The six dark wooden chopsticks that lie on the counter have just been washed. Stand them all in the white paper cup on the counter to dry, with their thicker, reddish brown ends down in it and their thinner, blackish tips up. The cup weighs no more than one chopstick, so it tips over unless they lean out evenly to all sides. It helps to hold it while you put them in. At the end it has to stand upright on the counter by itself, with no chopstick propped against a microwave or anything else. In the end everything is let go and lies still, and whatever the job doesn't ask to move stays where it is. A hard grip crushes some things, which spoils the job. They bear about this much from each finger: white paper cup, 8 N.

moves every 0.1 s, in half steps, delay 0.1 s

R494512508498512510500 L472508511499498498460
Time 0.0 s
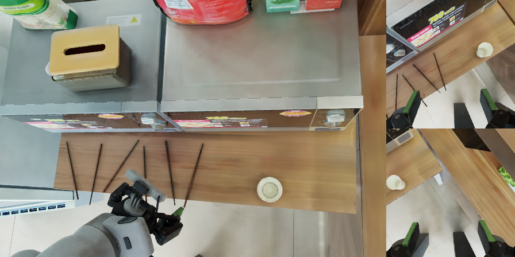C572 R525691190527589538581500442085e458645056 L438692251526588540583501444086e369646119

R487524516497524518500 L447518522496496495460
R486526517496524520500 L447518522497496497460
R482534526495530525500 L434524528497496497460
R481536530496534530500 L428528530497494500460
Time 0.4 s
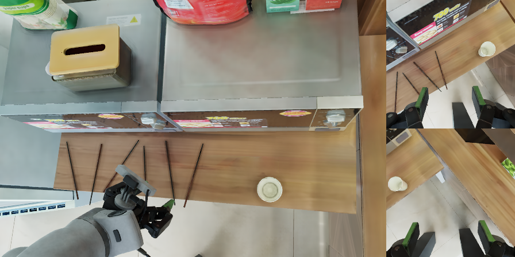C572 R524694191524590536576505435085e459643058 L433694253527588538584498446060e369645118

R487526527497530524500 L440522528497496500466
R485528531497532527500 L435526532499496498476
R483532536499536530500 L429530534500496500485
R486526533500530524500 L443526528500496500494
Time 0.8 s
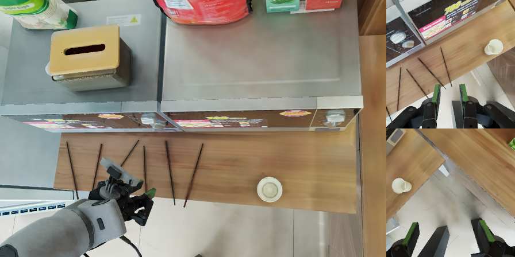C572 R521700194518593532565514425085e460639063 L424697257527589537585495448025e370645118

R486530536500532524500 L437532531500496500500
R484534543501536528500 L432536532498494501500
R489526539501530523500 L443530528
R490532543502532524500 L435536529498496501500
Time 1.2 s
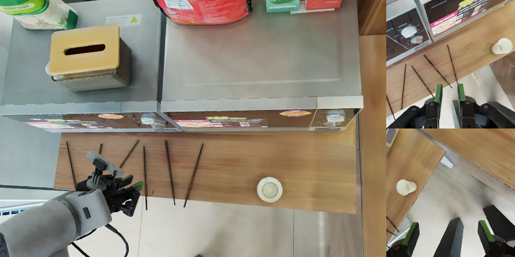C572 R517705197510595529550521416085e461635068 L415702260528589536587493451022e371643120

R488536547504536526500 L431538530500496500500
R490528540503530521500 L441532527
R490534543504532523500 L437536528501496502500
R488538547504536526500 L431542527500494503500
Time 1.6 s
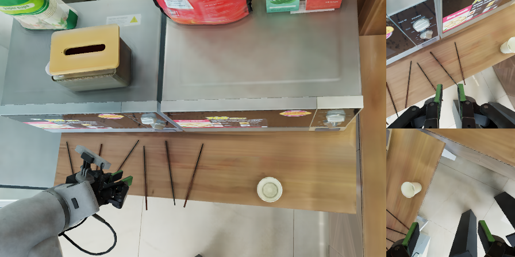C572 R515710200503596529535526410085e463631074 L406707264528589536588491453022e372640122

R491530542504530523500 L443534523
R491538545502534524500 L437542522500494503500
R491542548504538526500 L431546525501494502500
R493534541503530521500 L442538521
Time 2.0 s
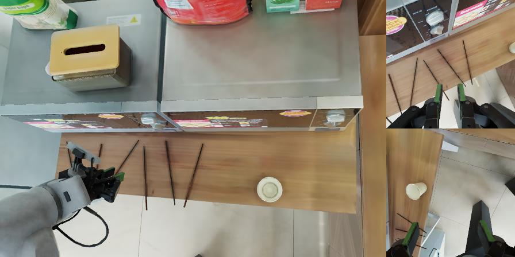C572 R512716205496595530518530406085e466628079 L398712266527589536589491456022e373638125

R492540543504532523500 L438544519501496502500
R492544546505536527500 L432548519501496502500
R493536541504530523500 L444538514
R491542542502532524500 L438544514501494502500
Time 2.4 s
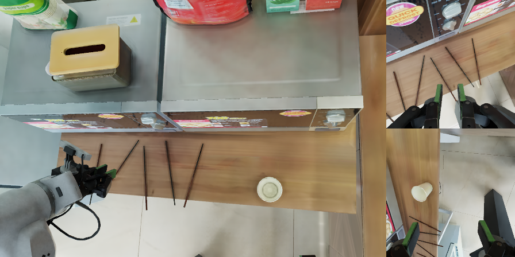C572 R510721209489594533500533406085e469625085 L390719269527589537590489459022e373635129

R489548546504536529500 L434548515501494502500
R491538542504530523500 L442540513
R490544543504532526500 L438548511503496503500
R488546547505536527500 L433552510503494503500
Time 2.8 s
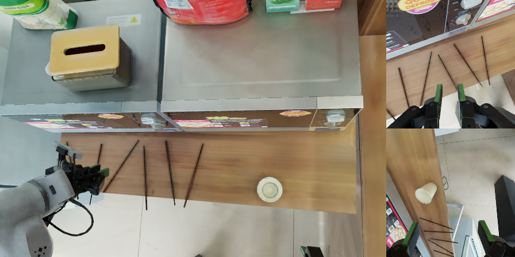C572 R509728213483592536482533407085e474622092 L381725270527589538592488462022e373633133

R491536542504530523500 L447542509
R491542542504532526500 L444548506503496503500
R492546546504536529500 L443552507504496502500
R494534542505530525500 L456542507
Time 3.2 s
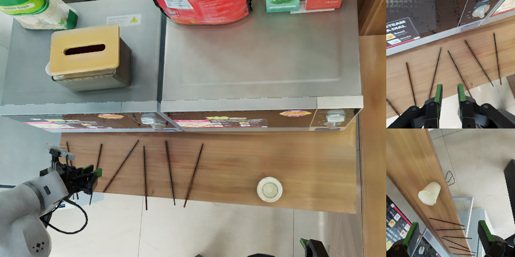C572 R507734218477589540465531412085e478621098 L372732270525588539593489465022e372631137

R495540544504532526500 L451550505503496500500
R494544548505534527500 L449554505504494499500
R498536541505528522500 L460544505504496499500
R497542542507528523500 L456552504504494499500
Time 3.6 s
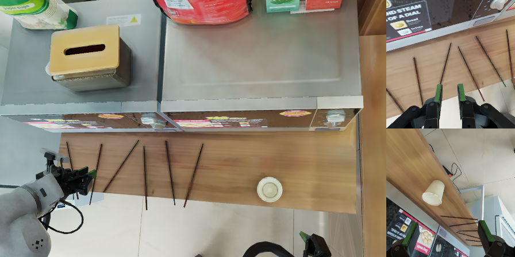C572 R504740222472584546447526420085e483620105 L364740270524588541594489468022e370630142

R497544545508532525500 L453556504506492500500
R500536540507526520500 L461546504504494499500e468504530
R500542540505528522500 L459552501506494498500e462508533
R500546543507532523500 L455558499507492499500
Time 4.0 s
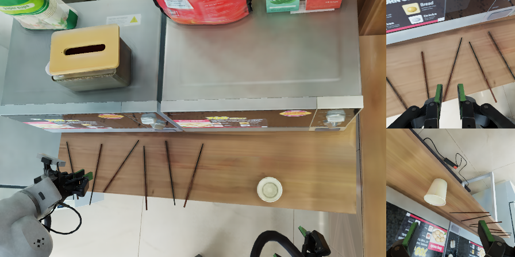C572 R502745226469579553433521429085e487620113 L357747269523587544595489472022e366630146

R501536538506528519500 L462546501507494499500
R499542538506530519500 L462554499506492500500
R498546541507534520500 L459560498506490500500
R499536535506528516500 L467550502506492500500
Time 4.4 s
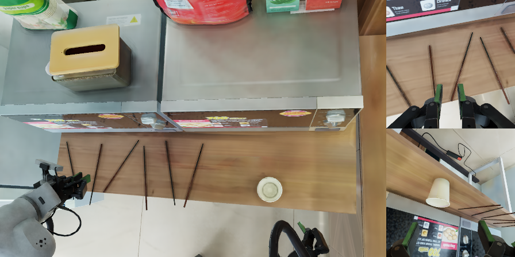C572 R500750229468573560421514440085e490621120 L351755267521586547596490475022e361632150

R497542534506528516500 L469554500506492500500
R497538534506528516500 L469552500506492500500
R496536535506528516500 L469552500506492500500
R498528528505518512500 L480536504504496499500
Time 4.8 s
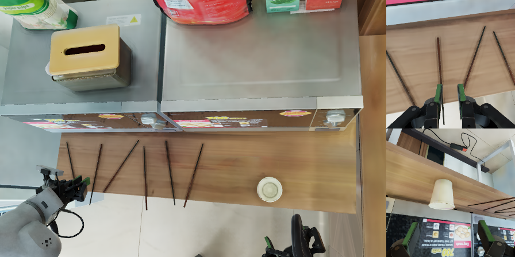C572 R499756232471569566412507453085e493622127 L346764266518585549598491480022e355634154

R498524528505516509500 L485530510504496499500
R496520530508514509500 L489526515506496498500
R495520528508514509500 L489526515506496498500
R495518525507512508500 L493524514506498498500
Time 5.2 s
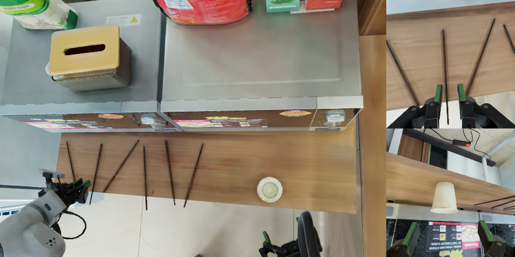C572 R498760235473566570408503461085e495624132 L344769264516585550598492482022e352636157

R497518524508512506500 L495520515506498498500
R497514524508510506500 L495520515506498498500
R498514523507510505500 L495518515506498498500
R501514523507510505500 L493520516506498498500
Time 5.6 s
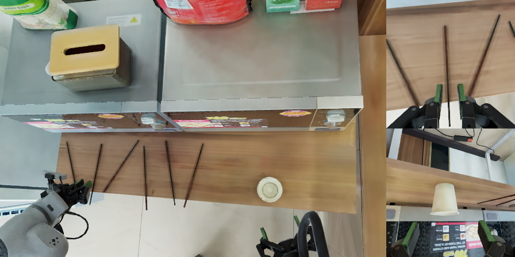C572 R497762236475564572406501466085e496625135 L343773264516585550598492483022e349638159

R501510520505508503500 L495516515506498498500
R503506519505506503500 L496510517506498498500
R505504515504504502500 L497504518506498498500
R505500515 L496502517506498498500
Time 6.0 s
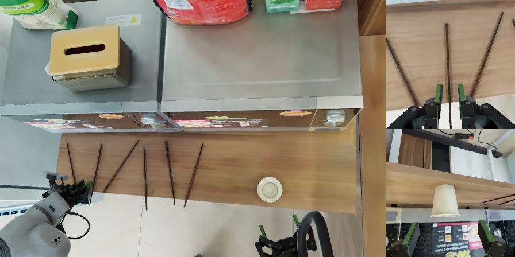C572 R496764237476563574405499469085e497625137 L342775264515585551598492484022e347639160

R506500513 L497502515
R506498513 L497502515
R505500512 L499502514
R504502507 L499500511
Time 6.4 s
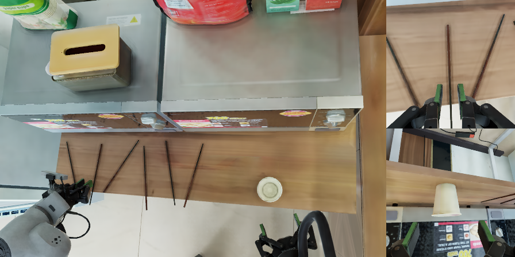C572 R497764238476562575405500470085e497626137 L342775265515584552598492484022e346640160

R500502503 L500500506
hold
hold
hold
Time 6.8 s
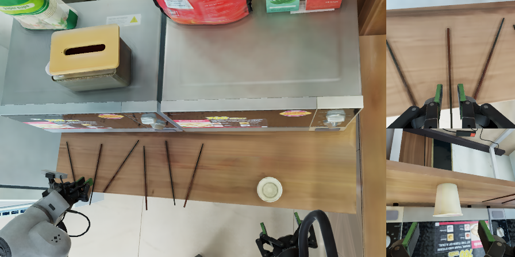C572 R497764239477562575404500470085e497626138 L342775266516583553598491484022e345641160

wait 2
R500522516 L502518496
R499548533 L505538496497498500500
R499552533 L507540496
R494566545 L507536502
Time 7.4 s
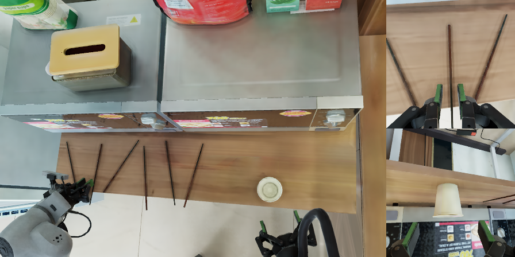C572 R497766241477561576404500471085e498627141 L342778265515584553598492485022e344642162

R489568554 L504528505
R489554546 L500520506
R486544551 L498516504
R488534550 L497514505
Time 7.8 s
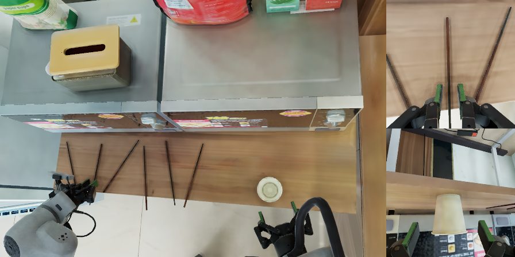C572 R495774247477561575404500471085e501633150 L343782265516584552598491485022e341645165

R489526546 L497512505
R490520540 L498510507
R492516533 L500508506
R494514529 L500506506
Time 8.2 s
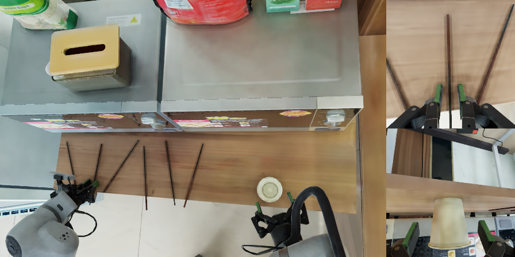C572 R493777253476560576405500470085e502637156 L343784265516584552598491485022e339646166

R495512525 L500504506
R497510521 L498506504
R497510518495502497500 L500506503
R497508515495502497500 L500508503
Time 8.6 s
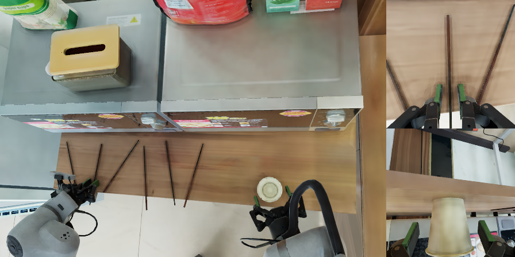C572 R492778258476559577405499470085e502639158 L343784265515584552598491485022e339647166

R496508511495500497500 L498508501
R500508506493500498500 L498510501
R501506502493500498500 L500512500
R502506499493500498500 L500512500
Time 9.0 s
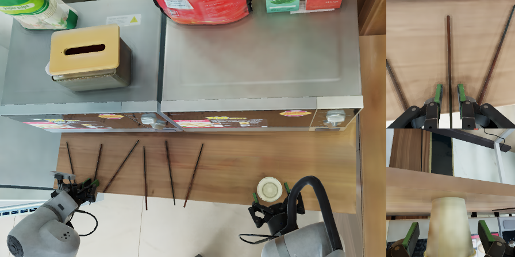C572 R491778260476559577405500470085e501640160 L343784265515584553599492485022e339647167

R502504496493500498500 L500512500
R500504494494500500500 L502512499
R499502496 L502512499
L502512499
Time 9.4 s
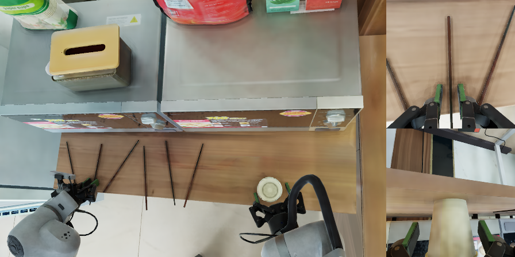C572 R492779260477561576404500471085e501640160 L343784266515584553599492485022e339647167

R496500498 L502512499
R494500500 L502512499
R494500500 L502512499
L502512499
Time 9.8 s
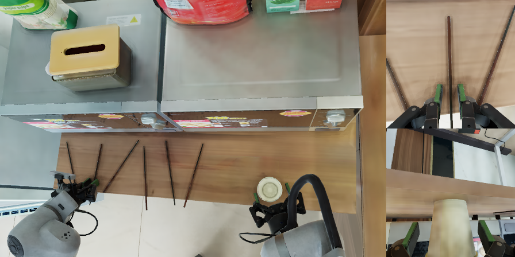C572 R492779259477561575404500471085e501640160 L343784266515584553599492485022e339647167

L502512499
L502512499
L502512499
L502512499
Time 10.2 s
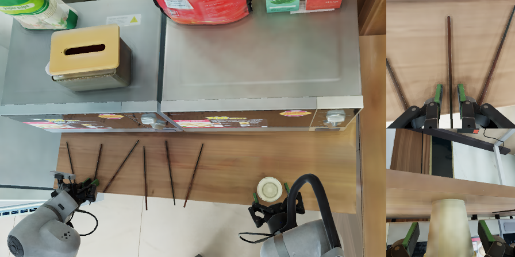C572 R491779259476561575404499471085e501640160 L343784266515584553599492485022e339647167

R503500500500500500483 L500506497499500498478
R504500502500500500483 L500500497499500498478
R504500502500500500487 L502500496499500498480
R504500502 L503500497500500497490
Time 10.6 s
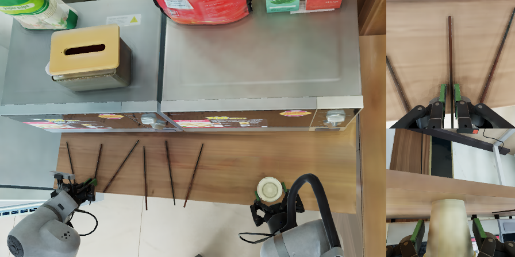C572 R491779259476562575405499470070e501640160 L342784266514584553599492485007e339647167

R506500500 L505500496
R506500500 L505500496
R504500499 L521476500493504498500
L539452503485508497497
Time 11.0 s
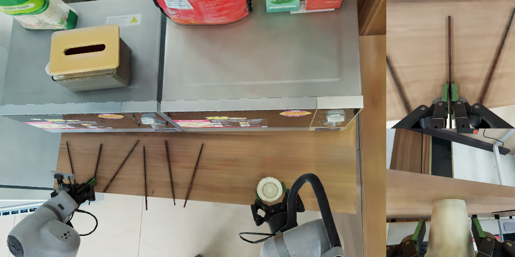C572 R492779260476562575405499470069e501640160 L343784266515584553599492485003e340646167

L554430504477510498497
L564428495469510503497
L572440480461510507497
L580454468458508510497
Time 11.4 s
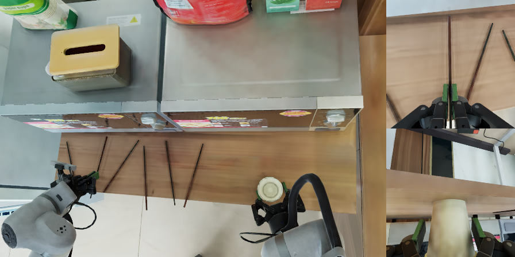C572 R492779260476562575404499470069e502640160 L351775271521585548597488479003e347639168

L557478462464504510497
L554486456464504510497
L559488455465504509497
L573482459464504507497
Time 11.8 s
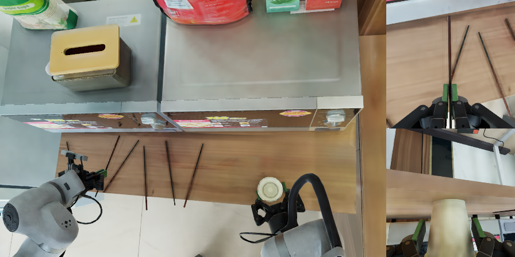C572 R492779260476562575404499470069e502640160 L362767271521591536596488475003e362629171

Re487498500 L554492462471502506497
Re487498500 L557494459471502506497
L563494457470502508497
L576488456468504506497
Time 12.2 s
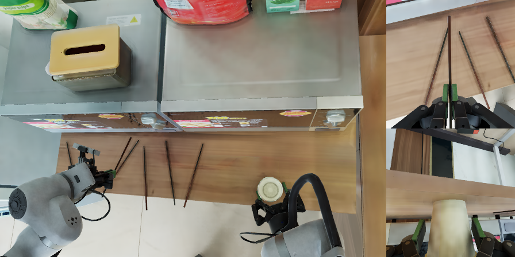C572 R492779259476562575404499470069e501640160 L372763270520595525595487472003e373624171

L555494460474504507497
R498496501 L557494459474504507497
R500496503 L560488456474504507497
R500494503 L573480456472504508497
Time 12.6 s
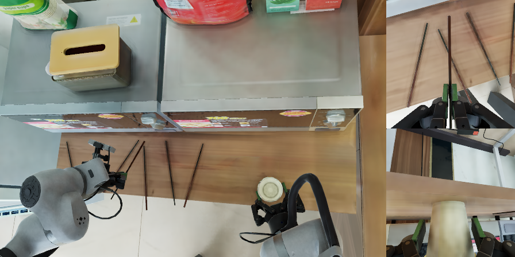C572 R492779259476562575405499470069e500640160 L383760268519597515594486469003e377623169

R500494503 L554484464478502508497
R500494503 L554482462478502508497
R500494503 L556482457477502510497
R500494503 L566480454474504509497
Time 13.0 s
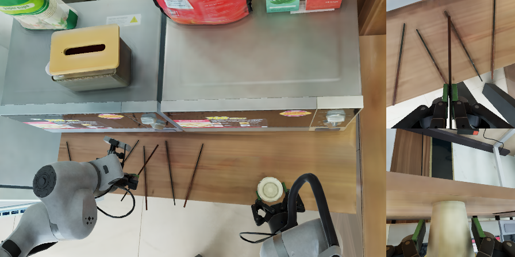C572 R492779259476562575404499470069e500640160 L394756266519598507593485467003e379622167

R500496500 L548486461479502510497
L551486461479502510497
L559486458478502511497
L572482454475504511497
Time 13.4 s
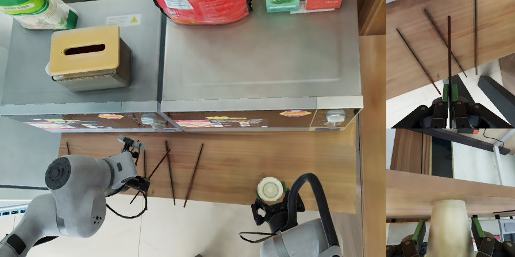C572 R492779260476562575405499470069e500640160 L404752263517598499592484465003e379622165

L555488463479502510497
L558486463478500511497
L563486459477500510497
L576482456475502511497
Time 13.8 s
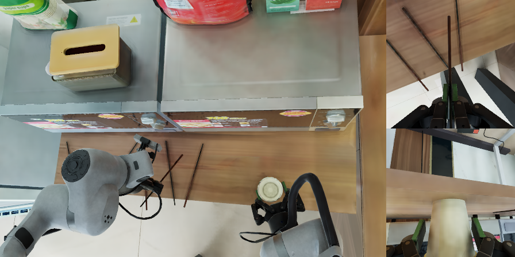C572 R492779260476561575405499470069e500640160 L414748260515599492591483462003e380622166

L558490463478500511497
L558490463478500511497
L560492462476500512497
L570490461475502514497
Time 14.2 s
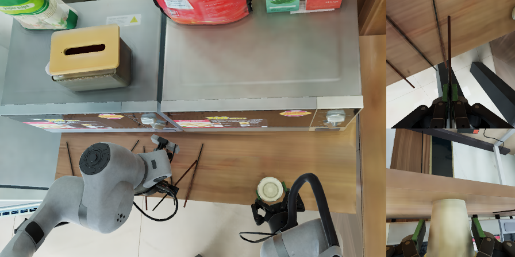C572 R492779260476562575405499470069e500640160 L426744256514598485590481460003e381622167

L552498468478500514497
Re489498499 L553498470476500515497
Re489498499 L558496469475500517497
L568492465473502518497
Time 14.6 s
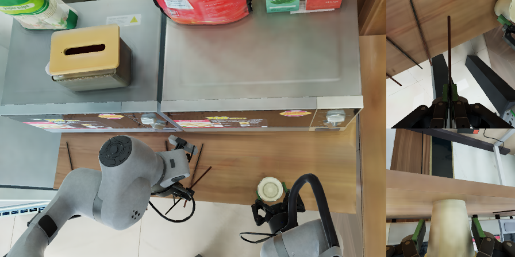C572 R492779259476561575404499471069e500640160 L437740253512597478589479458003e385621171

R496500501 L550498473477502517497
R496500501 L553500473477502517497
L557498472476502518497
L568494468476502518497
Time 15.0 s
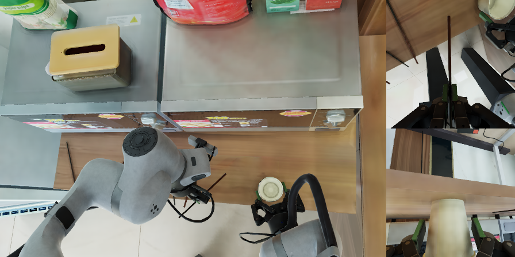C572 R492779259476561575405499470069e499640160 L447737250509595470587478456003e390620175

L550500475479500518497
L553500476479502518497
L556500473476502518497
L560498472476504518497
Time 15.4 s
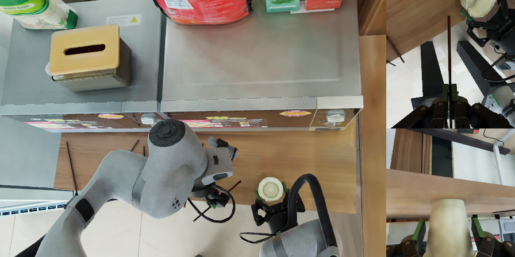C572 R492779259476562575404499470069e499640160 L458733247506593463586476455003e397620179

L550502478479502518497
L544512481480502520497
L534518484480500520497
L529520485482500518497
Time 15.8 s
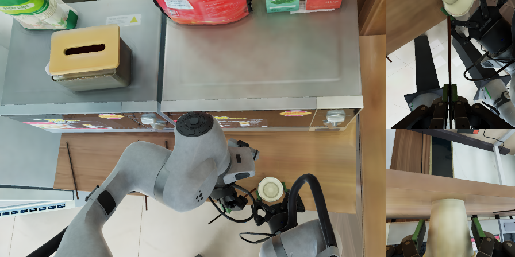C572 R492779260476562575405499470069e499640160 L468731244503590456585474453003e404621183

L522522486483500517497
L518522487486500517497
L512520487486500517497
L508520488487500516497
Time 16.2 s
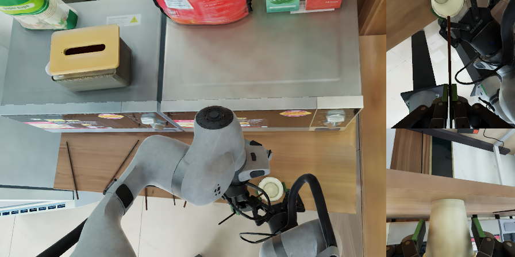C572 R492779260476561575405499470069e499640160 L473731243500588452584474453003e411622186

L505520488486500515497
L505520488486500515497
L502520487488500513497
L498520489490500513497
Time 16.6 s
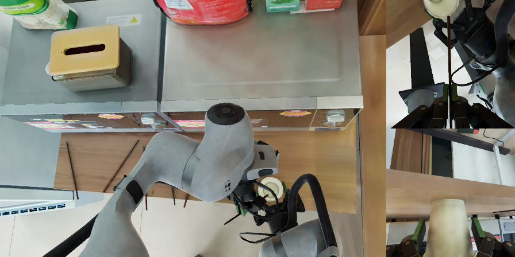C572 R492779260476561575405499470069e499640160 L477731243499586449584474453003e414623188

L494520490490500513497
L488520489492498512497
L485520489492498512497
L485520489492498512497
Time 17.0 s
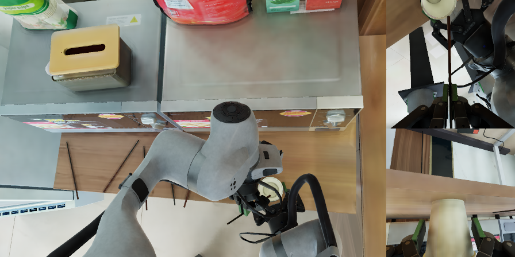C572 R492779260476561575405499470069e499640160 L478731243498586449584474452003e416623189

L485518489492498512497
L488518492494498511497
L492512497497498508497
L494506500500498506497
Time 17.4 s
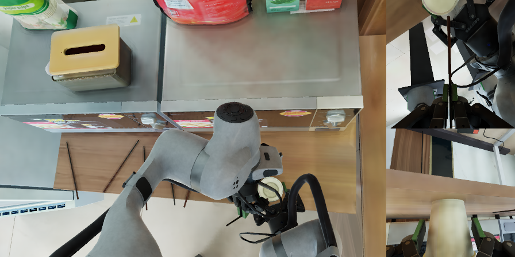C572 R492779260476561575405499470069e499640160 L477733241495584446585475453003e418624190

L496498501
L497496503
L496494501
L496496501
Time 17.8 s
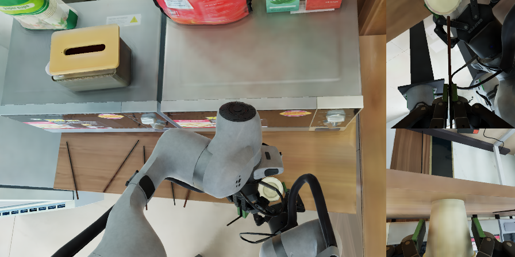C572 R492779260476561575405499470069e499640160 L476734241494584445586477454003e419624190

L496498498
L496498498
L496498498
L496498498
L496498498
L496498498
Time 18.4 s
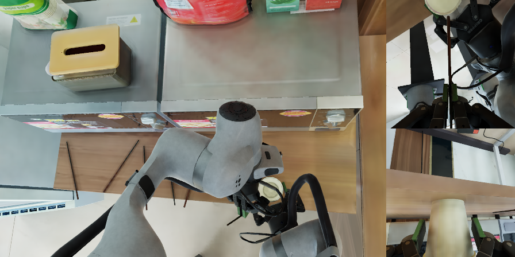C572 R492779260476561575405499470069e499640160 L476734241494584446586477454003e419624190

L496500498
L497502497
L497502497
L497504497
L497502497
hold
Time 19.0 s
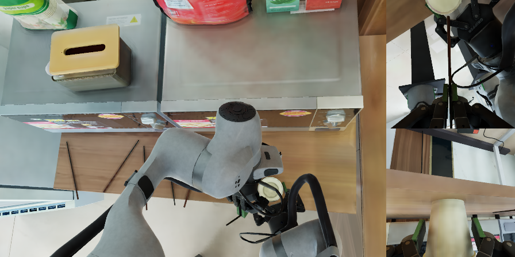C572 R492779260476561575405499470069e499640160 L476734241493584446586477454003e418624190

hold
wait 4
L506518510
L511534519
L515548524
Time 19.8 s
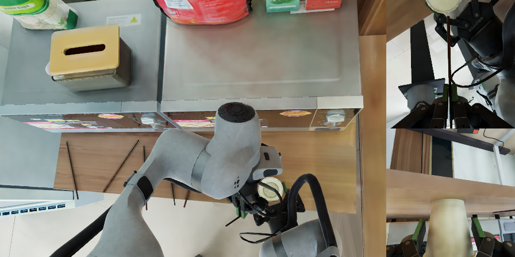C572 R492779260476561575405499470069e499640160 L476734241493584446586477454003e419624190

L519560526
L525564526
L531564526
L538560526496500495497
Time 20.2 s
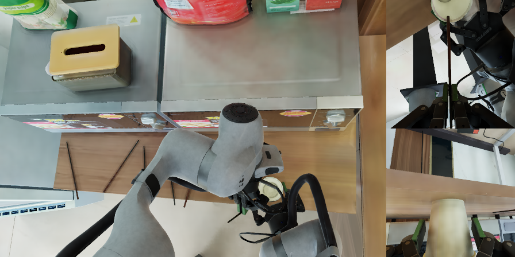C572 R492779260476561575405499470069e499640160 L476740243492584447586480454003e422626192

L539554524496500493497
L537542521496500493497
L534536518496502493497
L533532517496502493497
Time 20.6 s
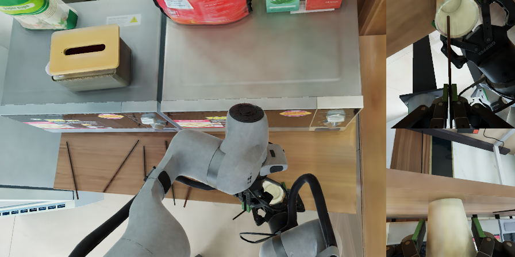C572 R492779260476561575405499470069e499640160 L478747244492584447587480454003e427628195

L533530517496502493497
L530528516498500494497
L529528515498500494497
L529528515498500494497
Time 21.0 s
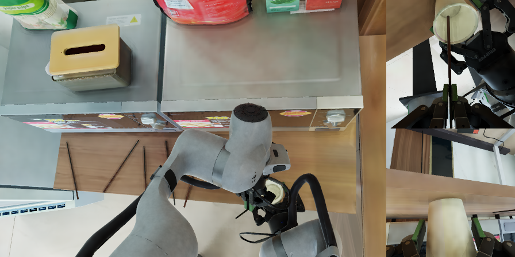C572 R492779260476561575405499470069e499640160 L479750245491584447586480454003e429630196

L530530514496500493497
L527526513496500493497
L525522513496500493497
L522516513496502493497
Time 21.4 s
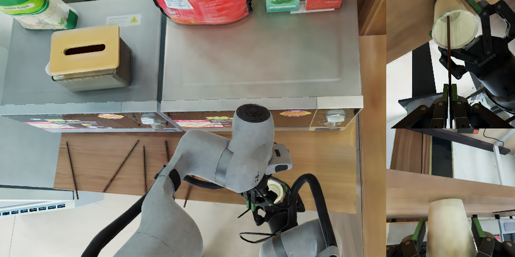C572 R492779260476562575405499470069e499640160 L481752245491584446587480454003e431631197

L522514513498502494497
L518512511
L512508508
L508504503
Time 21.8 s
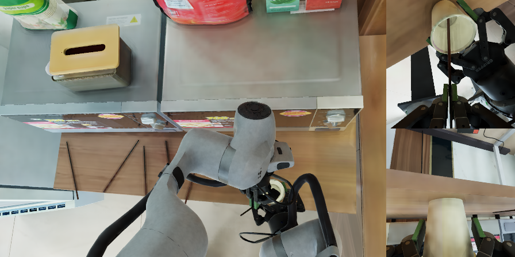C572 R492779260476561575405499470069e499640160 L483753247493584446586477454003e433632198

hold
L499496498
L497494497
L496494495
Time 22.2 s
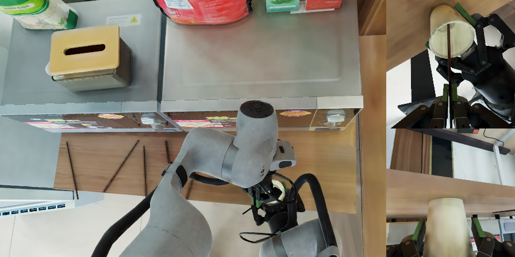C572 R492779260476561575405499470069e499640160 L484754247493584446586477454003e434633199

L496496495
L496496495
L496496495
L496496495
L496496495
R503498497 L496494495499498498519
R507494496 L496494495499500498519
R510494494 L496496495500500500517
R512492492 L498498494500500500508
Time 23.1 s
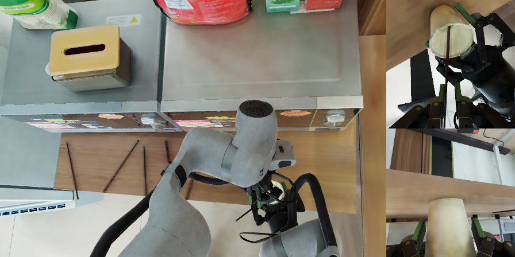C572 R492779260476561575405499470069e499640160 L484754247493584446586477454018e433633199

R512492492 L480482514511492501500
R509492492 L465466533521484503500
R505492493 L463464537522484505500
R503492492 L443478538531480505500
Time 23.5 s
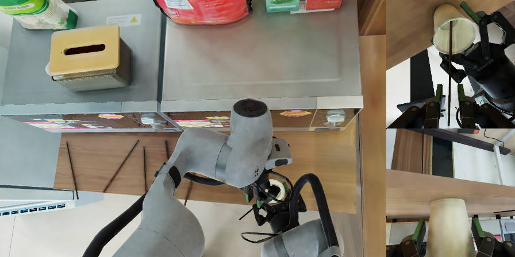C572 R493779260476562575404499470069e499640160 L482751249496585448587477456022e430631197

R503492492 L429498537538476507500
R503492492 L437512528533480508500
R502492493 L428518520533480508500
R500490494 L423522518538478507500
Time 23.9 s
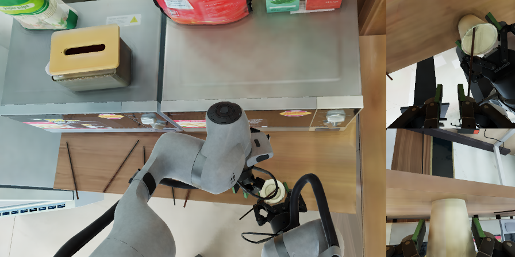C572 R493779259476562575404499470069e499640160 L473750255499592460591484463022e422626193

R499492496 L432520516535480507500
R499492496 L427522513535480507500
R499496498 L424522515536480506500
L428522517535480504500
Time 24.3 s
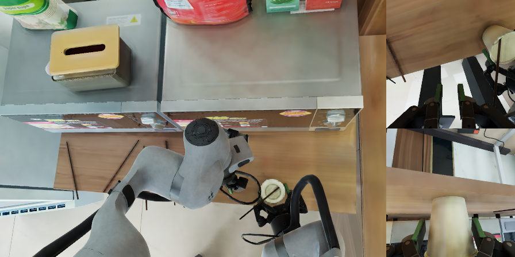C572 R493778259476562575404499470069e499639159 L462754258499597474595493470022e413623189

L426524524535480504500
L424526531535480504500
L423528537535478504500
L423532542534478505500
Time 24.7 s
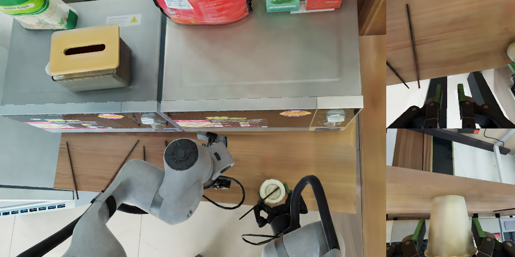C572 R493777259476562575404499470069e499639159 L450758261498599490598500478022e406621186

L426534545534478505500
L427534550534478505500
L425536548536478506500
L421538547536478506500
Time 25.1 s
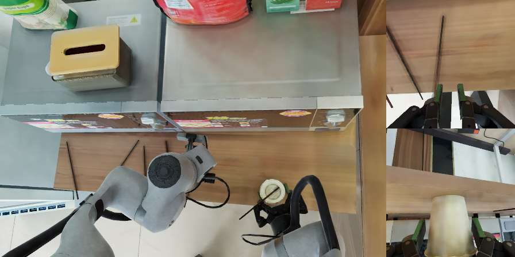C572 R493777259476562575404499470069e499639159 L438764267496600505599505489022e403621186

L427538541534480505500
L424538528535480504500
L428534520535480504500
L432532513534480503500
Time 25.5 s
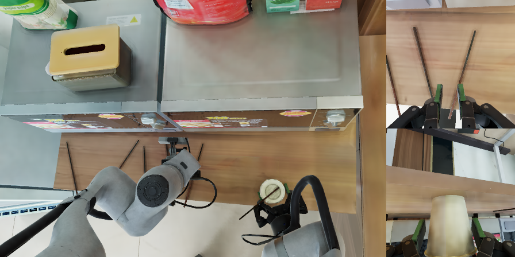C572 R493777259476562575404499470069e499639159 L426768271491597521600509500022e402621188

L453524509526486499500
L463526503521488497500
L469528503520490499500
L474526507516490500500
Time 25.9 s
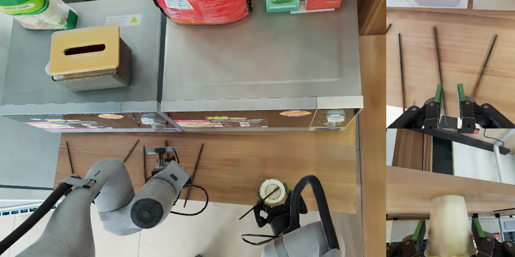C572 R493777259476561575405499470069e499639159 L418772270488594533599510508022e401622190

Re490500503 L481526511514492501500
Re490500503 L485522513511494501500
L488520513510496499500
L490518513508496501500
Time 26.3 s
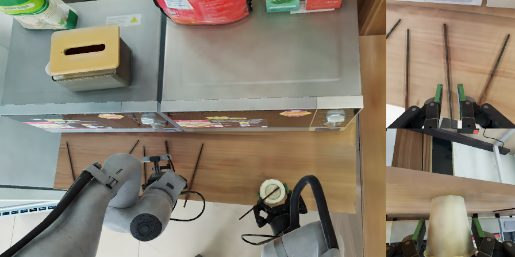C572 R493778259476562575405499470069e498639159 L414775268486591539599510512022e403623193

L489516512508498501500
R504500502 L488516513508498501500
L489514515507498502500
L493510516
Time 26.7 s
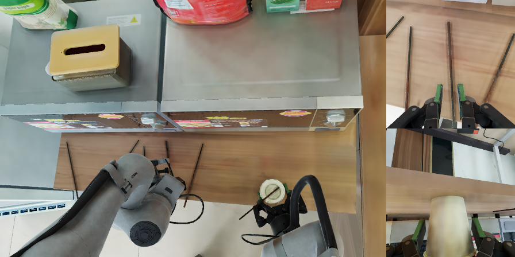C572 R493778259476562575405499470069e498639159 L412776267486590542599509514022e405624195

L496508517
L497506518
L497504518
L497504518
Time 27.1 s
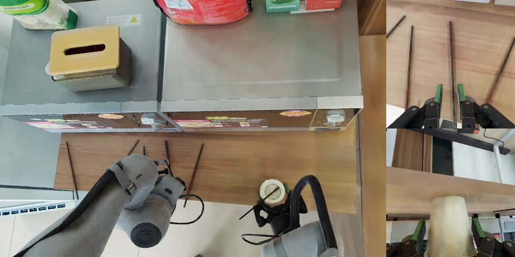C572 R493778259476562575405499470069e498639159 L412777267485589543598509515022e406624196

L499504514
L499506508
L501504504
hold
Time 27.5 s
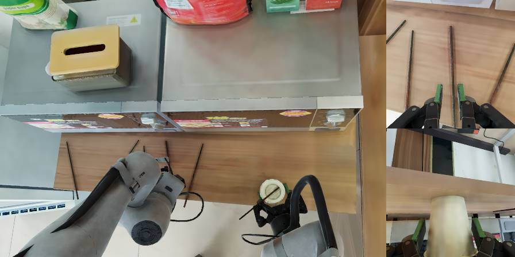C572 R493778259476562575405499470069e498639159 L411777269485589544598510515022e407624197

hold
L502498496
L502498496
L502498496
L502498496
L502498496
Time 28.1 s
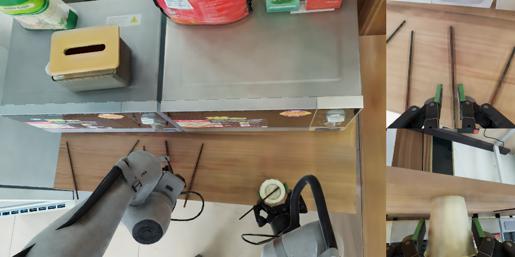C572 R493778259476561575405499470069e498639159 L411778269485589543598510515022e408625198

hold
hold
hold
L502504499
L506510498502496499500
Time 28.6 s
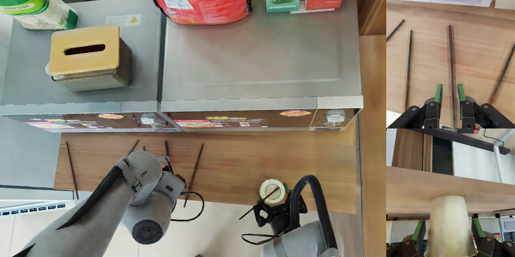C572 R493778259476561575405499470069e498639159 L412778269485589543598510515022e408625198

L504520499
L504526499
L501526502
L498528507
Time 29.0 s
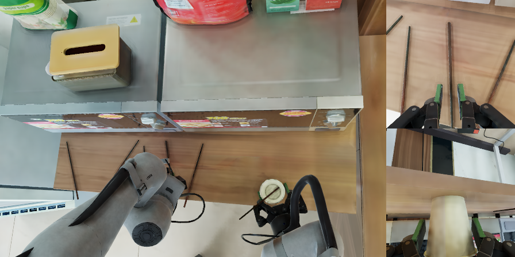C572 R493778259476561575405499470069e498639159 L412779268486589543598507516022e409625198

L498528510
L499522511
L499520511
L499518511
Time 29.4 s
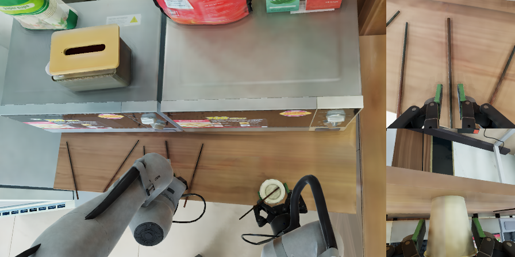C572 R493778259476561575405499470069e498639159 L412782268486589543598508516022e411627201

L498516510
L498516510
L498514510
L498514510e499508517
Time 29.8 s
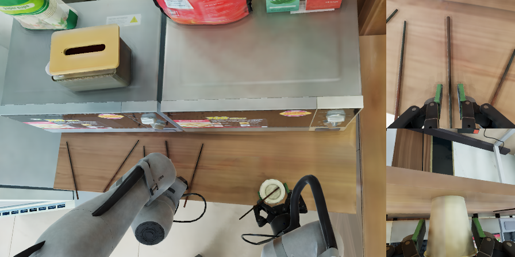C572 R493778259476561575405499470069e498639159 L412783268486589543598508516022e412627202

L498512510e497506515
L497510508
L495508510
L497506508
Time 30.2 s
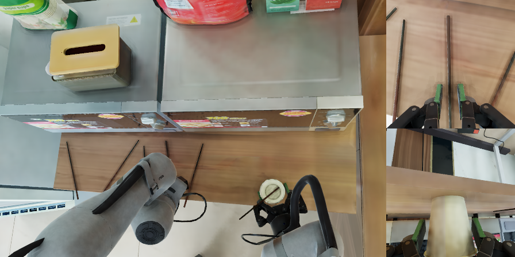C572 R493778259476561575405499470069e498639159 L412784268486589543598507517022e411628203

L500506506
L501506504
L500504503
hold
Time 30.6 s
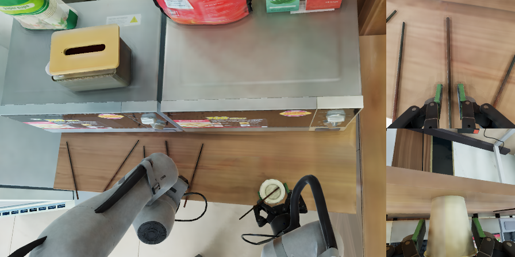C572 R493778259476561575405499470069e498639159 L412784269485589544598508516022e412628204

hold
hold
L499500498
L500502497
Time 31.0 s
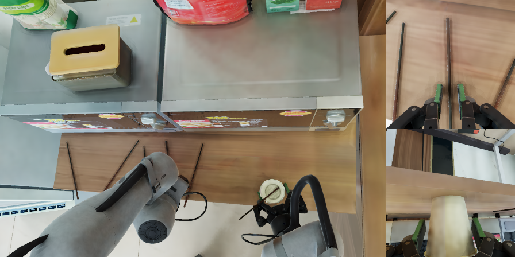C572 R493778259476561575405499470069e498639159 L412785269485589544598509516022e412628205

L500504497
L502506499
L502506499
L500506497
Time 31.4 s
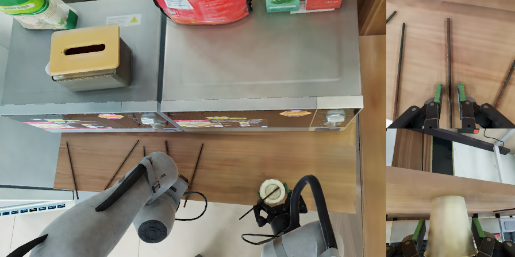C572 R493778259476561575405499470069e498639159 L412785269485589544598509516022e412628205

L500506497
L500506497
L500506497
L500506497
L500506497
L500506497
L500506497
L500506497
L500506497
L500506497
L500506497
L500502497500500500478
L500498497500500500478
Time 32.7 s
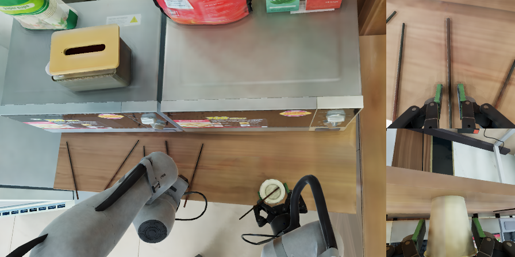C572 R493778259476561575405499470069e498639159 L412785269485589544598509516021e412628205

L499498496500500500481
L499498496500500500490
L499498496
L499498496
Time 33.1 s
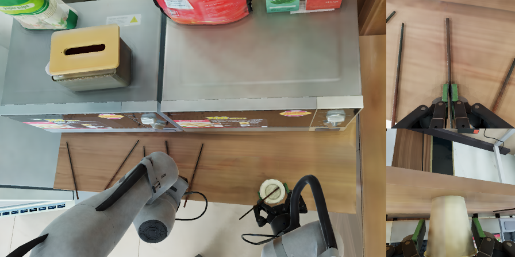C572 R493778259476561575405499470069e498639159 L412785269485589544598509516003e412628205

L515486493494492500500
L526476493490488498497
L552454490482478497497e473472441
L574446484476472494497e467466428
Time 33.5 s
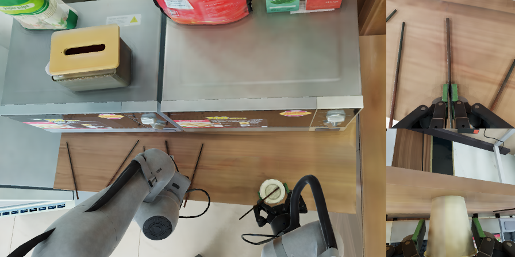C572 R493778259476561575405499470069e498639159 L414784270482590541597510521003e412628204

L591440480472466489497e466464421
L580444476475470490497e467468425
L588440474474466488497e473470426
L599440468471462485497e480474430
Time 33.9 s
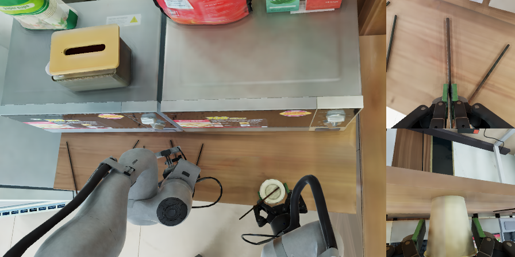C572 R493778259476561575405499470069e498639159 L423780271480593530594510533003e412626199

L585448470477468485497e483478441
L590444470476466481497
L593440476479464479497
L566448488486476483497
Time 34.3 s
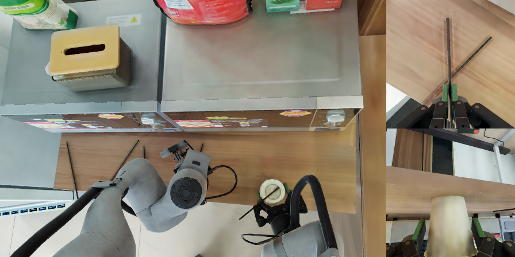C572 R493778259476561575405499470069e498639159 L435775268482597515587508549003e412624194

L564442498490474482497
L568438502490468479497
L576428506489462475497
L582420506489460472497
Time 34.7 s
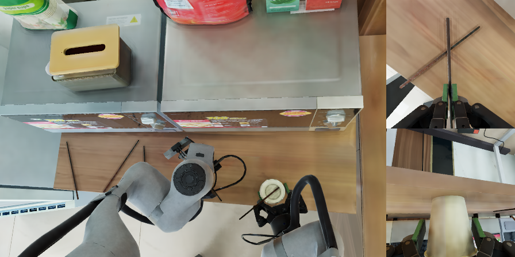C572 R493778259476561575405499470069e498639159 L445769267489599507578504563003e411623190

L580416508488460471497
L580416508490458469497
L580418508488458471497
L582422506487456472497
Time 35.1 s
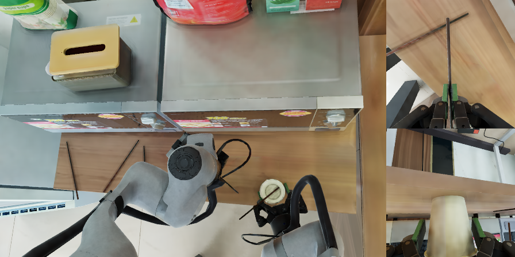C572 R493778259476561575405499470069e498639159 L456760268503600500563498578003e409622187

L585428504484454472497
L588434504481454472497
L590440504481454472497
L592444506479454473497
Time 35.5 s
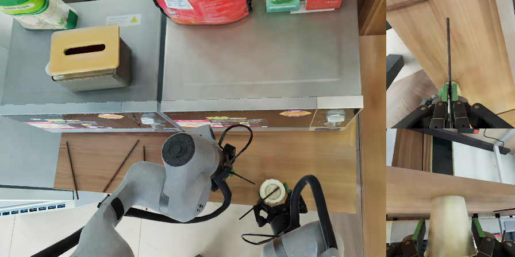C572 R493778259476561575405499470069e498639159 L467751269517598494544498590003e409622186

L595450506478456474497
L596456507478456474497
L596460510478456474497
L597464512478454474497
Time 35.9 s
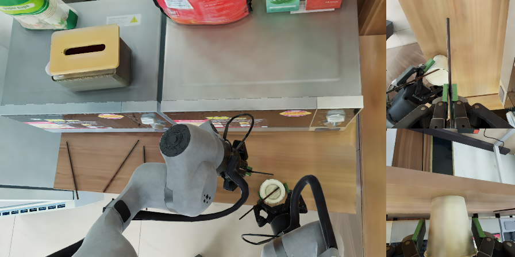C572 R493778259476561575405499470069e498639159 L480745269533594490523503597003e410622186

L595464513478454474497
L590464512480458477497
L569470512486468483497
L559472513488472486497
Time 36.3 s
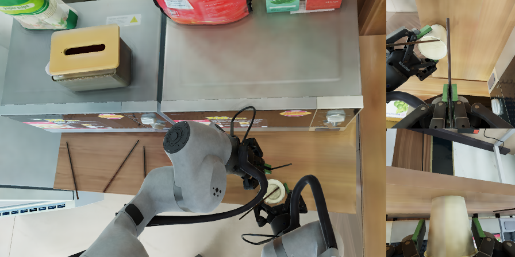C572 R493778259476561575405499470069e498639159 L493741269546588488503512599003e413623188

L550474515490472488497
L547476515492474488497
L541478514494476490497
L534482515496480493497
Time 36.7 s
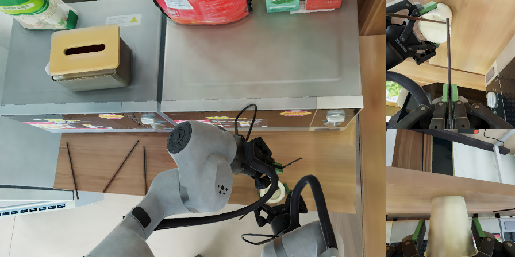C572 R493778259476562575405499470069e498639159 L500738269553584489492518598003e414623188

L530486516498480491497
L528490518498478491497
L529492515498476491497
L527494513498474491497
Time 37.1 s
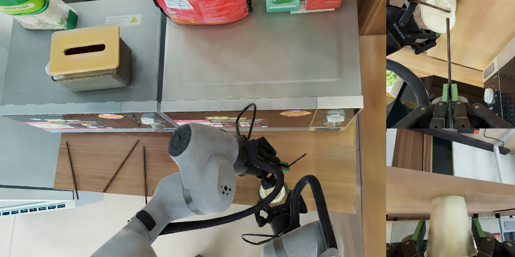C572 R493778259476562575405499470069e498639159 L504737269557581491485522596003e415623188

L525496510499476493497
L515496508500482494497
L507496508500488497497
L501494507502492499497
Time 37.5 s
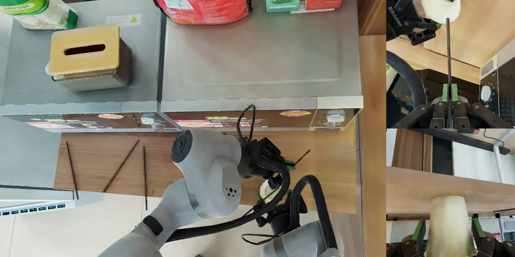C572 R493778259476562575405499470069e498639159 L507737270561579494477524594003e416623188

L499494508503494500497
L499494508503494500497
L499494508503494500497
L501494504
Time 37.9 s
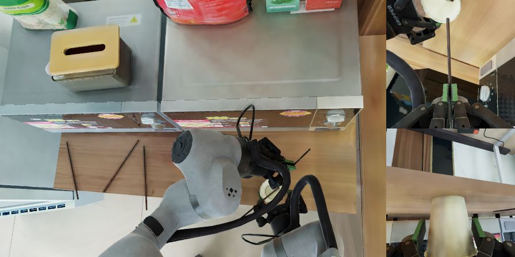C572 R493778259476562575405499470069e498639159 L507737270561579495476524594003e416623188

L501494502
L499496498
L497496500
L496496498
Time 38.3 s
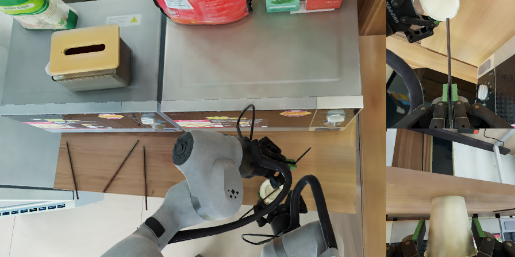C572 R493778259476562575405499470069e498639159 L508737271561579497474523594003e416623188

L496496498
L497496497
L499496496
L499498496
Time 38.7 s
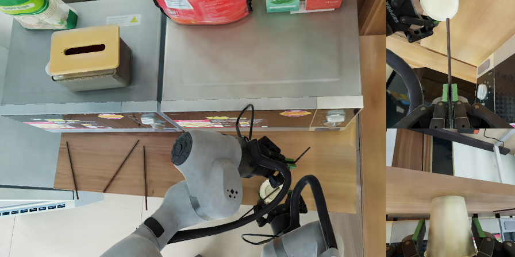C572 R493778259476562575405499470069e498639159 L507736271561579497474523594003e416623188

hold
hold
hold
hold
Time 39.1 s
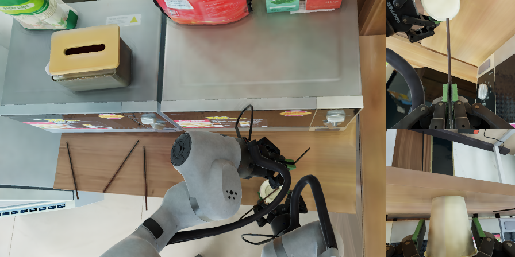C572 R493778259476562575405499470069e498639159 L507736271561579497474524594003e416623188

hold
L499516496
L495532491
L493546485
L491556487
L488562489
L487562490
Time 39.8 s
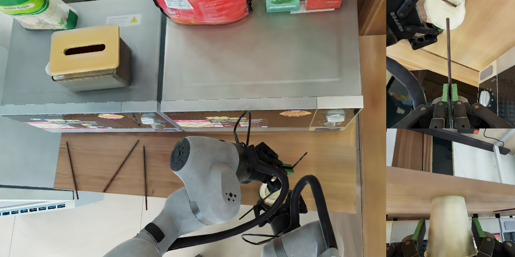C572 R493778259476562575405499470069e498639159 L505741268562579496473525593003e416623188

L486560493
L488554495
L493540498
L494536502
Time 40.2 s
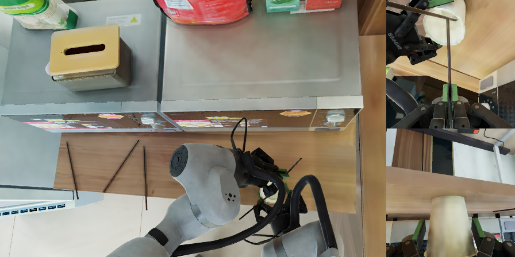C572 R493778259476562575405499470069e498639159 L503748266561579496473525593003e418624189

L495532504
L497530505
L497528505
L495528507
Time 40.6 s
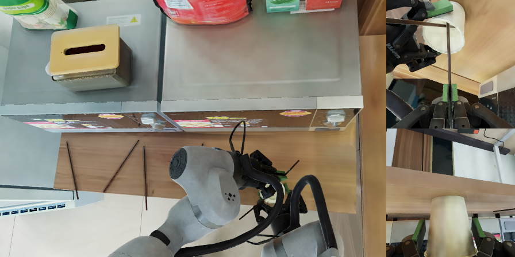C572 R493778259476562575405499470069e498639159 L501751265561579496473525593003e419625190

L495528507
L495530507
L497526508
L498520510
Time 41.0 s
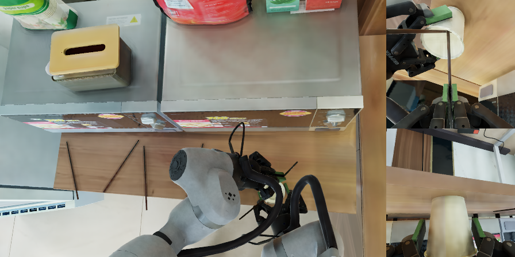C572 R493778259476562575405499470069e498639159 L501754264561579496474525593003e420625191

L499514511
L502510511
L502510511
L502510511
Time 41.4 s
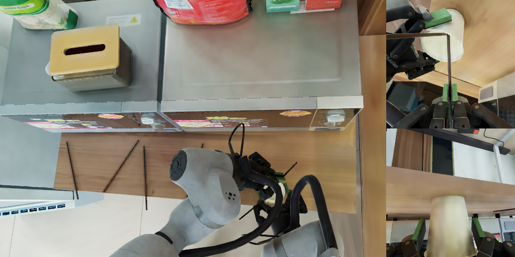C572 R493778259476562575405499470069e498639159 L500755264561579496474525593003e421625191

L502510511
L503506510
L505504509
L505500506
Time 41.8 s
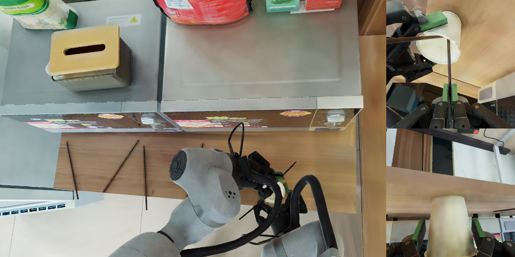C572 R493778259476562575405499470069e498639159 L500756265561579497474524594003e421626192

L505500503
hold
hold
hold
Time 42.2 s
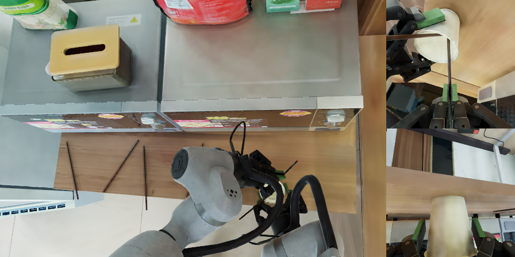C572 R493778259476562575405499470069e498639159 L501756266561579497475523594003e422626193

hold
L499498498500500500519
L499498498500500500519
L499498498500500500517
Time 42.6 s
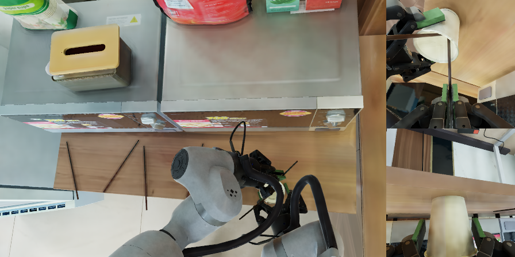C572 R493778259476562575405499470069e498639159 L501756266561579497475523594009e422626193

L499496498500500500508
L469476498494488505500
L439454497491478511500
L411456492486472515500
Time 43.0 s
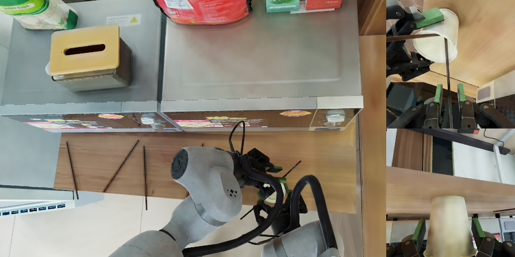C572 R493778259476562575405499470069e498639159 L500756267560580498472524593022e421626192

L393464483485470516500
L391478475485470516500
L389494472483470517500
L390502470483470517500
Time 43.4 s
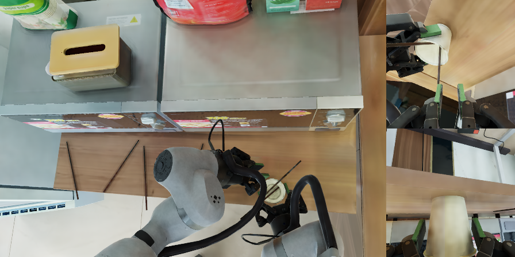C572 R493778259476562575405499470069e498639159 L487752268554584502457526586022e414623188

L392506472482472516500
L393506473483472514500
L391508475485472516500
L394508475485470516500
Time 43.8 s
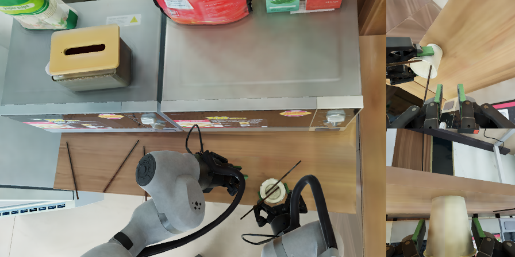C572 R493778259476562575405499470069e498639159 L472754267547588503443528577022e408621185

L396508474485470516500
L396510474483470514500
L397510475483472514500
L397512475482472516500
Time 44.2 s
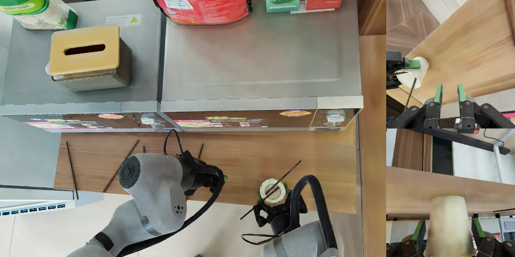C572 R493778259476562575405499470069e498639159 L457756267540592503430528566022e403620182

L398514474482472516500
L401514471482472516500
L402516468480472514500
L402516468479470513500
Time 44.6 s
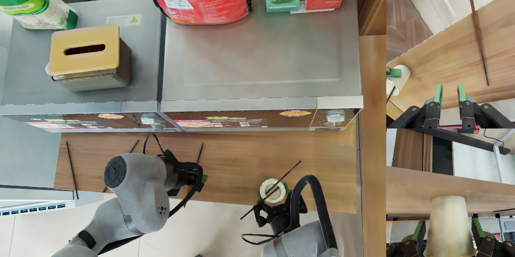C572 R493778259476562575405499470069e498639159 L442759267532595503419526553022e400620181

L403518470479470513500
L403520470479472513500
L403522470480472514500
L404524471480472514500
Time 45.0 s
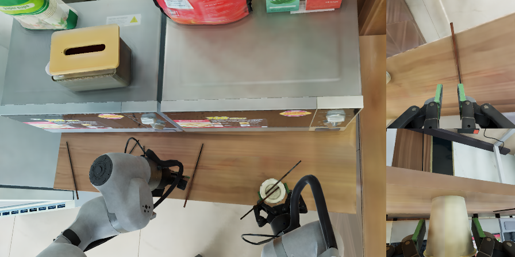C572 R493778259476562575405499470069e498639159 L427762266526596501411524539022e398620181

L403526473479470515500
L403530473477470517500
L403532476477470517500
L404534477476470515500
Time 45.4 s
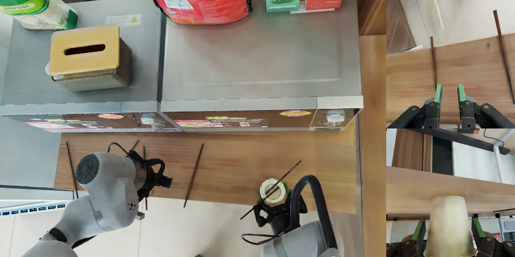C572 R493778259476562575405499470069e498639159 L413765264521598498405520524022e397620182

L406534480476470515500
L413532485477472517500
L434526488480480514500
L447528487482482513500
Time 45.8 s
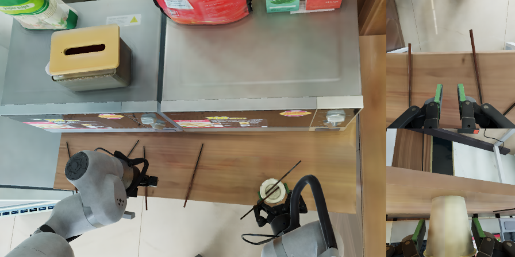C572 R493778259476562575405499470069e498639159 L401770263516599493402516509022e397621186

L458528488482484510500
L460528487482486510500
L464526489484488509500
L470522489485488507500
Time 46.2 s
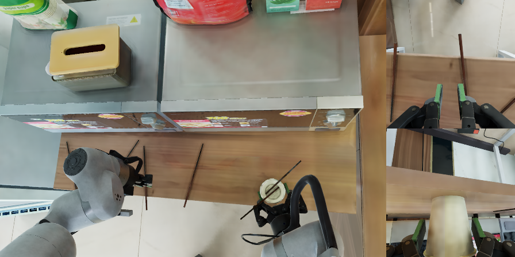C572 R493778259476562575405499470069e498639159 L395774262513599490401513502022e398622191

L474520488487490506500
L477516488487490506500
L478516490488490505500
L480514489488490505500
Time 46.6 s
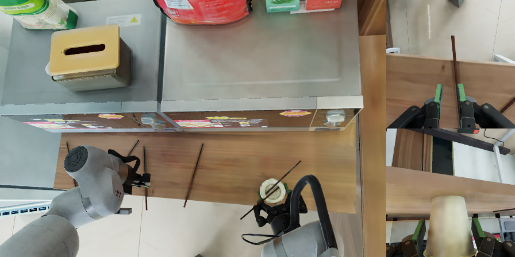C572 R493778259476562575405499470069e498639159 L392776262511599487401511498022e399623195

L482512489490490503500
L488508489490492503500
L492504491491494502500
L495502491493494501500
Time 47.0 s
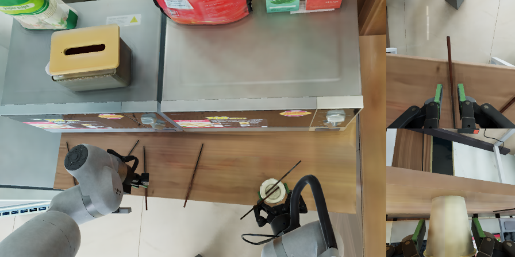C572 R493778259476562575405499470069e498639159 L390778262510599486401509496022e400624197

L497500490493494501500
L497500490493494501500
L497500490493496501500
L498500494
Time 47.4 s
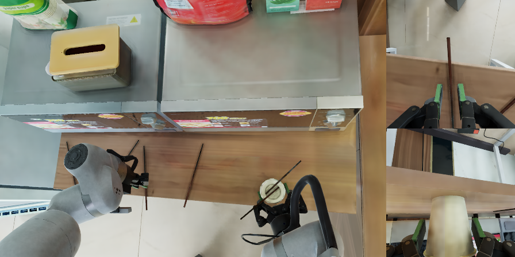C572 R493778259476562575405499470069e498639159 L390778261510598484401509494022e400624198

L497500497
hold
hold
hold
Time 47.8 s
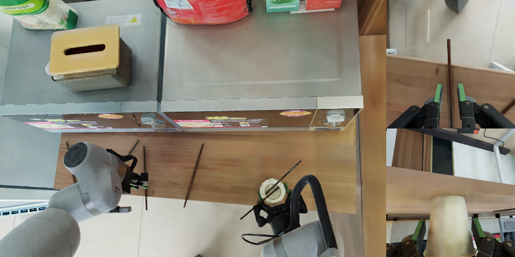C572 R493778259476562575405499470069e498639159 L389778261510598483401509492022e400625198

hold
hold
hold
L504508499
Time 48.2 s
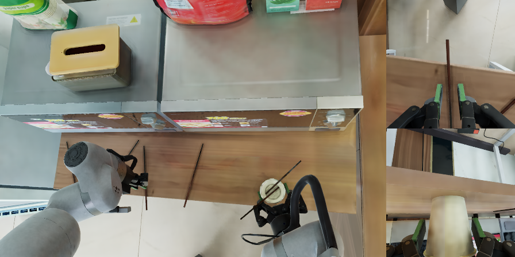C572 R493778259476562575405499470069e498639159 L389778261510598483401509493022e400625198

L508518501500498500500
L507528499
L507532502
L507528508
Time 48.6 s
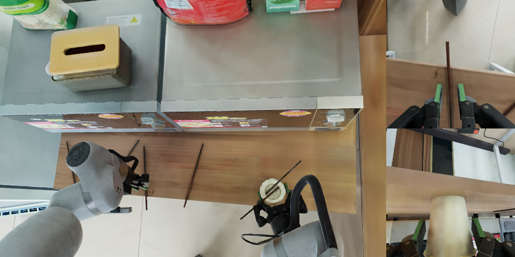C572 R493778259476562575405499470069e498639159 L389780260509598481401508493022e401625200

L506526510504498499500
L506526510506498498500
L506520510506500498500e525510520
L505518509506500498500e527510519
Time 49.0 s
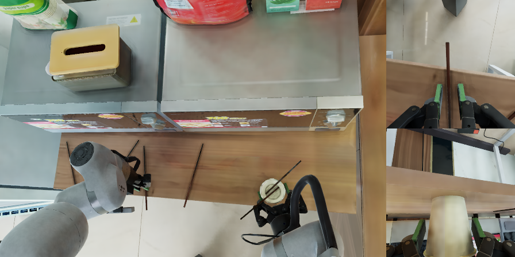C572 R493778259476562575405499470069e498639159 L390783260509598480401507491022e403626203

L503516510506502498500
L502516509506502498500
L499514508506502498500
L497514508506502498500
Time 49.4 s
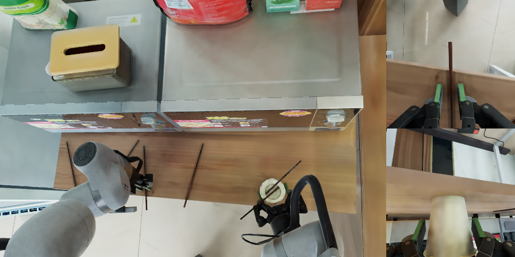C572 R493778259476562575405499470069e498639159 L391784260509598480401507491022e405627204

L497512508506500498500
L499510508506500498500e518506508
L499508508506500498500e516506507
L501508507506502498500
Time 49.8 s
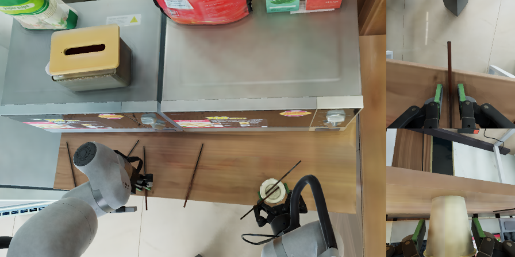C572 R493778259476562575405499470069e498639159 L390785260509598480401507491022e406628205

L500506506506502498500
L500506506506502498500
L497506503
L498506501
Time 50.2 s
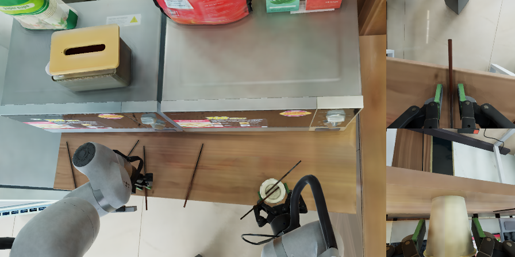C572 R493778259476562575405499470069e498639159 L391785261510598482401509491022e407628206

L497506500
L499506498
L500500500
hold
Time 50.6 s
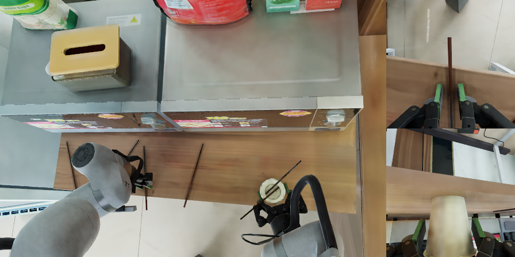C572 R493778259476562575405499470069e498639159 L390785262510598483401509492022e407628206

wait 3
L499500498500500500478
L499502498500500500478
L500502497499500498481
L502500499499500498490
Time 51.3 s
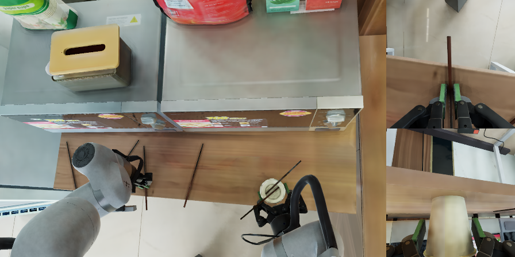C572 R493778259476562575405499470069e498639159 L390785262510598483401509492007e408628206

hold
Le515504503
L502478499500514500500e507492481
L500458497498530501497
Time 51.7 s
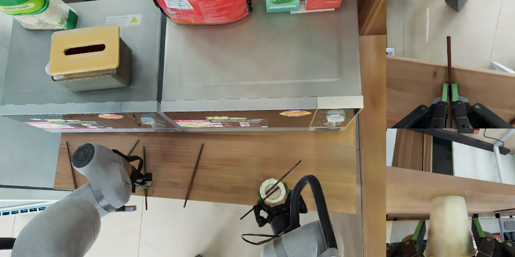C572 R493778259476562575405499470069e498639159 L390785262510598483401509493004e408628205

L503452497498542501497
L503450497500548500497
L505456496500550497497
L503462495500552497497
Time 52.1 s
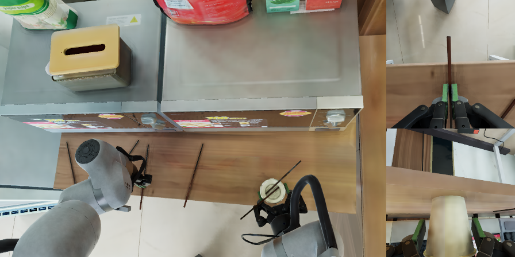C572 R493778259476562575405499470069e498639159 L389781262503598482401505513004e409627203

L502468490500552497497
L502472490502554499497
L502476490502554499497
L503478492502554499497
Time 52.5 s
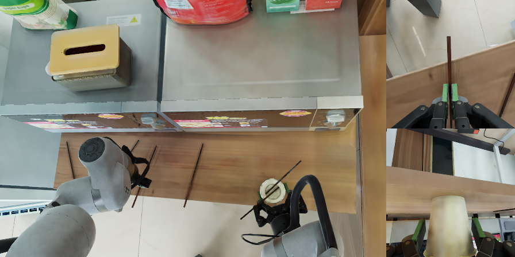C572 R493778259476562575405499470069e498639159 L389779262497598481408505538004e407625200

L503480495503554497497
L502482496504554499497
L500484497504554499497
L500486497506554498497
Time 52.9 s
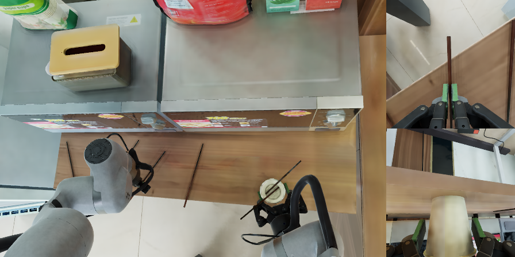C572 R493778259476562575405499470069e498639159 L389778262492598482422505562004e405625198

L502488499506554498497
L502488499507554499497
L502492499507554499497
L503494500506554498497
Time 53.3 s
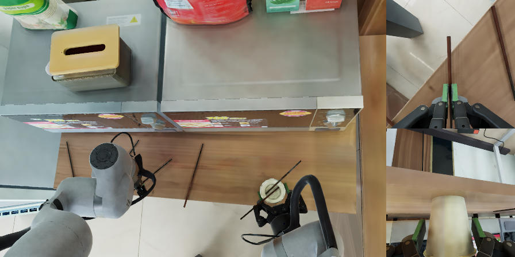C572 R493778259476562575405499470069e498639159 L388778262487598486441503581004e405624196

L503498500506554498497
L503500500504554499497
L503508500504550499497
L500514500504544499497
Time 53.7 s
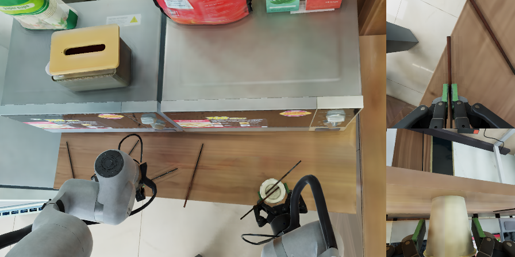C572 R493778259476562575405499470069e498639159 L388779262483598491465503594004e404624196

L498518501504538499497
L498516501504526502497
L497516503504516502497
L498514504503510500497
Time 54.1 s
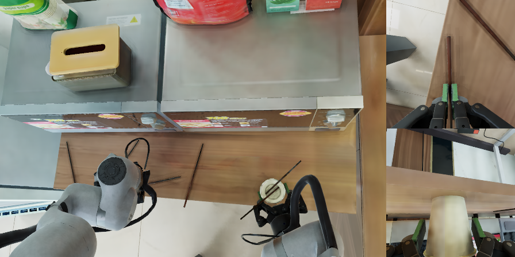C572 R493778259476562575405499470069e498639159 L389782261483598495481502598004e406625198

L498514504503506500497
L498514504
L500516503
L501510504
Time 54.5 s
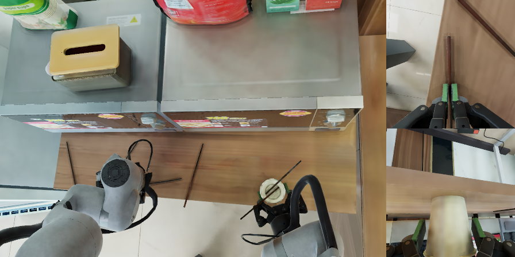C572 R493778259476562575405499470069e498639159 L388784261481598496484501599004e408626200

L501506504
L501500504
L501500504
L501500504
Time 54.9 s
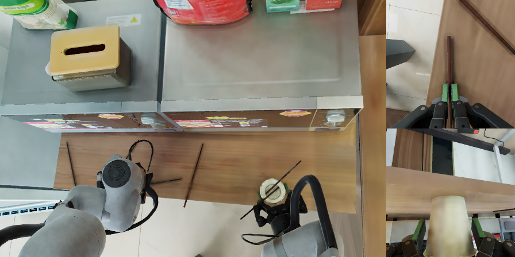C572 R493778259476562575405499470069e498639159 L388785261481598496485501599004e409626202

L501500504
hold
hold
hold
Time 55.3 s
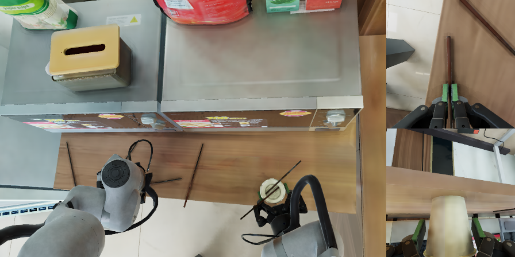C572 R493778259476562575405499470069e498639159 L388785262482598496484501599004e409627202

hold
L501500502502500499515
L501500502502500499515
L517474504498500513514
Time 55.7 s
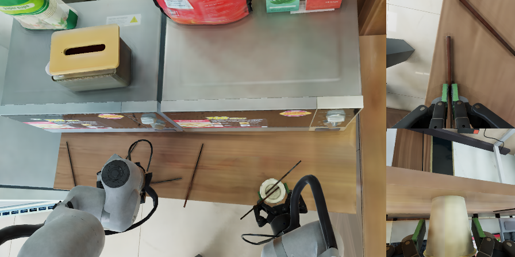C572 R493778259476562575405499470069e498639159 L388785262482598497484500599009e409626201

L535448507495500528505
L554438511493498541500
L568436518494498548500
L566450522495496552500
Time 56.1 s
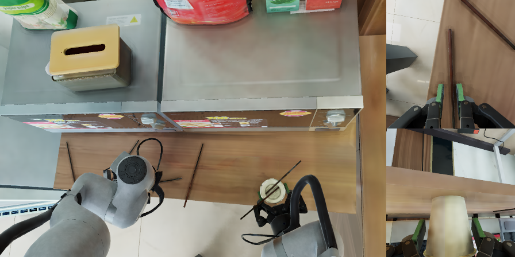C572 R493778259476562575405499470069e498639159 L394781262471596494486502599019e412626199

L556464523496496556500
L530476522499496545500
L517496523501498541500
L508508522501496538500
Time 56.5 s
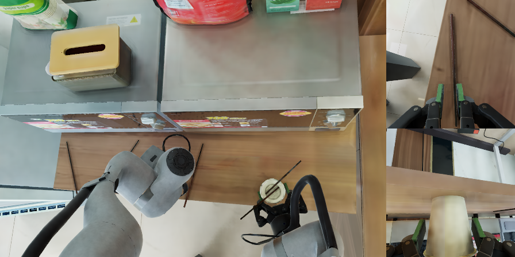C572 R493778259476562575405499470069e498639159 L405778263453588490485503599019e421627197

L506512519500496537500
L511512519500494534500
L507506518502494527500
L503504516503494519500
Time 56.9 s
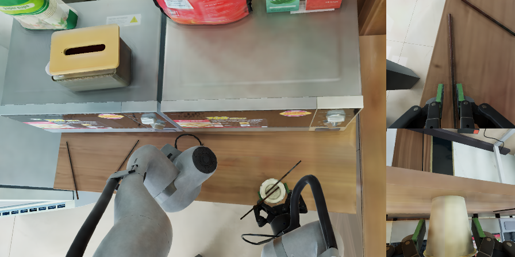C572 R493778259476562575405499470069e498639159 L407781264442581489486503599019e431632201

L496502514505494515500
L495500510503494510500
L495500510505494509500
L498500510504494507500
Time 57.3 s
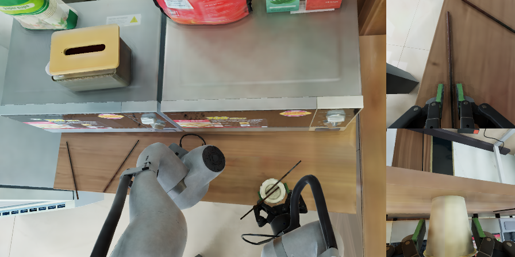C572 R493778259476562575405499470069e498639159 L407784264439578489486503599019e436636203

L499500511505496506500
L499500511505496506500
L499498511507496505500
L499498511507496505500
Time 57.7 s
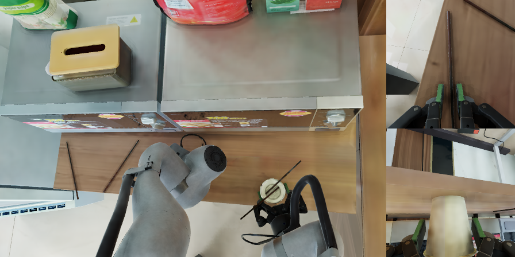C572 R493778259476562575405499470069e498639159 L407785264438578488485503599019e438637203

L498498510507496505500
L498498510505496503500
L498498510505496503500
L498498510504496505500
L498498510504496505500
L499498508
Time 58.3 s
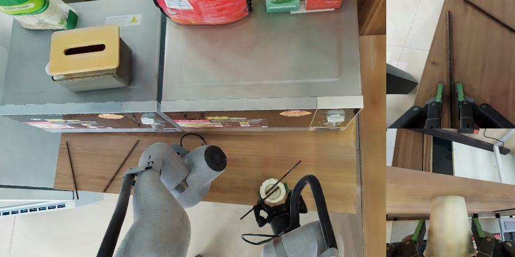C572 R493778259476562575405499470069e498639159 L407785265438577489484502599018e438637203

L498498504
hold
hold
hold
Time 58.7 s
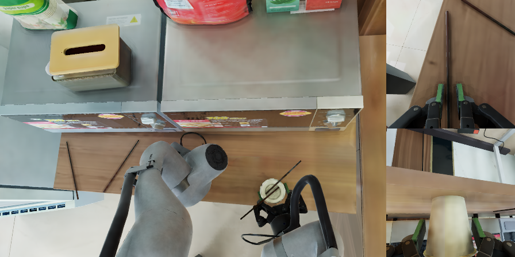C572 R493778259476562575405499470069e498639159 L407785266437577489483501599018e439638204

R500500500502500499517 L499498498501500502482
R500500500502500499517 L500496500501500502482
R505498485500500500513 L500498500501500502485
R509496471 L500498500500500500494
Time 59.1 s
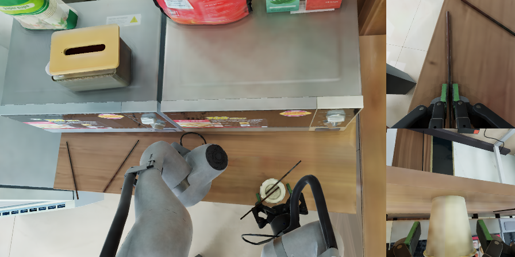C572 R493778259476562575405500470083e498639159 L407785265437577489483500599005e439638204

R517488443
R526476423
R524474432
R526448417 L527462498501506492497
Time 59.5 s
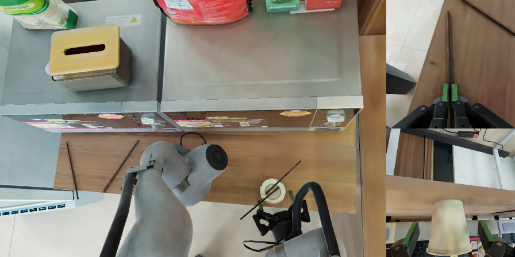C572 R495778253477563574404500471085e498636156 L407785265437577489483500599003e438637203

R527428403506498500500 L553428494498510483497
R528406389507496502500 L589404487498514470497
R530390382505496503500 L611388479496518464497
R524392395505498506500 L607394471494518463497
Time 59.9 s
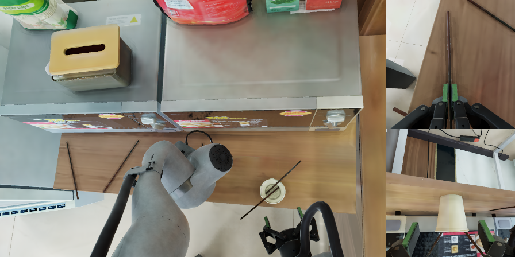C572 R500770240479564574404502471085e497629144 L416779267442581492486500599003e434634200

R515400410505498506500 L596408465493516464497
R507414423505498506500 L587424460493514467497
R503440442502498506500 L558448460492512475497
R504454452 L560454462490512477497
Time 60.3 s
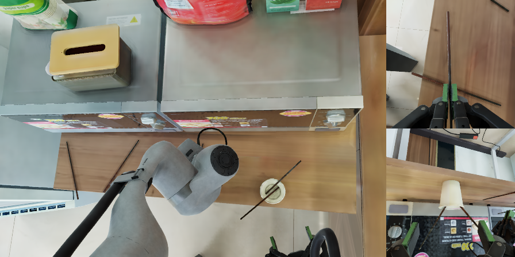C572 R503757229478562576404502471085e494622126 L431767266454589496493501600003e422626192

R506462458 L565454462489512475497
R510464460 L578450462489512472497
R510472468 L561456466492510478497
R506474474 L563452469492512478497
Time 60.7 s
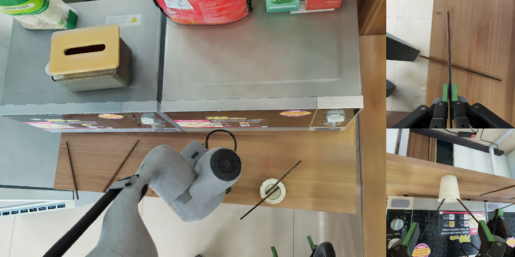C572 R504751224478561576404502470085e491620116 L441762264463593497497502600003e416623189

R505480478 L567448471492512475497
R506482479 L577444470491514474498
R505488485 L561452476492512478497
R505492488 L564450477493512480497
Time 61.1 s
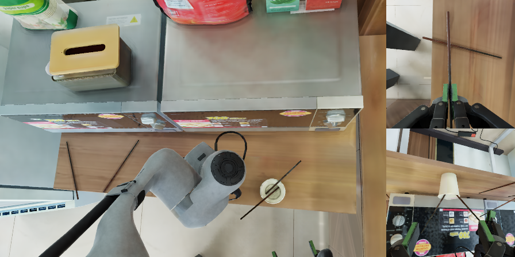C572 R504748222478561576404502471085e490620111 L451756262472596497502503600003e412622186

R505496490 L569448475492512478497
R503500492 L579444475492514475497
R503500492 L561452479493512480497
R503500492 L563452478493512480497
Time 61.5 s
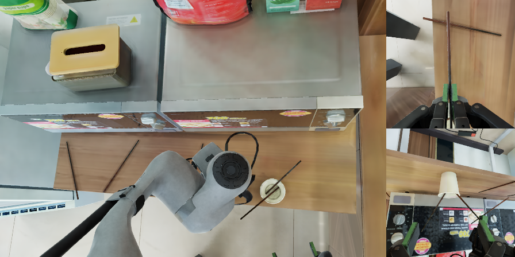C572 R505748221478561576404502471085e490619110 L462751260482598497506504600003e409621185

R503500495 L568450478492514478497
R502498496 L580446476492516475498
L562454481493514480497
L565454481495514478497
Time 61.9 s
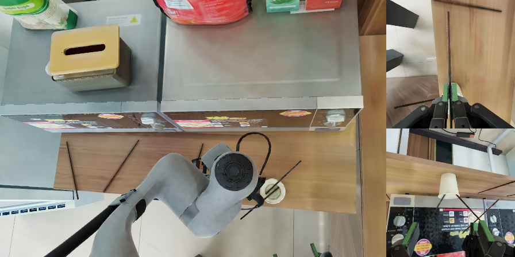C572 R505748221477561575404500470085e490619109 L472745258491600496510504599003e408621184

L568454481493514477498
L581448481493514474497
L564458485495512478497
L566456485496514477498
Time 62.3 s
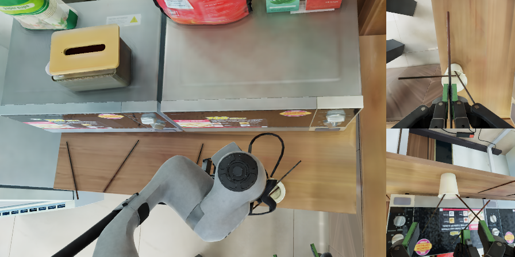C572 R505747220477561575404500471085e490619109 L483740256500600495515505599003e408621183

L572456486498514476498
L585450485496516471498
L566458488499514477497
L567458490498514476497
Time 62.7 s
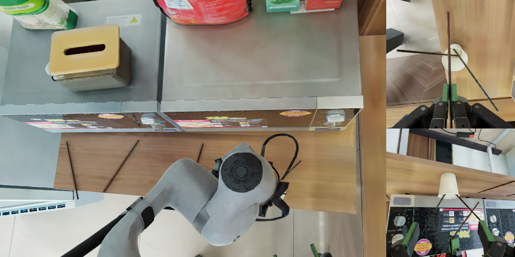C572 R505747220477561575404500471085e490619109 L493735254510599493520505598003e408621183

L572460491498514476497
L574458491498514473498
L569464494499514477498
L561474498500514479497
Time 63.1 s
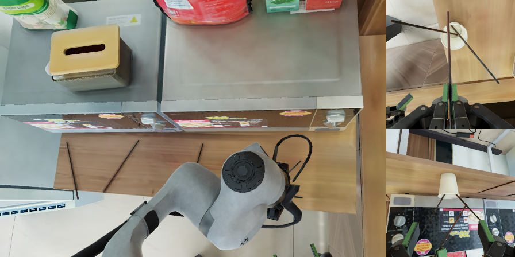C572 R505747220477561575404500471085e490619109 L503730252520598491524504597003e409621182

L554482501500514479498
L545488503500512482498
L538492504501512483497
L532492504501510486498
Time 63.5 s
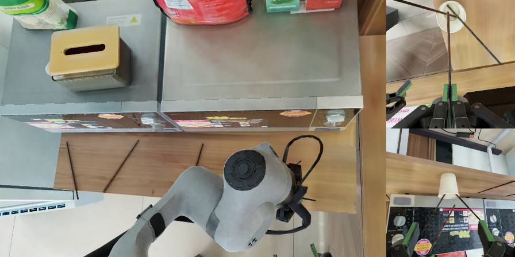C572 R505747220477561575404500471085e490619109 L510727251528595488528503596003e411621182

L530492504501510486497
L528490505502508487498
L528490505502508487498
L525490505502508487498
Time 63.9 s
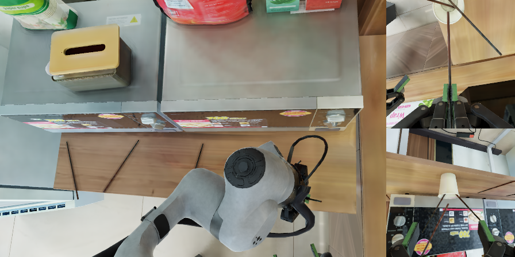C572 R505747220477561575404500471085e490619109 L514727250532594487531503595003e413621183

L521492506502508490498
L514494507503506492498
L511494506502506493498
L508492506502504493497
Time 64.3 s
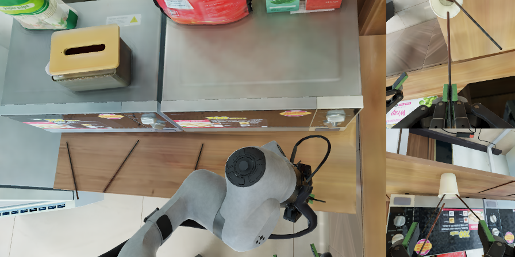C572 R505747220477561575404500471085e490619109 L516727250534593486532502595003e414622183

L508492506503504495497
L505492506503504495498
L504494505503504495498
L503496503
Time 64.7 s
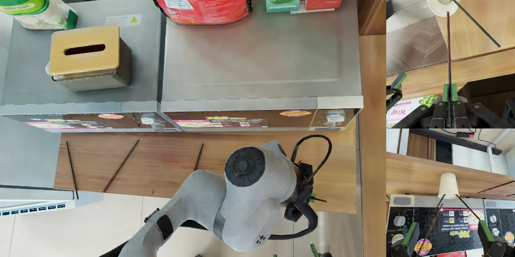C572 R505747220477561575404500471085e490619109 L517727251535593487533501594003e414622183

hold
hold
hold
hold
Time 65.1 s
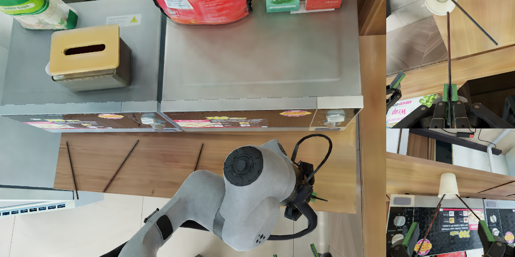C572 R505747220477561575404500471085e490619109 L517726251536592487534500594003e414622183

hold
L496514498
L492530499
L489546499
L484558500
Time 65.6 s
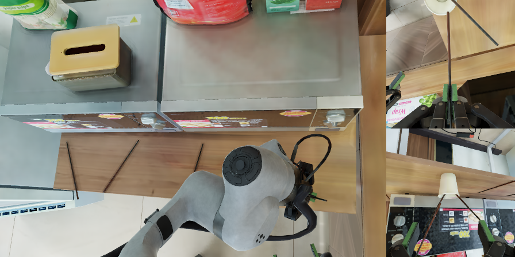C572 R505747220477561575404500471085e490619109 L517727251537592487534500594003e414622183

L481562503
L478560505
L475556508
L475550508
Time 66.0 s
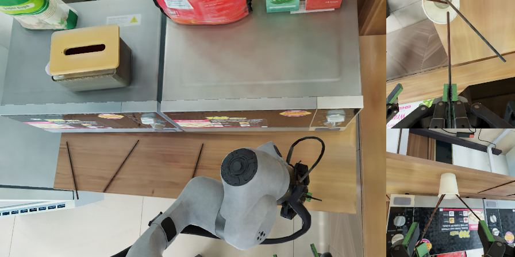C572 R505747220477561575404500471085e490619109 L515735252537592487534500594003e417622184

L480538507
L482532507
L484528506
L484526506
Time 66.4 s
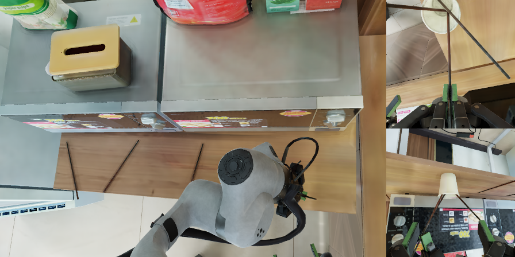C572 R505747220477561575404500471085e490619109 L513741252537592487534500594003e419623184

L484526506
L484524506
L484524506
L484524506
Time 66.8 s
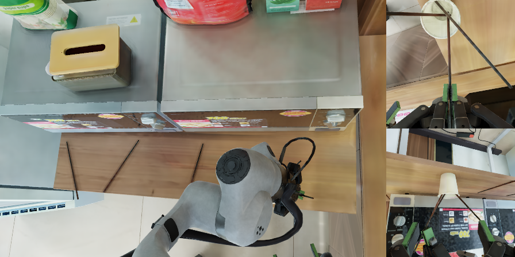C572 R505747220477561575404500470085e490619109 L511743253537592487534500594003e420623185

L485522505
L488516505
L491512502
L493508501
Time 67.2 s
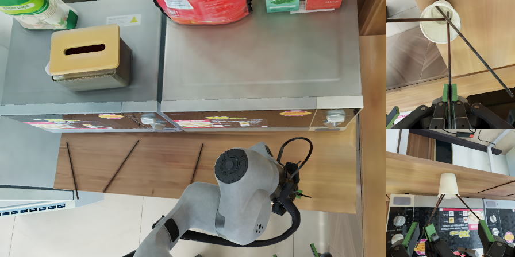C572 R505747220477561575404500470085e490619109 L510746253536592487534500594003e421624185

L493506501
L493506501
L494506500
L497504500
hold
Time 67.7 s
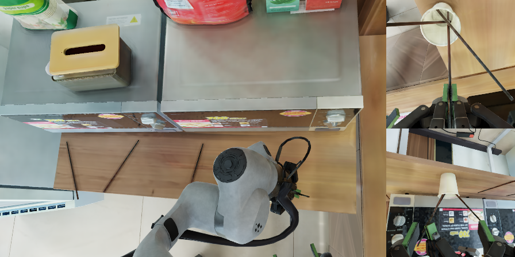C572 R505747220477561575404500470085e490619109 L509746254536592487534500594003e421624185

hold
hold
hold
hold
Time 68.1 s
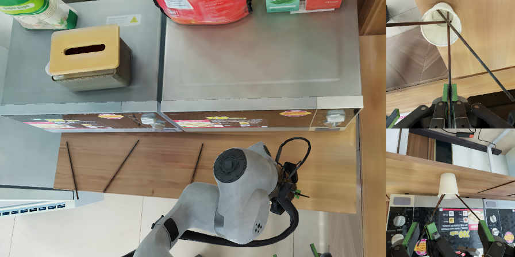C572 R505747220477561575404500470085e490619109 L509746254536592487534500594003e421624185

hold
L500500500500500500520
L500498500500500500519
L500498500500500500517
L500498500500500500509
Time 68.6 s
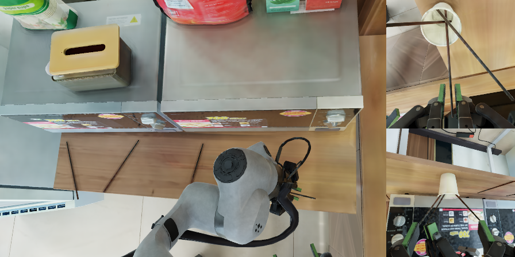C572 R505747220477561575404500470085e490619109 L509746254536592487534500594018e421624185

L473484505500492506500
L446472507499484508500
L426462509499478511500
L407466506499474511500
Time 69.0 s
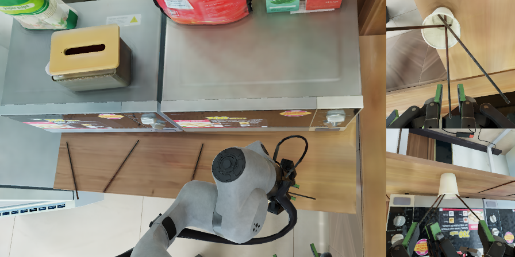C572 R505747220477561575404500470085e490619109 L506746255534593489531500595022e419623185

L398476501496474511500
L391490499496472511500
L413496493498478510500
L414500495498478510500
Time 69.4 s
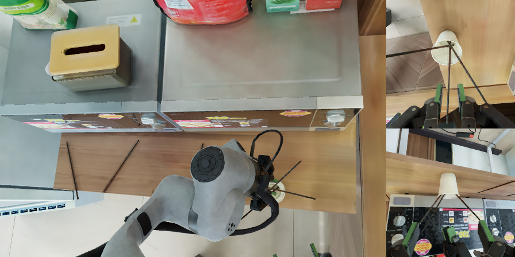C572 R505747220477561575404500470085e490619109 L493744258531595492519502598022e410621184

L412504496499478511500
L402506500499476511500
L419504498499480508500
L416502498499478508500
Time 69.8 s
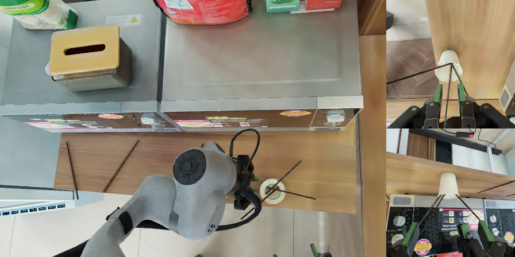C572 R505747220477561575404500470085e490619109 L481745259526596494509504600022e403621183

L414504498499478508500
L403508501499476511500
L421504500499480508500
L421504500499480508500
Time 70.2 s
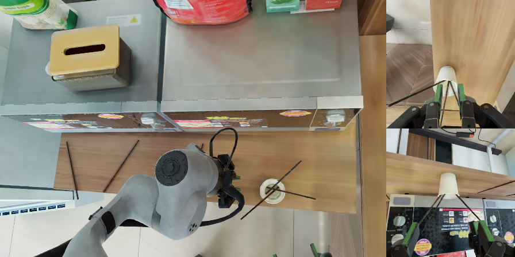C572 R505747220477561575405500470085e490619109 L469747260523597496499505600022e398620181

L416506501501478510500
L405510503499476511500
L421506500499480508500
L421508500499480508500
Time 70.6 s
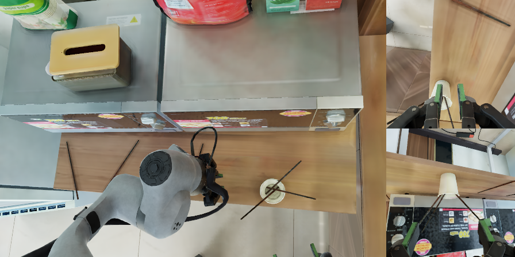C572 R505747220477561575405500470085e490619109 L457749262519598497489505599022e394620179

L416508501501478510500
L406512501499476511500
L423508500501480510500
L422510501501480510500
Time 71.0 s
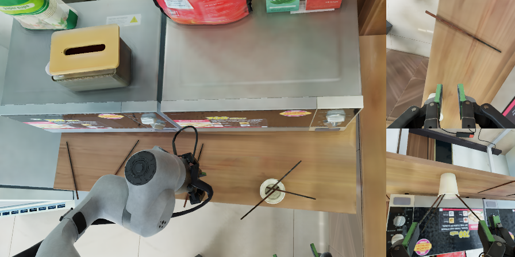C572 R505747220477561575405500470085e490619109 L445752263515599498479505598022e391620178

L418512502501478510500
L406514504499476511500
L423510503499480508500
L422512504501480510500
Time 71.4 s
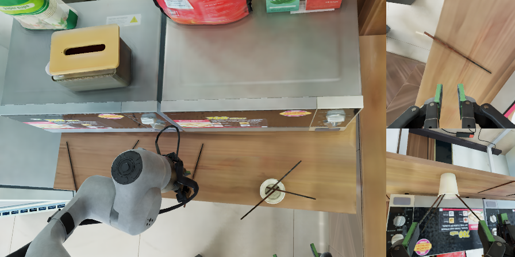C572 R505747220477561575405500470085e490619109 L434754264511599499470504595022e390620177

L419516504499478511500
L409520504500476513500
L423518506499480511500
L420520505499480511500
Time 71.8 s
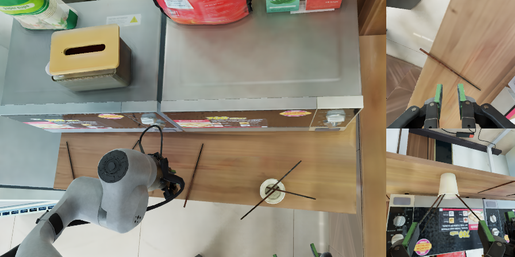C572 R505747220477561575405500470085e490619109 L422756265507600499461504592022e389620176

L416524509498478513500
L404528511499476514500e518500518
L420524508499480514500
L417524508499480514500
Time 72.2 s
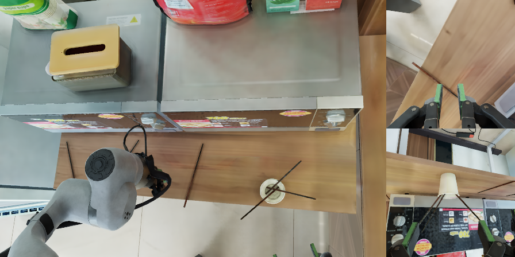C572 R505747220477561575405500470085e490619109 L411759267504600499451503587022e390620177

L416526509497480515500
L407528511499476517500
L421522512497480515500
L416522516497480515500
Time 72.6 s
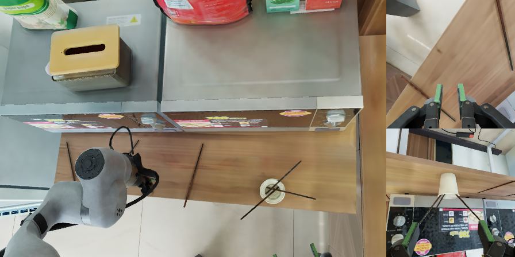C572 R505747220477561575405500470085e490619109 L400763267501600498443502582022e392620180

L411522519496478517500
L399526521497476518500
L415522518496480517500
L412524517497480518500
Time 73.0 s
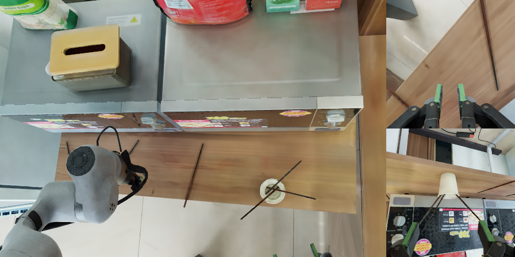C572 R505747220477561575405500470085e490619109 L389766268497600497435500576022e394621185

L411526519497478518500
L405526518497474518500
L416524516496478517500
L426526516496480514500
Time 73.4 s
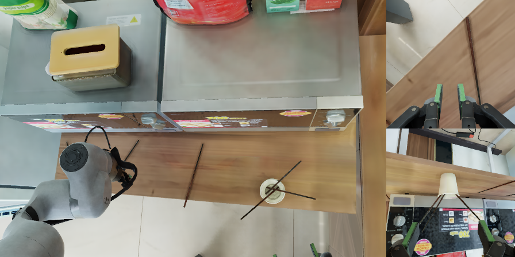C572 R505747220477561575405500470085e490619109 L377770270491600496429497570022e397622191

L442528515496480511500
L449528515496482511500
L455526512496484511500
L462522511498486510500
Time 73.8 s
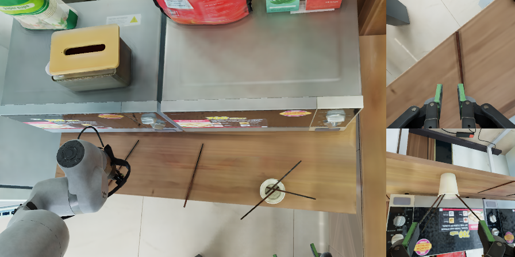C572 R505747220477561575405500470085e490619109 L370774271488599493424495564022e400624198

L468518512497488508500
L472514511498488507500
L475512511498490507500
L476512512500490506500
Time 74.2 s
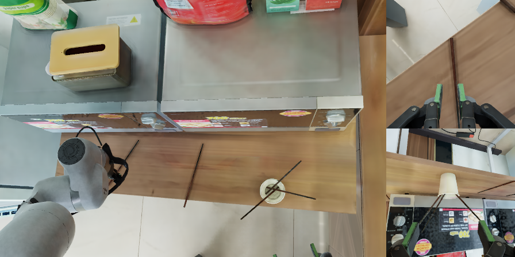C572 R505747220477561575404500470085e490619109 L366777271485599492421493561022e402626203

L478512511498490504500
L482508510498492504500
L487504509498494504500
L491500508
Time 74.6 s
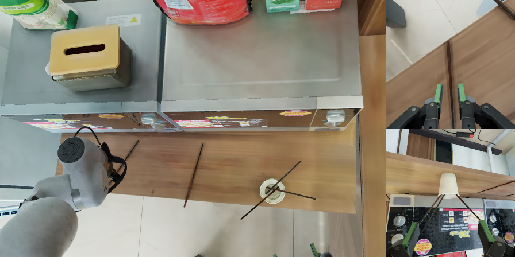C572 R505747220477561575404500470085e490619109 L363778271484598491420492559022e403628205

L494500508
L495498507
L495498507
L497498505
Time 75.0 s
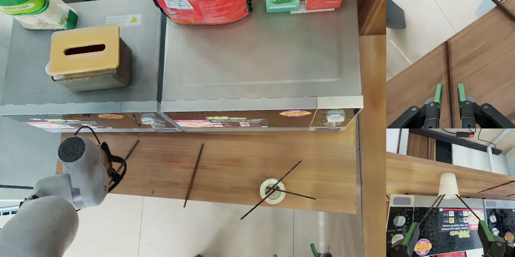C572 R505747220477561575404500470085e490619109 L363778272483598491420492559022e403628206

L497500503
hold
hold
hold
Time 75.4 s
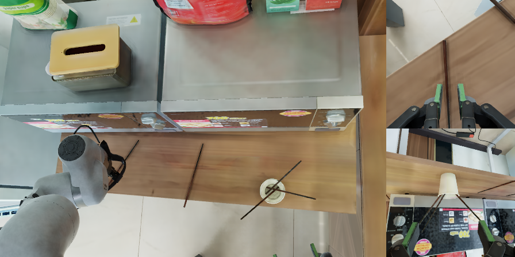C572 R505747220477561575404500470085e490619109 L362778273483598491419491558022e404628206

hold
hold
hold
hold
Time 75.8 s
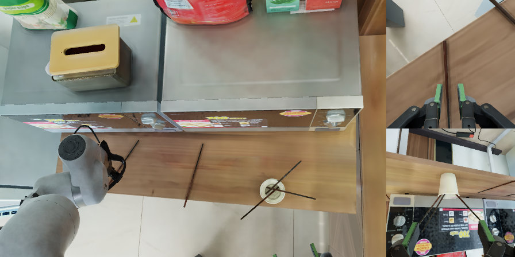C572 R505747220477561575404500470085e490619109 L362778272483598490419491557022e404628207

hold
L504508499
L509516498500498500500
L509518498
L503522497
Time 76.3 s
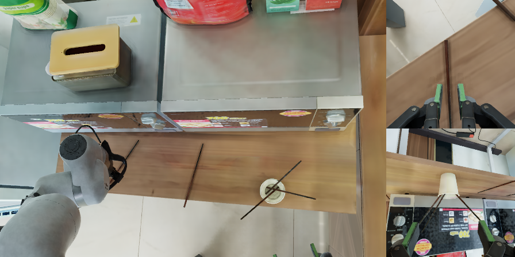C572 R505747220477561575404500470085e490619109 L363779272483598490419492557022e404629207

L499524498
L496524501
L494524505
L492522507
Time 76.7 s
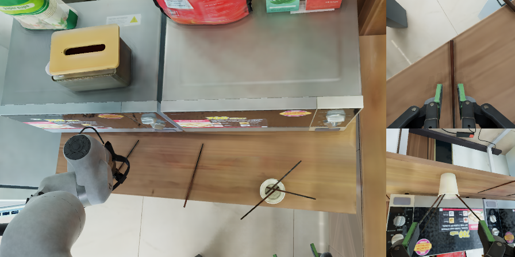C572 R505747220477561575404500470085e490619109 L364782271483598488418493556022e405630209

L492520507
L491518508
L491512508
L491508508
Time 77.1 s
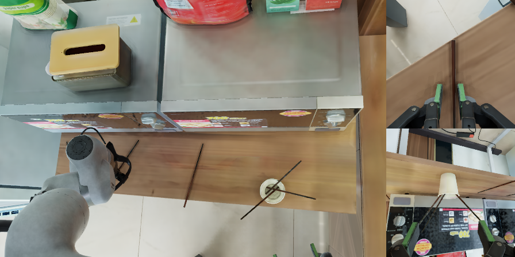C572 R505747220477561575404500470085e490619109 L364784271483598488417492555022e406631211

L492506507
L494504508504504499500
L495504507504504499500
L495504504
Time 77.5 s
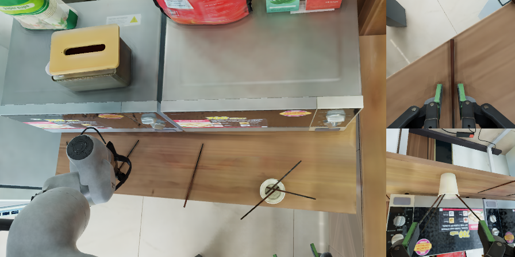C572 R505747220477561575404500470085e490619109 L364785272483598489417492556022e406632212

L496504501
hold
hold
hold
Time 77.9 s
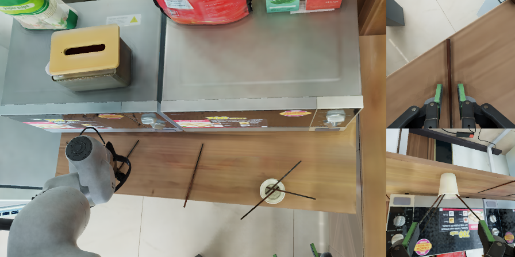C572 R505747220477561575404500470085e490619109 L363785272483598490418491557022e406632213

hold
hold
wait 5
L502500499500500500478
L502498499500500500478
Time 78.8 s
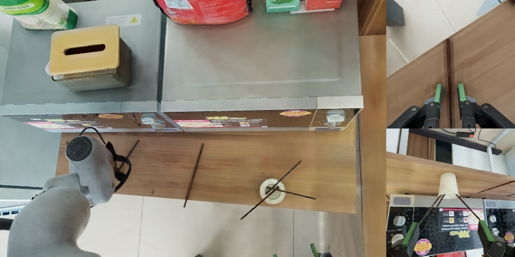C572 R505747220477561575404500470085e490619109 L363785272483598490418491557021e406632213

L502500499500500500480
L502498499500500500490
hold
hold
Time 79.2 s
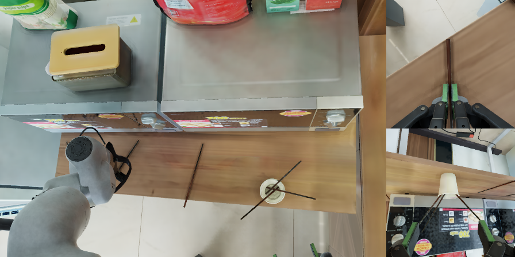C572 R505747220477561575404500470085e490619109 L363785272483598490418491557004e406632212

L514474485499514498500
L525450468499528498497
L542444464497542497497
L557444465498548494497
L566456472496552493497
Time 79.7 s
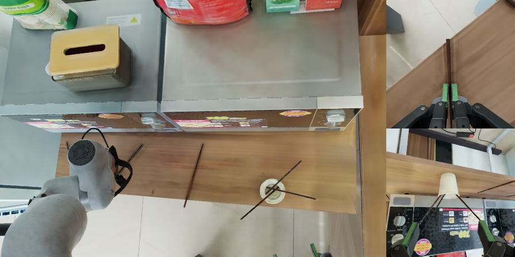C572 R505747220477561575404500470085e490619109 L366781270481598492427492567004e405629207

L567466480493554492497
L564476482493554495497
L561482482492554497497
L559490476492556499497
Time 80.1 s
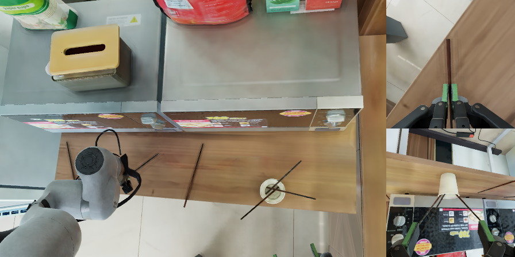C572 R505747220477561575404500470085e490619109 L376778267483598495446495584004e402625199

L557494472492554499497
L539494477494540500497
L530504482496534498497
L522510489497530500497
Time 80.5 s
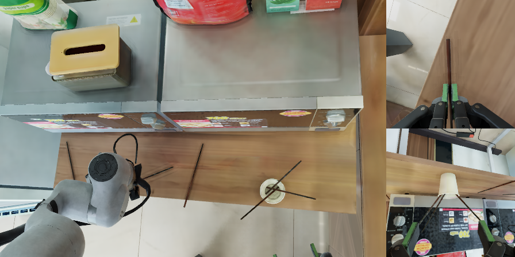C572 R505747220477561575404500470085e490619109 L384778264483598495467499595004e402624196

L519516492497530500497
L516518494498526501497
L511516498498520501497
L504518502500514503497
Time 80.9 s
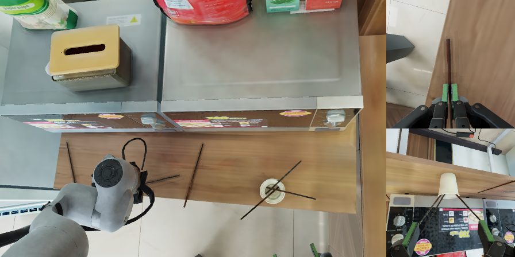C572 R505747220477561575404500470085e490619109 L388780262484599497480500598004e402624196

L498518504500508503497
L494518505500506503497
L494520505
L494520505
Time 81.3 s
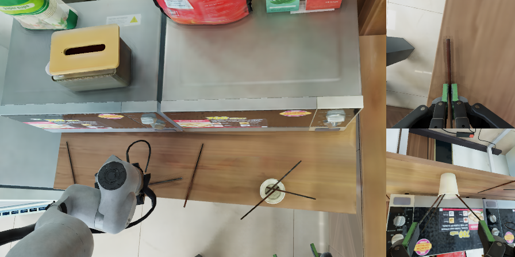C572 R505747220477561575404500470085e490619109 L389783261483599498484500599004e404625198

L492516507
L492510507
L491506508
L492502509
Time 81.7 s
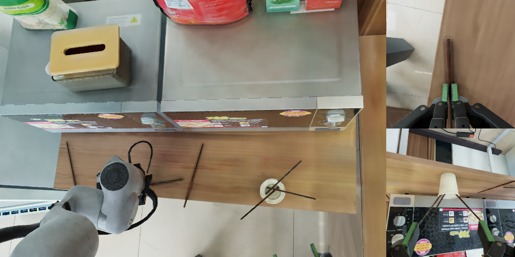C572 R505747220477561575404500470085e490619109 L389785261483599497485500599004e406626200

L492502509
L492502509
L494502508
L494502508
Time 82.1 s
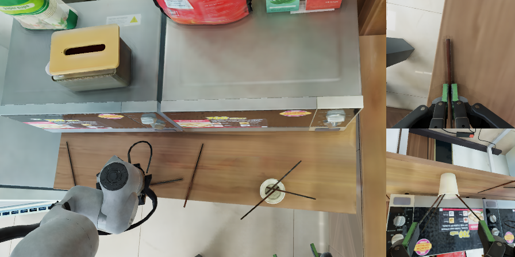C572 R505747220477561575404500470085e490619109 L389785261483599497485500599004e406626201

L498500507
L498500504
hold
hold
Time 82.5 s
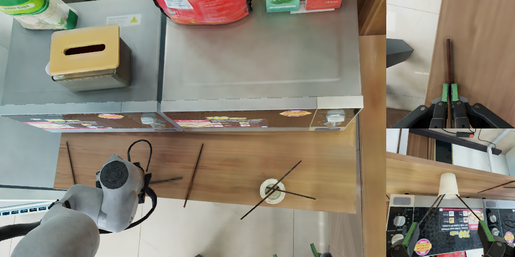C572 R505747220477561575404500470085e490619109 L388785262483598498485500599004e406626201

hold
hold
L502498499500498500515
L502498499500498500515
L518474503496498514513
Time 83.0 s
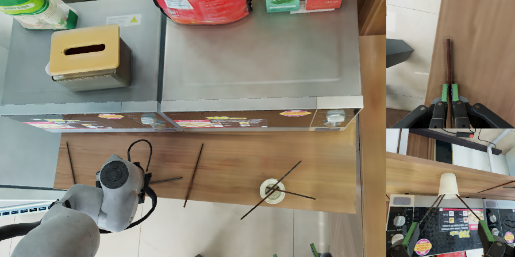C572 R505747220477561575404500470085e490619109 L388785262482598498485500599009e406626201

L536448506494498529505
L557438511494498542500
L569436519496498548500
L569454519496496551500
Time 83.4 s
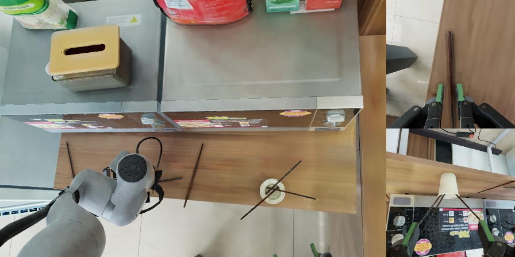C572 R505747220477561575404500470085e490619109 L393780263470595493485502599018e409625199

L561472519496496554500
L536486517498498541500
L524508519499498538500
L513522515499498535500
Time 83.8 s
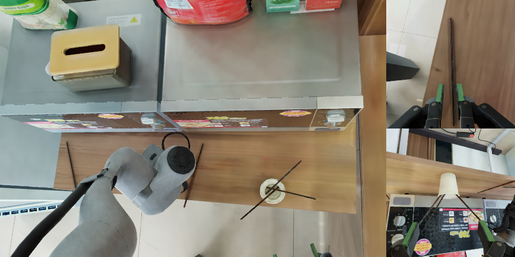C572 R505747220477561575404500470085e490619109 L405776264452587491485502599018e417627198

L512526514499496533500
L515526514499496530500
L512518511500496524500
L503516510502496517500
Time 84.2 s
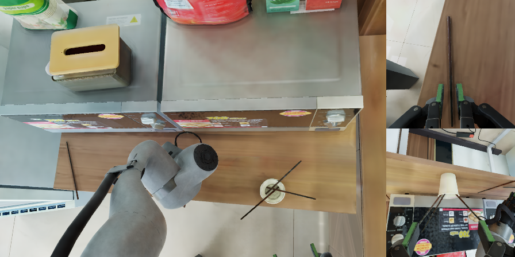C572 R505747220477561575404500470085e490619109 L407779265442580489485502599018e427631202

L498514507502496511500
L495512504502494509500
L494512502504494507500
L497512503504496505500
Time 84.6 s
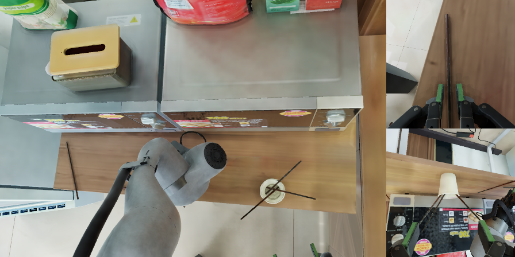C572 R505747220477561575404500470085e490619109 L408782266438578489484502599018e432635205

L498512501504496505500
L500512503504496505500
L501510504504496502500
L500506506504496502500
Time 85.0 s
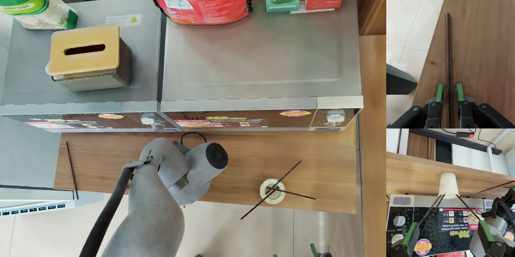C572 R505747220477561575404500470085e490619109 L408784266437577488484503599018e434636206

L500504506504496502500
L498502504
L498502504
hold
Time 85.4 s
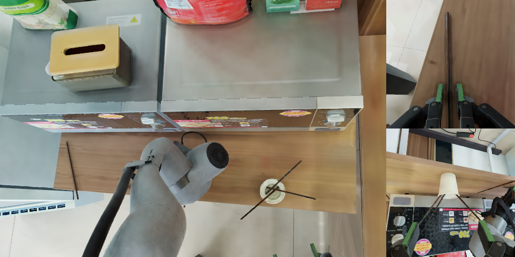C572 R505747220477561575404500470085e490619109 L408784266437577488483502599018e435637206

hold
hold
hold
hold
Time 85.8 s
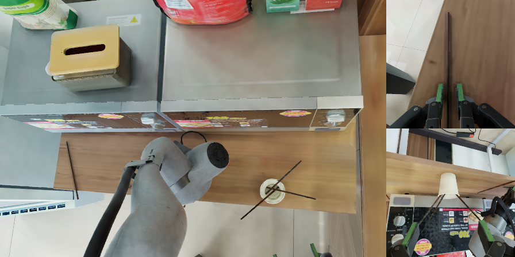C572 R505747220477561575404500470085e490619109 L408784266437576488482501598018e435637206

hold
L500500500500502500482
L500500500500502500482
L500500500500502500485
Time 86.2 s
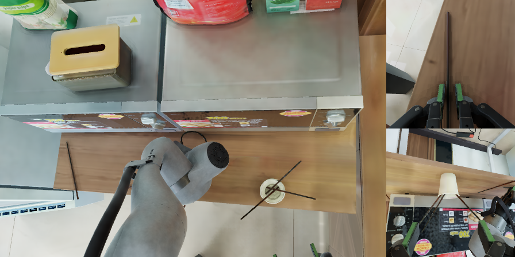C572 R505747220477561575404500470085e490619109 L408784266437577488482501598011e435637206

L500500500500502500494
hold
hold
L503476497495516497500
L506450495490532495498
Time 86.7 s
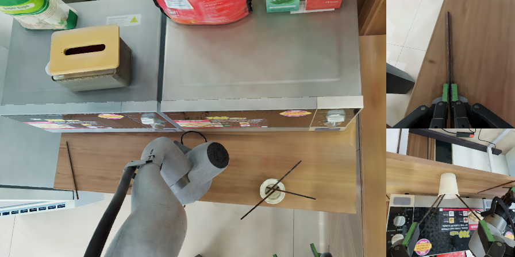C572 R505747220477561575404500470085e490619109 L408784266437577488483501598003e434637206

L511440491484544493498
L517434483478548490498
L517438477475550490498
L515440474474552491498
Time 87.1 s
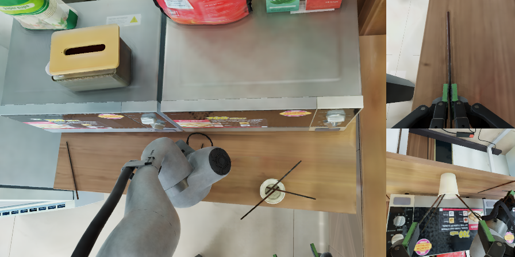C572 R505747220477561575404500470085e490619109 L410779268437577496502507600003e430633203

L513444473474552494498
L516448473474552494498
L518450474473554497498
L520450475473554497498
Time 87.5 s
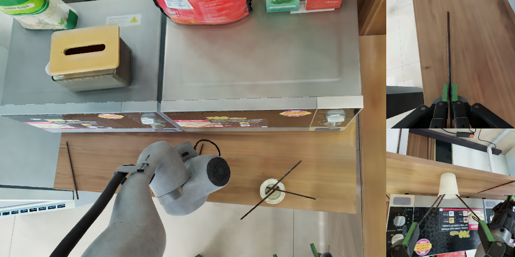C572 R505747220477561575404500470085e490619109 L413774267440580503527517595003e423628197

L522450476473554497498
L523450478473554497498
L521448479473554497498
L521448479475554498498
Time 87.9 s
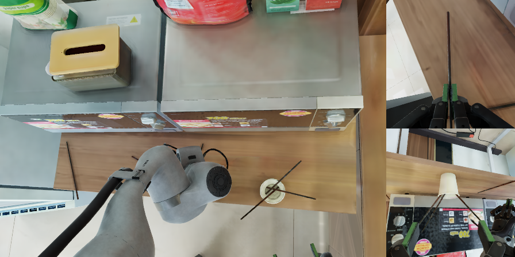C572 R505747220477561575404500470085e490619109 L417769267443582509551527582003e417625193

L524448479473554499498
L524448479473554499498
L527448479473554499498
L527448482473556499498
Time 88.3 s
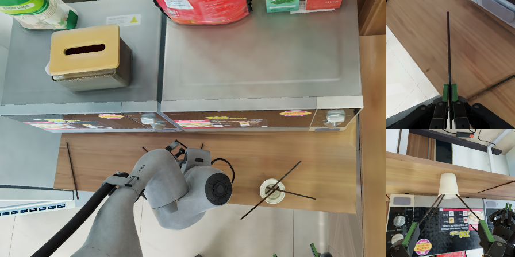C572 R505747220477561575404500470085e490619109 L421763266447584513570534563003e411622188

L528448481473556499498
L528450481472554501498
L530450480472554501498
L531452478469554500498
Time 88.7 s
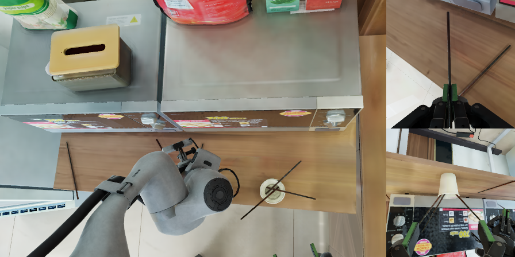C572 R505747220477561575404500470085e490619109 L427757267451586517583540538003e405621184

L534452476469552500498
L537452476469550500498
L540452476467550502498
L543452479467550502498
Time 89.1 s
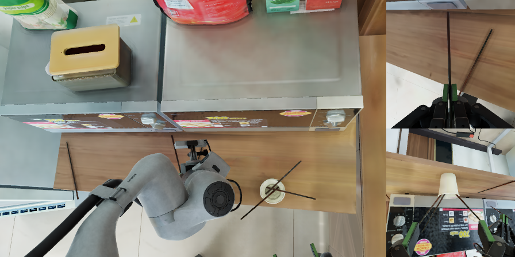C572 R505747220477561575404500470085e490619109 L432751266455588519589543510003e400620182

L543454479466550503498
L543456479466550503498
L544458478466552503498
L546458479467552505498
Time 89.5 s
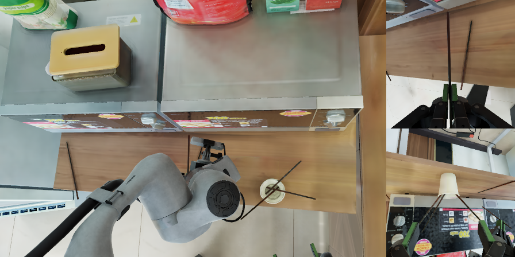C572 R505747220477561575404500470085e490619109 L438746265459589518588544482003e398620180

L546458479467552505498
L544460478467552505498
L544460478467550505498
L543462479467550505498
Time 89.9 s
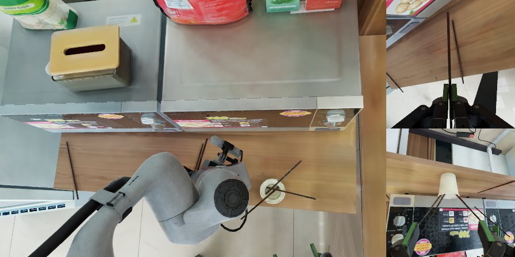C572 R505747220477561575404500470085e490619109 L445741264461590517579542455003e398620180

L543462479467552505498
L544464481467552505498
L542464482467552505498
L542466482467552505498
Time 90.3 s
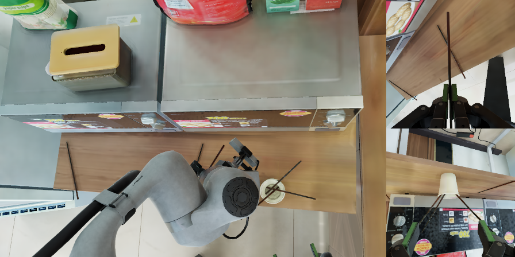C572 R505747220477561575404500470085e490619109 L451736263463592515563537432003e398620180

L542468485466550506498
L542470485466550506498
L542472488464550507498
L542474490464550507498
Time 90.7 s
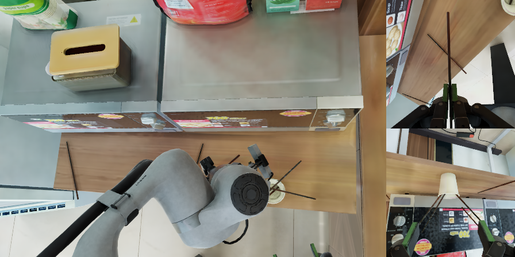C572 R505747220477561575404500470085e490619109 L457731262465593512543528414003e400620180

L542474493464550507498
L540476495464550507498
L540476495464550510498
L540478495464550510498
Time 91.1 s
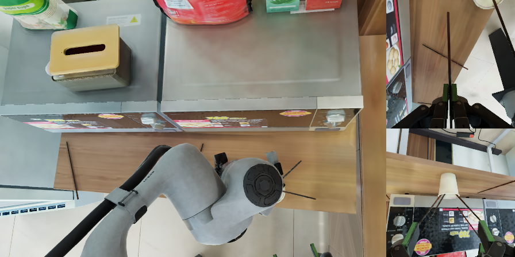C572 R505747220477561575404500470085e490619109 L463728262465593508520516403003e404620182

L530484495471536509498
L527486495472532508498
L525488495474530509498
L523488493474530509498
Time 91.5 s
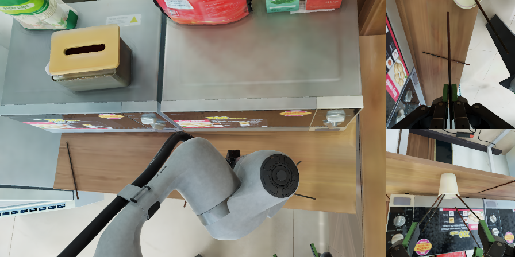C572 R505747220477561575404500470085e490619109 L467725263463593505501506400003e410621183

L519490492478524505498
L519496492480524507498
L518500490480524507498
L518504490479526510498
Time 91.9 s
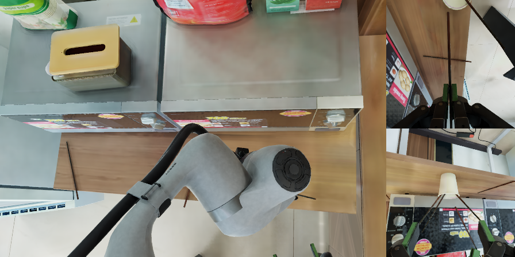C572 R505747220477561575404500470085e490619109 L470725263461592504489499401003e414622184

L518504490481526508498
L514502488482518507498
L511498488485512505498
L507496486489506502498
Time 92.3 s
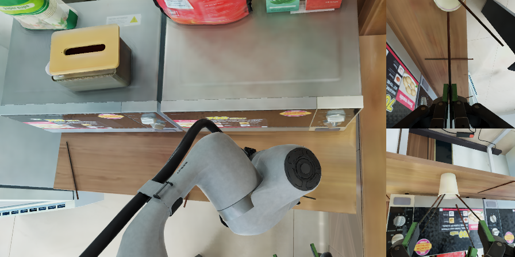C572 R505747220477561575404500470085e490619109 L472726264458591503479494402003e418623184

L504494486489504502498
L503494485490504501498
L503494485490504501498
L504496489493502501498
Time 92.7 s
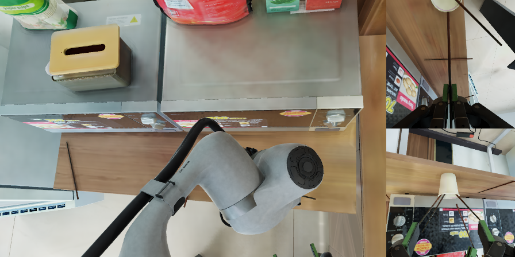C572 R505747220477561575404500470085e490619109 L472726263458591502478492403003e419623185

L502498493
hold
hold
hold
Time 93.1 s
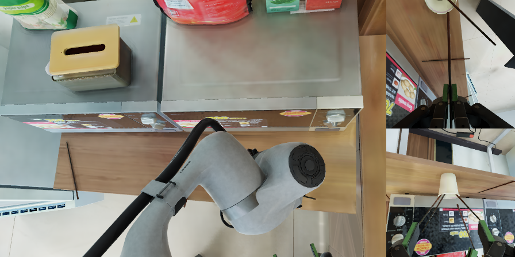C572 R505747220477561575404500470085e490619109 L473725262457590500477489403003e419623185

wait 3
L504516505500504500498
L508532509500510500498
L512546508500512500498
L516558507502514499498
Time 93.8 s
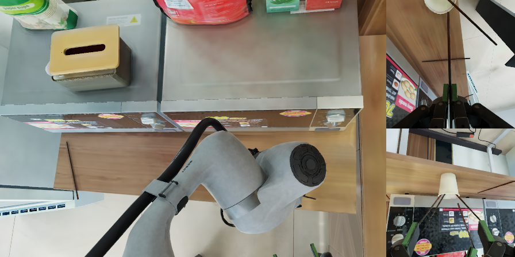C572 R505747220477561575404500470085e490619109 L473727263457590500475488404003e421624185

L518564500502510499498
L519564494502506499498
L519562489
L519556489
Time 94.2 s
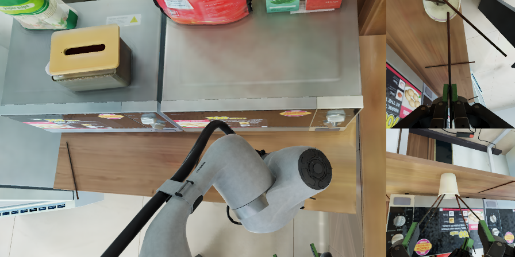C572 R505747220477561575404500470085e490619109 L475734263456590502471488405003e425625186

L515542490
L513536491
L512532490
L511532491
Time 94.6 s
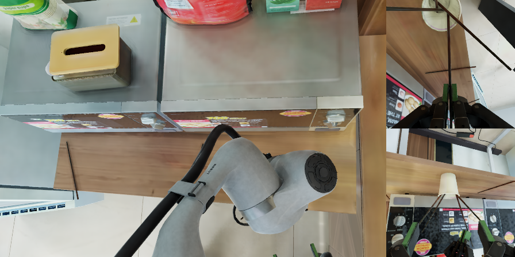C572 R505747220477561575404500470085e490619109 L477740262455589502470487405003e429627186

L511530491
L509530489
L509528489
L509528489
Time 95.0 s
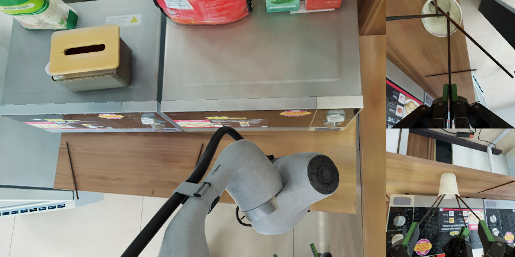C572 R505747220477561575404500470085e490619109 L478742262455589502470487405003e431628187

L508526491503498495498
L506522492503498495498
L503516492503498495498
L502514493
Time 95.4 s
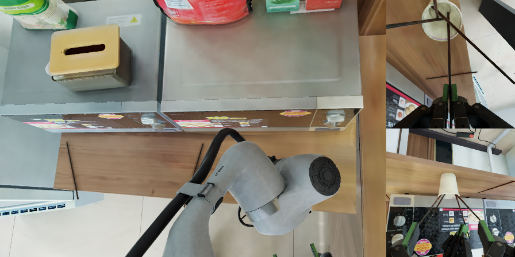C572 R505747220477561575404500470085e490619109 L479744261455589502469487406003e432628187

L502512493
L502512493
L499508493
L498504494
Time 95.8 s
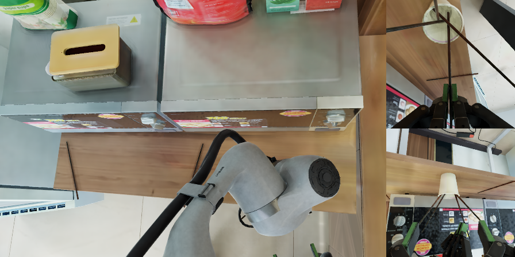C572 R505747220477561575404500470085e490619109 L480746261456590503470488405003e432628187

L497498497
L496496498
L497494500
L497494500
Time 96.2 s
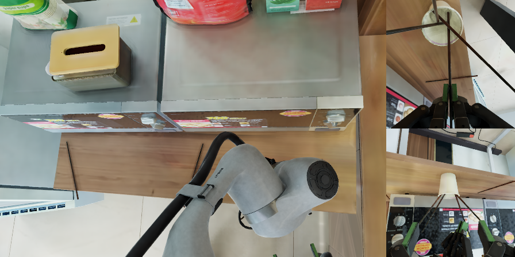C572 R505747220477561575404500470085e490619109 L480746260457590503470489405003e432628187

L498496501
hold
hold
hold
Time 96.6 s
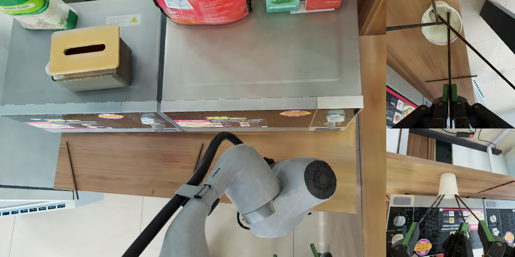C572 R505747220477561575404500470085e490619109 L480746260458591503470489405003e431627187

hold
L498502504
L498500504
L498500504500500503520
L498500504500500503520
L498500504500500503517
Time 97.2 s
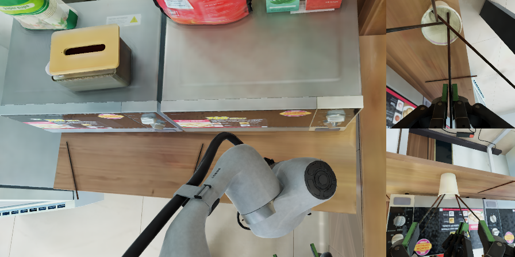C572 R505747220477561575404500470085e490619109 L480746260458591503470489405009e431627186

L498498504500500503509
L476462497499508498500
L454426492496514495500
L429420485492518491500
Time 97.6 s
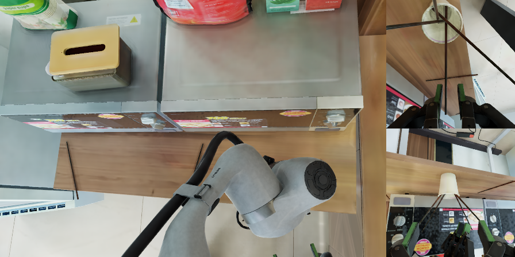C572 R505747220477561575404500470085e490619109 L479745261457590504469490405022e429627186

L410424478488520486500
L396442471486522483500
L416464469488518486500
L417480468488518486500
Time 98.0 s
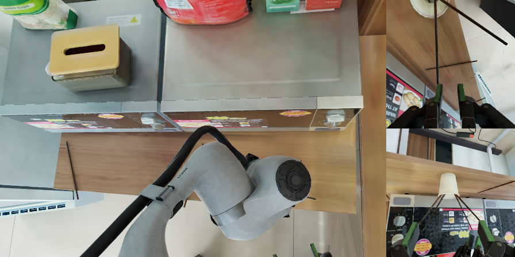C572 R505747220477561575404500470085e490619109 L468734261460592505462488408022e415622184

L417492474490520488500
L410498478488522486500
L429502482491518487500
L429504485490518485500
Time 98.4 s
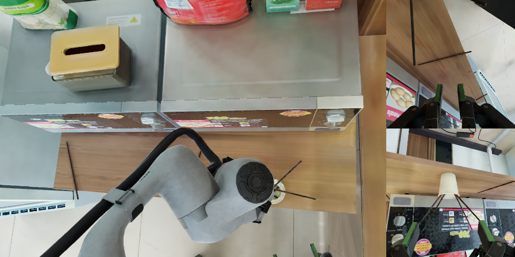C572 R505747220477561575404500470085e490619109 L455732259463593504455485412022e401620181

L426508487490520485500
L416512488490522485500
L436510489493516485500
L434514488493516485500
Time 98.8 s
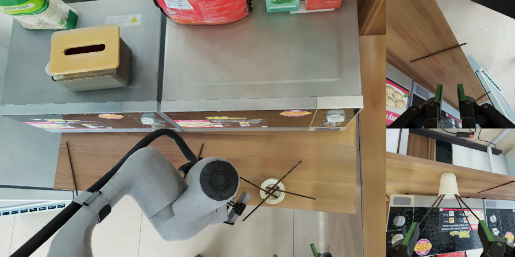C572 R505747220477561575404500470085e490619109 L443733259466594502449484416022e391620178

L431516491493518485500
L420520492491520484500
L438518492493516485500
L438520492493516485500e439516468
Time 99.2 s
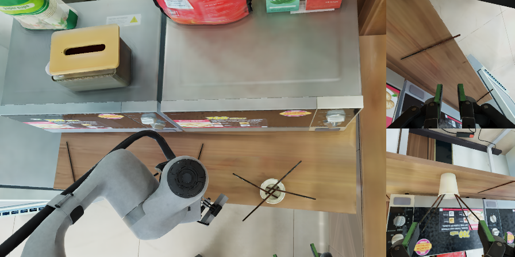C572 R505747220477561575404500470085e490619109 L431735260469595501443483420022e382622175

L435522495493518485500
L425526499493518485500
L442522497494514487500
L441522498494514487500
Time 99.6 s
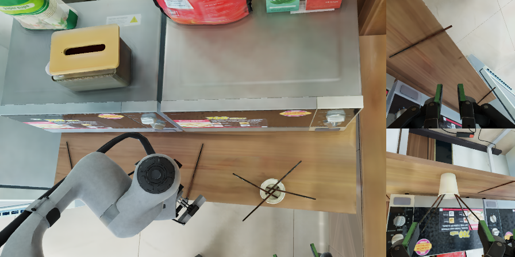C572 R505747220477561575404500470085e490619109 L419738260472596500438482424022e375623172

L438524498494516487500
L428528502494518487500
L445524500494516487500
L442526500494516487500
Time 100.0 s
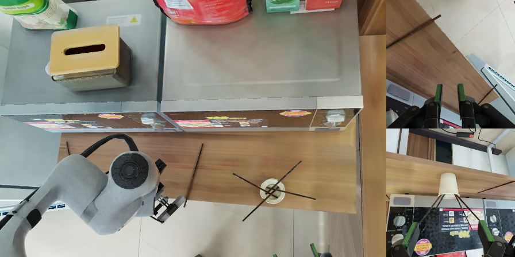C572 R505747220477561575404500470085e490619109 L408741261475597498434482428022e371625169

L439526502494516487500
L427530504494516487500
L446526504495514488500
L443526504495514488500
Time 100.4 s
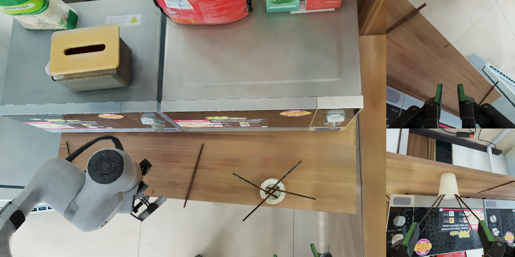C572 R505747220477561575404500470085e490619109 L397744262478597497429481432022e367626167

L439528505495516488500
L427532507494516487500
L443526507495514488500
L440526510495514488500
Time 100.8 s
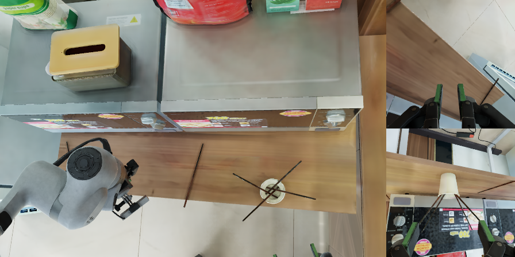C572 R505747220477561575404500470085e490619109 L387748262481598495425482436022e365627166

L434524515497516490500
L421528518497516490500
L436522518496512493500
L432524519496514493500
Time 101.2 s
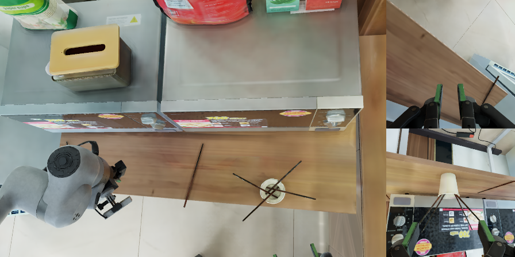C572 R505747220477561575404500470085e490619109 L376752263486599493421484441022e363628166

L428524520495516494500
L417530524495518494500
L435524522496514495500
L432524522495514497500
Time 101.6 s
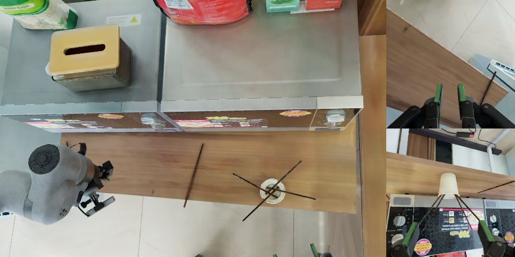C572 R505747220477561575404500470085e490619109 L366755264489599492417486446022e361629167

L427526523495516497500
L415530523493516495500
L432522522496514495500
L427524523496514495500
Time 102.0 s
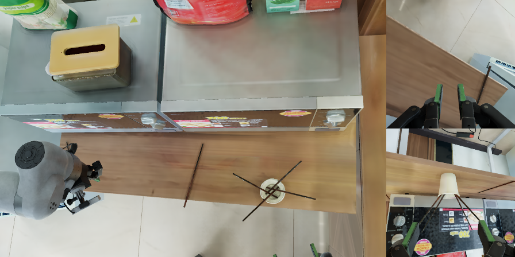C572 R505747220477561575404500470085e490619109 L355759264491599489414487451022e359630171

L425526523496516495500
L416532525495518494500
L435526522498514494500
L437530522495514491500e423558508
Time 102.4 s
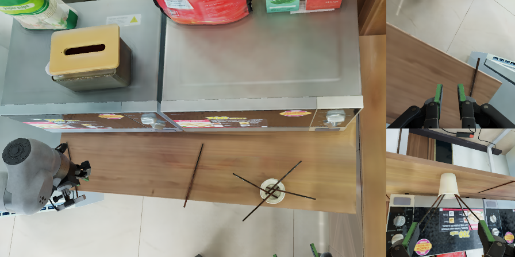C572 R505747220477561575404500470085e490619109 L343763266491599487411486457022e355633175

L433536520494516490500e409572504
L429542522492516488500
L444542521495512485500
L456548519495512485500e415582505
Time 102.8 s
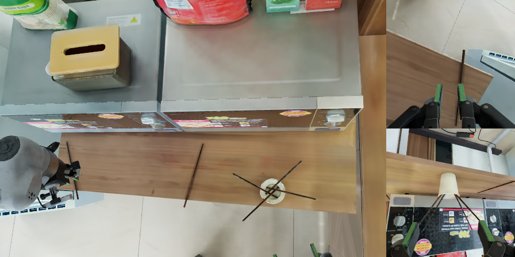C572 R505747220477561575404500470085e490619109 L333766266491598485408486463022e348638175

L466546519495512488500e422580504
L470544520495512491500
L476542521495510491500
L479538518495508491500e447566509
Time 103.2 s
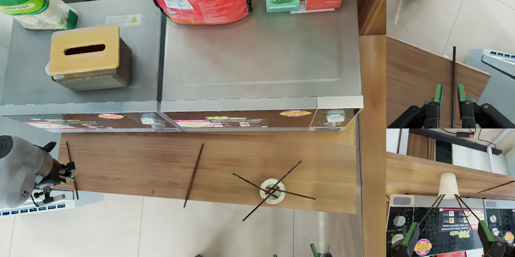C572 R505747220477561575404500470085e490619109 L327771267494598484406489467022e339646174

L482532516495508494500e453562506
L482528516495506494500
L485526516496506493500
L486524515498506494500
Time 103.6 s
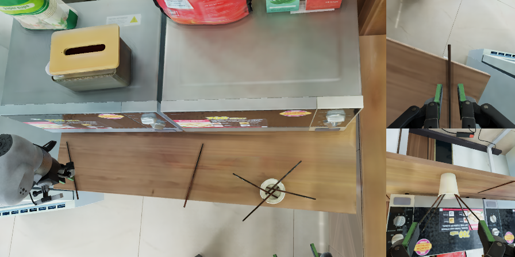C572 R505747220477561575404500470085e490619109 L324775267495598482406489469022e334652174

L486526515496506495500e464554504
L489522512496506495500e470546505
L495518512496506495500
L499514514499504496500
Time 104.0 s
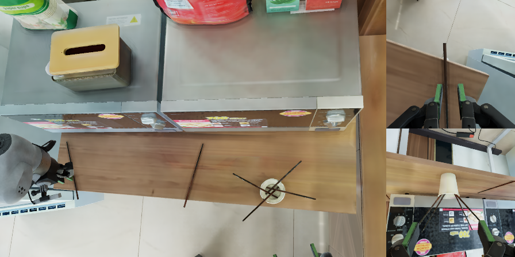C572 R505747220477561575404500470085e490619109 L322777267495598481405490470022e332656174

L500508513
L500506513
L499504511
L498504510
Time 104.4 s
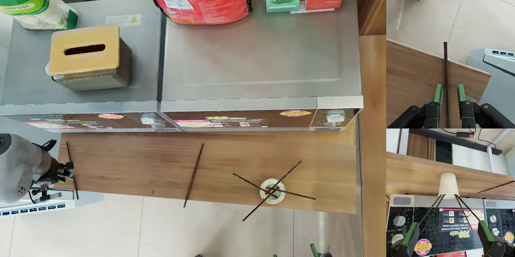C572 R505747220477561575404500470085e490619109 L322778268496598481405491471022e330658174

L499504508
L498504504
L500504500
L499504498
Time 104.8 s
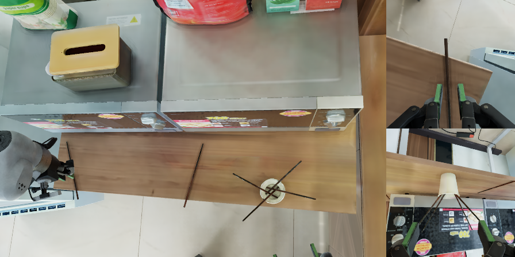C572 R505747220477561575404500470085e490619109 L322778270496598481404491472022e330660175

L497502497
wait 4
L503510500
L506520500500498500500
L507526502
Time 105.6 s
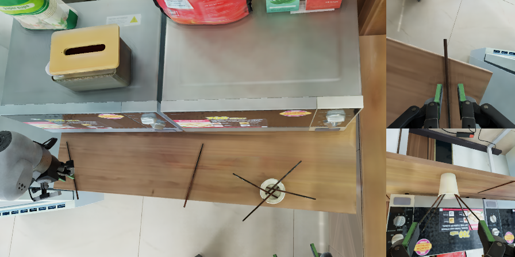C572 R505747220477561575404500470085e490619109 L322779269497598480404491472022e329660175

L508528503e483532499
L507524508e479536494
L507522508504496499500
L507522505503494497500
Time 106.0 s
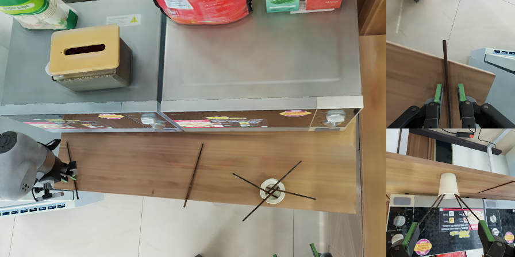C572 R505747220477561575404500470085e490619109 L322782269496598480404490474022e328662175

L505516503502492499500
L504512502502492499500
L503510503500494500500e484532490
L503508503e485532489
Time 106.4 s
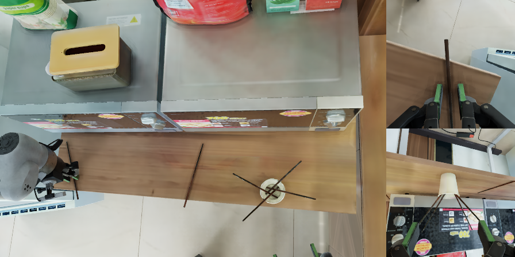C572 R505747220477561575404500470085e490619109 L322785269497598480404491474022e327665175

L505506503500494500500
L507508505502492499500
L507510505503492497500
L508510503503494497500
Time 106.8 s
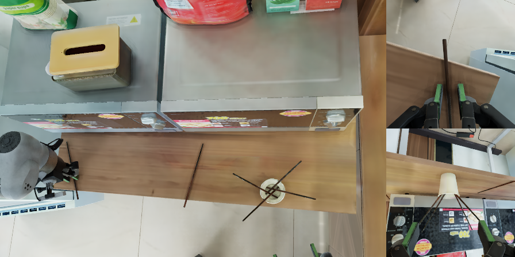C572 R505747220477561575404500470085e490619109 L322785269496598479404490474022e326667175

L507510502503494497500e488526486
L507510502503494497500e488526486
L507510502503494497500
L507510502503492497500
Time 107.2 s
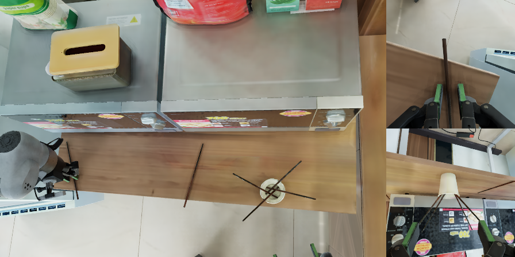C572 R505747220477561575404500470085e490619109 L322785269496598479404490474022e325668175

L508510501503494497500
L508510501
L508510501
L508508501
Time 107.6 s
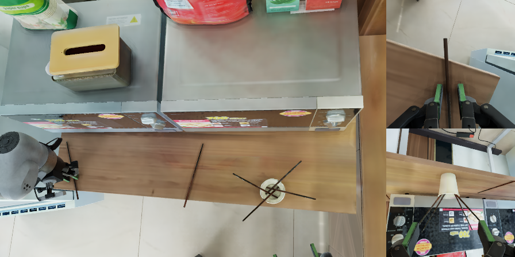C572 R505747220477561575404500470085e490619109 L322785269496598480404491472022e325669174

L508508501
L508508501
L508508501
L508508501
L508506501502498499478
L508502501502498499478
L507502502502498499481
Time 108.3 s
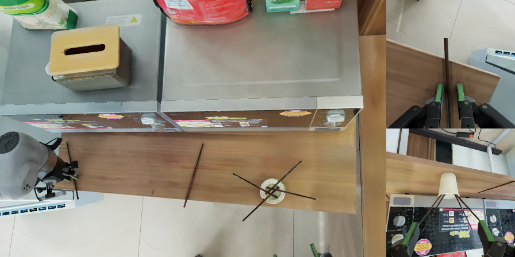C572 R505747220477561575404500470085e490619109 L322785269497598480404491472015e325670174

L506496498500498500490e495510491
L502494496e495512488
L502494496
L528472481502486499500
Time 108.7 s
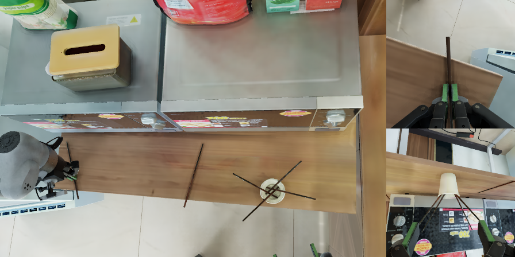C572 R505747220477561575404500470085e490619109 L323785270497598481404491472004e324671173

L555448466500472497497
L583444458500464497497
L598444455500460497497
L590458457497466497497
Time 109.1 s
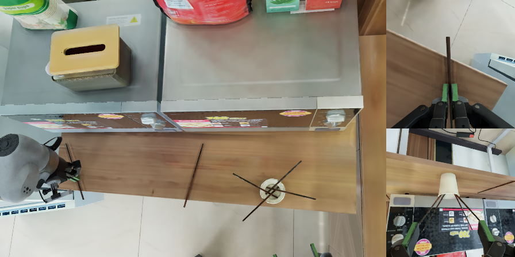C572 R505747220477561575404500470085e490619109 L329781268500598482409493460004e324671169

L594468462497466497497
L596472468497464497497
L588476474499468498497
L592478479499466498497
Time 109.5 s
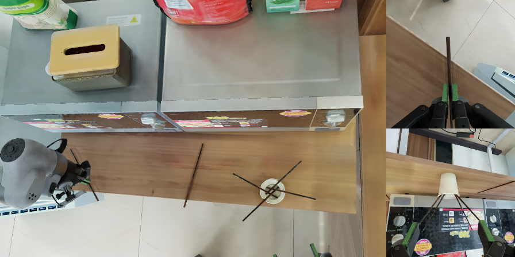C572 R505747220477561575404500470085e490619109 L342778266505599484417495444004e324670166

L597480480497464500497
L588482480497468500497
L592484479497466500497e518460503
L595486479497464500497e518460506
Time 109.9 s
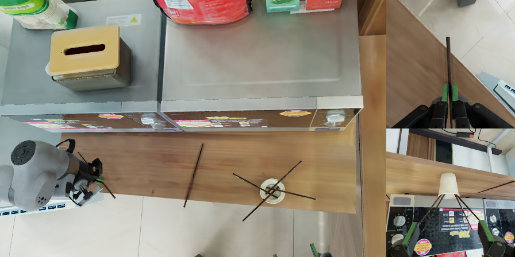C572 R505747220477561575404500470085e490619109 L354777266509599487428498431004e325669165

L588488480497468500497
L594490477496466498497
L598492476496464498497
L588494474496468498497
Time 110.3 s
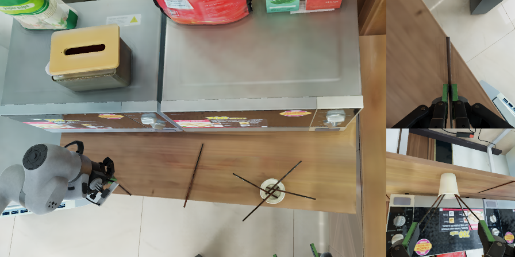C572 R505747220477561575404500470085e490619109 L367776266513599490441499420004e325669166

L592498471494466500497
L590502470494464500497
L579504472496468501497
L569512473494470502497
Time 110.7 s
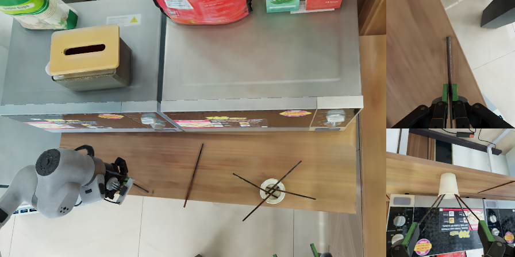C572 R505747220477561575404500470085e490619109 L380776265517598493456502410004e325668167

L554520477495474504497
L543526479497476505497
L536528480497480505497
L527526479497484505497
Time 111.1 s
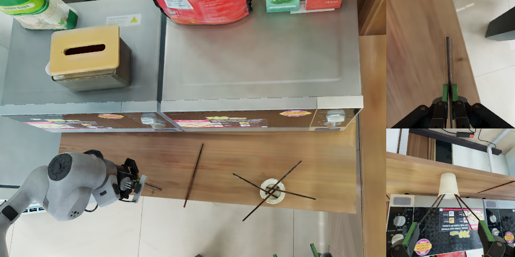C572 R505747220477561575404500470085e490619109 L389778264520598495468502405004e325668170

L520520480497488505497
L510520481497492505497
L503522482497496505497
L500524482497498505497
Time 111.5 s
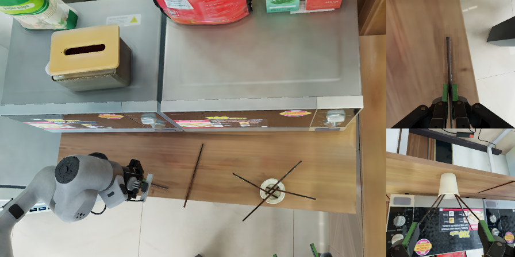C572 R505747220477561575404500470085e490619109 L392780264520598496473502404004e325668172

L498524483497498505497
L500522484497500505497
L498516486497500505497
L498512489497500505497
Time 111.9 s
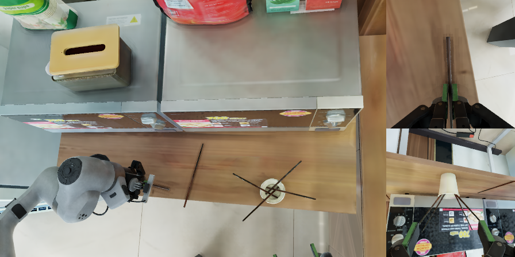C572 R505747220477561575404500470085e490619109 L392783263520598496474502404004e325668173

L497508490497498505497
L497506490497498505497
L495506491498498507497
L495506491498500507497
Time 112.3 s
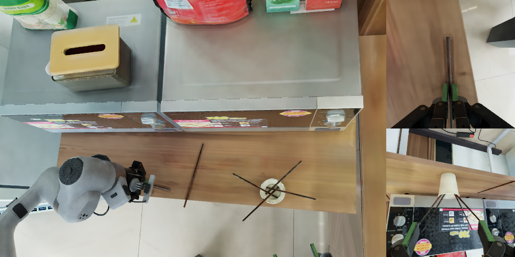C572 R505747220477561575404500470085e490619109 L393783263520598496474501403004e325668173

L495506491498500507497
L495504491
L497502490
L498500491
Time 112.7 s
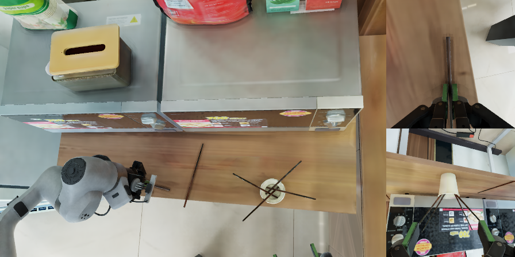C572 R505747220477561575404500470085e490619109 L392784263518598496474500403004e326666175

L501498492
L502498496
L504498499
L504498499
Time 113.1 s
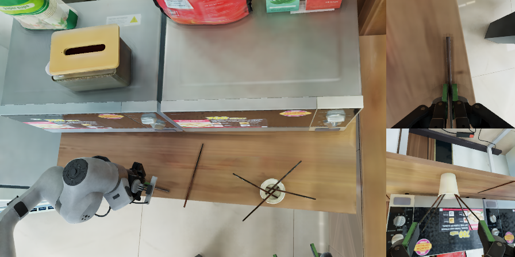C572 R505747220477561575404500470085e490619109 L391784262516599495474500403004e328663176

L504498499
L504498499
L504498499
L504498499
L504498499
L506498500
L504498502
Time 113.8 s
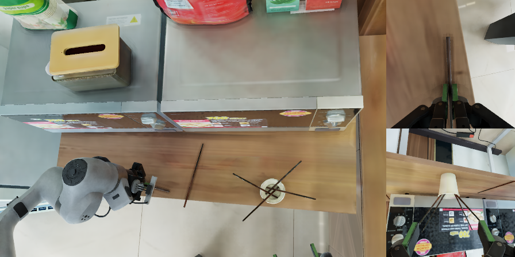C572 R505747220477561575404500470085e490619109 L392784262516599495475500403004e327664175

hold
hold
hold
hold
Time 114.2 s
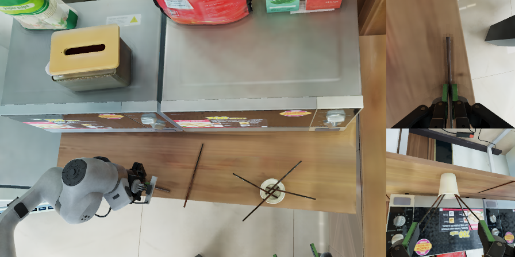C572 R505747220477561575404500470085e490619109 L392784262518598495475500403004e327664175

hold
hold
L497500500500502500515
L497498500500502500515
L485478505497502487513
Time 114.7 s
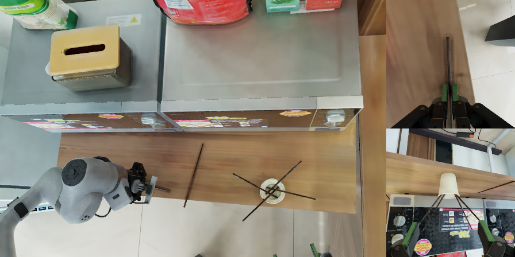C572 R505747220477561575404500470085e490619109 L392784262518598495475500403009e327665174

L474458509493500474505
L456452514490500464500
L449456517489498457500
L450468519489498454500
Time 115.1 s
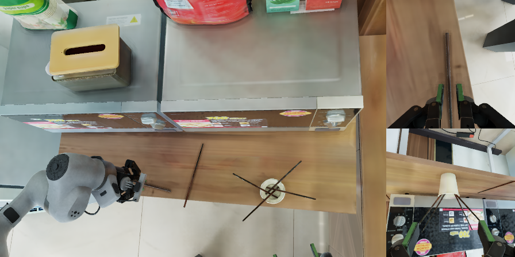C572 R505747220477561575404500470085e490619109 L388779262528596492474499403018e326666170

L457478521490498451500
L461490523490500451500
L463502524488500449500
L469522522489500454500
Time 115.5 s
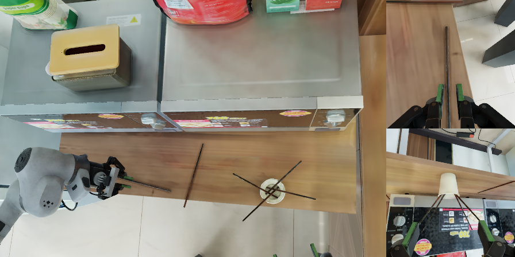C572 R505747220477561575404500470085e490619109 L380774264549586487475500403018e323676163

L473534521489500459500
L483540520490500467500
L490536519492500475500
L496532517493502485500
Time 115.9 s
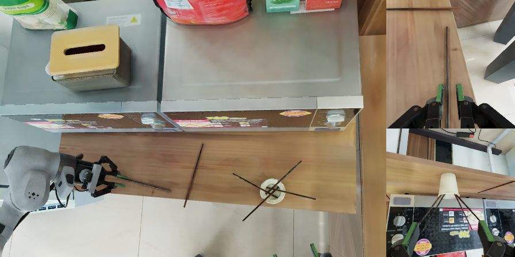C572 R505747220477561575404500470085e490619109 L375777265565574485476502403018e320686163

L499530514495502494500
L498528510494502500500
L497528505494502502500
L494528505494502502500
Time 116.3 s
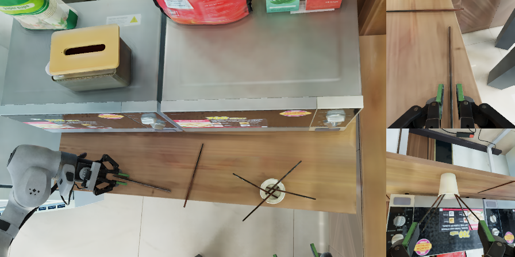C572 R505747220477561575404500470085e490619109 L376780266570570484476502403018e319692165

L493528504495502504500
L493528504
L493524504
L492522507
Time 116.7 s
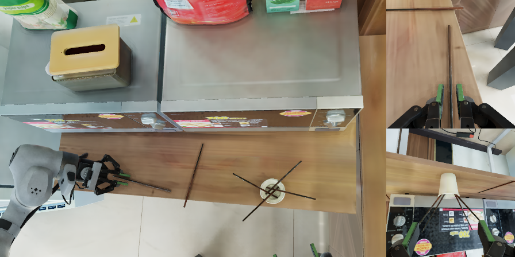C572 R505747220477561575404500470085e490619109 L376781266570570484475502403018e319692166

L492520507
L492518507497500505500
L492518507497500505500
L491518505497500505500
L492516507
L493514504
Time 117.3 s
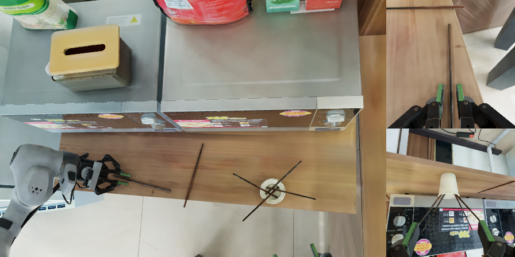C572 R505747220477561575404500470085e490619109 L376782267570569483475501403018e319693166

L494510502
L496504501
L497502497
L499500498
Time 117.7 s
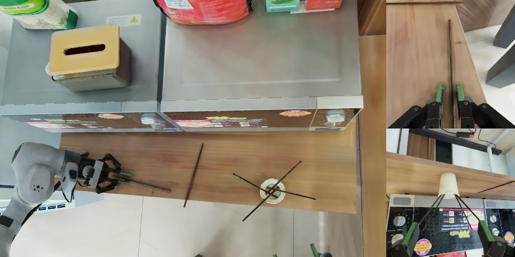C572 R505747220477561575404500470085e490619109 L375784267569570482474501403018e319693168

hold
hold
hold
hold
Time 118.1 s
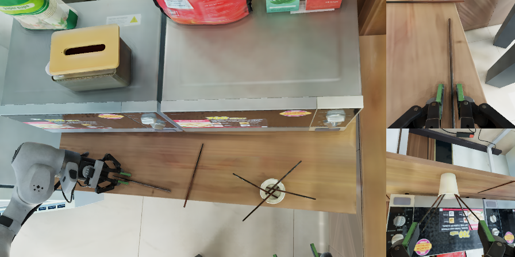C572 R505747220477561575404500470085e490619109 L375784267568571482475500403018e319693168

hold
hold
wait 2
L500498497500500500482
L500498497500500500482
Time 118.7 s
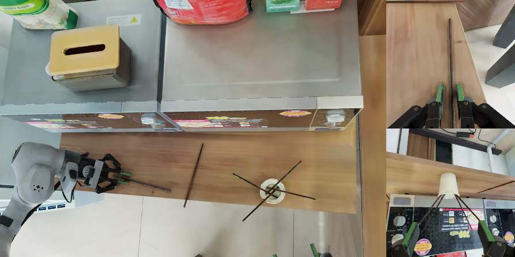C572 R505747220477561575404500470085e490619109 L375784267568571482475500403017e319693168

L500498497500500500485
L500498497500500500494
hold
hold
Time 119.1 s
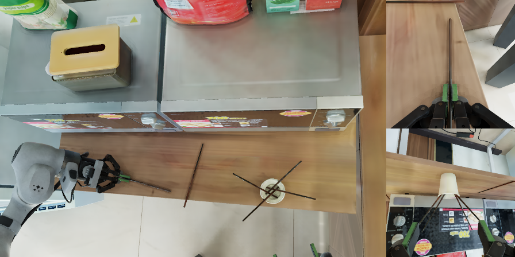C572 R505747220477561575404500470085e490619109 L375784267569571482475500403003e319693168

L518456500504508505500
L538414501506514510497
L565386502512522516497
L583376495514528522497
L594386490515532527497
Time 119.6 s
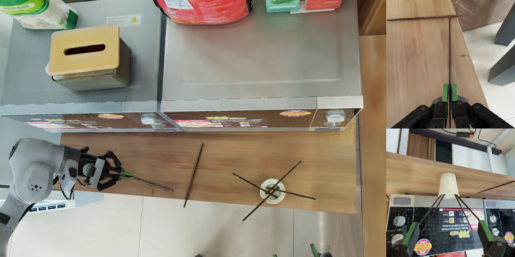C572 R505747220477561575404500470085e490619109 L381773269566574483470505405003e319689167

L600396485515532527497
L606406488518532527497
L608412494518532527497
L613416500519532526497
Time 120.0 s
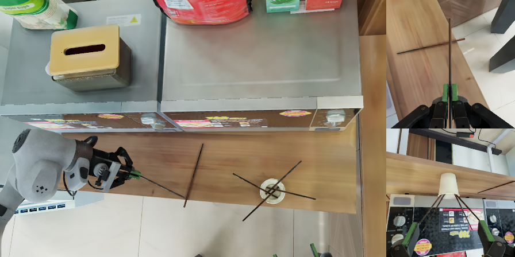C572 R505747220477561575404500470085e490619109 L397755268554582481455509411003e321679170

L616420506521532524497
L620422511522532523497
L621424512522532523497
L625426514522530523497
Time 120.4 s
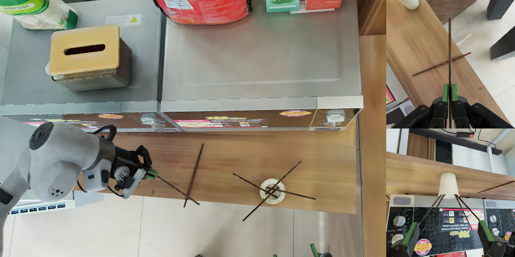C572 R505747220477561575404500470085e490619109 L415741267541589482440512421003e325671178

L628426517524530522497
L618438517523528520497
L603446519520526520497
L590452525518522518497
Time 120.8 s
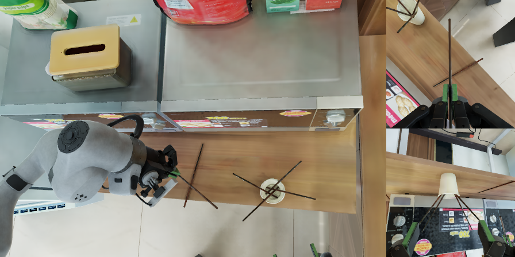C572 R505747220477561575404500470085e490619109 L434731267530595488427514433003e331662189

L562466526513516512497
L564466529513516512497
L570466529516518513497
L583462529517520514497
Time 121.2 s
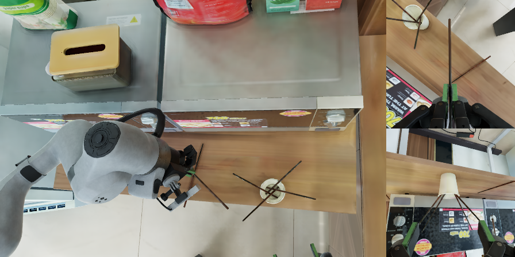C572 R505747220477561575404500470085e490619109 L445726268522597492420513441003e338655197

L570466527515516511497
L576470527515518514497
L580470532517520514497
L591470532520524517497
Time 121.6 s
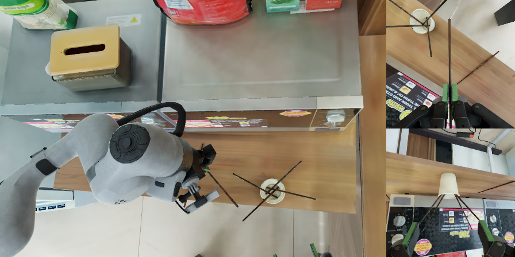C572 R505747220477561575404500470085e490619109 L455722269516599497415512449003e346650203

L601474535524526519497e613436543
L605478539525530520497e625434538
L592486540523526520497
L586494542524528522497
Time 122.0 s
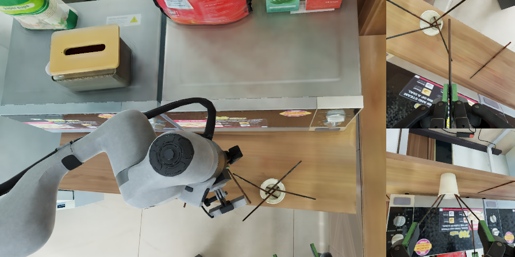C572 R505747220477561575404500470085e490619109 L468720271508599506409510460003e358643209

L577500544525528520497
L572504544523528517497
L553500537516522513497
L540506531513520510497
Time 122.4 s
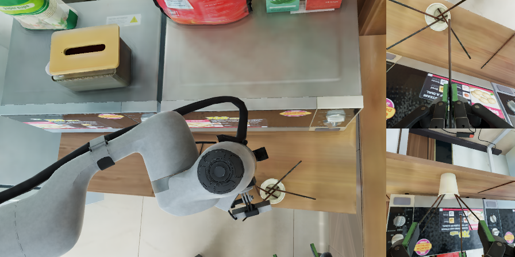C572 R505747220477561575404500470085e490619109 L479721274500599517404505471003e371637212

L532508528512518508497
L529512525511518506497
L528514521510518505497
L528512518510516505497
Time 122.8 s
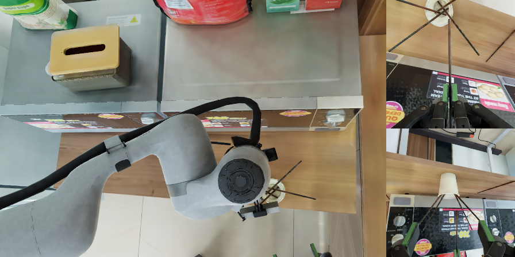C572 R505747220477561575404500470085e490619109 L483723276497597523403502477003e378635212

L526510515508516503497
L526510512507516505497
L525512510507514505497
L522512510505514503497
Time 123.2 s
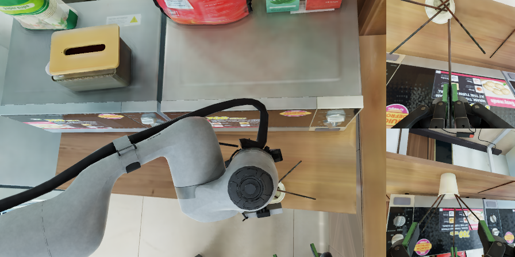C572 R505747220477561575404500470085e490619109 L485725277496596527402501482003e381634212

L519508510504512502497
L515502508501510502497
L512500508501508502497
L512498508500508500497
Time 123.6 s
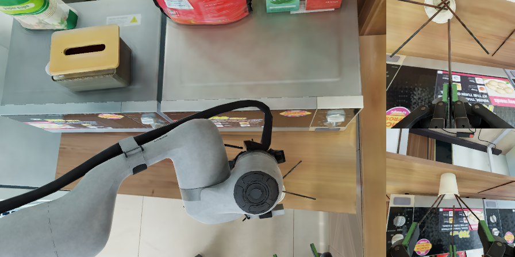C572 R505747220477561575404500470085e490619109 L486726277495596529401500484003e382634213

L512498508500508500497
L512498508500506500497
L509496508
L505494506
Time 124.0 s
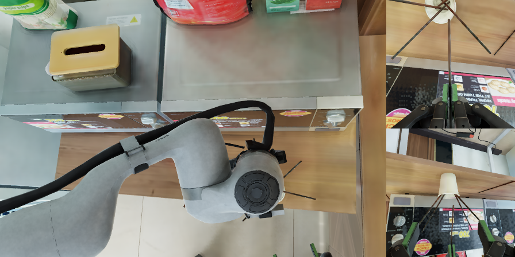C572 R505747220477561575404500470085e490619109 L487727277496596529401500486003e383634213

L502494506
L500496503
hold
hold
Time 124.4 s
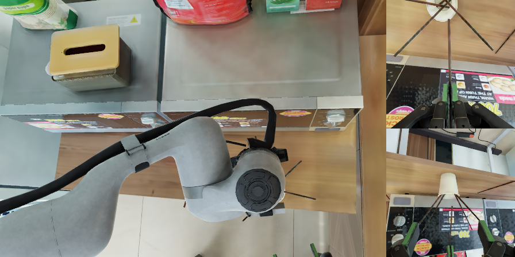C572 R505747220477561575404500470085e490619109 L488726278496596529401500487003e383634213

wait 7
L500520494
L502538490500502500497
L504552486500504500497
L507558486
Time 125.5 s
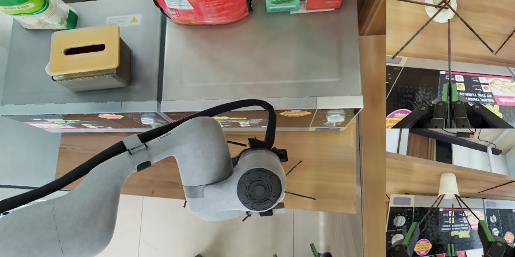C572 R505747220477561575404500470085e490619109 L487728278496596528401499488003e384634214

L506558482
L507552481
L507538484
L507532484
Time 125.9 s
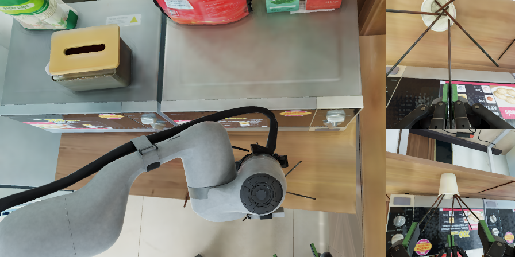C572 R505747220477561575404500470085e490619109 L488736275496596528401498490003e385635215

L507528486
L505526488
L505524488
L505518490
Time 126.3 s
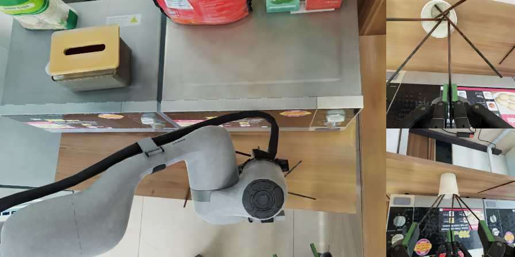C572 R505747220477561575404500470085e490619109 L488740274496596528401498490003e386635216

L505518490
L505518490
L504522489
L503518492
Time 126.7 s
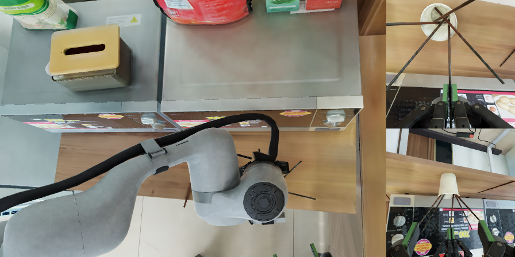C572 R505747220477561575404500470085e490619109 L488742273496596528401498490003e387635216

L503512492
L505508496
L505506496
L503506497
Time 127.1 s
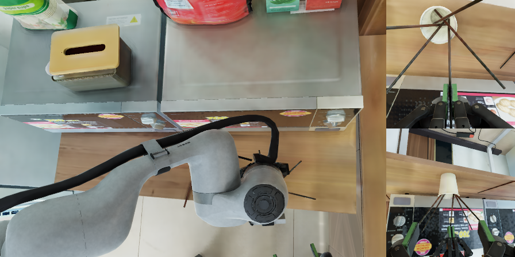C572 R505747220477561575404500470085e490619109 L488743272496596528401498490003e387635216

L503506497
L503504497
hold
hold
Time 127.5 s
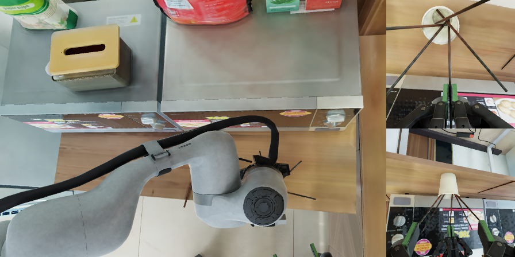C572 R505747220477561575404500470085e490619109 L489744272497596529401500489003e387635216

hold
hold
hold
L497500500500502500519
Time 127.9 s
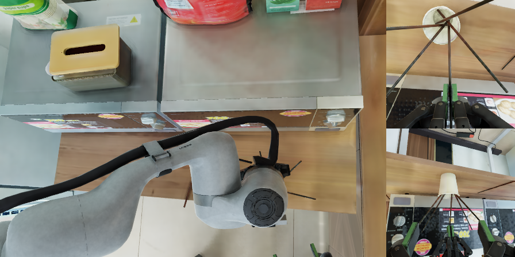C572 R505747220477561575404500470085e490619109 L489744272497596529401500489003e388635216

L497500500500502500519
L497498500500502500517
L497498500500502500509
L480458496494506502500
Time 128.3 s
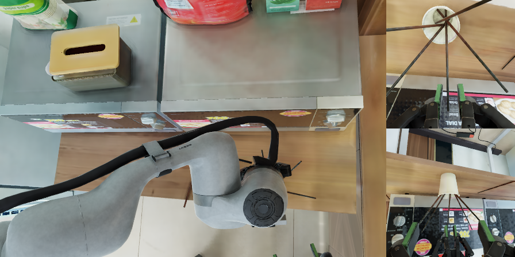C572 R505747220477561575404500470085e490619109 L489744272497596529401500489022e387635216

L464420489488512505500
L436418478481516506500
L419436470475516505500
L406462462471518504500
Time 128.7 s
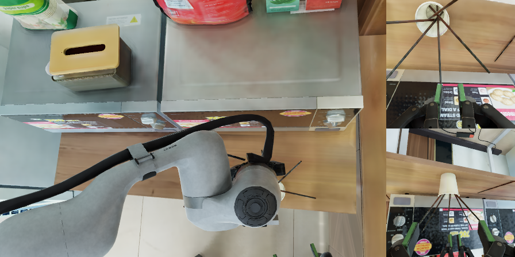C572 R505747220477561575404500470085e490619109 L484735272495596529400497493022e381634212

L432482461473514499500
L435496458472516498500
L431506456472516498500
L418510454472518501500
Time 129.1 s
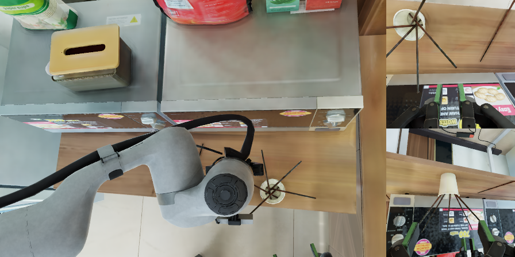C572 R505747220477561575404500470085e490619109 L471732271494597522400494499022e370637209

L436506460476514500500
L439516463475514498500
L436526465475516498500
L427536468474516501500
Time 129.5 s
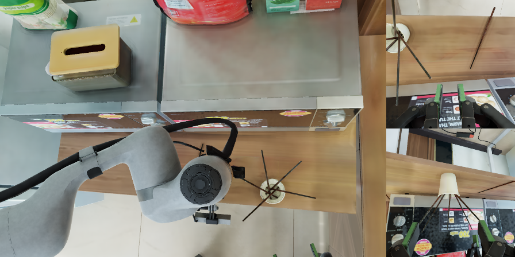C572 R505747220477561575404500470085e490619109 L460735269494599515400493505022e360641208

L446528470479514500500
L449538475479514500500
L449548478479514500500
L442560481479516503500
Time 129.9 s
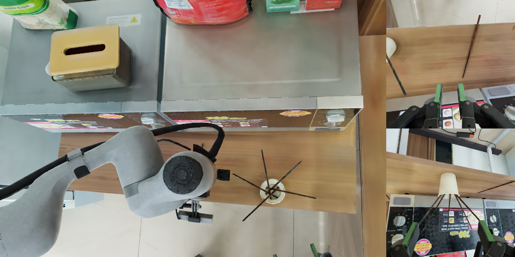C572 R505747220477561575404500470085e490619109 L451741267493599507401492510022e354644206

L454548484483514502500
L457552487483514502500
L458558488483514502500
L453570488484516503500
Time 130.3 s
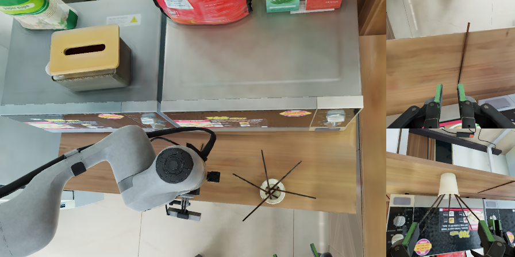C572 R505747220477561575404500470085e490619109 L443749266491600500402491515022e351647207

L467554489486514502500e486524515
L473558487486514499500
L477564488486514499500
L474572488486514499500
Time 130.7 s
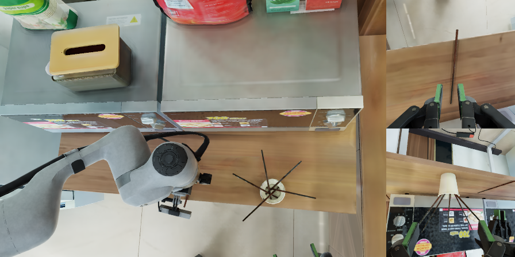C572 R505747220477561575404500470085e490619109 L435758265488599495403489520022e350649208

L484562490487512498500
L492556491487512498500
L499548493490510498500
L500546494490510498500
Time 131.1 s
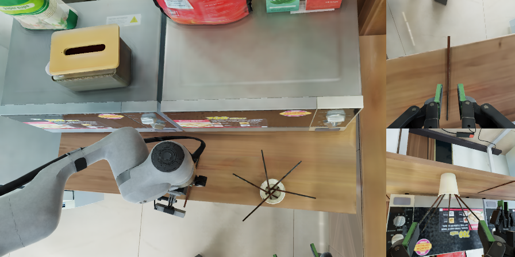C572 R505747220477561575404500470085e490619109 L430768263487599490404489524022e349651210

L503540497493508498500
L504534499493508498500
L506528500495508497500
L507524502495506497500
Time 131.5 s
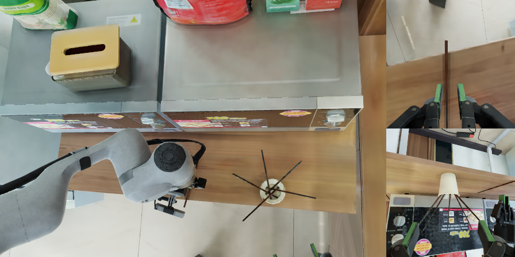C572 R505747220477561575404500470085e490619109 L429773262486598488404489526022e349653212

L507522502495506497500
L507522502495506497500
L508524503495506497500
L510518505495506497500
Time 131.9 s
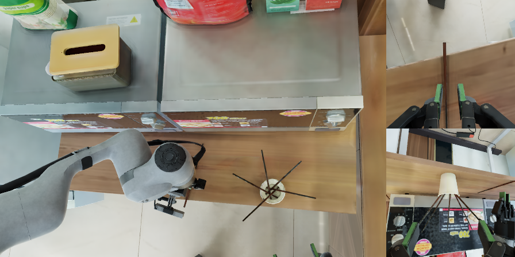C572 R505747220477561575404500470085e490619109 L428776262485598488404489527022e349654213

L512512505495504497500
L514508507495504497500
L512506508496504495500
L512504508497504497500
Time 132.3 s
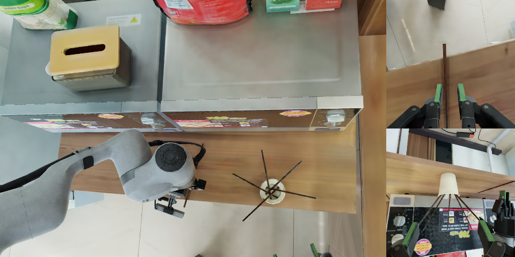C572 R505747220477561575404500470085e490619109 L428777261486598487405490528022e349655214

L511504506497504497500
L511504506
L507504505
hold
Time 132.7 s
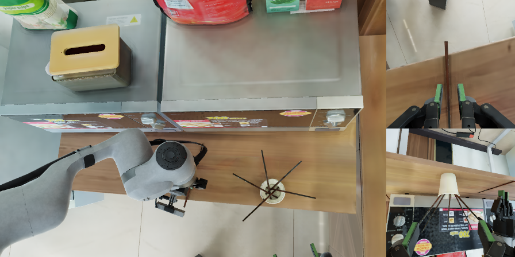C572 R505747220477561575404500470085e490619109 L429778262487598487405491529022e349656215

hold
L496498498
L495498497
L496498498
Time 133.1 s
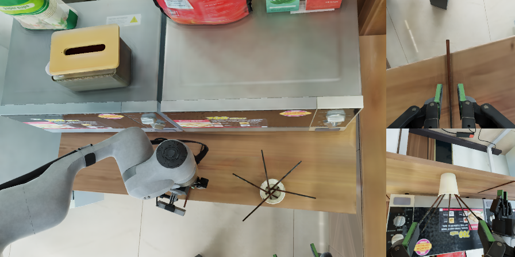C572 R505747220477561575404500470085e490619109 L430778262487598486405492530022e349657216

L496498498
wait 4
L501508502
L503516503
L504518502500498500500
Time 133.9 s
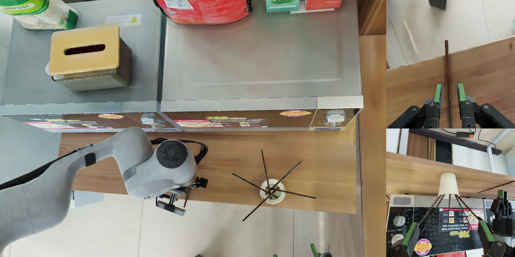C572 R505747220477561575404500470085e490619109 L429779262487598486405491530022e349657216

L506524500
L507526502
L508526503
L511526504
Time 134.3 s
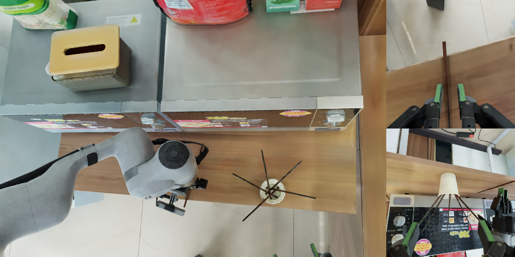C572 R505747220477561575404500470085e490619109 L428781262485598486406490531022e349658217

L512526505500494497500
L514522504500494497500
L514520504502494496500
L514516504502494496500
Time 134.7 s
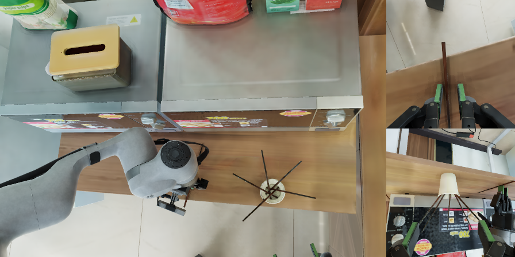C572 R505747220477561575404500470085e490619109 L428783262485598485406490532022e350659218

L512512505502494496500
L512510505502494496500
L512508505502494496500
L512508505502494496500
L511508504502494496500
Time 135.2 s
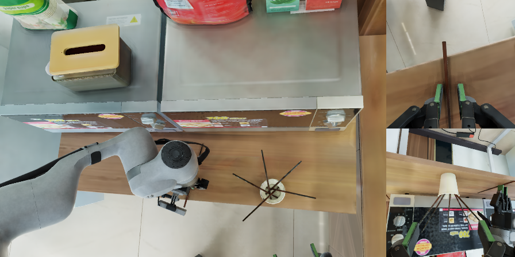C572 R505747220477561575404500470085e490619109 L429784262485598485406490531022e350659219

L508508503
L507506502
L504502502
hold
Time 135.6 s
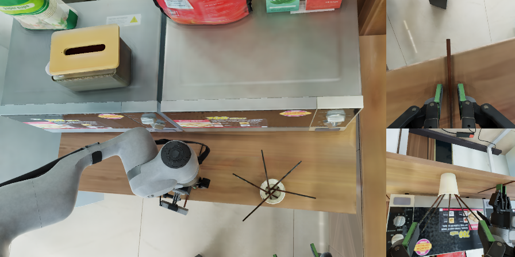C572 R505747220477561575404500470085e490619109 L430785263487598486405492529022e350660219

hold
hold
hold
L499500498500500500478
L500500500500500500478
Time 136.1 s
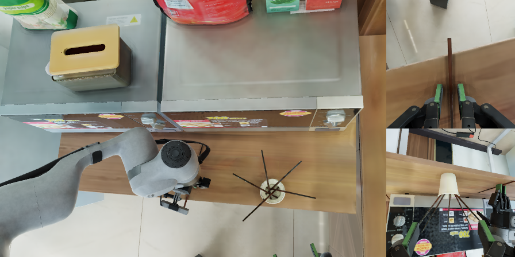C572 R505747220477561575404500470085e490619109 L430785263487598486405492529021e350660219

L500500500500500500481
L498500501500500500490
hold
hold
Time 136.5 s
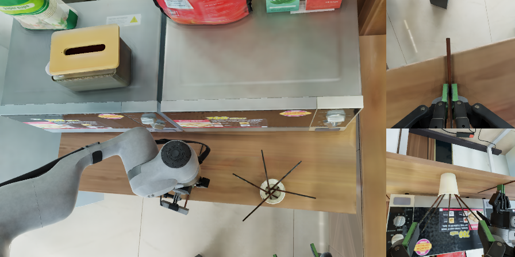C572 R505747220477561575404500470085e490619109 L430785263487598486405492529004e350660219

L499478498500484500500
L500458497500468500497
L500450494500454497497
L498450489497446497497
L494462484497444497497
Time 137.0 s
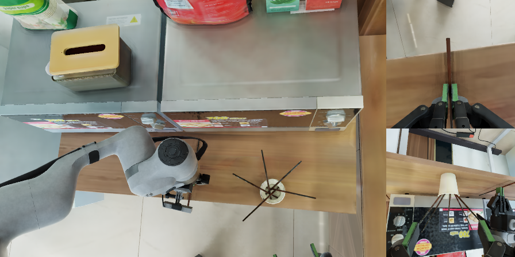C572 R505747220477561575404500470085e490619109 L431781264490598486401492514004e349659218

L493470480497442497497
L496476477497442497497
L496478474496442498497
L496482474497444500497
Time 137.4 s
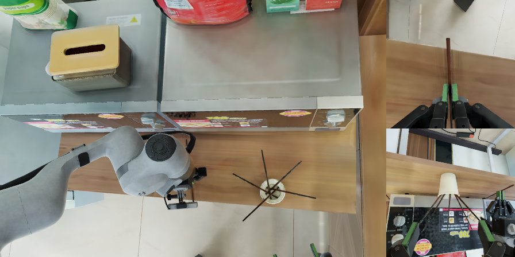C572 R505747220477561575404500470085e490619109 L431778264497599484401495485004e346659214

L496482474497444500497
L496484474498442501497
L495486475498442501497
L493488474498442501497
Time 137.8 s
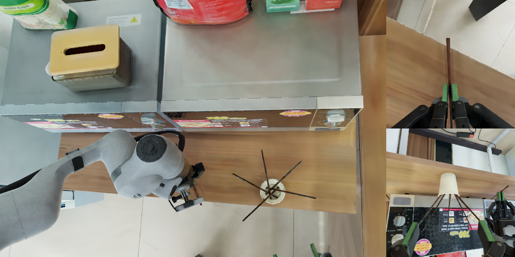C572 R505747220477561575404500470085e490619109 L432777264504599484409497458004e344657211

L493490474497442500497
L493492474497442500497
L493494474497442500497
L493498474498442501497
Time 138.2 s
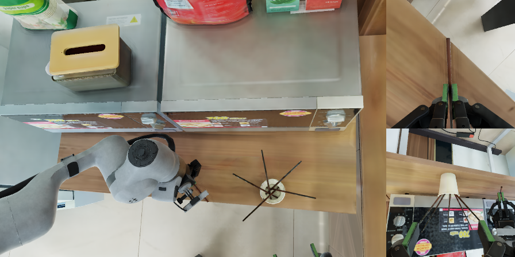C572 R505747220477561575404500470085e490619109 L432777263510599487425499434004e344655208

L492502475498442501497
L492508475498442501497e515464474
L490514477498442501497e517466477
L487524479498446501497
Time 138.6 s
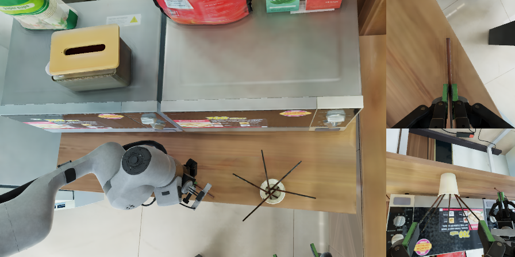C572 R505747220477561575404500470085e490619109 L433777262515598490448500415004e344653205

L487530482501454502497
L487530482500462503497
L490524485500472503497
L492520488501484504497
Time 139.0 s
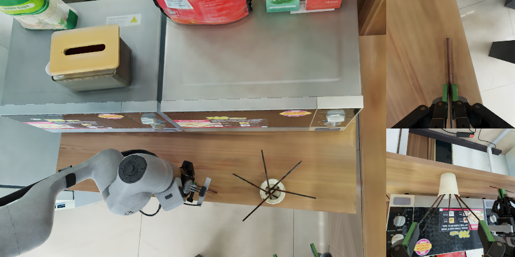C572 R505747220477561575404500470085e490619109 L433780261519598494469500405004e345652204

L494520490501492504497
L494518490500496506497
L492518491
L492518494
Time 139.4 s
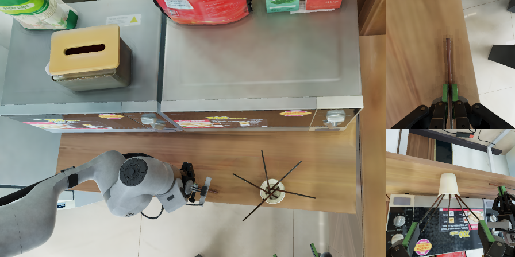C572 R505747220477561575404500470085e490619109 L433783260519598494473500404004e346652206

L492514497
L492508499
L493504501
L493504501
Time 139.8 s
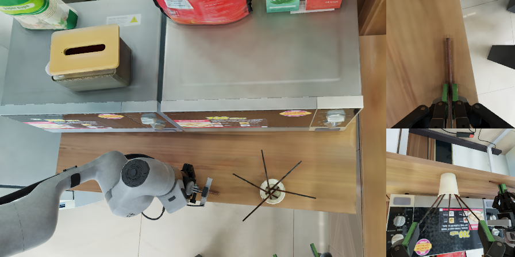C572 R505747220477561575404500470085e490619109 L433785260519598494474499404004e346652207

L493502501
L493502501
L492502499
L492502499
L496500498
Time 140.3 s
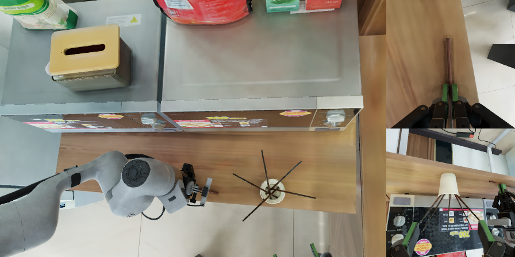C572 R505747220477561575404500470085e490619109 L432785260518598495474499403004e347651207

hold
hold
L500500494
L500500494
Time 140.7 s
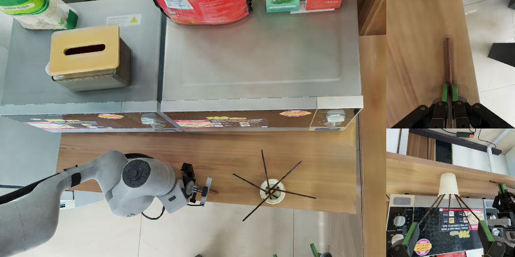C572 R505747220477561575404500470085e490619109 L432785260517598495474500403004e348650207

L500500494
L500500494
L500500494
L500500497
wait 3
L499500498500500500515
L499498498500500500515
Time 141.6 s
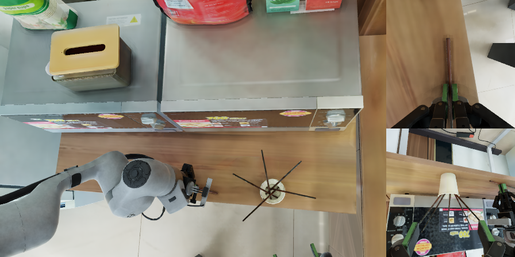C572 R505747220477561575404500470085e490619109 L432785260517598495474499403004e348650207

L485476505497500487514
L472454511493500474505
L459446514490500461500
L454446513488502449500
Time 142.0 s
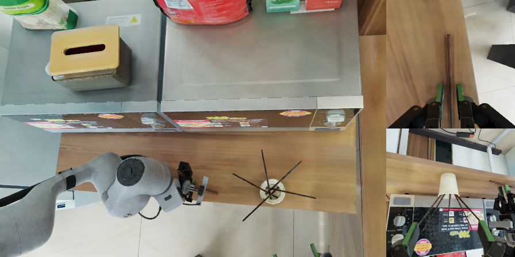C572 R505747220477561575404500470085e490619109 L429782261520598494475499403019e345651203

L459456511486502444500
L471462512488504439500
L479472518489504438500
L481480524489504438500
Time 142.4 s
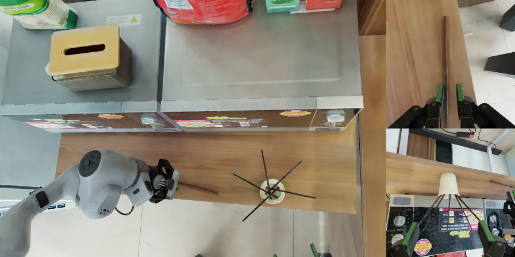C572 R505747220477561575404500470085e490619109 L419778261539591488476498403019e332659188

L485500526490504443500
L491512523491504450500
L498516523493504456500
L503514519494504463500
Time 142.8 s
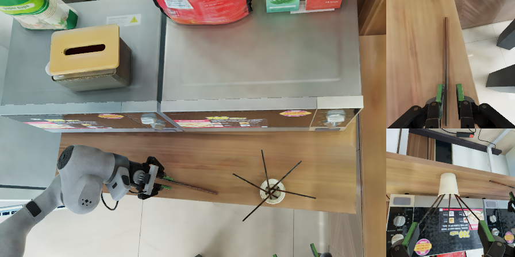C572 R505747220477561575404500470085e490619109 L413779263558580484476498403019e324674180

L507510518498504473500
L507510515499504480500
L509510513501504486500
L509510511501504489500
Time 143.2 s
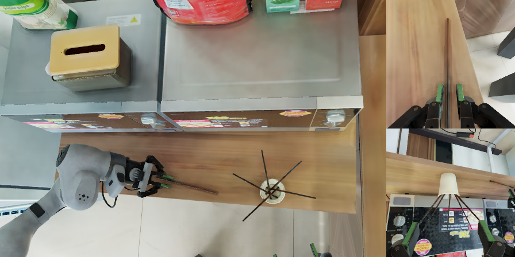C572 R505747220477561575404500470085e490619109 L413782264566573483476499403019e321683179

L508512509501504492500
L506512510501504492500
L506512513502504493500
L506508513502504493500
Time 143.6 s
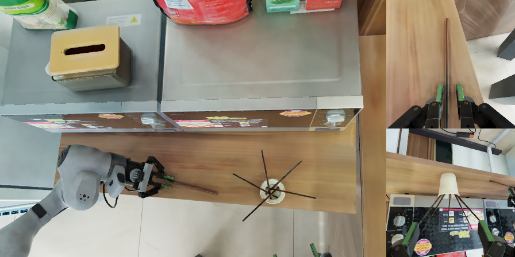C572 R505747220477561575404500470085e490619109 L413783264567572482476498403019e320685179

L507506515502504493500
L507504515503504495500
L506504513503504495500
L506502513502504496500
L506502513502504496500
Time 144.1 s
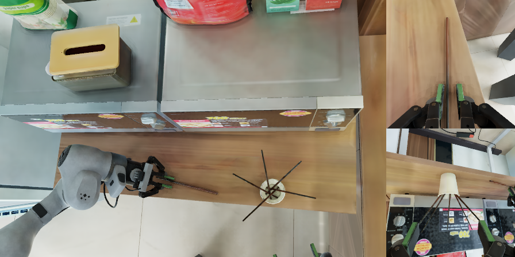C572 R505747220477561575404500470085e490619109 L413784264567572482476499403019e320685180

L505502512
L504502507
hold
hold
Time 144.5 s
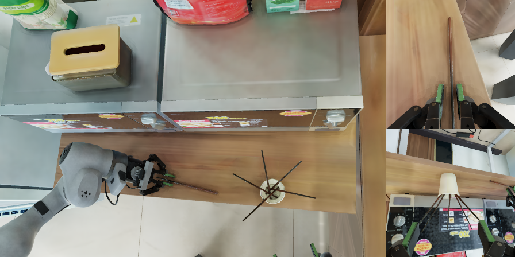C572 R505747220477561575404500470085e490619109 L414784265568571482474500403019e320687181

hold
hold
hold
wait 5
L497500497500500500482
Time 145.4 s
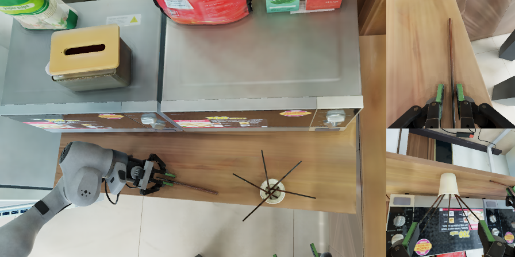C572 R505747220477561575404500470085e490619109 L414784266568571481474500403019e320688182

L497500497500500500482
L497500497500500500485
L496500498500500500494
hold
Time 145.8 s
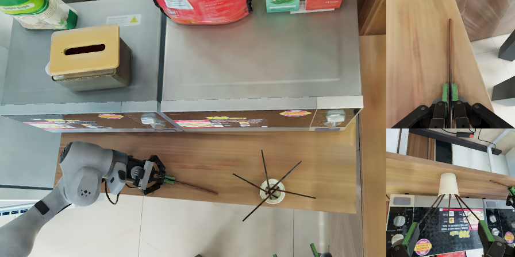C572 R505747220477561575404500470085e490619109 L414784265569570481474500403003e320687181

L496500498
L518464482500492503500
L540426463497484505497
L566398448492472509497
L584384438489464515497
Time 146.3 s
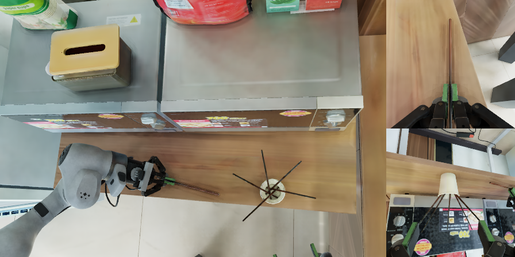C572 R505747220477561575404500470085e490619109 L416780264569570483477499403003e320685179

L584392444483458520497
L577402455480454525497
L561412479477452528497
L550420500476452531497
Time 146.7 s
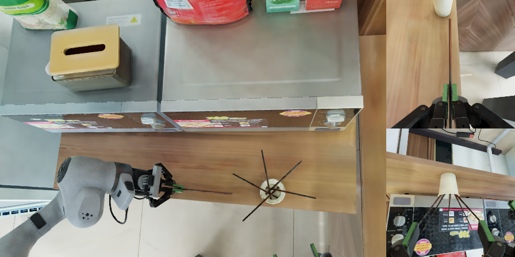C572 R505747220477561575404500470085e490619109 L428763257567573490495490401003e323673172

L538420517474452531497
L535420528474452531497
L534414537474452531497
L536408542472452529497
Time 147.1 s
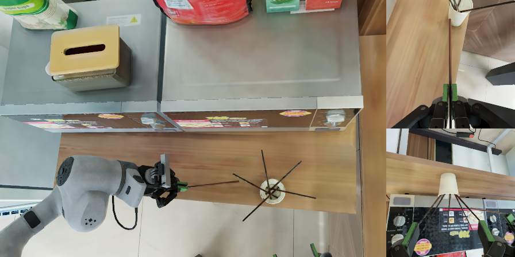C572 R505747220477561575404500470085e490619109 L434750259559580493519478404003e330659173

L544400542471454528497
L551392541472454526497
L567384532472454526497
L575380523474452525497
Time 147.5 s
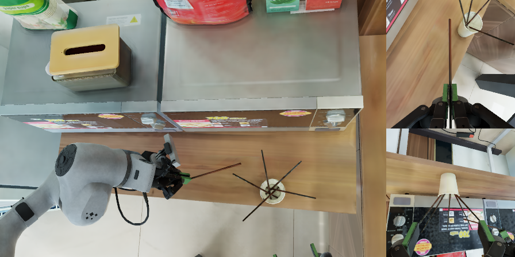C572 R505747220477561575404500470085e490619109 L440735264551586494542469415003e338648176

L589384508475452526497
L598388495477450525497
L606398480480450525497
L613408469481448527497
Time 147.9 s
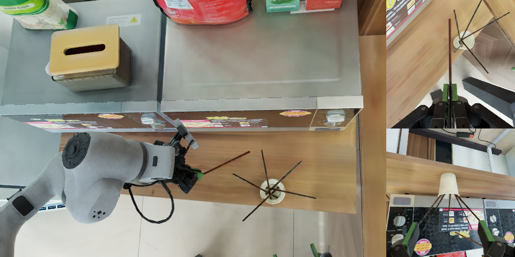C572 R505747220477561575404500470085e490619109 L453718264543590493563465431003e348639178

L605430463484452527497
L596448462487456525497
L585462464488460523497
L582472461489462520497
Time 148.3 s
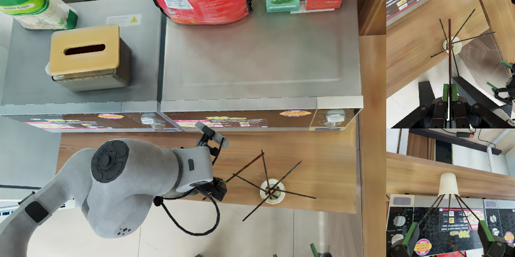C572 R505747220477561575404500470085e490619109 L468708257533594494580469449003e360631179

L581480457489462520497
L575484459490464519497e581466496
L576496456490464522497e587468497
L576504453488462523497
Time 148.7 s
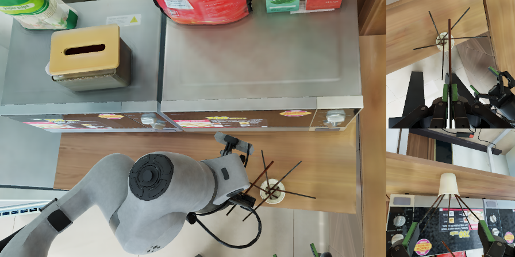C572 R505747220477561575404500470085e490619109 L479706250525596493590474464003e370626179

L565508462490464522497
L565520460490464522497
L564530458487462522497
L558528463490466519497
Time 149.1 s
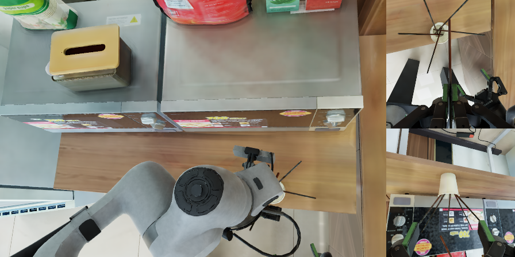C572 R505747220477561575404500470085e490619109 L488709242516598490596482480003e382622179

L555540463487466519497
L552544466487466519497
L546546468487468519497
L537546476489472515497
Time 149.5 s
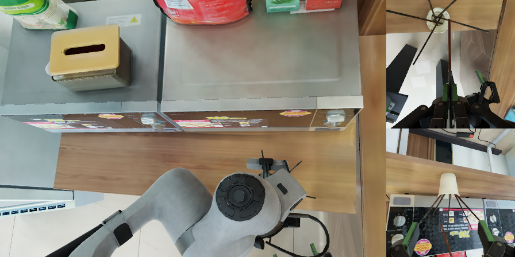C572 R505747220477561575404500470085e490619109 L495716236509598484599490496003e393620180

L529540485492474512497
L522534492492478509497
L520524496495480507497
L519518497497484505497
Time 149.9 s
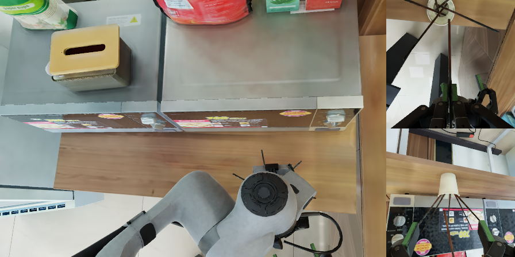C572 R505747220477561575404500470085e490619109 L498724232505598479600496506003e402620181

L516514500498486504497
L516512500500486503497
L516510500498486501497
L517510501498486501497
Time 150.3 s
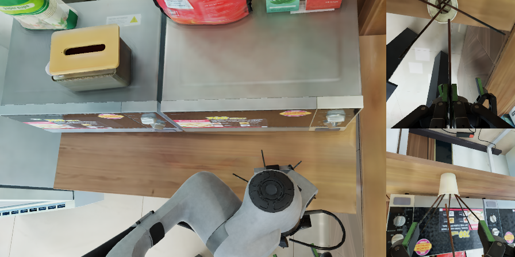C572 R505747220477561575404500470085e490619109 L499727232503597476599499510003e406620181

L515508503498488501497
L514504504501490502497
L514500504503492500497
L512496505503492500497
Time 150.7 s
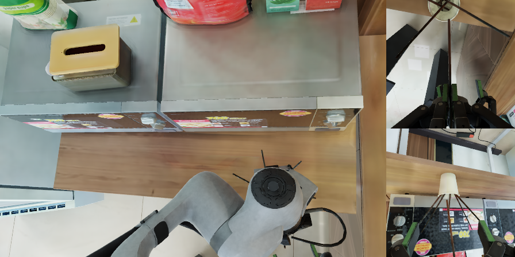C572 R505747220477561575404500470085e490619109 L500729231503597474599501513003e408621182

L514494504504494499497
L514494504504494499497
L511494504504494499497
L511494504504494499497
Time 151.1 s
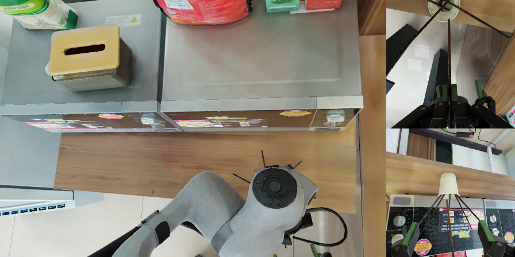C572 R505747220477561575404500470085e490619109 L500729231503597475599501514003e408621182

L505498503
hold
hold
L497500503
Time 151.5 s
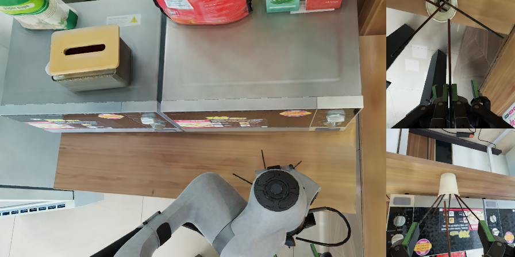C572 R505747220477561575404500470085e490619109 L502728231504597476599500516003e408621181

L496500501
L496500501
L496500501
L496500501
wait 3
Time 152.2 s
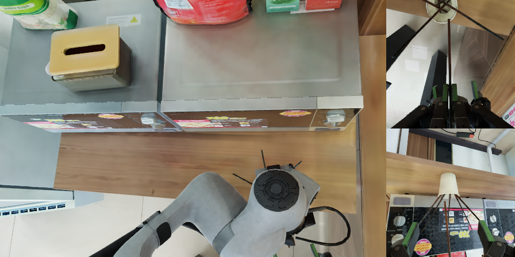C572 R505747220477561575404500470085e490619109 L501729232504597476599500516003e408621182

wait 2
L496514501499502498497
L491530505499506498497
L489546509499506498497
L492556512497508500497
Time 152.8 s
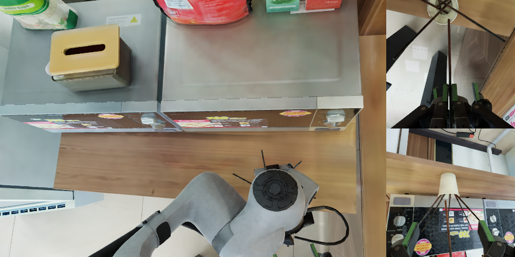C572 R505747220477561575404500470085e490619109 L501730232504597477599500516003e408621182

L497560518497508500497
L501558520497506500497
L507544515497504497497
L507540515496504495497
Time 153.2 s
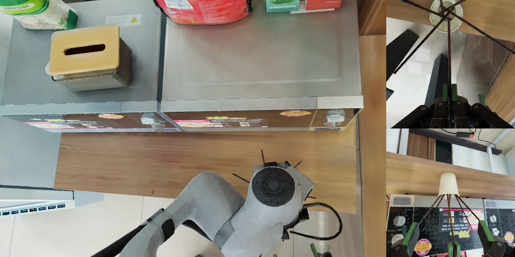C572 R505747220477561575404500470085e490619109 L498737235502597478599501514003e412621182

L509534513496504495497
L507532515495502497497
L508528512495502497497
L508526512495502497497
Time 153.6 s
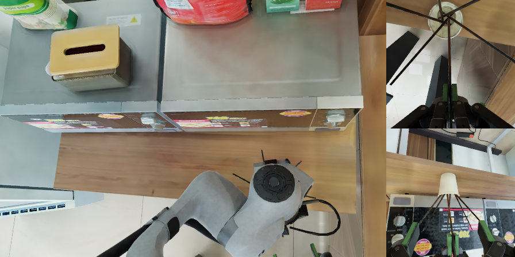C572 R505747220477561575404500470085e490619109 L498741237501597478599502513003e415622183

L509524513496502495497
L509524513496502495497
L507526515496502495497
L508522512496502495497
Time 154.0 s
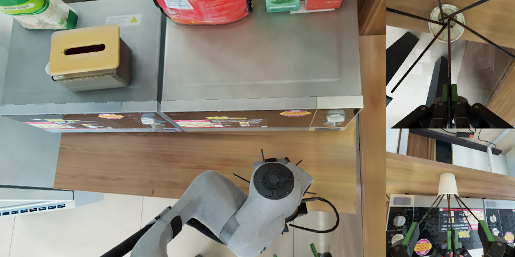C572 R505747220477561575404500470085e490619109 L498743238501598478599502513003e417622183

L508516509495502497497
L509512508495502497497
L508508506493502495497
L509508508495502494497
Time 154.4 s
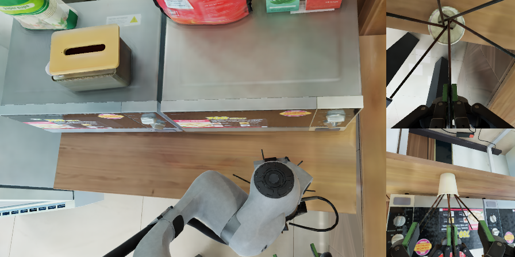C572 R505747220477561575404500470085e490619109 L498745238501598478599502513003e419623183

L509506508496502495497
L507506508
L507504505
L506502500
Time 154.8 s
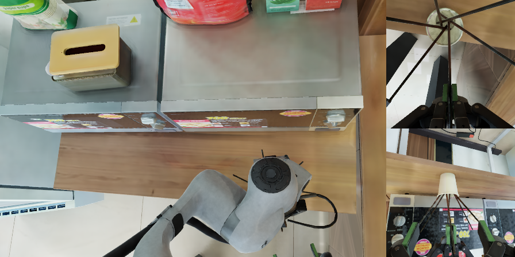C572 R505747220477561575404500470085e490619109 L499745239503597476599500512003e420623183

L504500499
hold
hold
hold
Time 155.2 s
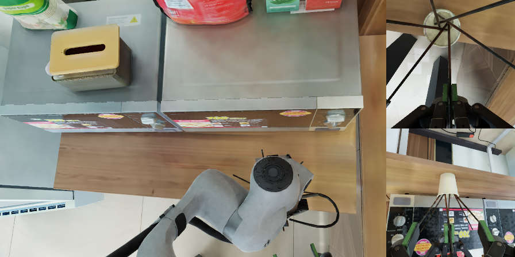C572 R505747220477561575404500470085e490619109 L499746239503597476599500512003e421623183

hold
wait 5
L497498497498500501527
L497498497498500501527
L497498497498500501525
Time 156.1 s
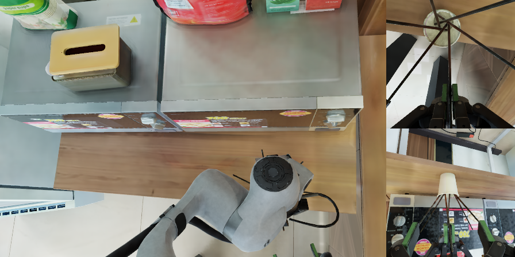C572 R505747220477561575404500470085e490619109 L499746239503597476599500512009e421623183

L499496498500500500516
L484460493502500499508
L470426486
L438406477506500500500
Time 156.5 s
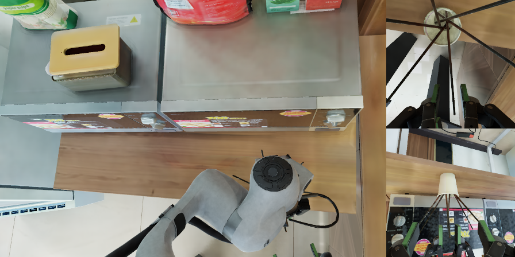C572 R505747220477561575404500470085e490619109 L499744239503597476599500511030e418623183

L410400466508498501500
L388408456511496501500
L378418444511496498500
L384434442511498498500
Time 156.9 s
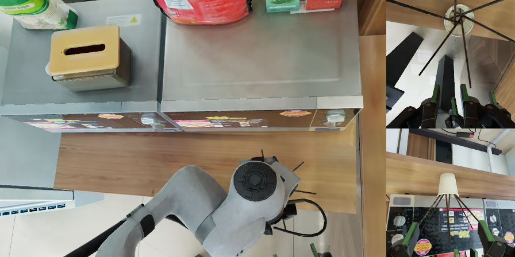C572 R505747220477561575404500470085e490619109 L489730237501598479599502511030e401621181

L395446445510498497500
L409460452510498497500
L435478464509498498500
L447486472508498501500e423522466
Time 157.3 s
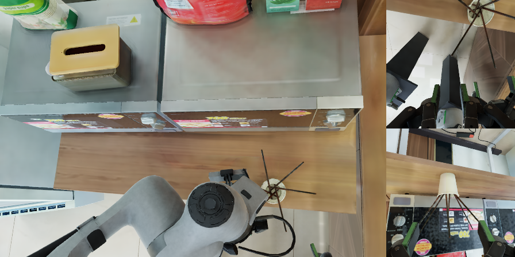C572 R505747220477561575404500470085e490619109 L474721230502598482599500511030e379623176

L455490475510498502500e441520469
L460492481508498503500
L463494484508498503500
L467496489507498502500
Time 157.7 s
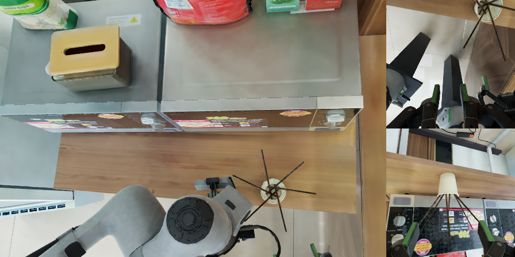C572 R505747220477561575404500470085e490619109 L468717227502599483599500511030e370625172

L471498491507498502500
L474498491507498502500
L477500491507498502500
L478500493507498502500
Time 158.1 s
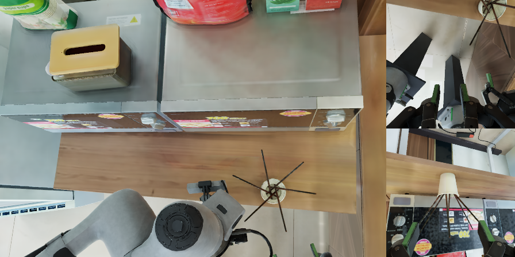C572 R505747220477561575404500470085e490619109 L465716225502599484599499511030e366627169

L479500494507498502500
L483504496507498502500
L487506498507498502500
L492508499505498503500
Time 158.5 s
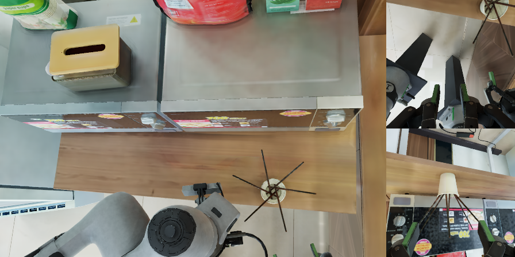C572 R505747220477561575404500470085e490619109 L463715225503599485599499511030e363628168

L493508501505498503500
L494510502505498503500
L494510502505498503500
L496508501
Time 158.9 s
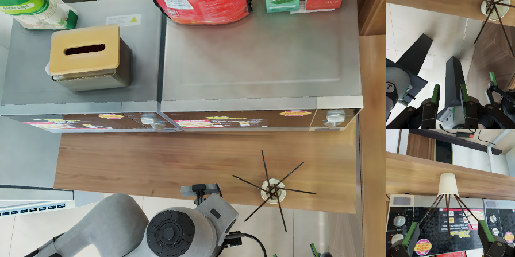C572 R505747220477561575404500470085e490619109 L462715225502599486599500512030e363628167

L500504500
hold
L504500499
L506500500
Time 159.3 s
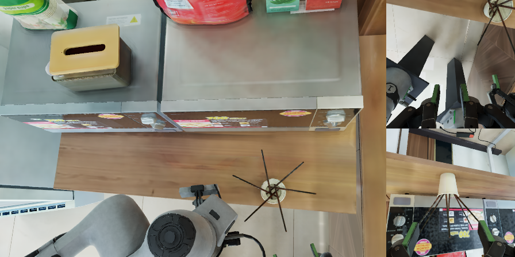C572 R505747220477561575404500470085e490619109 L461716225501599487599501512030e362629167

L507500499
L506500500
L504502499
hold
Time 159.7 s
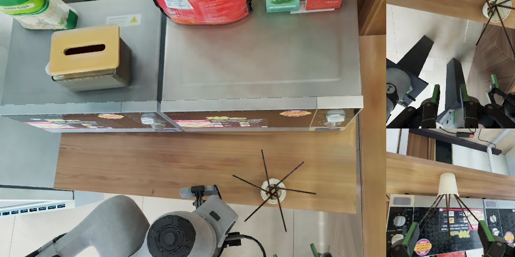C572 R505747220477561575404500470085e490619109 L462715224501599488599500512030e362629167

hold
hold
hold
hold
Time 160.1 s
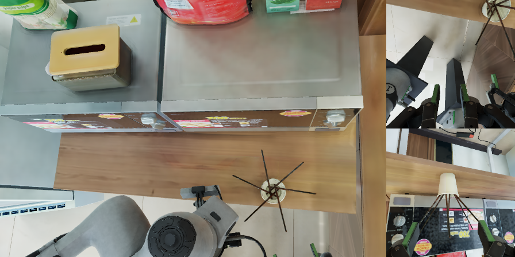C572 R505747220477561575404500470085e490619109 L462716224501599488599500512030e362629167

hold
hold
hold
hold
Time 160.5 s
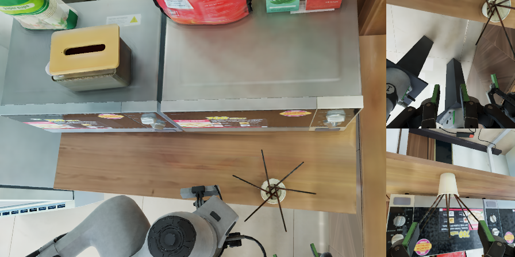C572 R505747220477561575404500470085e490619109 L462716224502599488599500512030e362629167

hold
hold
hold
hold
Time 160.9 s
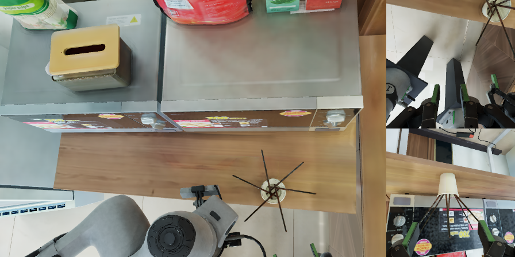C572 R505747220477561575404500470085e490619109 L462716224502599488599500512030e362629167

done
